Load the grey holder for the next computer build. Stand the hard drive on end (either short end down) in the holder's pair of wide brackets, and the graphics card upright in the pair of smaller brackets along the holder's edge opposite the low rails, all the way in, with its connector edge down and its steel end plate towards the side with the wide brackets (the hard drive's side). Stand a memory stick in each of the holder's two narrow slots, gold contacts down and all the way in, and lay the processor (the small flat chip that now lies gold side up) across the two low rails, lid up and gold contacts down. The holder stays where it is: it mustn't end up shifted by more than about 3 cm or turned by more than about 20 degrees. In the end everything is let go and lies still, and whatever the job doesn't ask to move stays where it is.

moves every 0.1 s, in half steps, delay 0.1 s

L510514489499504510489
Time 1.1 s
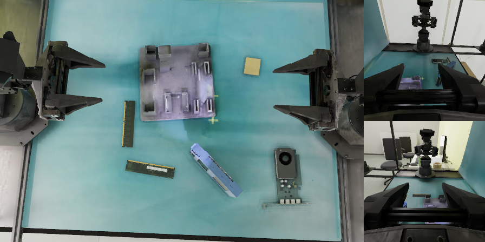C578 R545651295400500503503497600064 L463655300600503498498497400065

L520530477498508520489
L532540462496512530493
L537544451495516534500
L537548447496516537500
L534548448496514537500
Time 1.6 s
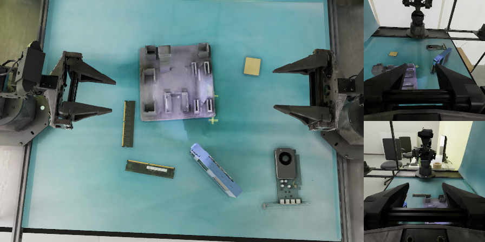C578 R545651295400500503503497600064 L468668292595530489490493401054

L530550449498514537500
L526552447498512537500
L519552447500510538500
L518552447502510539500
L513554449506510538500
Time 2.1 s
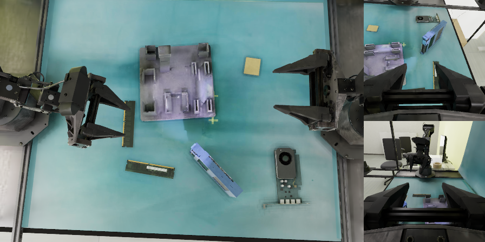C578 R545651295400500503503497600064 L472683281579559482486489402054

L510556451507510536500
L506556451509508537500
L503556453509508537500
L498556455511508535500
L495552458512506533500
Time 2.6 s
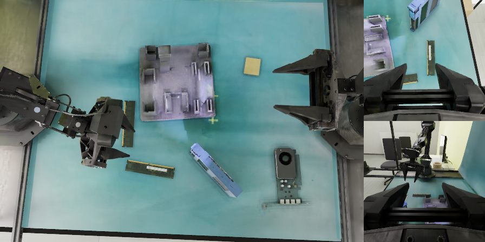C578 R545651295400500503503497600064 L471699272555582484483492402054

L497530470508504521500
L497522476510502516500
L499520478508500515500
L497522478510502516500
L498516480506502513500
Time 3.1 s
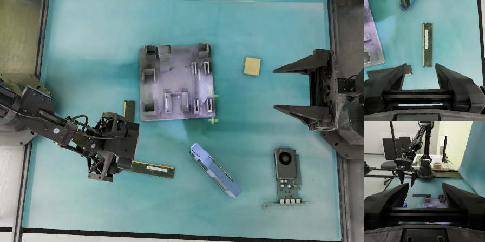C578 R545651295400500503503497600064 L469707268541591490483497402054

L502502486504502506500
L502498486503502503500
L502500486503500503500
L502502486503500503500
L502502488503502503500
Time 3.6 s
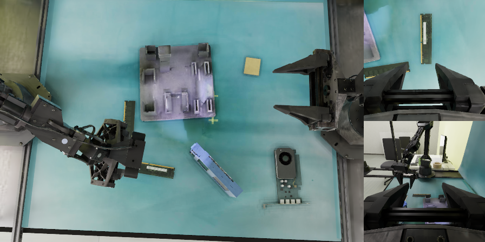C578 R545651295400500503503497600064 L467711267535594493482500402054

L502500488503502503500
L500500487503502505500
L504496489
L506490489
L507486492
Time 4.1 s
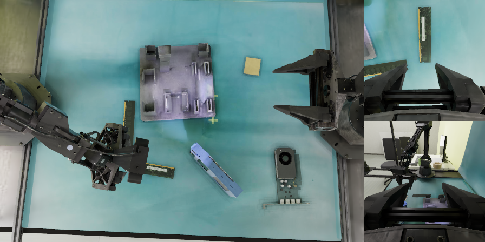C578 R545651295400500503503497600064 L467713266530595495482501402054

L507486492
L506486494
L506486494
L504488493
L504488495
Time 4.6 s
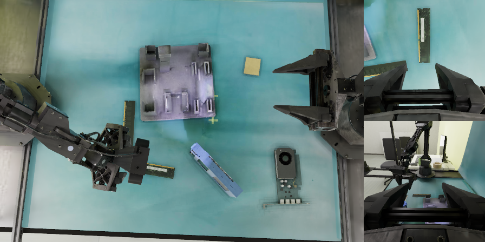C578 R545651295400500503503497600064 L467712265531595495482501402054

L503490499
L502494501
hold
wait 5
L508514496501498498500
L513530492
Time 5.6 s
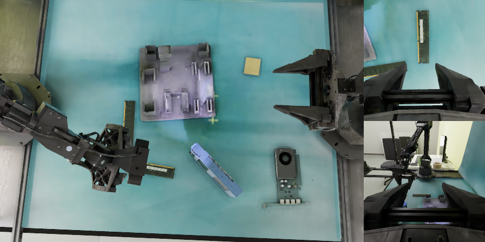C578 R545651295400500503503497600064 L469712265533594495482500402054

L516550490502496501500
L514556490
L511554491
L508546494
L503540497
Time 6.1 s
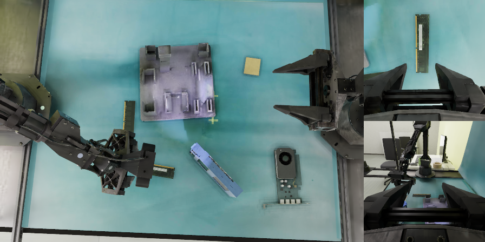C578 R545651295400500503503497600064 L472720263534594495484501401054

L500536500
L500530500
L497530501
L497524503
L497522503
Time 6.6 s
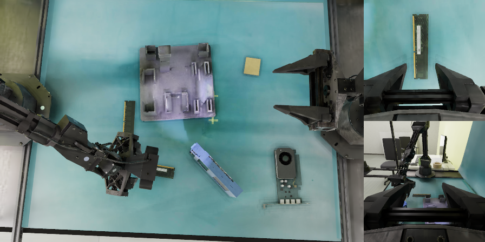C578 R545651295400500503503497600064 L473724263534594495483501401054

L497526503
L496528505
L496522505
L496514505
L494512504
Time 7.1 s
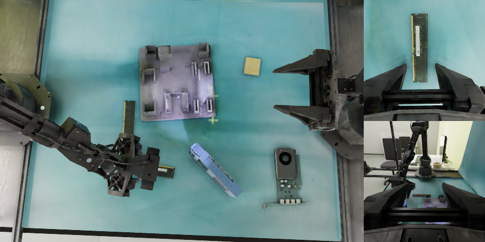C578 R545651295400500503503497600064 L473727262534594495483501401054

L494510506
L494512506
L494512506
L494510504
L495506503
L495504503
L497504503
L497504501
L497504503
L495504503
L497504501
L497504503
L495504503
L497502501
L497504501
L497504501
R489506490505496491463 L497504501499500502460
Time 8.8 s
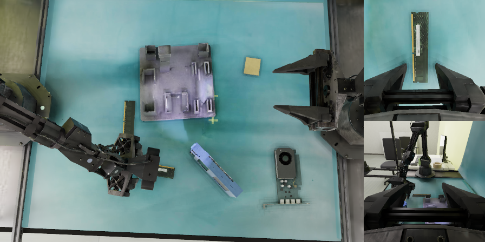C578 R545651295400500503503497600064 L473727262533594495484501401054

R477510480512492483463 L497504501499500502460
R464512469520486473476 L496502505501500503461
R456510460523482470495 L499500504502500501472
R458510463525482468500 L498500506502500501472
R459510465525484468500 L498502506502498501472
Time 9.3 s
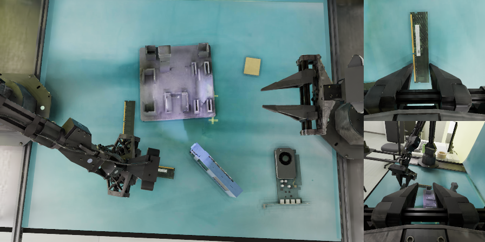C578 R537657289403523497492481598027 L473727262534594495483500401030

R459510470527486469500 L496472507
R462510475527486469500 L492444506
R467506479525488475500 L484420505496496499490
R472502482520492477500 L483404501492496493490
R475500486519494481500 L478410501494496494490
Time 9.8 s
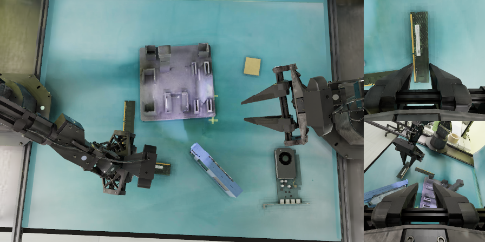C578 R530663286412547496478466591027 L469717264532595496486501401030

R477498488520494484500 L473412504494494494490
R476496490520496485500 L467414504491492495490
R476494490520496485500 L463412505491492495490
R475492492521496486500 L465414505491492495490
R477492494522498484500 L465412505490490492490
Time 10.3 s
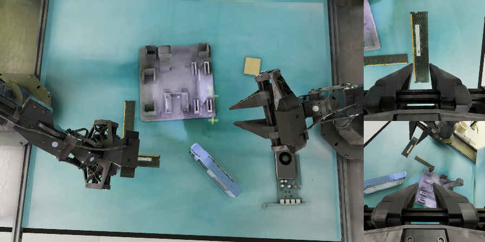C578 R525666285420560503469455584027 L462700267534594495493497400030

R478490497521498486500 L466414506490490492490
R478488497521498486500 L466414506490490492490
R477488499523500487500 L470414507490490492490
R478486497525500487500 L473410506490490492490
R475484498527500490500 L483404507486486491490
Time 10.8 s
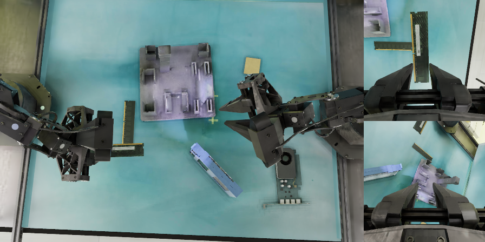C578 R521668286430570515461445574027 L454685271537593493503492400030

R475482500527502490500 L489400509483484488490
R478480501522502490500 L494412511485484489490
R476474503527504490500 L511414518481478487490
R473474504533506488500 L523414525477472486490
R479474499525504494500 L523432520483478488490
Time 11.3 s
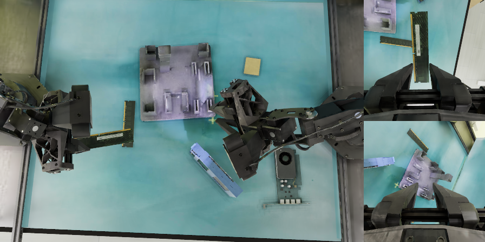C578 R517669287439573531456437563027 L453671274543590489516481403030

R480470498525504494500 L527432521481478487490
R476462503530506493500 L532424523478474484490
R483466501524504497500 L529436522484478486490
R482462496526506498500 L530436525482478485490
R478456497533510496500 L535428528478476484490
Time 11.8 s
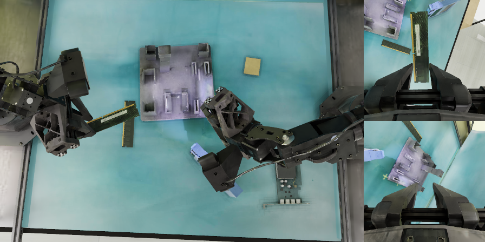C578 R513667288447571547451429551027 L457661279550585487530468410030

R478454495535512497500 L558442534475472481490
R484452492532510500500 L575464533475472481490
R490458492520506504500 L561478518484482486490
R496466494509502505500 L561496512487486487490
R498468499502502507500 L570508506487488487490
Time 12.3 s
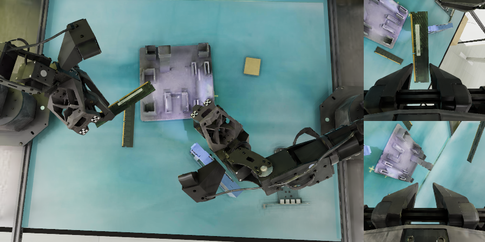C578 R509664287455562564450423540027 L468657285560579485542453423030

R499470497499500508500 L578518511487486487490
R501470498499500508500 L578532513489486490490
R501470498501500509500 L571534509490490491490
R501474498500500506500 L561530507492492493490
R503480499498500506500 L551522504494494494490
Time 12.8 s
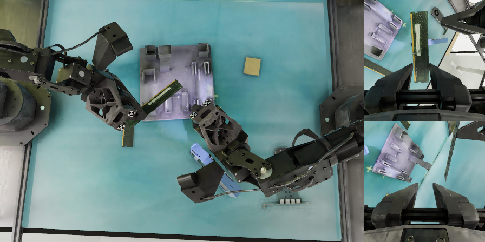C578 R509663287454561564451422539027 L483665287565574485547445431030

R502484501 L540516505496496494490
R502490501 L535510503498496493490
R500494500 L528506503498498493490
L525504502498498493490
L522500503
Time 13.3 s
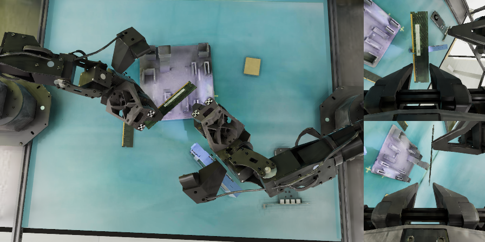C578 R509661287453561564452422539027 L490670287567573485548442434030

L520500502
L520500504
L520498502499498496490
L518492502500498494490
L514488502500500494490
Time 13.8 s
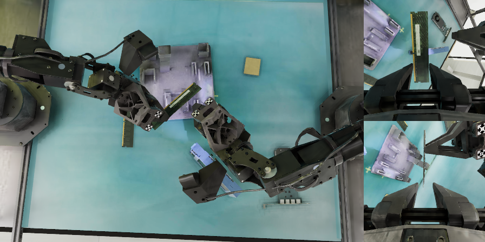C578 R509661287453561564452421539027 L492673287567573485549442435030

L510484501500500494490
L508484501
L508484501
L508484501
L508486501
L506486500
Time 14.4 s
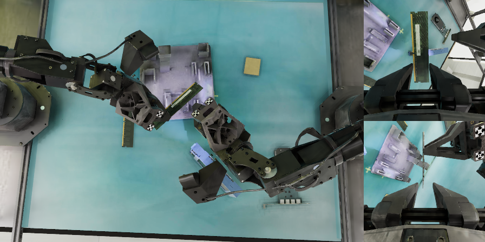C578 R509661287453561564452421539027 L492672288568572485548442435030

L504490499
L502494501
L502494501
hold
hold
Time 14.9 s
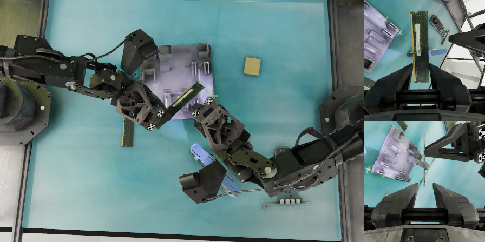C578 R509661287453561564452421539027 L493671288568571485547441435030

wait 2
R489510507
R476520515497498501500
R468532527497498503500
R465542535
R470548539
R475550536
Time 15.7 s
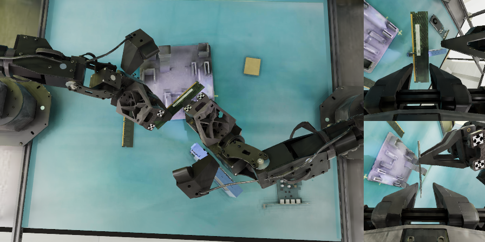C578 R503663290448560561455420540027 L493671288568571485547441435030

R481546532
R486544531502502494500
R494538523502502494500
R498532520502502494500
R499532516500502494472 L501498496
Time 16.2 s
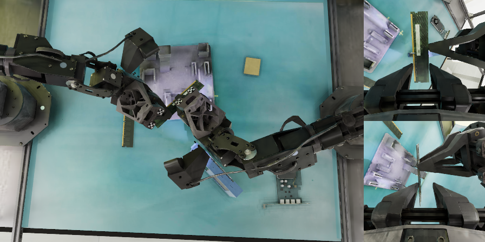C578 R500665293448559561455420539027 L493672288568572486548441435030

R501530517500502494472 L501498496
R496522518502502494486 L502498494
R492518523 L503500491
R494518523503504497500 L501502490
R495518522503504497500 L501502490
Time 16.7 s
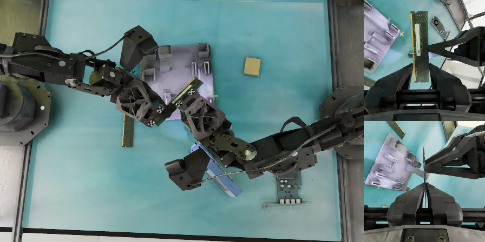C578 R501667292448561560454421540000 L493671289568572486548441435030

R496518520 L503500491
R497518522501504496500 L503500491
R496518520 L503500491
R498518520 L502500488
R498518520 L501502490498504499518
R498518520502504494500 L503500491498502499518
R498518520501504496500 L501500490500502500515
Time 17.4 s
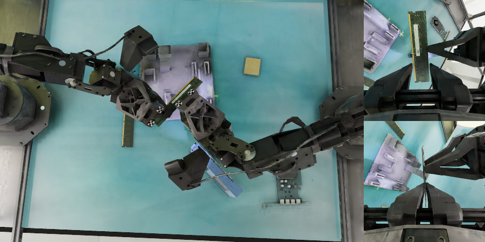C578 R500668294449560561454421540000 L493670288569570485547440435044

R501514511 L499506497
R501508498 L499508504
R503508497 L497506503
R502506494 L499506504
R504504495 L499504504
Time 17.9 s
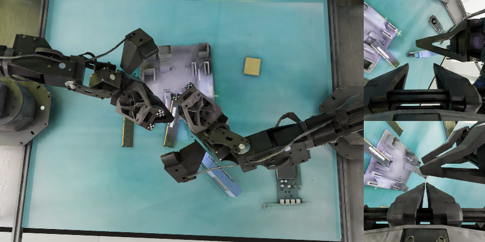C578 R500669296450561562454421540000 L493671287569571485547441434046

R501502496 L501502503
R501504496 L485488506
R501502496 L472472508
R529508501500498487500 L463458509
R560514509501496477500 L458456511
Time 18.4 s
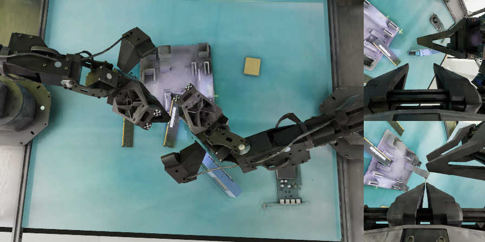C578 R501671295452562562451422540000 L490668288568572485547441434046

R552504509499498483500 L472470510
R553498511497496484500 L481502500496496507507
R565508515496492475500 L487530494495492515507
R563508519497494476500 L490534491494492517500
R564514523494494473500 L485554480496490526500
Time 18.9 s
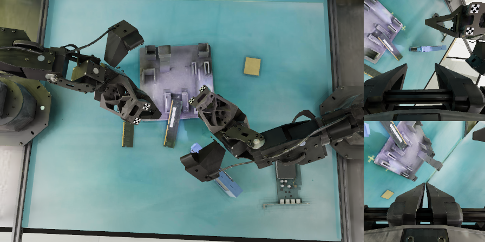C578 R515675297461571559434434536000 L486667288564575486554442438052

R568520531492492468500 L483568473494486532500
R550512527492496479500 L486552479496492524500
R541518528490494478500 L484552478498490525500
R538530532489490469500 L480562479499482529500
R536538537484486465500 L474574477501478534500
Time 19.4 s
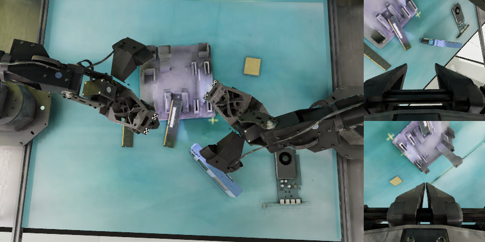C578 R525681301475581553418453533000 L482680284548587490572453449052

R533542540482486467500 L471572478505478535500
R530542537479484468500 L468570483508476534500
R527540534476482471500 L465568484510474533500
R525542532473480472500 L464564488515474530500
R522542528473478474500 L465560492518474529500
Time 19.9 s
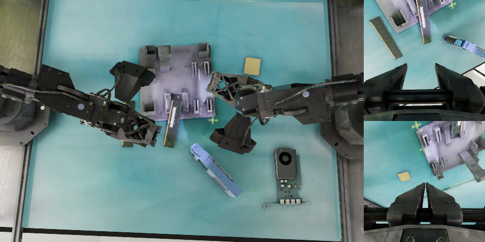C578 R532690309490593535404482521000 L475697280523597504592479467052

R510546528470478477500 L463556496521472526500
R497548528467478479500 L462554500523470525500
R472546535469478486500 L464546501525472519500
R449542538469478492500 L463542503527474515500
R455530529476486496500 L472528501520482511500
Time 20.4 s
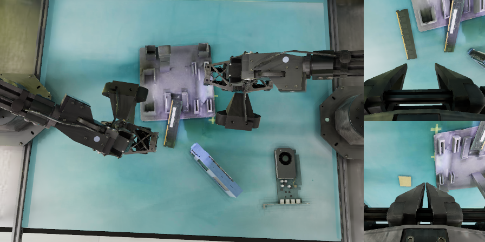C578 R530700316499599514400499503000 L468706280507597523599496487052

R456526525481492500500 L478520503516488508500
R458524520485492501500 L484514505515490507500
R460522518487492502500 L484512505513490504500
R464516520489494503500 L484510503511492504500
R472510516491496501500 L487508502509496503500
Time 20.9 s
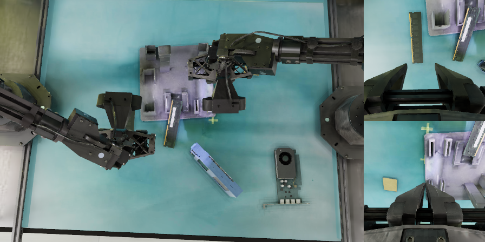C578 R522706320500600504400500495000 L466710280501595532600500496052

R479510512493498502500 L489504503505498504500
R487510508 L491502503
R487510508 L492500504
R489510509 L493500502
R489510509497500503500 L493500502
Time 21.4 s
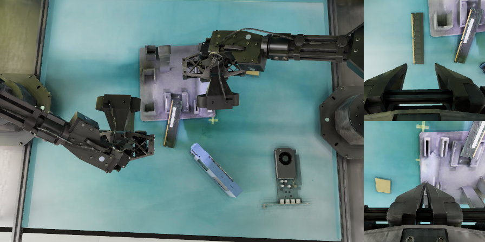C578 R520710320501600501400501494000 L465710280500594534600501496052

R489510509 L493500502
R491506510 L496500501
R493500508 L496500501
R494494506
R493492508
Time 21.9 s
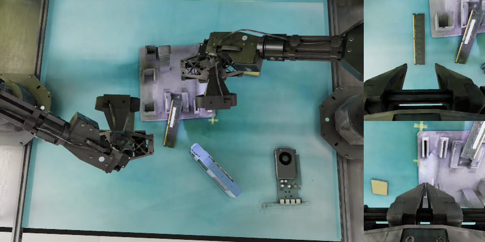C578 R519712321501600501400501493000 L465710280500594534600502497052

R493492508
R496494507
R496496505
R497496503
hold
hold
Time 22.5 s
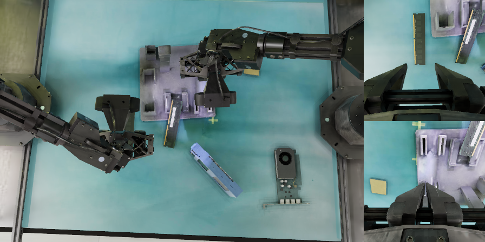C578 R519711322499600500400500494000 L464711281499594534600502497052

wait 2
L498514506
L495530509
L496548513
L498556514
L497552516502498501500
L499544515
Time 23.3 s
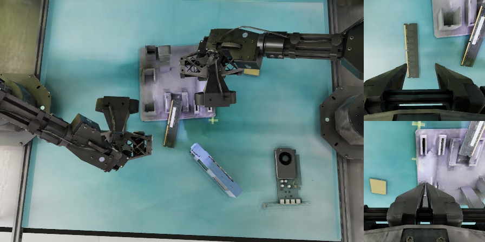C578 R519711322499600500400499494000 L463719282500594534600501496052

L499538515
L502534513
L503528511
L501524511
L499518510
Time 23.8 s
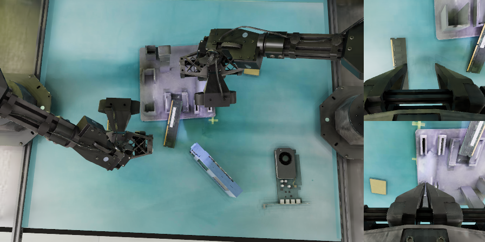C578 R519711322499600500400499494000 L463724283501594535600501496052

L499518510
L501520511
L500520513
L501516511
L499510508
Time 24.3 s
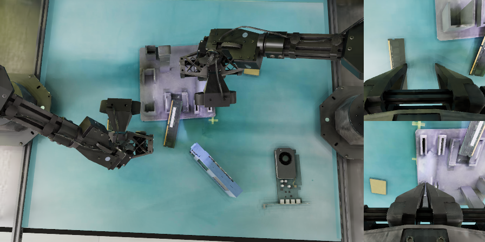C578 R519711322499600500400499494000 L464727283501594535600501496052

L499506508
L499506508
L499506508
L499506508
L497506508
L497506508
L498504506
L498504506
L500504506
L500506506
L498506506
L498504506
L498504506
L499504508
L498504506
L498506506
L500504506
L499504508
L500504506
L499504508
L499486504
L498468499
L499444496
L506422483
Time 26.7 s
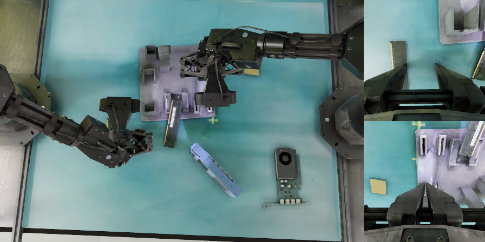C578 R519711322499600500400499494000 L462725285497593536600504498052

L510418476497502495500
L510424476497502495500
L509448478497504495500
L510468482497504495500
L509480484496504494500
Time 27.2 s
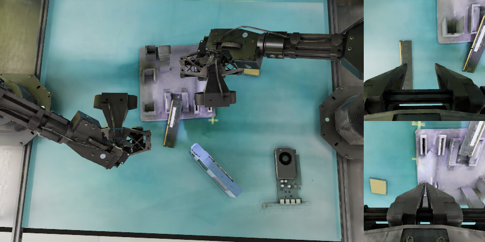C578 R519711322499600500400499494000 L462715284496593536600504499052

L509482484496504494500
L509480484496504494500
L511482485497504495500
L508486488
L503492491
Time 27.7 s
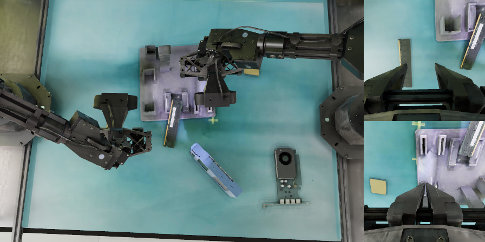C578 R519711322499600500400499494000 L463713282499594535600502498052

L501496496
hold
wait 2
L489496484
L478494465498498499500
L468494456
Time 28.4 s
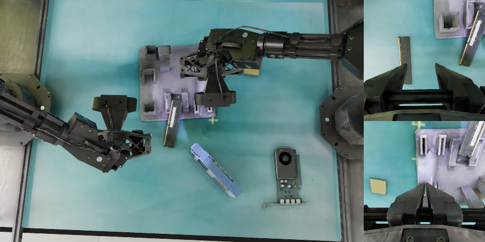C578 R519711322499600500400499494000 L461712278500594534600501498052

L467498460500496500500
L468500468
L473502479
L476502484
L478502489
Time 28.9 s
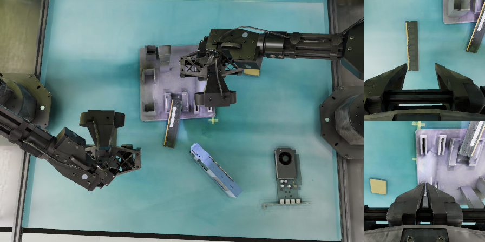C578 R519711322499600500400499494000 L457711271500594534600500499052

L478504491
L479504493
L481506494
L480506496503496503500
L482506496
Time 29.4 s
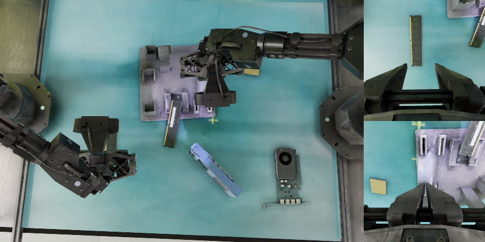C578 R519711322499600500400499494000 L454710268500594534600500499052

L487506500
L490508505
L492506504
L492508506
L494508506
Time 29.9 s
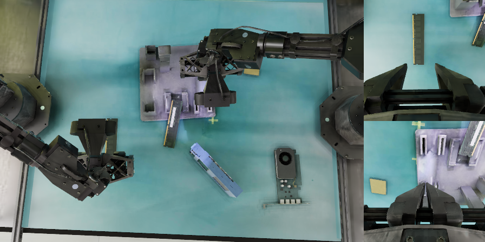C578 R519711322499600500400499494000 L454710268499594534600501500052

L494506504
L497504503
hold
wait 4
L497518503
L494534504
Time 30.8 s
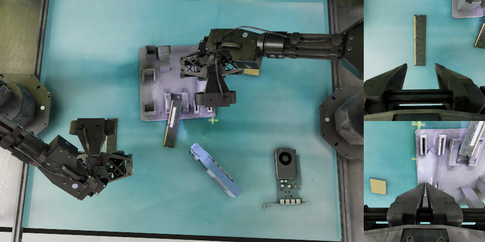C578 R519711322499600500400499494000 L452712268499594535600501501052

L495548509500502500500
L497552509
L499546510
L501540509
L503534509
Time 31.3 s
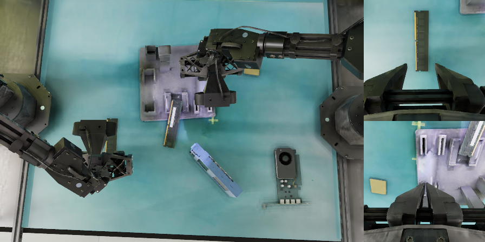C578 R519711322499600500400499494000 L451722269499594535600501499052

L503528509
L501522509
L502520507
L502514507
L502512507
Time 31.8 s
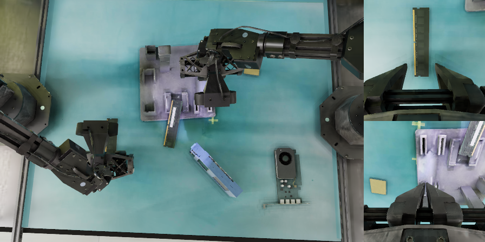C578 R519711322499600500400499494000 L451726270499594535600501499052

L501514509
L502516507
L502512507
L500508506
L500506506
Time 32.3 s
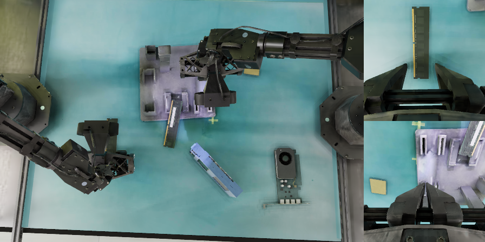C578 R519711322499600500400499494000 L452727270499594535600501499052

L501506504
L500506506
L503506505
L500506506
L500508506
L500506506
L500506506
L501506504
L501506504
L500506506
R485476493501498511527 L500506506499500502460
R470452484504496520527 L500508506501500503460
R456434479505496529518 L498502506499500502461
R451430471506494532500 L498504506501500503472
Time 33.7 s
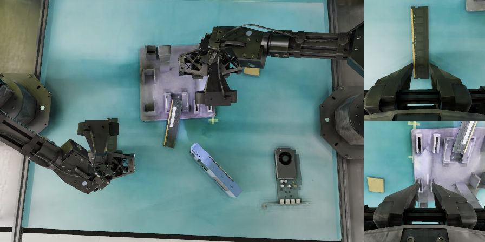C578 R514704320488599502401488492026 L452727271500594535600500499030

R456440468505494529500 L499502504499500502472
R454438468504494531500 L498504506501500503472
R452436467504496533500 L498504506
R461448470503498528500 L498504506
R459442463502496532500 L502476507500500500490
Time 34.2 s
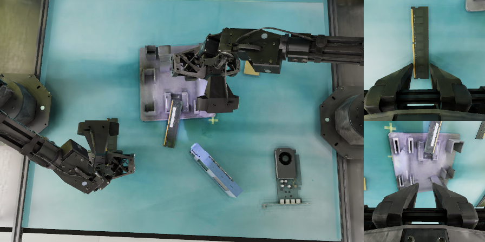C578 R505690315466594505407466488026 L452727271500594535600501499029

R457432458503494537500 L506450508503500499490
R458424450501494540500 L529424514505498485490
R461422447501494540500 L552410515505500472490
R465430446499494542500 L573406520506500462490
R468434445499494542500 L582406525508500456490
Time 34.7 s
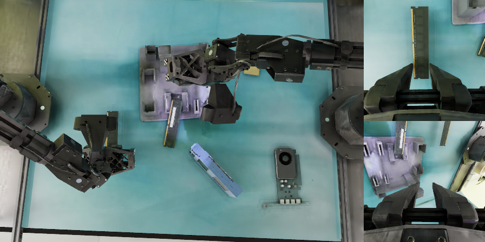C578 R496673306438578505422440483026 L458714275511591540599489499029

R476450452497494535500 L580410526508500456490
R482466460498496527500 L572414524507500458490
R489480471498498518500 L561424518506500464490
R494492481499498510500 L558422517506500464490
R496500486 L557416519506500464490
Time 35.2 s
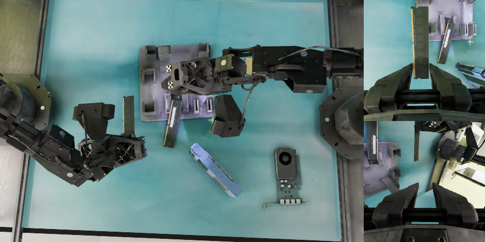C578 R493665301426567503434427481026 L470701281532583546594465498029

R497506491 L553418518505500466490
R499508491 L551416517503500465490
R499508491 L545420517502500467490
R499508491 L542424514504500470490
R498508493 L537432510502500473490
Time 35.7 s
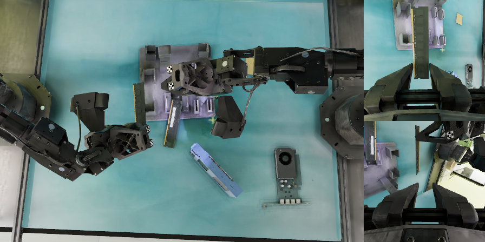C578 R493665300425566503434427481026 L478689285547573550585448497029

R498508493 L529440508501500477490
R499504497 L525446508501500479490
L522450505502500482490
R500506500 L522454503501500484490
R499506502 L520458502501500485490
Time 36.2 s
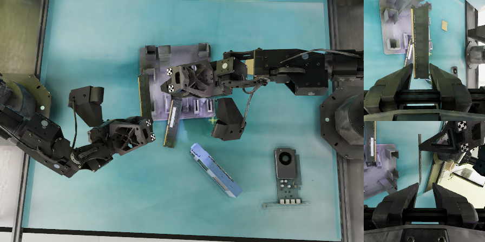C578 R493665299425566503434427481026 L481684287552568552580441496029

L518460502498500487490
L518458502499500485490
R500504500 L518458504499500485490
L516462501499502489490
L513470500499502491490
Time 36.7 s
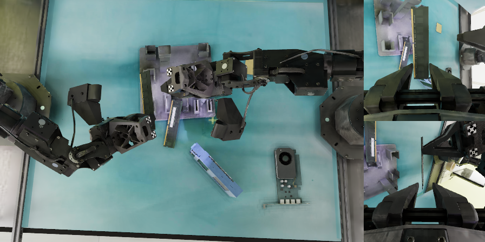C578 R493666299425567503434427481026 L482680288555565552578437496029

L511472499499502491490
L511474497499502491490
L509476497500502494490
L509476497500502494490
L509480499
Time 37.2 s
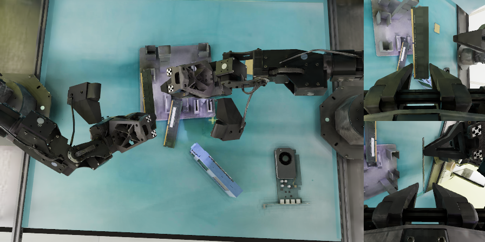C578 R493666299426567503434427481026 L483679288556564552577436496029

L506486500
L503494499
hold
hold
hold
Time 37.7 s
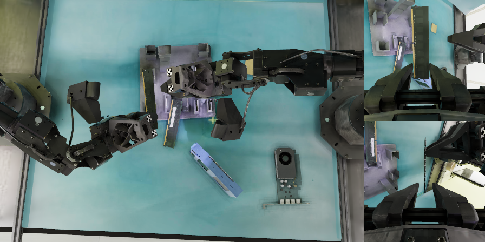C578 R493666300426567503434427481026 L484677287558563551576435496029

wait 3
R489512501497500501500
R479520506
R471528505498500499500
R468522508
R472510510499500504500
R473502510
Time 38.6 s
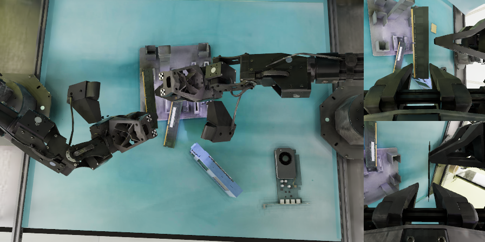C578 R489673299427568501433428482026 L484677287558563552576435496029

R475500511
R479500512
R481496513
R481494513
R479494512
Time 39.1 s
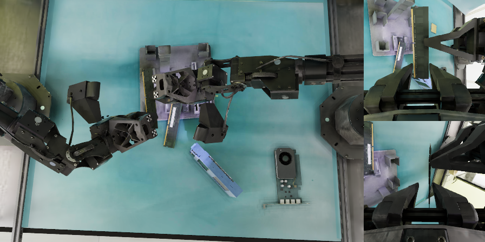C578 R486676299427568500433428483026 L484677287558563552576435496029

R479496512
R485494512
R490488511
R492486510
R492484510501502504474
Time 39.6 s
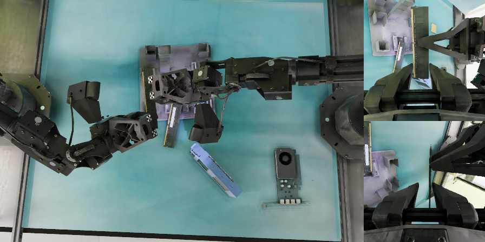C578 R484677299426567500433427483019 L484677287558563552576435496029

R492486510501502503474
R494488511501500503487
R501498509
R501500509
R501500509
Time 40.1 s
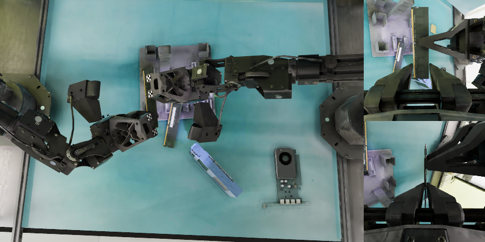C578 R483675299425566500435427482003 L484677288558563552575434496030

R500500506
R500500506
R500498506
R502500507
R500498506
R500500506
R500500506
R501500504
R500500506
R501500504
R501500504
R501500504
R501500504
R501500504
hold
L500500500500500500518
L501500498500500500518
L501500498500500500515
R499500477 L503500505
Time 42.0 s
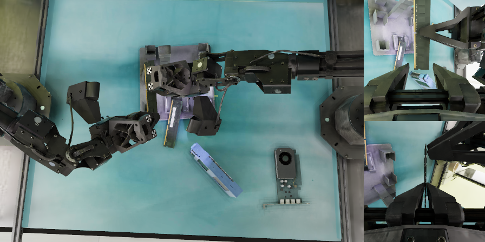C578 R483675306425566504434427485003 L483677287558564551576435496046

R497500459498492499498 L502500507
R497500463498494499498 L502500507
R499500477 L502498507
R499498491 L502500507
L501500504
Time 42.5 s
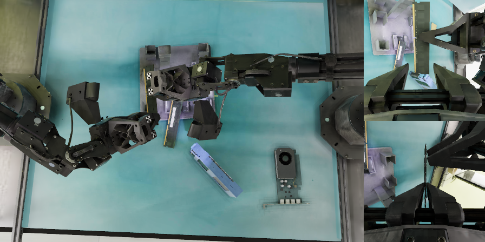C578 R483675300426567501434427482003 L483677287558563551575434496046

L489488494
L477476482
R511500512501502490498 L470464471
R523500525501504479498 L466460463
R536510537500504468498 L477472473
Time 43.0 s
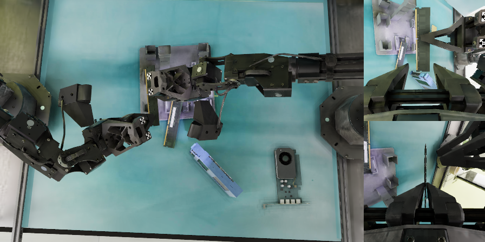C578 R485676300430571501430431483003 L479673284557563553576435497046

R546518547500506462498 L488484485
R553536551501508460498 L496492492
R556550548501506460498 L496496492
R539540536501506473498 L498494493
R542540533499506472498 L498496493
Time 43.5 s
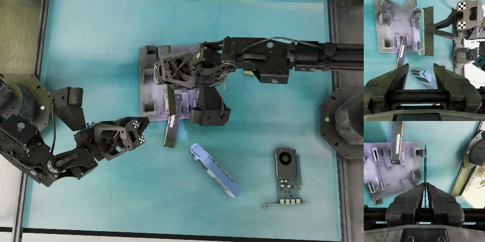C578 R495683309451587503413452486003 L478671283557563553576435497046

R549546535498506468498 L497496495
R541540528499504472498 L499496496
R546542534499504472498
R553546532497504470498
R547544528499504472498
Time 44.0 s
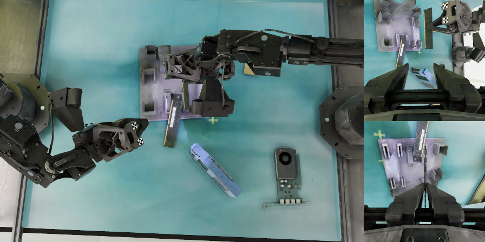C578 R506691315472596503404472491003 L478671282558563552575434496046

R553552526499504472498
R558562523497504470498
R560568524496504469498
R552566521496502473498
R544562519497502478498
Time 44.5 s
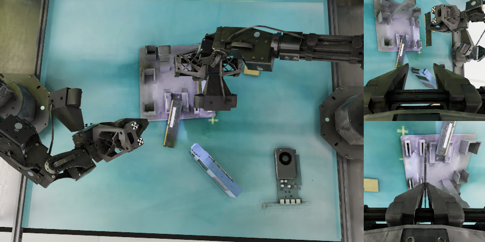C578 R514701319488599502401488495003 L478671282557563552575434496046

R538554513497500482498
R533546509497500484498
R528538509498500487498
R523534508499498489498
R519530506499498491498
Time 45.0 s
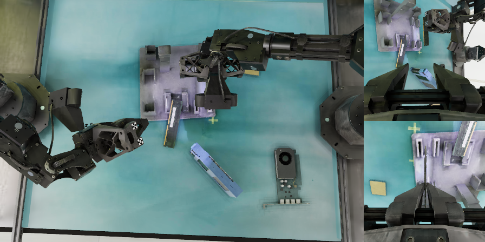C578 R518709320496600500400496496003 L478671282557563552575434496046

R517530506500498494498
R517528506500498494498
R517528506498500493498
R518528504498500493498
R515524505
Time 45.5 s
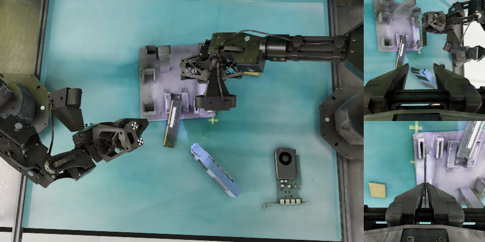C578 R519713320497600500400497496003 L478671282557563552575435496046

R515516505
R516514503
R516512503
R516512503
R513510504
R509508503
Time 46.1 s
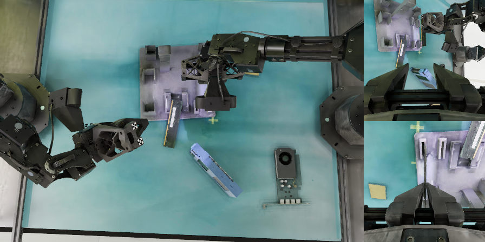C578 R519714321498600500400498496003 L478671282557563552575435496046

R506504500
R504502499
hold
hold
hold
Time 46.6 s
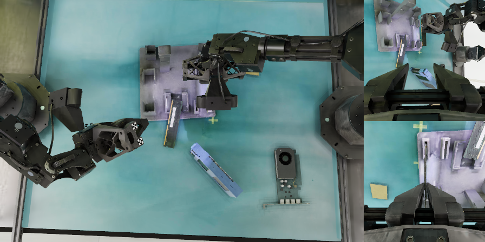C578 R520715321499600500400499496003 L478671282557563552575435496046

hold
R497504501501498498498
R494508500499496497498
R494506500
R491498501
R491494501
R491494501
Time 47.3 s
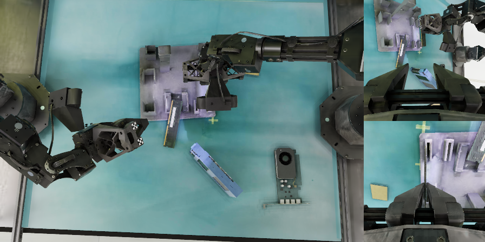C578 R521716320501600499400501494003 L478671282557563552575435496046

R491494501
R491494501
R491494501
R496498501
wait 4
R501502496
R501504496498500499498
R501504496
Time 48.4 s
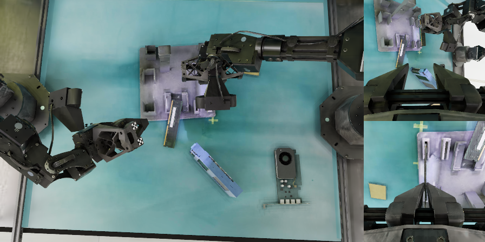C578 R520716321500600499400500494003 L478671282557563552575435496046

R503504497
R503506497
R503508499
R501510498
R504512499
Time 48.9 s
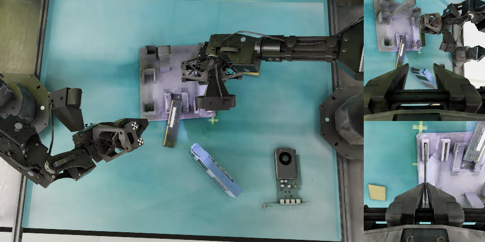C578 R519717320500600499400500495003 L478671282557563552575434496046

R503512499
R505512497
R507514498
R507516498
R508514496
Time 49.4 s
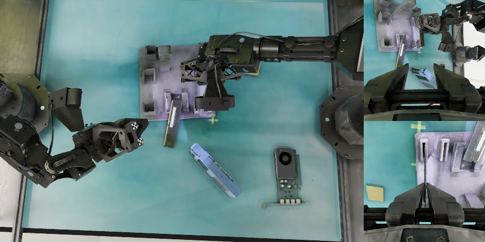C578 R519717320500600499400499494003 L478671282557563552575434496046

R509514497
R509514497
R509512499
R509514497
R511514497
R509512499
R509512499
R509512497
R509512499
R509512499
R509512499
R509512499
R508512496
R509512499
R509512497
R509512499
R509512497
R509512499
R509508499
R509506497
R507500498
R506496500
R507492498
R503486499
R500484500
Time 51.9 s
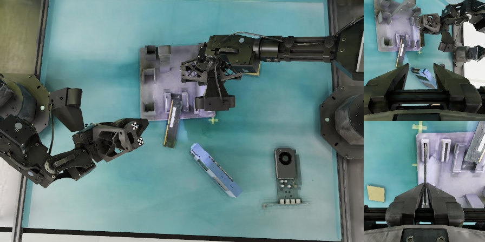C578 R520717320502600498400502494003 L478671282558563552575434496046

R496482501
R493482502
R493484502
R493486502
R493486502
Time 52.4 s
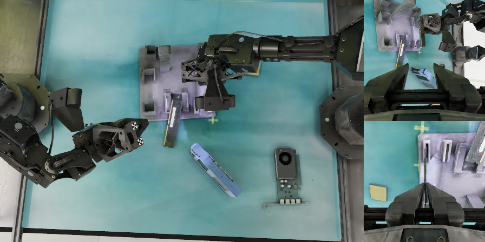C578 R520717320502600498400502494003 L478671282558563552575434496046

R493484502
R495486503
R496488501
R497490501
R497492501
R498494499
hold
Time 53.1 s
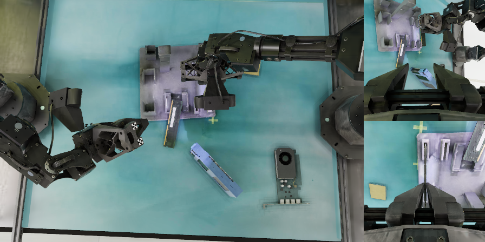C578 R519715320501600498400501494003 L478671282558563552575434496046

hold
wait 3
R503504499
R505506497498502499498
R507508498
R507510498
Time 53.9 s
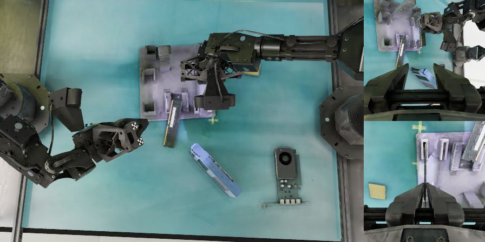C578 R519715320500600498400500494003 L478671282558563552575434496046

R509514497
R508516496
R509516499
R509518497
R511520497
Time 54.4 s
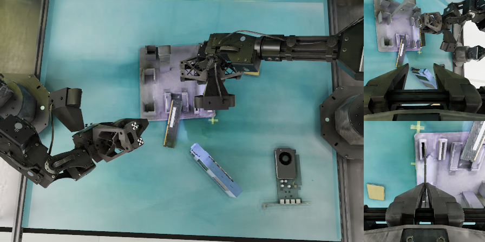C578 R519715320499600499400499495003 L478671282558563552575434496046

R511522497
R512526496
R512528496
R514526496
R514526496498502493498
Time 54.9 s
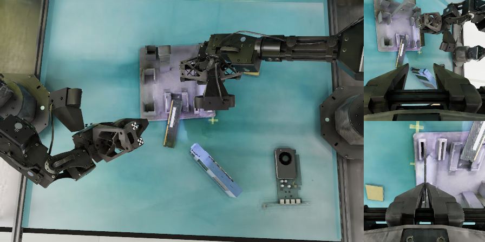C578 R518716320498600499400498495003 L478671282558563552575434496046

R514524496498502493498
R512522496
R513524498498500493498
R513524498498500493498
R511518497
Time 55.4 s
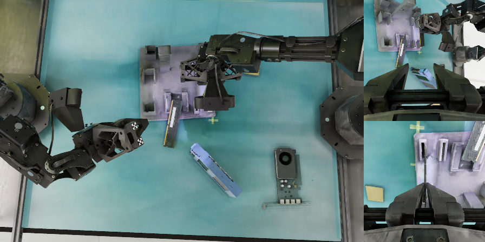C578 R519717320499600498400499495003 L478671282558563552575434496046

R507512498
R507512498
R507512498
R505510497
R506510500
R506510500
R506510500
R506510500
R506510500
R506510500
R505510497
R505510497
R506510500
R505506497
R504502499
R504498499
R502494501
R502490501
R496484501
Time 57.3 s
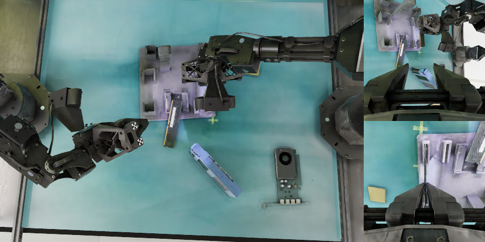C578 R520718320502600498400502495003 L478671282558563552575434496046

R493480502
R491476503
R489478503
R489482503
R488482504502500507498
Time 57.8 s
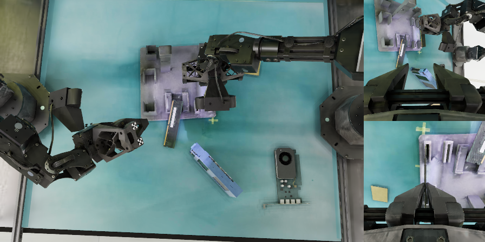C578 R521717320503600497400503495003 L478671282558563552575434496046

R490482505502500507498
R489484503
R491484503
R493486502
R495490503
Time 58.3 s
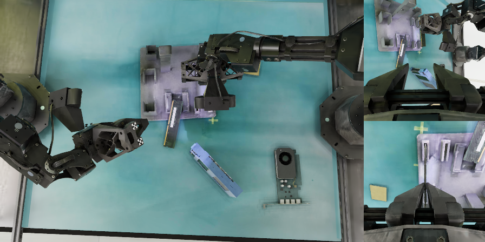C578 R520715320501600498400501495003 L478671282558563552575434496046

R496494501
hold
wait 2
R505502497
R509506497501502498498
R511508497
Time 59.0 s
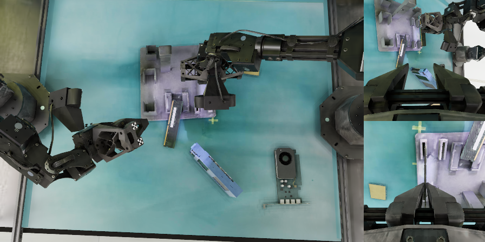C578 R519715320500600499400500495003 L478671282558563552575434496046

R511508497
R511510497
R510512495
R510516495
R509518497
R509518497
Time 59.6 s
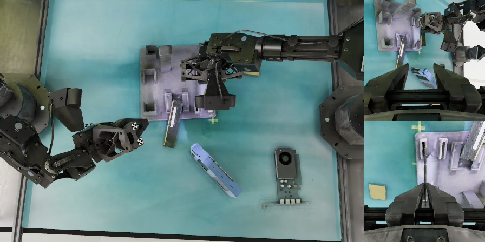C578 R519715320499600499400499495003 L478671282558563552575434496046

R512520496
R514522496
R512524496
R512526496
R512528496497500495498
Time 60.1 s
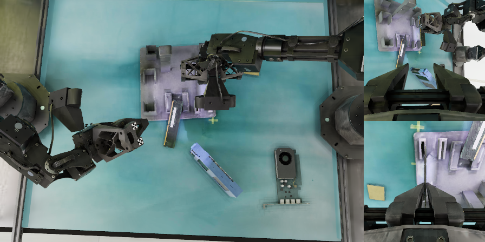C578 R519716320498600499400498496003 L478671282558563552575434496046

R514528496498500493498
R514526496498500493498
R515524494498500493498
R515524494498500493498
R514524496498500493498
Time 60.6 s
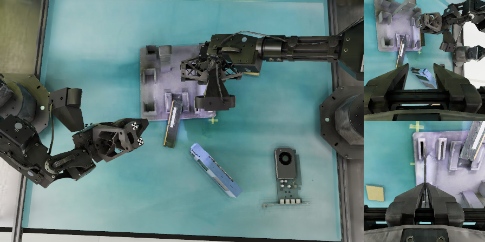C578 R519717320498600499400498496003 L478671282558563552575434496046

R510518495498500493498
R507512498
R507510498
R505508497
hold
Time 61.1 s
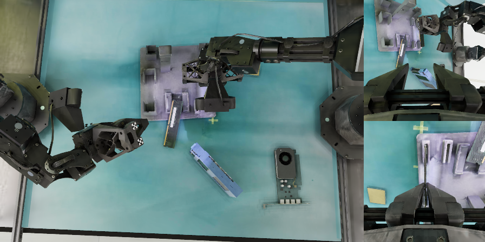C578 R521719320501600498400501496003 L478671282558563552575434496046

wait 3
R500506500 L475500504
R498514499 L451500509
R497520501 L432502515
R498524499 L427504518
R498520499 L452504511
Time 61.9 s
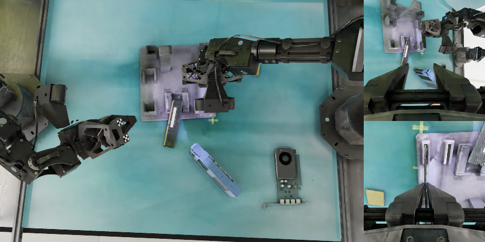C578 R520722320501600498400501496003 L469670285558563552575434497046

R498516499 L475508506
R500508500 L491510503
R501506498 L493508502
R501506498500500500520 L496508501
R501506498500500500520 L496508501
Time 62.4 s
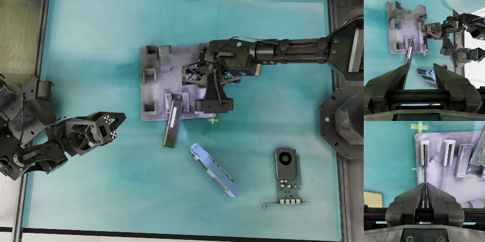C578 R520724320501600498400501496013 L466670285558563552575434496046

R501504498500500500514 L497506501
L498506499
hold
hold
hold
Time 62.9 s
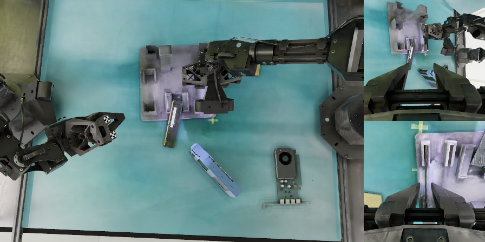C578 R520724320501600498400501496021 L466670285558563552575434496046

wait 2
R498488499
R499480502
R499464502
R493444502
R488432504502500507500
R488428504502500507500
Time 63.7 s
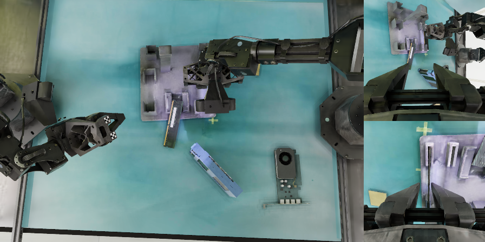C578 R522719319504600497400504496021 L466671285558563552575434496046

R485418495498496506535
R482408485497494503535
R482420485496494505521
R480420477494490504500
R482414473495488503500
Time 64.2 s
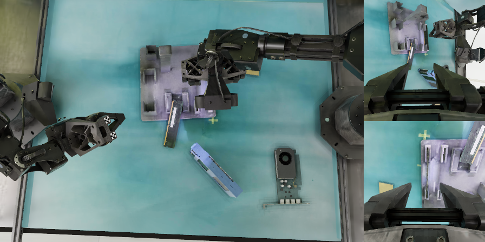C578 R520705316506600494400505492055 L466671285558563552575434496046

R479404468493486502500
R483424475494490504500
R483426469492488504500
R481422462491484503500
R482414452487480500500
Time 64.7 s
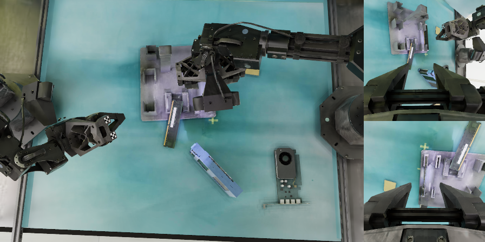C578 R518693310509599489401507485055 L466671285558563552575434496046

R481426437485476499500
R483440429482474496500
R484456434482476496500
R487462432482474496500
R488466429480470498500
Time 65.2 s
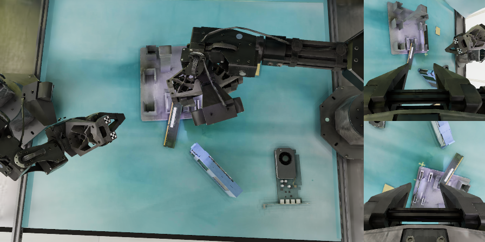C578 R515682296515597479406508467055 L466671285558563552575434496046

R490470436482474498500
R493482432480472496500
R495492425478468495500
R497496440482476498500
R499516447484478499500
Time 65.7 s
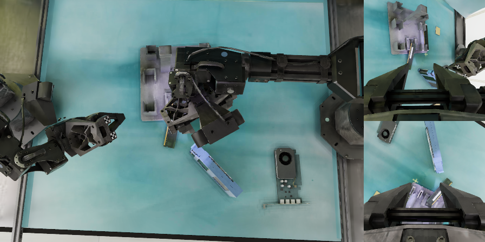C578 R514681279525592469416505446055 L466671285558563552575434496046

R501532454484478499500
R502540456485480499500
R504534463488484498500
R503530472490488499500
R502526480492490497500
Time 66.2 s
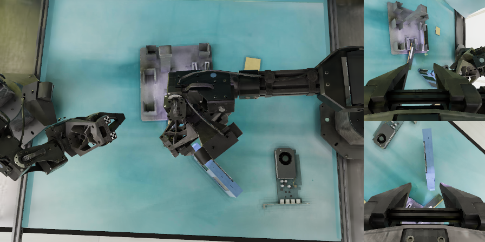C578 R515689272531589465423501436055 L466671285558563552575434496046

R501522485494492500500
R502518486494494500500
R502516488496494501500
R501512490496494501500
R502510488496494501500
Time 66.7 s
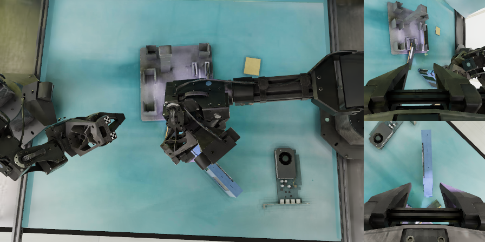C578 R515693270532588464425500434055 L466671285558563552575434496046

R501512490496496499500
R501512490496496499500
R503504492
R501500496
hold
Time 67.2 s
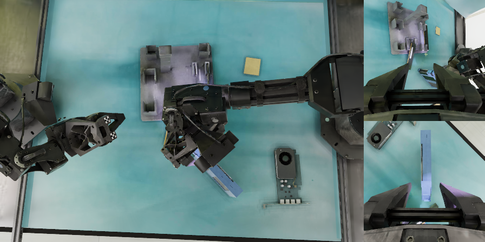C578 R515695268534587464426500432055 L466671285558563552575434496046

R501496498
R499496497
R501496498
hold
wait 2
R507514492 L473498504
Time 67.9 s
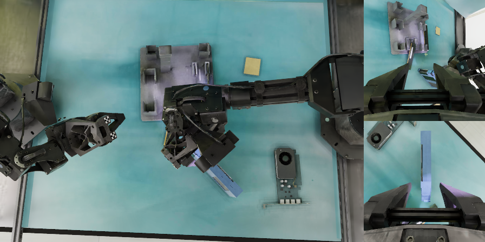C578 R515695268534587463427500432055 L466671285558563552575434496046

R512530483 L447496508
R519544475499498502500 L427494512
R521550469 L419496515
R519540475 L432496515
R518542477 L435500518
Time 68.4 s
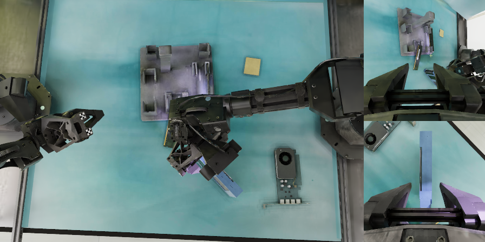C578 R519706263535586463428500431055 L451670288558563552575434496046

R520546479 L436504523
R517540480 L457502515
R514530484 L480502508
R507516492 L495502503
R503508497
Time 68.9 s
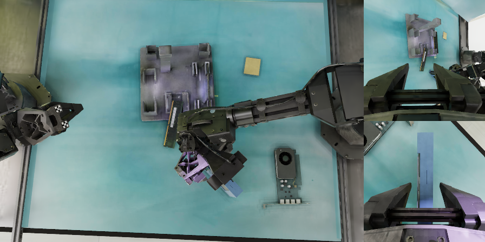C578 R522713260534587463428499431055 L444670290558563552575434496046

hold
hold
R503502499500500500460
R502502501500500500460
R500500500500500500460
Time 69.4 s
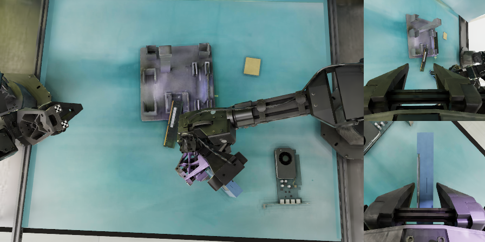C578 R522713260534587463427499431024 L444670290558563552575434496046

R500500500500500500477
R500500500500500500477
R500500500500500500477
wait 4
R499474504504500499490
R496448507506500500490
R484428522516502501490
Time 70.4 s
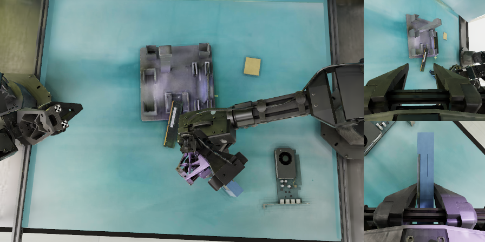C578 R524712260536586465428502431024 L444670290558563552575434496046

R470412534525504506490
R472424529520502511490
R467432535523502512490
R460434546534504511490
R452432556540506513490
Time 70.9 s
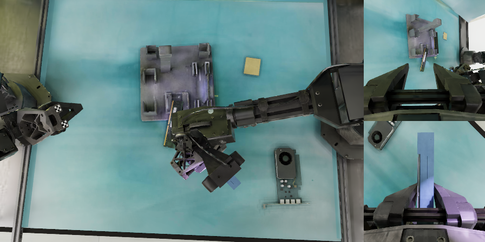C578 R518700269534593485426516434024 L444670290558563552575434496046

R450440561542506514490
R450460561542508512490
R450468563544510514490
R450474561543510516490
R448476561543510516490
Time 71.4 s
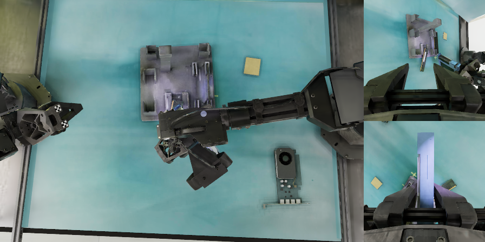C578 R509695281528596510422529445024 L444670290558563552575434496046

R446474560542510518490
R448474561542512520490
R447468558541512522490
R450464557541512522490
R450460555542512525490
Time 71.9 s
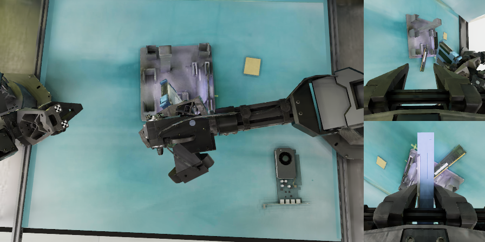C578 R500693292520591536415534461024 L444670290558563552575434496046

R451454553542512526490
R451452551541512528490
R451448551541512530490
R453454548539512530490
R453458546538512532490
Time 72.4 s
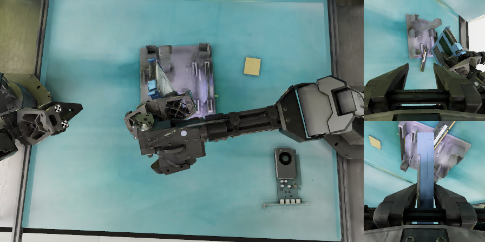C578 R490688303510578561406528479024 L444670290558563552575434496046

R456468544539512534490
R456470542539510534490
R458474539539510534490
R459478535539510536490
R465484529534508532490
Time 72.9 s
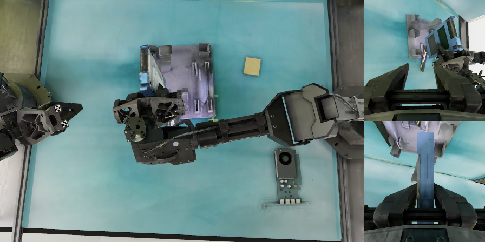C578 R483689309503563578401514492024 L444670290558563552575434496046

R473488525527504528490
R477488518522502522490
R485482514516502516490
R490484511511500510490
R492482510510500509490
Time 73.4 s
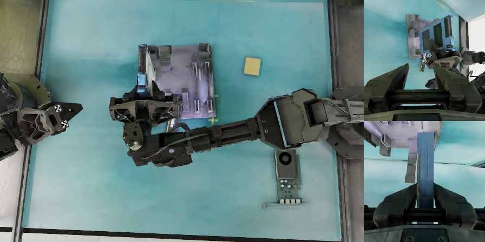C578 R480692312499554584400505496024 L444670290558563552575434496046

R492486510510500509490
R492488510508500509490
R493488508508500509490
R493484508508500509490
R493478508508500507490
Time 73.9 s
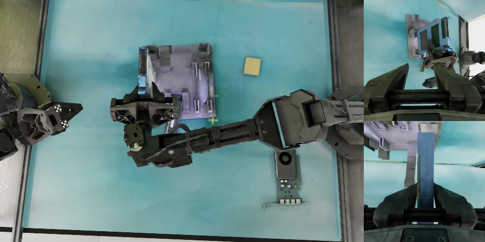C578 R480696312499553585400504496024 L444670290558563552575434496046

R493472508508500507490
R493470508506500506490
R493466508506500508490
R493466508506500508490
R494470506506500508490
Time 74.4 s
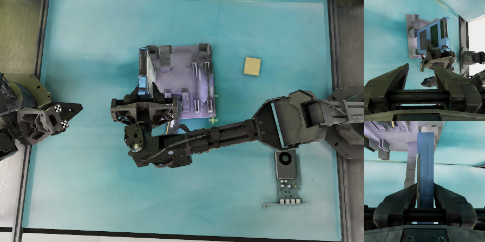C578 R480696313499552586400504496024 L444670290558563552575434496046

R494474504504500508490
R496480501
R497484503
R500486500
R500488500
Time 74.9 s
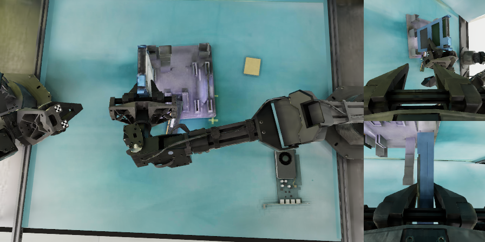C578 R479694313498550586400502496024 L444670290558563552575434496046

R500490500
R500492500
R500494500
hold
hold
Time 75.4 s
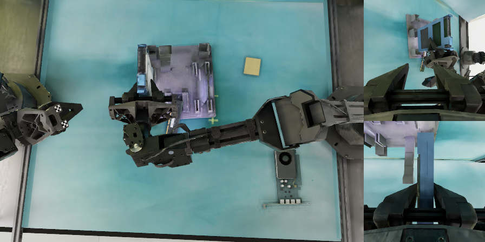C578 R479693313497550586400501496024 L444670290558563552575434496046

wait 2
R501504498
R501508496498498499490
R502512494498496499490
R503516492
R502516494
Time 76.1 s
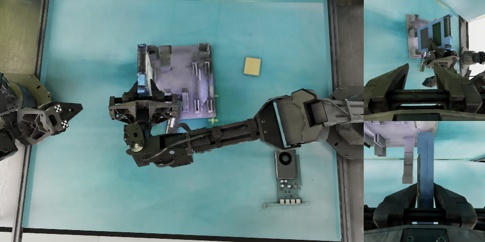C578 R479693313496551586400500495024 L444670290558563552575434496046

R502514494
R503516497
R505518497
R503520497
R503520497
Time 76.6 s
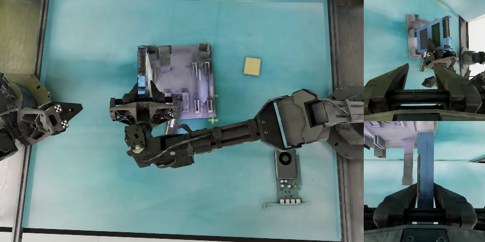C578 R479694313495551586400500495024 L444670290558563552575434496046

R503524497
R503524497
R503528499
R503528497
R503532497
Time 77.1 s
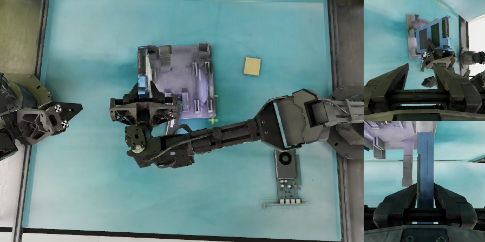C578 R478695313495551586400498495024 L444670290558563552575434496046

R504534499
R505532497
R505530497
R505528497
R503528497
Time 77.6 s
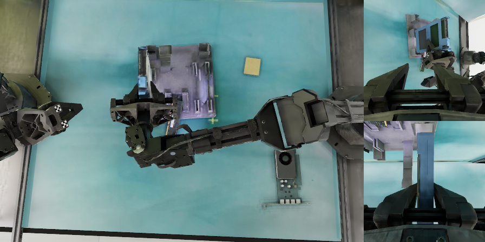C578 R479695313494551586400498495024 L444670290558563552575434496046

R505528497
R503526497
R503522499
R502518501
R500510500
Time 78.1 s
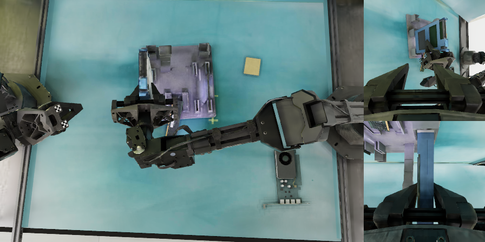C578 R479698312495551586400500495024 L444670290558563552575434496046

R500506500
hold
hold
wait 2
R500508500
R500514500
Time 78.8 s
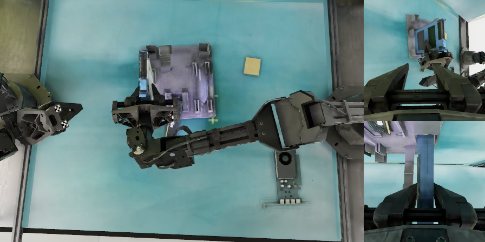C578 R479699312496551586400501495024 L444670290558563552575434496046

R500522500
R500528500
R500528500
R500528500
R500524500
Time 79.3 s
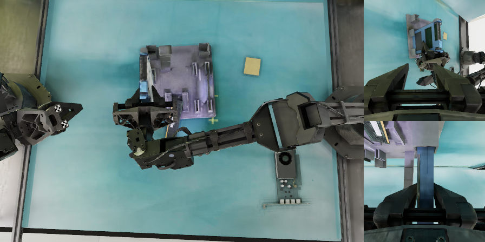C578 R479705312496551586400500495024 L444670290558563552575434496046

R500520500
R502514501
R502506501
R502502501500498500529
R502502501500498500529
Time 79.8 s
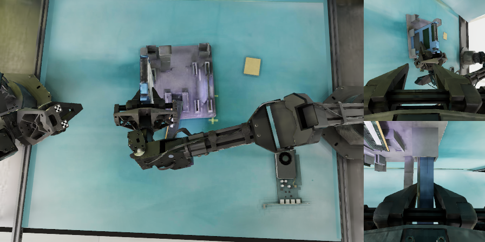C578 R479707312495551586400501494029 L444670290558563552575434496046

R502500501499500502523
R503498499497500501505
hold
R501494498
R500494500
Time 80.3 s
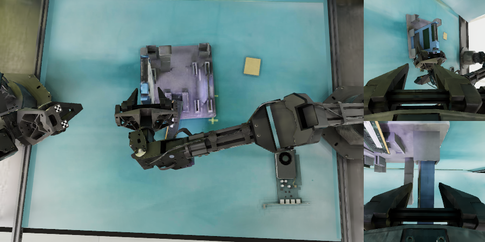C578 R479707312495551586400501494051 L444670290558563552575434496046

R498494499
hold
R501486484
R502478467
R502466442
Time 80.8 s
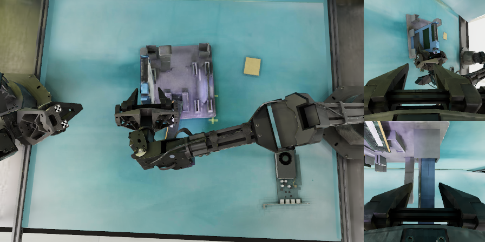C578 R480706311496551586400501495051 L444670290558563552575434496046

R499456426
R498462436
R501466439
R503466440
R501454465494498498475
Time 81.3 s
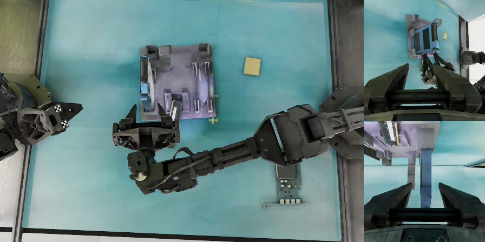C578 R480694296494552585400499493046 L444670290558563552575434496046

R501446485489492496475
R500456506488494498486
R501436515485494501500
R505436523482492498500
R506424525479492499500
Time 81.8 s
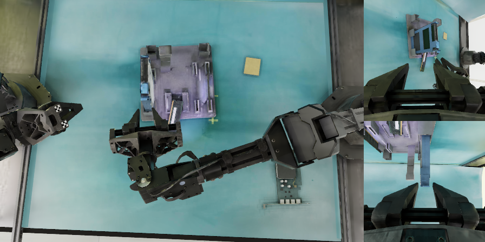C578 R480684294489560580401499487027 L444670290558563552575434496046

R503446522485494501500
R508448520483494501500 L514502490504500508507
R513444519478490501500 L530504480508500513507
R517430518476488503500 L540502473511500516500
R523432520475488506500 L553508467513500519500
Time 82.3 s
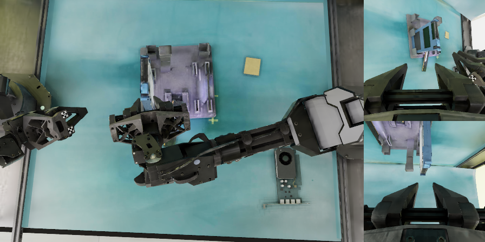C578 R483668296482571568402495480027 L447672287554564555580440492052

R527442520475486506500 L563514462513500523500
R528452518475486506500 L564516466511500523500
R529462514475488506500 L564522471511500523500
R532472511474488508500 L568530474510500522500
R534472507476488509500 L571534475510498522500
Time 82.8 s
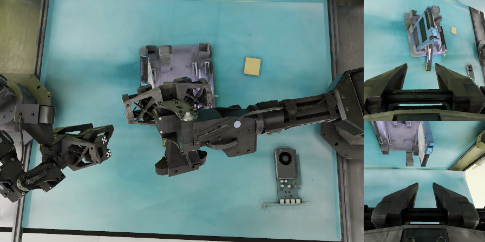C578 R490655298471581551405483473027 L460678280542566562590458485052

R521486507484492505500 L547518486504498514500
R522490505485492506500 L546522490504498514500
R528492503480492508500 L554530490503500516500
R535482503477490511500 L564540492504498518500
R523490506485494508500 L546524496503498511500
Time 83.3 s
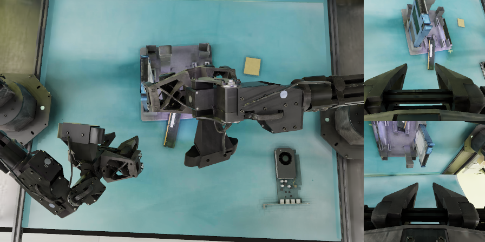C578 R499646298458584535410469469027 L472687277530568567595476482052

R524496504485494508500 L545528498501498511500
R530498499482492509500 L551536500501500515500
R537492497479492514500 L558546504501498517500
R524500504487496508500 L542526506499498510500
R523510501487496508500 L540528507499498510500
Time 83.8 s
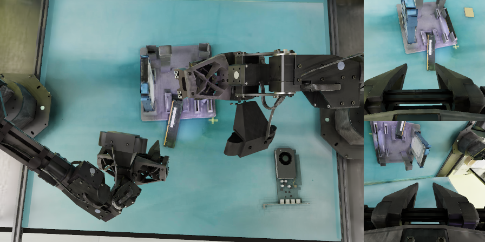C578 R507640298448582524416456469027 L481697278521569569598489482052

R529520495484494511500 L544538506500498513500
R536520493480494516500 L551550513499498515500
R522520499486496510500 L539528511499498508500
R523534499486498510500 L534524511497498508500
R527548496485496512500 L533522509497498508500
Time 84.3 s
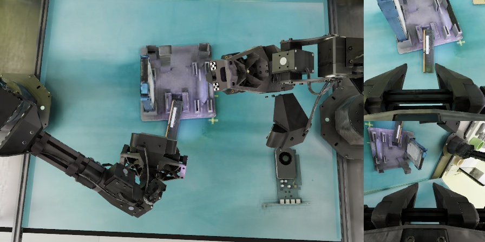C578 R517640296436576512425441471027 L489709279512569571598503481052

R528548497485498514500 L532524511497498508500
R517542499487500508500 L528514511
R508544501490500505500 L518498504
R504544501491500503500 L513486500495498496500
R500542500493500502500 L511480499496498494500
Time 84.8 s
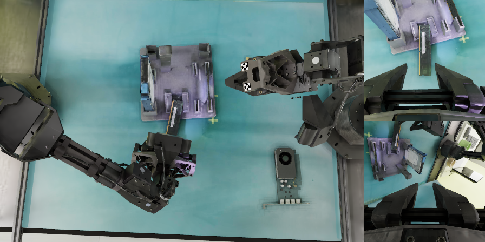C578 R524643296428569506432432474027 L491715281508570571598508481052

R497542501494500500500 L509480499497498495500
R496540501494500498500 L509480499497498495500
R495540503492502497500 L508478501497498495500
R492538504494502498500 L506480500497498495500
R492536504494502498500 L504484501
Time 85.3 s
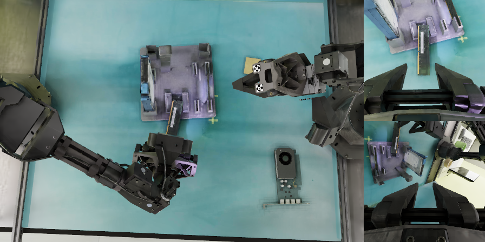C578 R527646295425566504436428475027 L492714281508570571598507482052

R489534503495502496500 L504486501
R485532501496502494500 L504488499
R482530503496502492500 L501492498
R482530503496502492500 L501496498
R482528503498502493500
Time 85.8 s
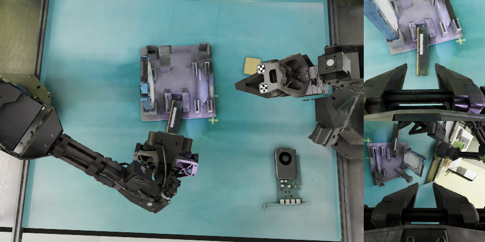C578 R528647295424564503437426476027 L493713281509571570598505482052

R482528504498502493500
R486524504498502493500
R491516503
R496508501
hold
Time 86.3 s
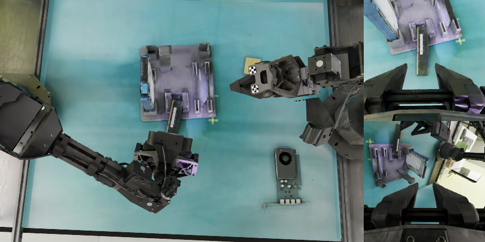C578 R526650295426567503435428476027 L493712281509571570598505482052

hold
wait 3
L502522507
L504542514
L501542515
L496552520503502505500
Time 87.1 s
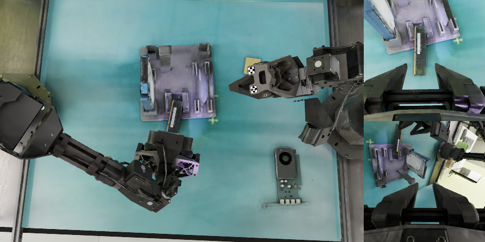C578 R526650295426567503434428477027 L494714281511572569598502482052

L494554519504502506500
L492554518504502506500
L492550518504500506500
L492546518502500507500
L491538516504500508500
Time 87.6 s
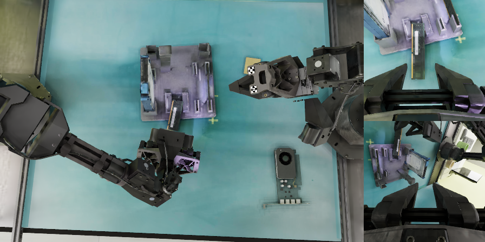C578 R526650295426567503434428477027 L495720283512572569598502480052

L489536515504500506500
L489538515504500506500
L489540513504500508500
L489540515504500508500
L489534513503498505500
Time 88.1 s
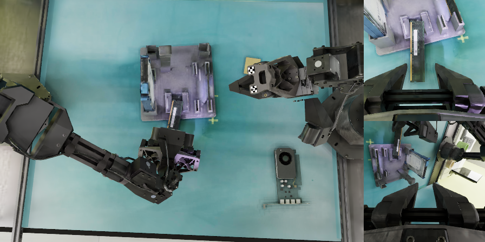C578 R526650295426567503434428477027 L495723284512571569598502480052

L488528511503498505500
L488524511504500508500
L486524510504500508500
L488524511504500508500
L489524509504500508500
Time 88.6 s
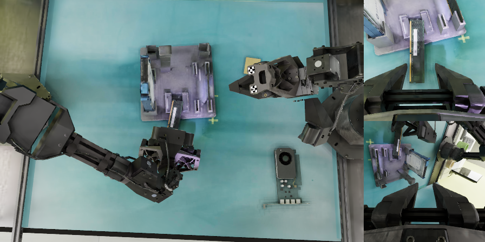C578 R526650296426567503434428477027 L495725285512571569598502481052

L491516508
L492510504
L496506501
hold
L497502503
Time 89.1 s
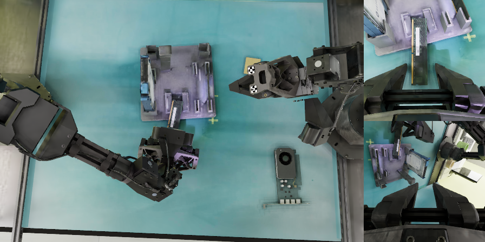C578 R526650296426567503434428477027 L494726286511571570598505481052

hold
L498504499
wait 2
R481516500 L498502499500500500460
R462534500 L498502499500500500460
R451546503 L498502499500500500461
R451550503 L500502500500500500472
R470536501 L501502498500500500472
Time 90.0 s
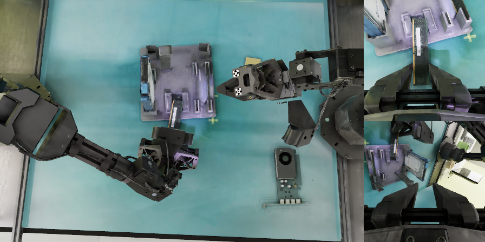C578 R518656296425567503435428477027 L494727286510571570598505481029

R487520500 L500502500500500500472
R497508501 L503472499501500498490
L504444501499498496490
L515418501501496485490
R500504500 L527396496501496473490
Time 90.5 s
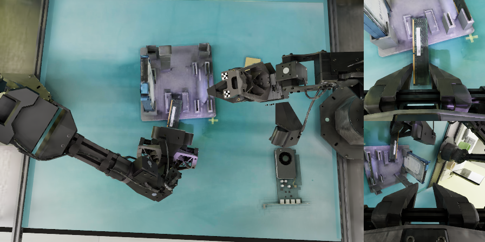C578 R516658296426567503435428477027 L494722286510570571598504482029

L531406496501498473490
L536404493499496466490
L542398493499494458490
L539404490500496462490
L537400489500498462490
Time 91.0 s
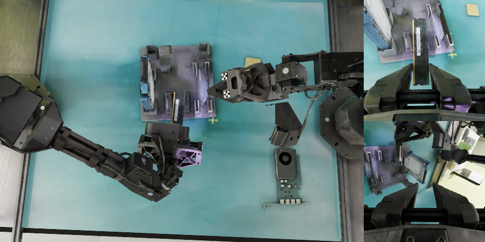C578 R516658296426567503434428477027 L499708287520565573598485487029

L538392487499496458490
L533400488498498461490
L531396489497498459490
L529392489497496457490
L525400489498498461490
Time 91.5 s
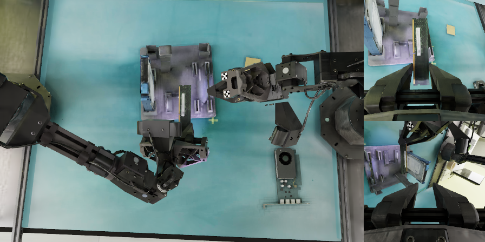C578 R516658296426567503434428477027 L503696287530559575593464491029

L522400490497498463490
L520404492497498465490
L518406491496498467490
L516414490497498470490
L514424490496500473490
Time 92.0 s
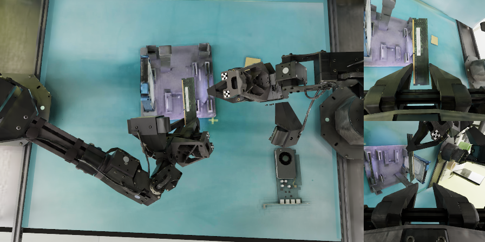C578 R516659296426567503434428477027 L506684288538553576585448494029

L509432490497500478490
L509436490497502478490
L509438492496502480490
L508440490497502482490
L508442490497502482490
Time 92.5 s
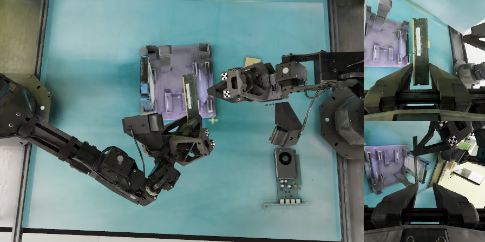C578 R516659296426567503434428477027 L507679288541551576581441495029

L508442490497500482490
L507446492497500482490
L506450494497502484490
L504456493497502489490
L505460491497504491490
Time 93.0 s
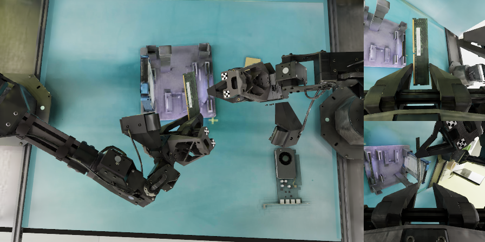C578 R516659296426567503434428477027 L507676288543549576578438496029

L505460491497504491490
L505460491497502491490
L504468493498502493490
L502482494
L501492498
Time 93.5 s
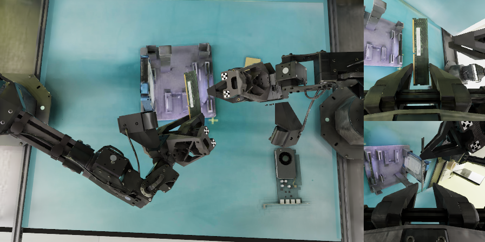C578 R516659296426567503434428477027 L508672287545548575576435496029

L503496499
hold
hold
hold
hold
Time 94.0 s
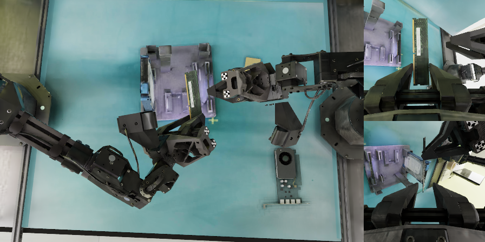C578 R516659296426567503434428477027 L508671286546548575576435496029

hold
R491512501496500499500
R482526504494502500500
R473532506494502500500
R473530506
R477524505
R480518504
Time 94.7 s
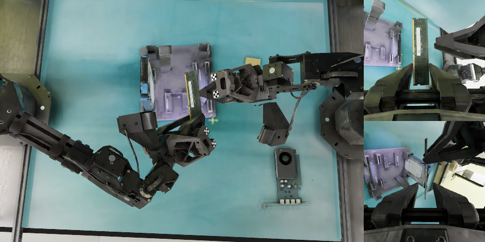C578 R512665297426568501434428479027 L508671286545548575576435496029

R482516503
R485512501
R485508501497500501500
R485508501
R485504501
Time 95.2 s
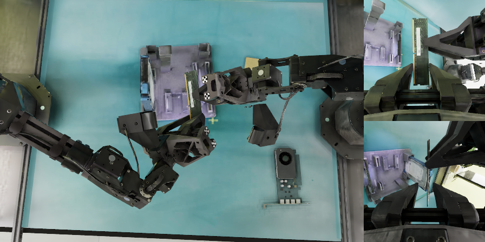C578 R509669297427568500433428480027 L508671286545548575576435496029

R484502503
R487496502
R489492503
R493488502
R493486502501500504473
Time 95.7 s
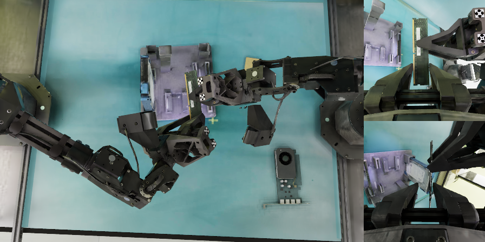C578 R507671297427568500433428480021 L508671286546548575576435496029

R493486502501500504473
R497490503501502503486
R501498504 L496502499
hold
hold
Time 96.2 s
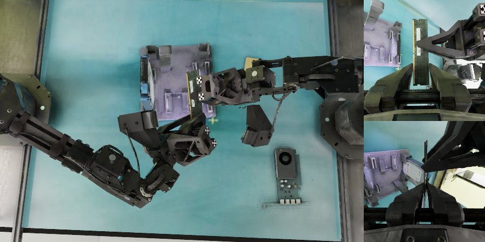C578 R506669297426567501434427480003 L509671287546548575575434496029

hold
hold
L496502499
L496502499
L496502499
L496502499
hold
hold
L496502499
L498504499
L498504499
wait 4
L498504499
hold
L498502499500500500518
L499502497500500500518
L499502497500500500515
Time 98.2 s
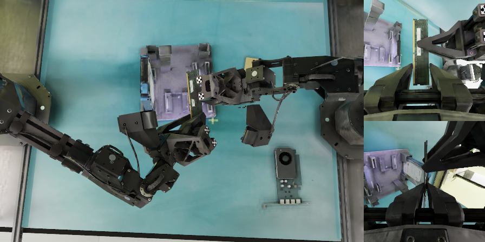C578 R507670298427568502433428480003 L508671286545548575575434497044

R497496495
R498498493 L502502507
R498498493 L503500505
R500498494 L502500507
R500500494 L503500505
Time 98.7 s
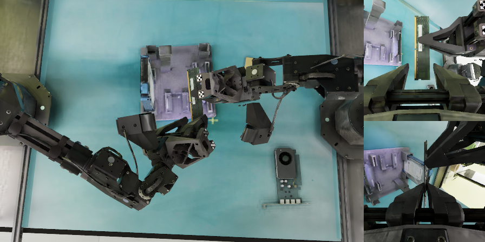C578 R507669298426567502434428481003 L508671286546548575575434496046

R500500494 L501498504
R501498496 L491490489
R501498496 L481482475
R497518508499500489498 L475472462
R496536520501502479498 L473466449
R491558535500506468498 L459472465
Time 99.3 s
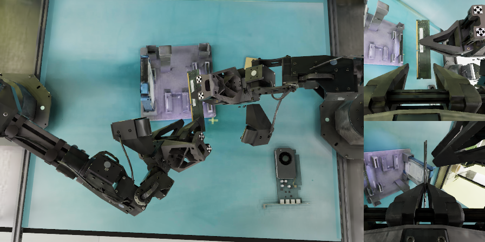C578 R507674298432573501428433481002 L504668281545547576576435496046

R486566548501508465498 L444480486
R491570554501508460498 L431488505
R496570558499508458498 L429496510
R501568555499508460498 L453502503
R503568554499508460498 L478502497
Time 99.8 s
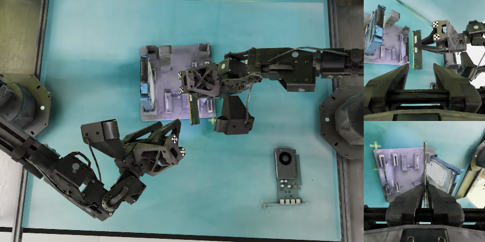C578 R506690307457590503410458487002 L492666282546547575575434496046

R508568553499508460498 L493504496
R513566555499508460498 L495504496
R518562554497508459498 L496504494
R519556551496508461498 L497504495
R513536538496506473498 L497502495
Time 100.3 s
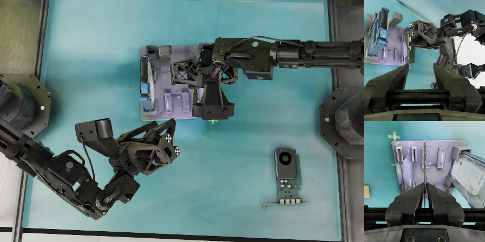C578 R509703315484599502402484493002 L491666282546548575575434496046

R513530532498504480498 L499502496
R511528525499502485498
R511528525499502485498
R507522523497502489498
R506512519498502493498
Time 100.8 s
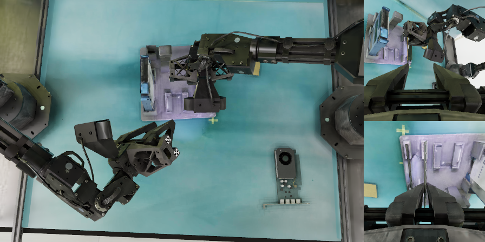C578 R512711319497600500400497496003 L491666282546548575575434496046

R504512514
R502510513501500498498
R503512511
R503514511499500496498
R504516512
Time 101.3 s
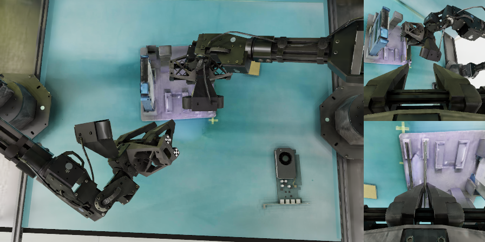C578 R512713320498600500400498496003 L491666282546548575575434496046

R504514512
R503504511
R503500511
R504500512
R504500512
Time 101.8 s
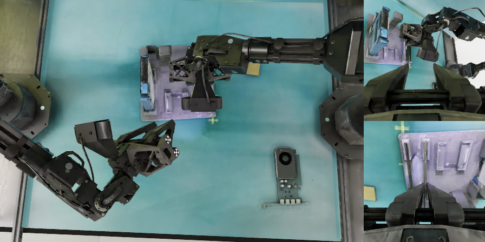C578 R512715320499600500400499496003 L491666282546548575575434496046

R504500512
R503500509
R503500505
hold
hold
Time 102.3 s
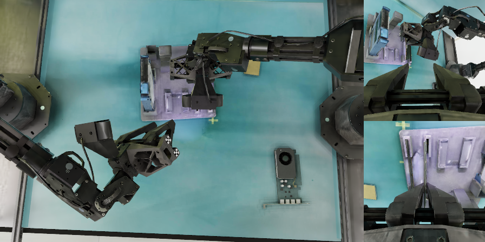C578 R512715321499600500400499497003 L491666282546548575575434496046

hold
R498498499501498496498
R496498499500498494498
R494498498499498489498
R493500496500498487498
R495502496500498487498
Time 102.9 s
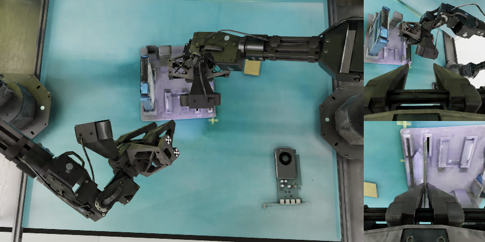C578 R512715322505600500400505496003 L491666282546548575575434496046

R494502494501498490498
R494502492500498494498
R494504492
R494502492
R497500491
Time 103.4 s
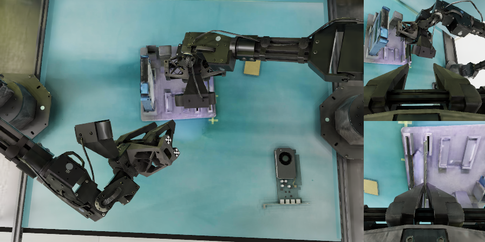C578 R512716322510600500401510495003 L491666282546548575575434496046

R497498491
R496498492
R498500493
hold
hold
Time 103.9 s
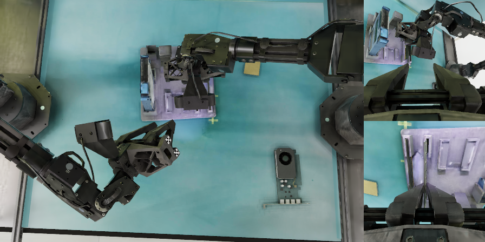C578 R511716321510600500401510495003 L491666282546548575575434496046

hold
hold
R500500500499500497498
R501502498
R501502498
R500506500
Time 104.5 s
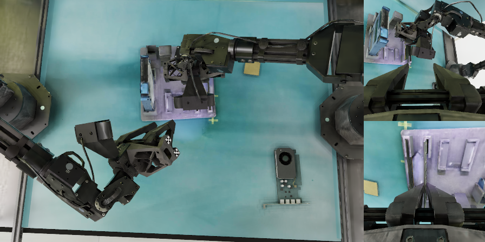C578 R511716321511599499401511495003 L491666282546548575575434496046

R501510498
R498510499
R500510500
R503510499
R503510499
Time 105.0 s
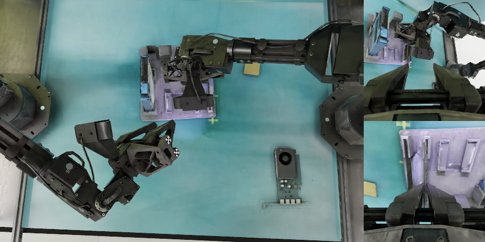C578 R511718321510599500401510495003 L491666282546548575575434496046

R504514499
R504512499
R505508497
R507508498
R507508498
R507508498
R506508500
R507508498
R507508498
R505508497
R505508497
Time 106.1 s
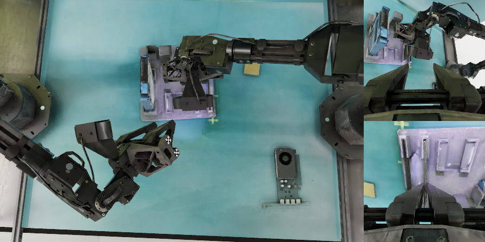C578 R511720321511599499401511495003 L491666282546548575575434496046

hold
R499494502
R497494501
R497494501
R500494500
R499496502
R497494501
hold
R498496499
hold
R499504502
R498510499
R497516501
R500520500
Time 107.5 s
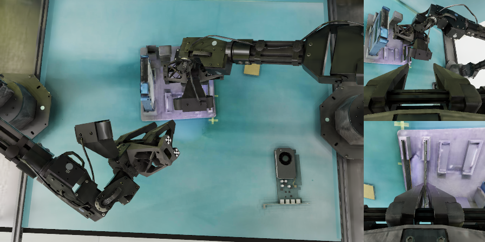C578 R511720321510600499401510495003 L491666282546548575575434496046

R504524499
R506528500
R504524499
R504520499
R503516499497500497520
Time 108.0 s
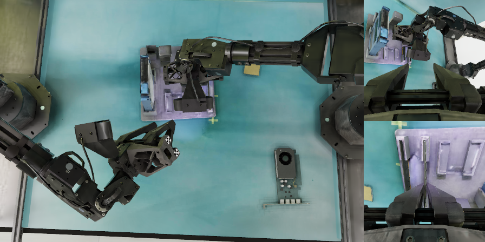C578 R511722321510600499401510495005 L491666282546548575575434496046

R503514499497500497520
R504514499499500497514
R502512501
R502508501
R502506501
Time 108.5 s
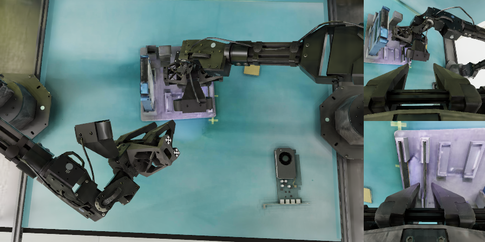C578 R511723321511599499401511495021 L491666282546548575575434496046

hold
hold
hold
R499486502
R499472502
R503446499
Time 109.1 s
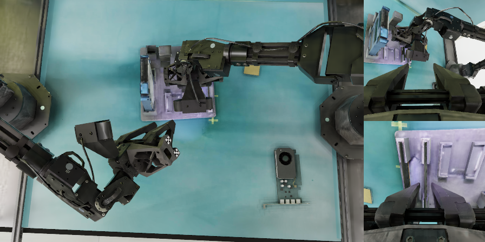C578 R512724320513599498401512495021 L491666281546548575575434496046

R501420496
R508410490
R516414484502500507500
R539444473503500503540
R561470463507500498540
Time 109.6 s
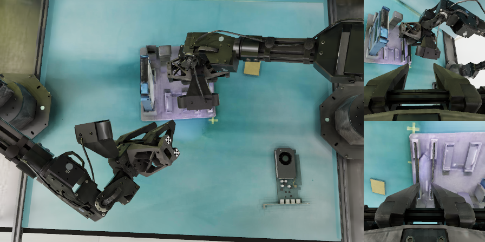C578 R518711318513599499401513495045 L491666281546548575575434496046

R569484456509500497528
R569488451511500497509
R566490452509500497500
R565490450511500497500
R565492450511500497500
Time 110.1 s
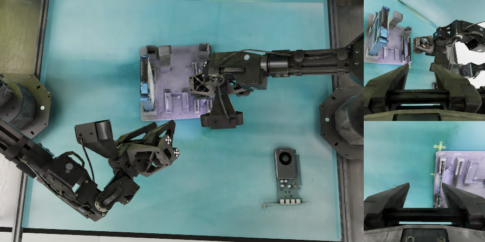C578 R531710309517598505402517497063 L491666281546548575575434496046

R561494449511498499500
R559496444511498499500
R556496440513500500500
R552498437513498500500
R552498437515496501500
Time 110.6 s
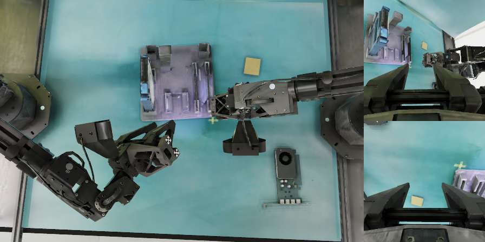C578 R545710295518597515402519499063 L491666281546548575575434496046

R554500438515498501500
R554500440515498501500
R557498443514496502500
R564500447516496503500
R563500451516496503500
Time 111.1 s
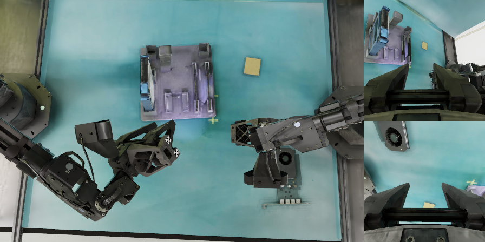C578 R557710282517595525401517501063 L491666281546548575575434496046

R563500449515496505500
R565502450516496508500
R562502453516496508500
R551502447518494510500
R537502445517494512500
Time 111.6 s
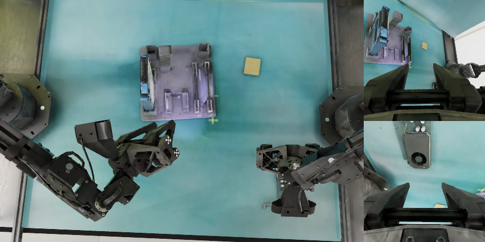C578 R569710269510593536401510501063 L491666281546548575575434496046

R528502448515494511500
R522504459512496508500
R508504465510498508500
R500502468508496507500
R497502472506496506500
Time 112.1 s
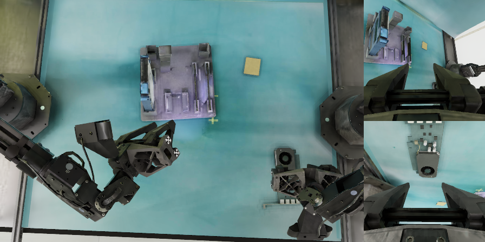C578 R573710262504590542400504499063 L491666281546548575575434496046

R495502477505498504500
R497502478505498504500
R498502480505500504500
R499502478504498506500
R496502480504498506500
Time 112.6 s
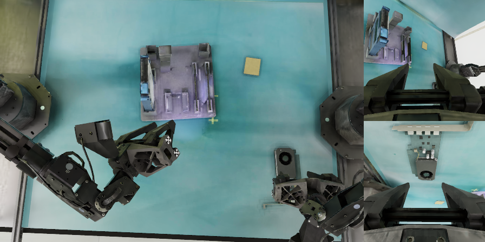C578 R572710258501589545400502499063 L491666281546548575575434496046

R496502486
R497502491
R497502495
hold
hold
hold
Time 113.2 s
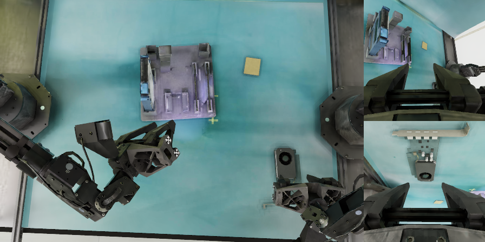C578 R572710256499589546400500498063 L491666281546548575575434496046

hold
hold
hold
hold
hold
R500522506 L517510499496508505488
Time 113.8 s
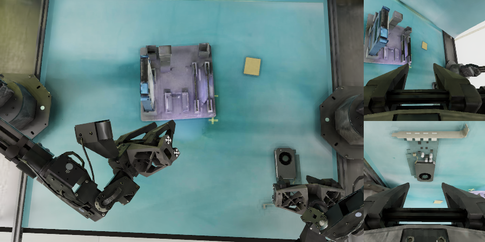C578 R572710256499589546400500498063 L491666281546548575575434496046

R501544511 L535524497490514511488
R502564520 L556534495485522514493
R504572525 L571540502482524515500
R503550522 L554528503486516510500
R504538520503504499500 L556524504485516508500
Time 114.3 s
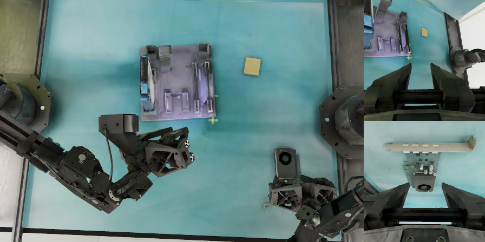C578 R572721257498589546400499497063 L501673280551559563580441489035

R502532520 L566526499483522507500
R503524518 L555520499485518506500
R503514516 L559514505485518501500
R504506514 L571512502483524501500
R504504514 L560508503485520499500
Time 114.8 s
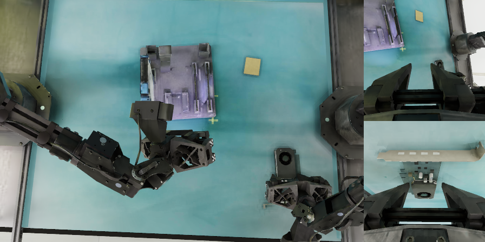C578 R572725257498589546400499498063 L514678278558567546581444480035

R506504515 L564504511485518495500
R506504515 L573498507484524491500
R503502509 L563496506488520492500
R502500507501500498460 L566488516489518488500
R501500503500500500460 L575482516488522485500
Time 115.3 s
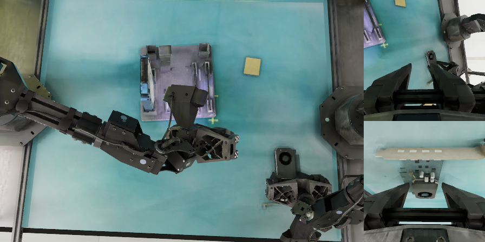C578 R572726259499588547400500499049 L527679279566569530575440472035

R499500502500500500460 L565480515488518485500
R500500500500500500460 L565474526489516482500
R498498499500500500460 L571466528491518476500
L562468523492516479500
L558462530494514479500
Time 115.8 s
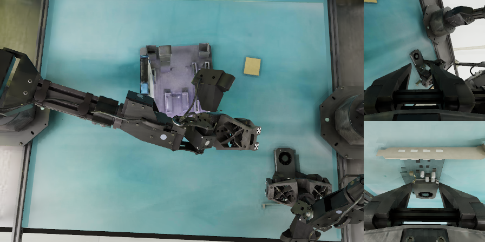C578 R572726259499588547400500499050 L541676282577562514562430464035

L558456530493514477500
R499476504502500501490 L543464523494508481500
R495452503503500503490 L523472518496502488500
R484430510507502511490 L510480509498500493500
R475420513511502518490 L507480504497500495500
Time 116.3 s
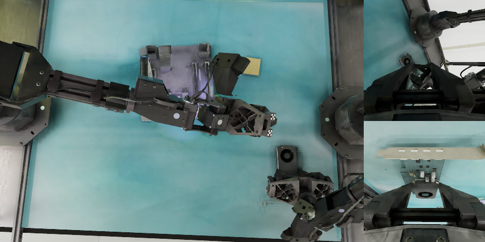C578 R572718262498586551400497500050 L547673285583556509554425462035

R477440507507502517490 L507484504
R473440510510504522490 L504482506
R465432516513506530490 L503488503
R472446510510504522490 L503490503
R472442508511504525490 L503490505
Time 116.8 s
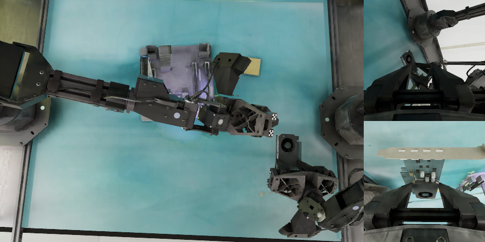C578 R567707267488579560402483504050 L548672285584554508553424462035

R469432511513506532490 L501494504
R475446506508504526490 L499496504
R477442505508504526490
R476434509509504530490
R480444504506504525490
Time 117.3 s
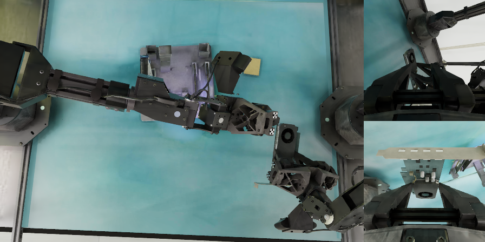C578 R562696272479570569407465507050 L548672285584554508553424463035

R480448502504502525490
R483450501505504523490
R483450501505502523490
R484456499504502520490
R487470494501500515490
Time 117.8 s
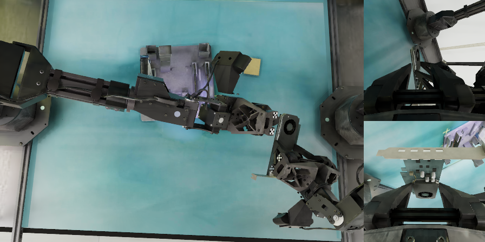C578 R560688275473562573412453508050 L548672285584554508553424463035

R490474492499500515490
R490472492499500515490
R490470492499500515490
R490472492500500513490
R490472492500500513490
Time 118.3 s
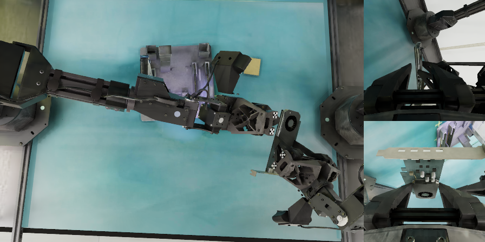C578 R559685276471560575415448508050 L548671285584554508553424463035

R490472492500500513490
R492478491498500512490
R493482489497498509490
R494486487497498508490
R494488487498498506490
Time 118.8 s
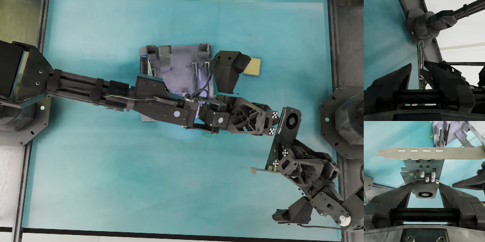C578 R559682277470558576417445509050 L548671285584554508553424462035

R494490487498498506490
R494490487498498506490
R495492490
R497494495
hold
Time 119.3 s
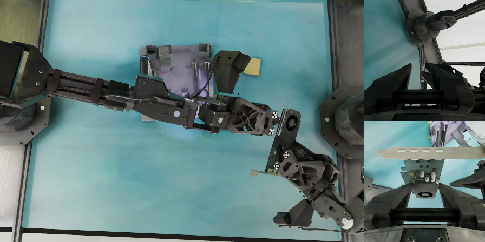C578 R558681275468558575418443508050 L548671285584554508553424463035

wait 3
L515508501
L527516501
L540524501501500503500
L542534501
L535532501
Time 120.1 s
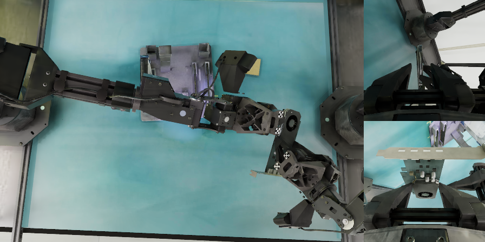C578 R558681275468558575418443508050 L553673286584554508553424463035

L529528501
L527526502
L523526499503502503500
L520526502
L520522502
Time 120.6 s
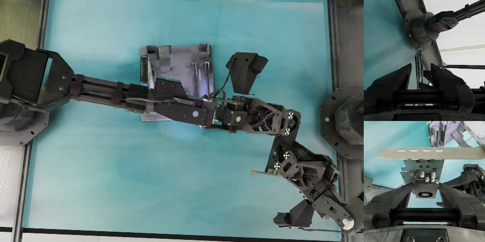C578 R558681275468558575418443509050 L557675286584554508553424462035

L521524501
L521524501
L515520501
L510518501
L508514501
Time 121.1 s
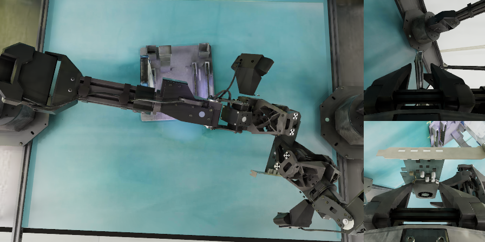C578 R558681275468558575418443509050 L559677286583554508553424462035

L506512500499500502465
L506514500499500502465
L507514498501500503480
L506510496502500501489
R496500501 L503508497502502501489
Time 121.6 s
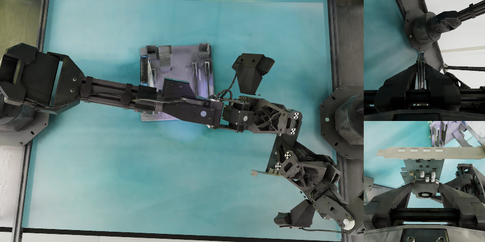C578 R559681275469558575418443509050 L560677287583555508554425462012

R494500500 L503506499502502501489
R494500500 L503506499
R493498502 L501506496
R493498502 L500506500
R493500502 L500506500
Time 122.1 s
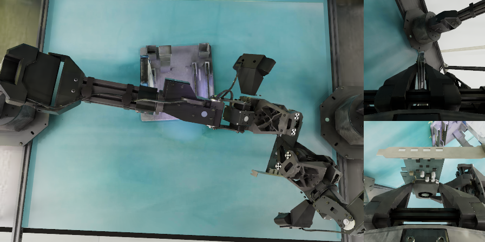C578 R559681275469558575418444510050 L560677286583555508554425462012

R493498502 L501504496
R494498500 L500506500
R493498502
R493498502 L500504500
R493498502 L500504500
R493498502 L500504500
R493498502 L500506500
R494498500 L501506498
R493498502 L501506498
R493498502 L500506500
R493498502 L500506500
R493498502 L501504498
R493498502 L500506500
R494498500502498501515 L500506500
R493498502502498501515 L500504500
R496498501502498501512 L500504500
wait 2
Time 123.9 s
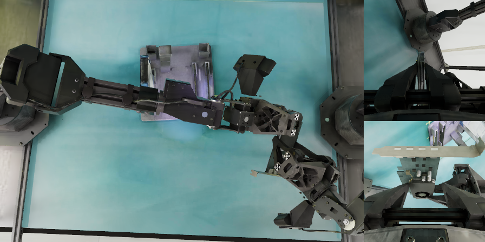C578 R558681275467557575419443508063 L560678286583555508554425461012

hold
hold
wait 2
R507492485
R514480469
R518474459 L479480506503500503490
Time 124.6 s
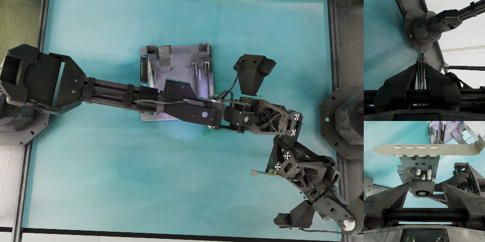C578 R559678273468557576419443510063 L560679286583556508554426461012

R520472454 L458458511508500507490
R515482467 L459448510507500504490
R509492480 L454428512508500503490
R505500491 L446424516511500506490
R503502492 L437420519514500509490
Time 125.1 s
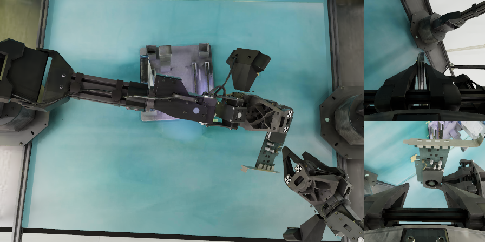C578 R561675268468557575419442509063 L552673290579560512559432456012

R503502492 L454436512509500505490
R502504494 L453442516509502505490
R504502495 L444442517511504510490
R502502494 L433432524513504513490
R501502496 L453444516508502507490
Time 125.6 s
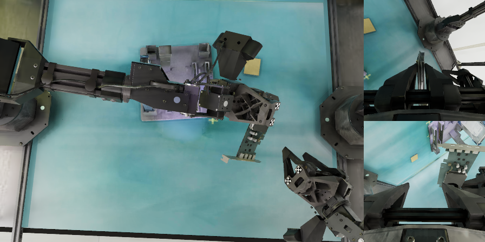C578 R561675268468557575418443509063 L540661294573566517563443447012

L451452522510502509490
L444454530512504515490
L433444537513504517490
L432448547515504520490
L432456553517508525490
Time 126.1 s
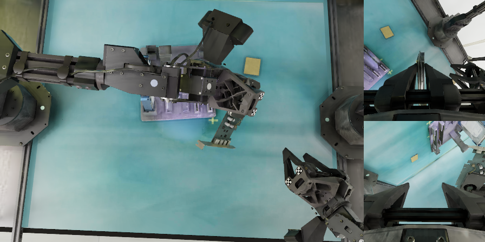C578 R562675268468557575418443509063 L528654300564574521567459438012

L448464544513506519490
L456474549512508521490
L456486557513514525490
L451490564511518529490
L450490568511518529490
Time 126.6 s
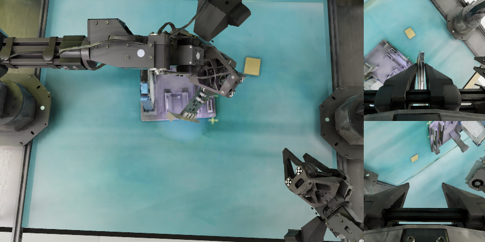C578 R562675268468557575418443509063 L519653311550583523566480427012

L448490563509520530490
L449490553507522530490
L446488548503524528490
L447490546501524530490
L451500545499526529490
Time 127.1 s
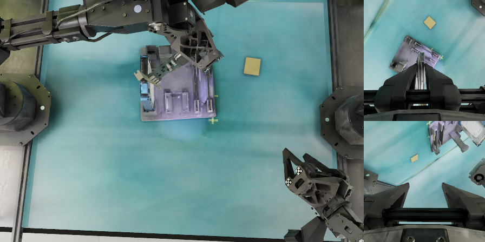C578 R561675267468557575418443509063 L507653323532592520552501415012

L458506545497528528490
L477532545493530527490
L494556549491530527490
L504548533494518519490
L511550529493514515490
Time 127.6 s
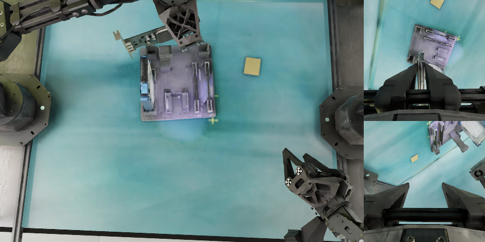C578 R561675267468558575418443509063 L502659334516598512530507405012

L520556530493518515490
L522564530491522516490
L524568535491518516490
L528568537489518513490
L531572533490518511490
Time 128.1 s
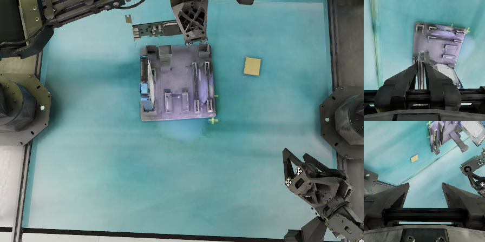C578 R561675267468558575418443509063 L507672340508600506513504401012

L520546521493510508490
L518548516494508504490
L523558514494508504490
L524568516492510504490
L517570512494506504490
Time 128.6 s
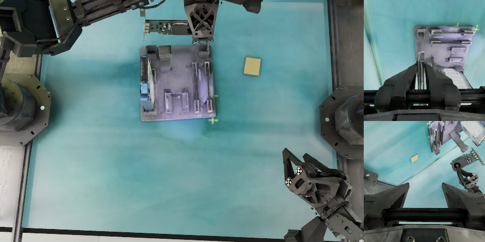C578 R561675267468558575418443509063 L512687345502600501503501400012

L510562508
L506554502
L500548500
L498540499
L496534499
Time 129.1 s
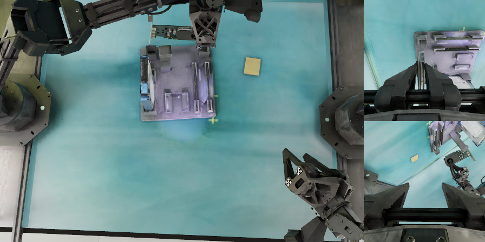C578 R561675267468558575418443509063 L514695346503600501502501400012

L494530498
L495528496
L495526496
L496526499
L497524497
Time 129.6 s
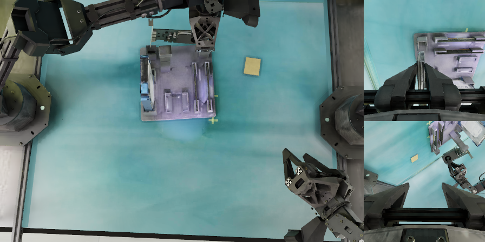C578 R561675267468558575418443509063 L514700346503600501502501400012

L494522498
L494518498
L497510497
L497508497
L494510498
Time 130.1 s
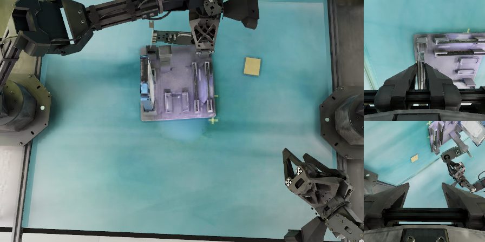C578 R561675267468558575418443509063 L514702346502600501502501400012

L494506498
L497506497
L498504499
hold
hold
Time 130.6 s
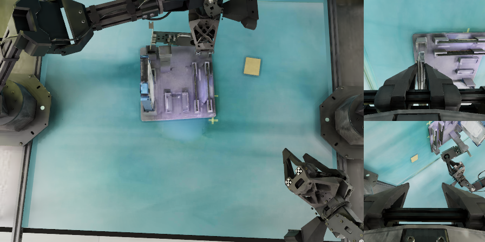C578 R561675267468558575418443509063 L513702346502600500503499400012

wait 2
L498504499
L498506499504500501490
L497504501
L500502500507498498490
hold
L503492497
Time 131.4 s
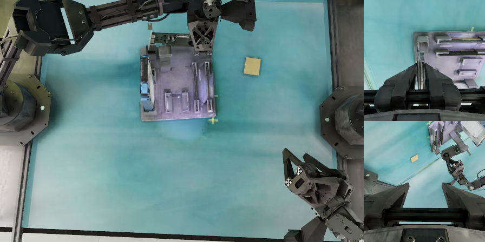C578 R561675267468558575418443509063 L512705347500600501504501400012

L503490497
L504490493
L504492495
L506492496
L506492494
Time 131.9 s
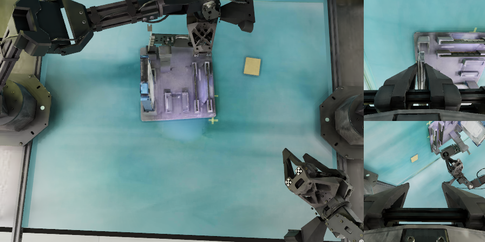C578 R561675267468558575418443509063 L512707347500600502504502400012

L506494496
L504498495
L504500493
L504502493
L504504493
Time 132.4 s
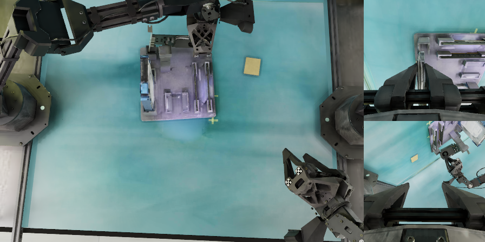C578 R561675267468558575418443509063 L512708347501600502505502400012

L504504493
L504504493
L504510495
L504506493
L504504495
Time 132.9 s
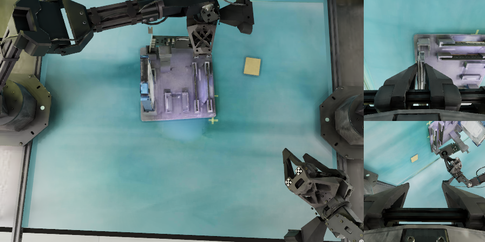C578 R561675267468558575418443509063 L512709347502600502505502400012

L504502493
L504502493
L504502493
L503502492
L502502494
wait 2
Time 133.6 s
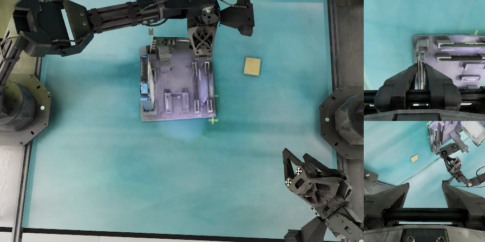C578 R561675267468558575418443509063 L513709346502600503504503400012

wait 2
R514514502493508496500 L500508500
R528528503489516490500 L500516500
R538542513482528485500 L502520501
R542550520478534484500 L500524500
R539552530476538484500 L500522500
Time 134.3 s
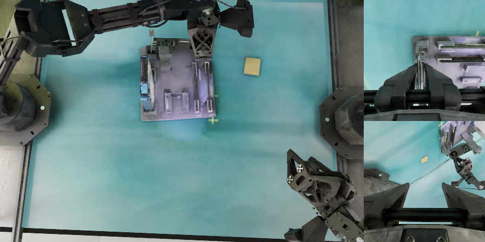C578 R567681268481567572416451523063 L513712346502600503504503400012

R533552534475538486500 L500518500
R522550541474540489500 L500512500
R515548545473540491500 L498508499
R506546552472540495500 L500506500499500502525
R500546557473540498500 L498506499499500502525
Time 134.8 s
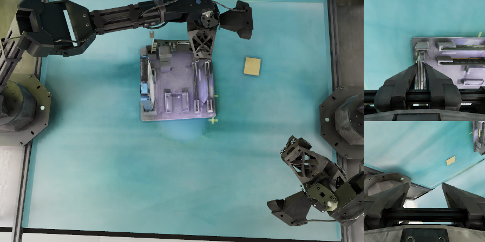C578 R571693277507582557425467557063 L513714346502600503504503400025

R497542560473540499500 L500504500500500500519
R495540559473540499500
R495538559474538502500 L500490500
R497538560473538506500 L500478500
R498536558474540508500 L501458498
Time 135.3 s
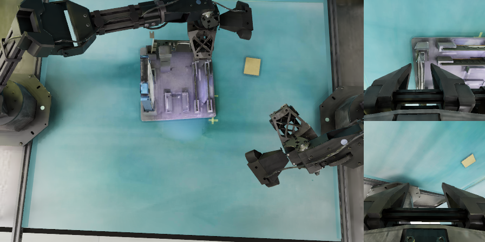C578 R568701289519592536446479582063 L512714346500600502504502400035

R497534560476540509500 L503436499
R496532562477540511500 L506424502
R495530566479540512500 L508412503
R489526570480540515500 L498408499504500489500
R484524575482538515500 L487408494505500485500
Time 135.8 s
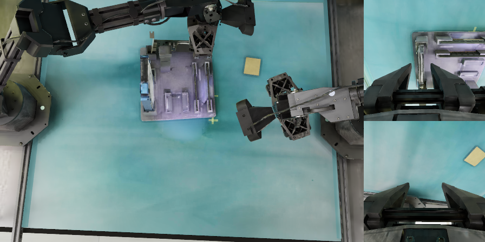C578 R565706304516597516473489596063 L511703346500600502504502400035

R488520555488528511500 L485424493505502485500
R482518555491526510500 L476430490506500483500
R474518559491526510500 L466428487504502482500
R472516565490528511500 L466424487504502482500
R470514572491530514500 L461430485506500483500
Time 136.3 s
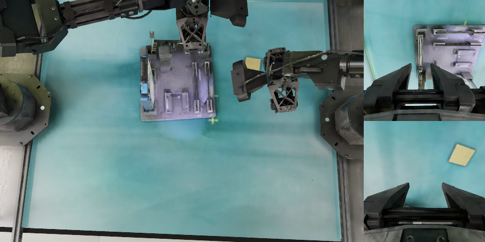C578 R561710318510599506493494600063 L505690343510599505504505400035

R465512575491530514500 L456432486506500481500
R465510575493528515500 L453436482506500481500
R467508569494526513500 L451440482506500481500
R470506560496520511500 L451450482504500482500
R474506548497516509500 L457458484503500484500
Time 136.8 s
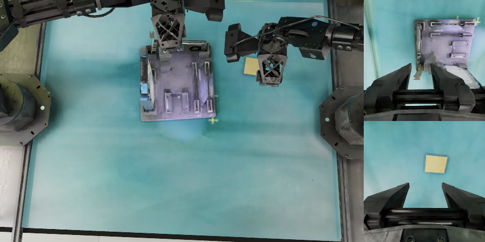C578 R555711331503600502510498599063 L496680340521597509505508400035

R478504541497514508500 L464468488504500489500
R486502525498510506500 L479480493503500492500
R493502515499506504500 L483486494502500494500
R496500507 L483486494502502494500
R496498507 L481486494503502492500
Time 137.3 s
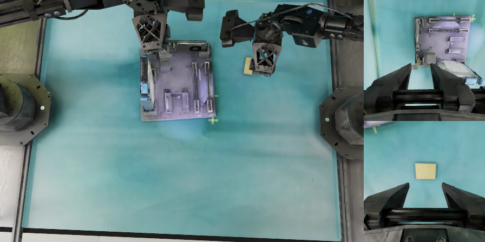C578 R553712336501600501515499599063 L490675338527596511505510401035

R496500505 L485486495503500492500
R496500507 L485488495
R498500506 L485490495
R501500504 L487490496501500496500
L489494496
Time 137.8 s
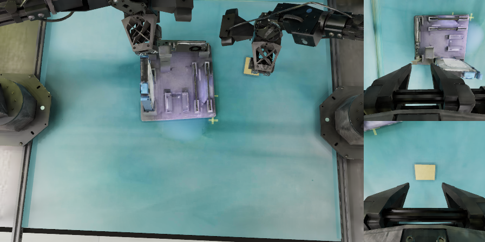C578 R553712336500600501516500599063 L487673337530595512505510401035

L494496498
hold
hold
hold
R501524498
R501544498
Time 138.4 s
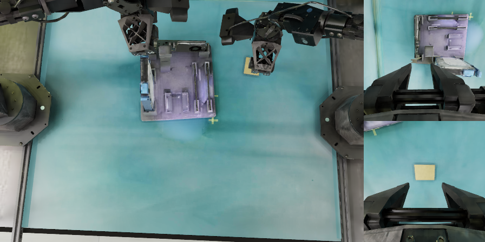C578 R552713337499600501516499599063 L486673336531594512506511401035

R504542495
R507540492
R507538492
R507538492
R507534492
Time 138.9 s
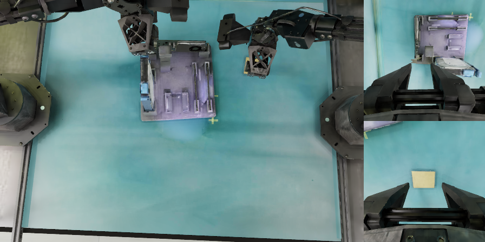C578 R552721337499600501516499599063 L486673336531594512506511401035

R509528492
R509522490
R507520492
R507522492
R507522492
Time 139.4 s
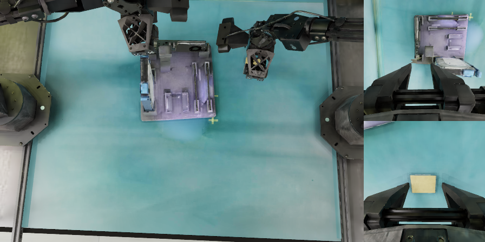C578 R552725337499600501516499599063 L486673336531594512506511401035

R509520490
R508514490
R509508490
R509506490
R508504490
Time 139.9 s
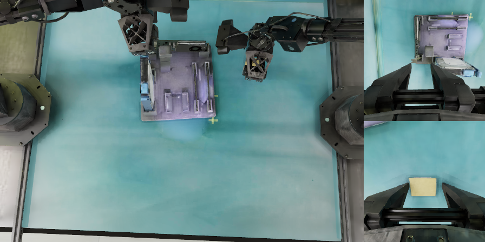C578 R552727337499600501516499599063 L486673336531594512506511401035

R508504490
R504504493
R502502494
R504502495
R502502494
R502500494
R504502495
R502500494
R502502494
R502500494
R502500494
R502500494
R502502494498498499460 L507512498509496505527
R501502496500500500460 L516522495515492511527
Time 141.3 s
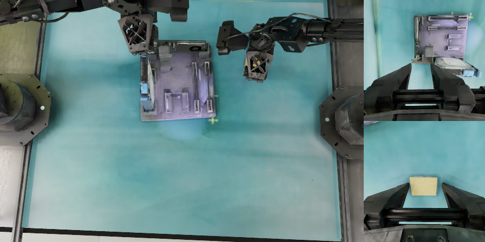C578 R552727336499600501516499599052 L486673336529594515508513401054

R503502497500500500460 L528532490526488517515
R501502496500500500460 L537536489534486520500
R501502498498500499460 L545528485539486515500
L551520487542488512500
R503476492 L554512484545490504500
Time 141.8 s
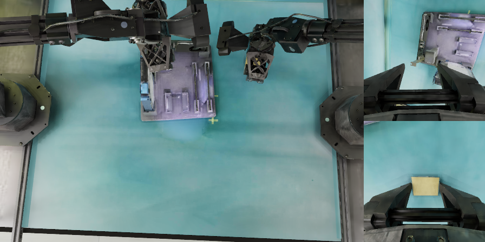C578 R553727336500600500516500599052 L494679333516590542517539410062

R504452489494500498490 L554504482547490499500
R504440474484500499490 L557498473545492492500
R502440461474498502490 L559492467544494487500
R497448451467500504490 L561488461544496483500
R495456446462502506490 L561482457543498478500
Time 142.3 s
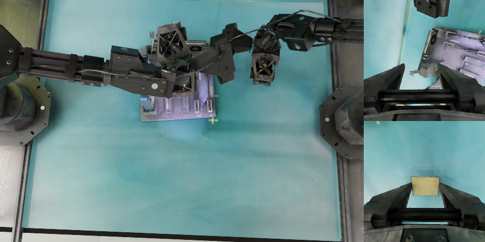C578 R556720327504599484515515598052 L504679327518572567527562426062

R493458445461502508490 L559478448542500474500
R489456444460502512490 L559476442539502471500
R487466468475502511490 L540482461525502481500
R486468472475502511490 L537478458524504478500
R485466463470500513490 L540474454526504473500
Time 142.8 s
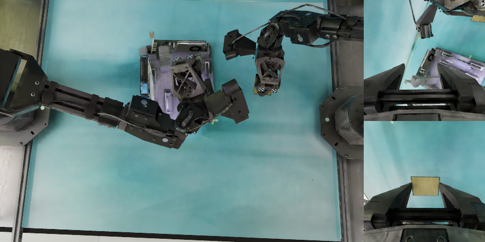C578 R555714313500590457513543589052 L515676315530549582540571442062

R486468472477502513490 L532478460522504478500
R484468472474502515490 L533478446520508477500
R482464467471502518490 L533474439522508471500
R485468474476502515490 L527478450518506477500
R483466475476502515490 L526476441519510475500
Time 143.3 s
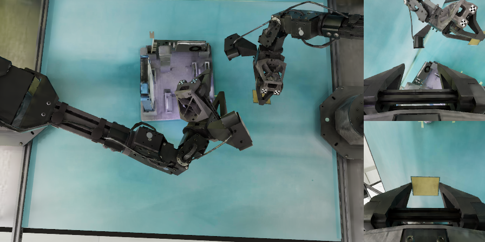C578 R553709306493581441508559580052 L521673304541533585548571449062

R480462472473502518490 L527474437518510470500
R482466477475502517490 L523478442517510474500
R480460479472504520490 L520476439514510475500
R475452475468504525490 L521474437515510473500
R470446475465504529490 L516478459511508480500
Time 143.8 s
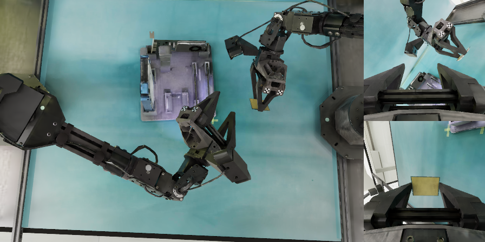C578 R549701299483566427500574567052 L525670292552516584557566452062

R468442477467506531490 L508486477508504490500
R468440483466508533490 L504488495504500493500
R468440487468508534490 L504490501504498495500
R466438495469508536490 L504490501
R467440498471510537490 L502490501
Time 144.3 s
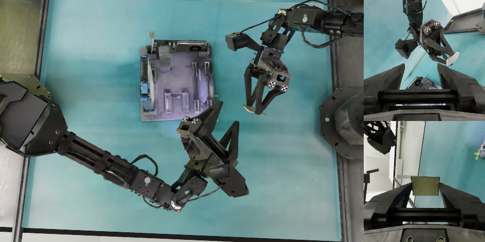C578 R542688293467539414480586546052 L526668289554512583559565452062

R469442504471512537490 L501492503
R470442509473512537490 L501496503
R472444516474514540490
R475448517477514539490
R484464516485512527490
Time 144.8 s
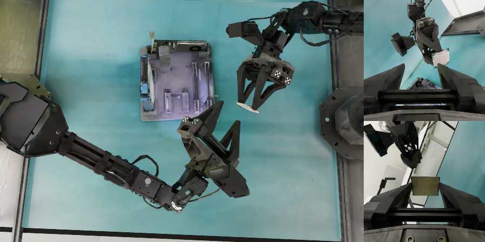C578 R537678294454513412460586533052 L526668289554511583560565453062

R485468518488512523490
R487470519488512523490
R487472521488510523490
R489476520489510520490
R492482516494508513490
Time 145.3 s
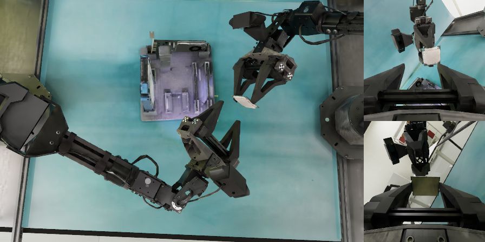C578 R534673295448500414451582530052 L526668289554511583560565453062

R494482517496508513490
R494482517494508517490
R494480519494508519490
R494480519494508517490
R496484518496508511490
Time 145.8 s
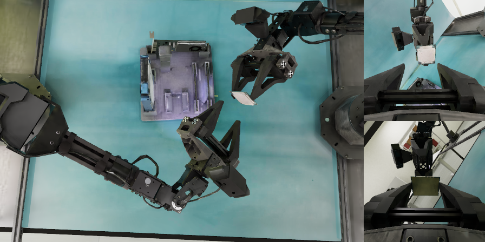C578 R533671297445493416445579529052 L526668289554511583560565453062

R497490516496506507490
R498494512498504506490
R500494513498502506490
R498494512
R499494510
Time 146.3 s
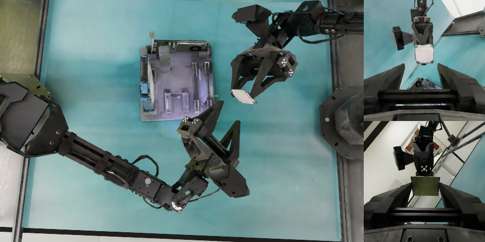C578 R533670297445491417445578528052 L526668289554511583560565453062

R499496510
R498496506
R499498504
hold
R499496502
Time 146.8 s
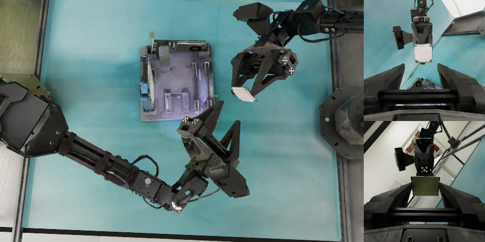C578 R533670298444490418444578529052 L526668289554511583560565453062

R499498502
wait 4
L511504512501498498500
L520506523503496497500
L526510536505494497500
L525510538504496499500
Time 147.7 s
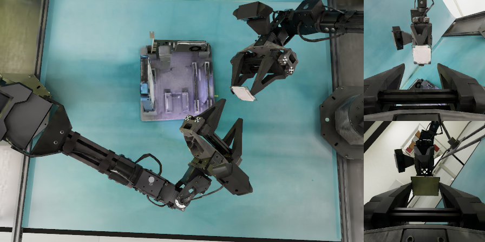C578 R533670298444490418444577529052 L529669293552509585562565455062

L522508528
L518502523
L515502518502500501500
L514502515
L510502514
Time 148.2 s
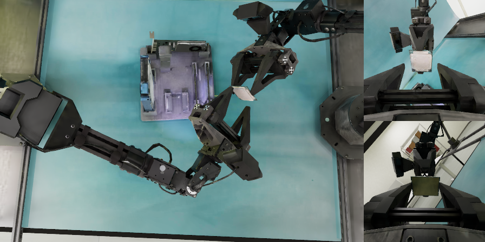C578 R533670298444490418444577529052 L532669297552508585563565456062

L510502514
L510502514
L510502514
L509500511
L504500506
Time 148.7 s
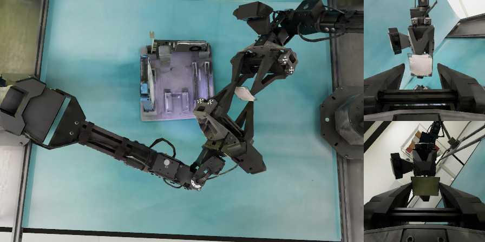C578 R533670298444490418444577529052 L534670301551508585563565456062

hold
L503500499500500500460
L501500498500500500460
L501502498502502501460
L501502498502500501460
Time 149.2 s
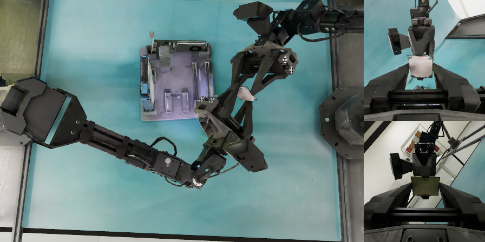C578 R533670298444490418444577529052 L534670301551508585563564456043

L501502498502500501460
L501502498502500501460
hold
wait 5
R497500501500502500514
R498500499500502500513
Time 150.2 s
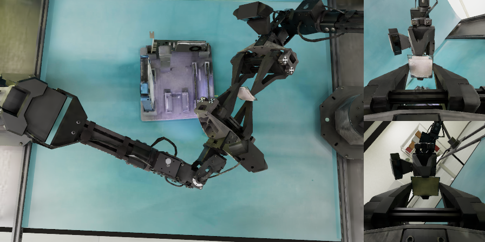C578 R533670298444490418443577529057 L534670301551507586563565457043

R500500500500502500510
hold
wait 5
R511502516
R523504533
R529504547
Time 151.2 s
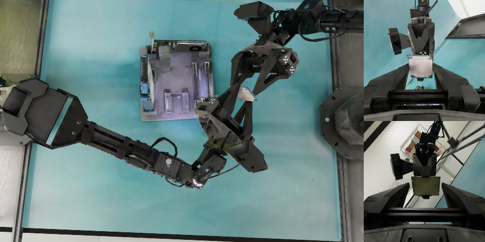C578 R536670301444491418444577529063 L534670301551507586563565457043

R529506552
R542506531 L492512516492496510490
R556504510 L484526530487492519490
R565502494 L472538547482488528490
R568500487 L465538560479484533490
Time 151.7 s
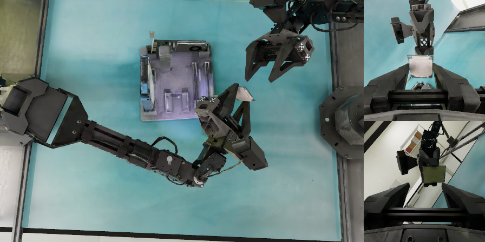C578 R545671306443491418444578530063 L533675303547517586556569455043

R546500490 L458542562475484536490
R521500494 L456542557474484534490
R508500496 L453544546472488533490
L451540541470490532490
L451540534466492533490
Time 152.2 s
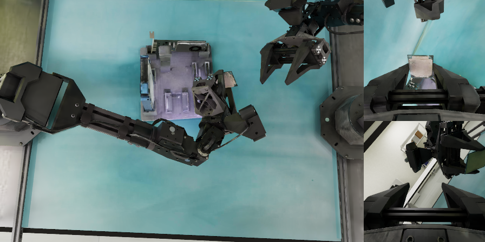C578 R551671304444491418444577530063 L523688315528547583538574445043

L450540530467492531490
L450540524465492530490
L450538517463494528490
L451534509461496527490
L450534505460498525490
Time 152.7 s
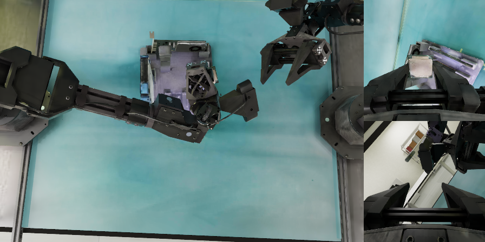C578 R551671304444490418444577530063 L513697318511573568523565427043

L452530499459500522490
L454526493458502520490
L458522488456502517490
L461518483455502515490
L463514477454504512490
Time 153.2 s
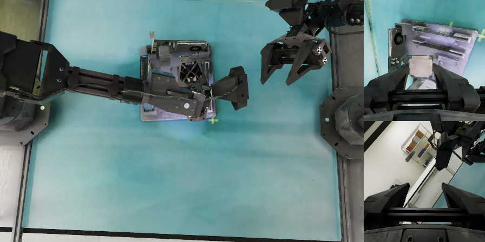C578 R551671304444490418444577530063 L506703316500590544512544411043

L466510476453504510490
L471504472452506505490
L475500468453506503490
L481508468458506499490
L484518472461504498490
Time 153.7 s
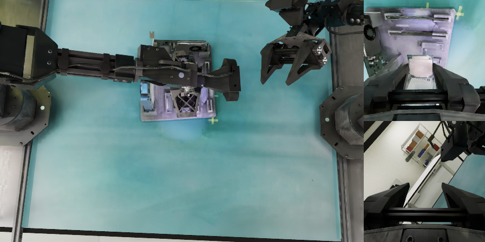C578 R551671304444490418444577530063 L500706310497600509504509401043

L488540479473502498490
L491548489484498499490
L494552494492498499490
L493552496495498503490
L493544496
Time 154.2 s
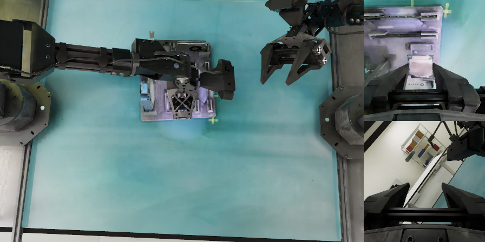C578 R551671304444490418444577529063 L500712308500600501503501400043

L491542497496498505490
L491538497
L489538496
L491538497
L491536497
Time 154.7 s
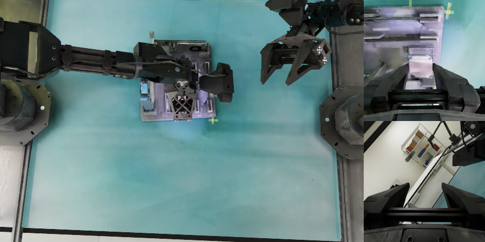C578 R551671304444490418444577529063 L500716308500600501503501400043

L491536497
L491534497
L491528497
L488524498
L489520496
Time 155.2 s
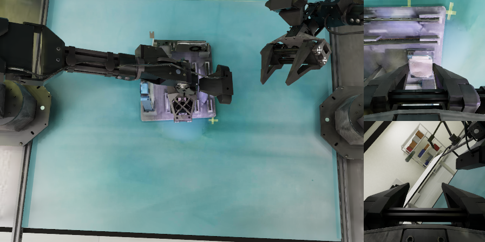C578 R551671304444490418444577529063 L500719308500600501503501400043

L491520497
L491518497
L491518497
L492514499
L494508500
L496504501
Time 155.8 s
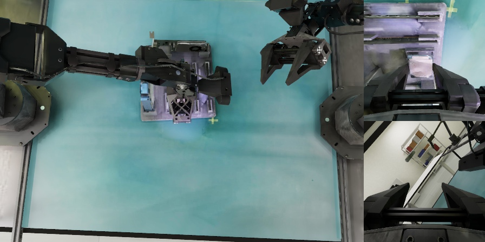C578 R551671304444490418444577529063 L499721308498600500504500400043

hold
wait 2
L498504499499500497490
L496506501500500494490
L496508501499500491490
L498500499499500491490
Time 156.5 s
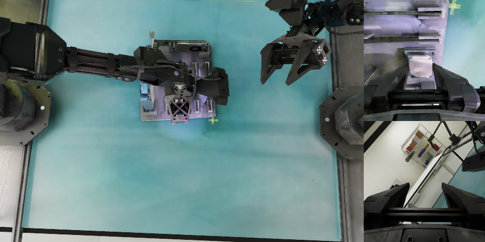C578 R551671304444490418444577529063 L498724308499600499504499400043

L502492501499500491490
L504484501500500494490
L504488501
L506492502
L506496502
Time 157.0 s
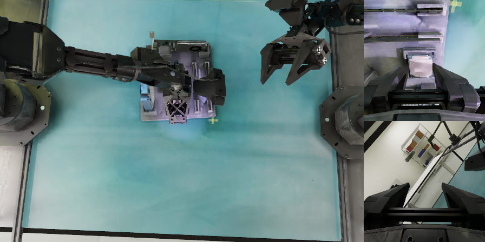C578 R551671304444490418444577529063 L497725308501600499504499400043

L506498502
L504498499
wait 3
L503500499
hold
L501504498
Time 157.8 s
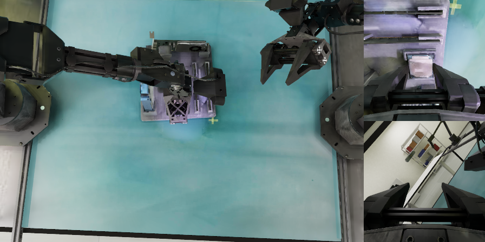C578 R551671304444490418444577529063 L498725308503600499504499400043

L501506498
L499508497
L500508500
L499506497
L500504500
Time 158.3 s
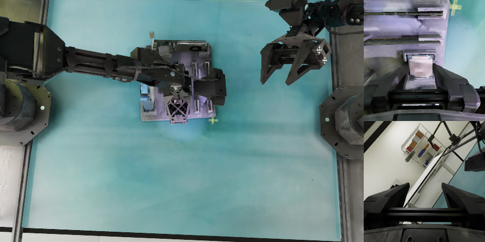C578 R551671304444490418444577529063 L498726308503600499504499400044

L498504499
L498504499
L498504499
L499504497
L499504497
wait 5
L500502500500500500514
L500502500500500500513
L500502500500498500510
hold
hold
hold
L501496503
L501496503
L499484502
L500468500
L504442495
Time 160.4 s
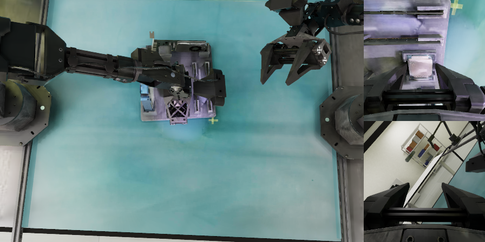C578 R551671304444490418444577529063 L497726308501600499504499400054

L510416489
L520410477500500494500
L524414466501502492500
L521420469500504494500
L515418480500504494500
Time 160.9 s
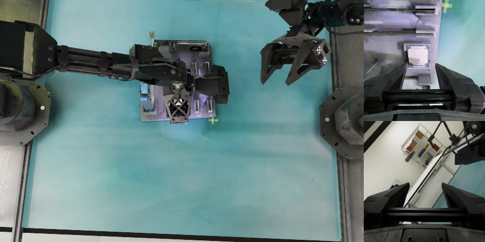C578 R551671304444490418444577529063 L498714305499600499505499400054

L511406491499502491500
L510398495499500491500
L510400495500500494500
L509408497500500494500
L508436496500502494500
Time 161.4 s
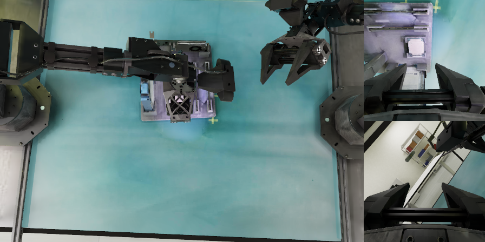C578 R551671304444490418444577529063 L499699304499600499505499400054

L506458494500502494500
L508470494500502494500
L508474494500502494500
L509472497499502491500
L508476494500502494500
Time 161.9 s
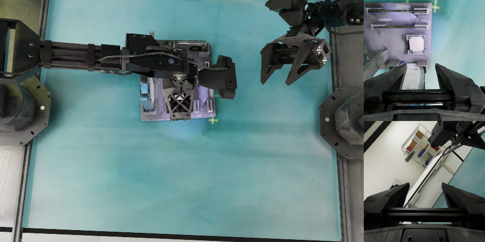C578 R551671304444490418444577529063 L499696304500600499505499400054

L508478494500500494500
L505486497
L501494496
L501496496
hold
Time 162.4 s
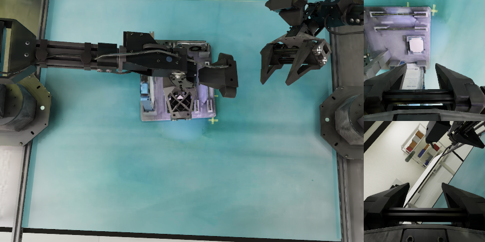C578 R551671304444490418444577529063 L500694304502600499504499400054

hold
hold
hold
hold
hold
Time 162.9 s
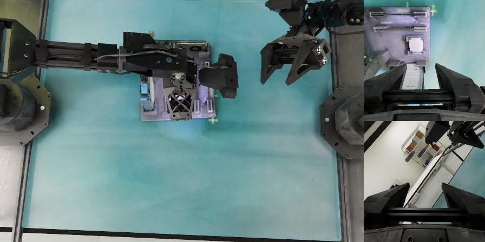C578 R551671304444490418444577529063 L500694303502600499504499400054

hold
hold
hold
hold
hold
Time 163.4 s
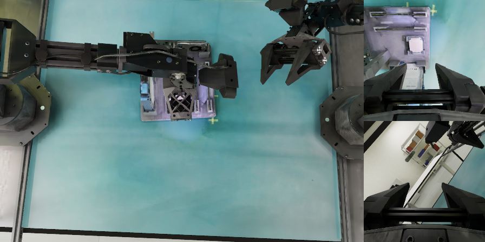C578 R551671304444490418444577529063 L500694303502600499505499400054

hold
hold
hold
hold
hold
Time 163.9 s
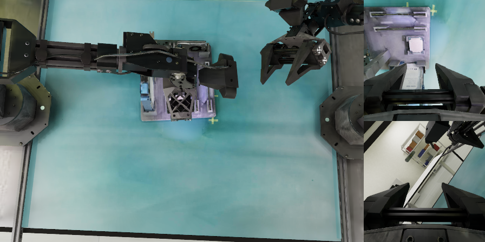C578 R551671304444490418444577529063 L500694303502600499505499400054

done
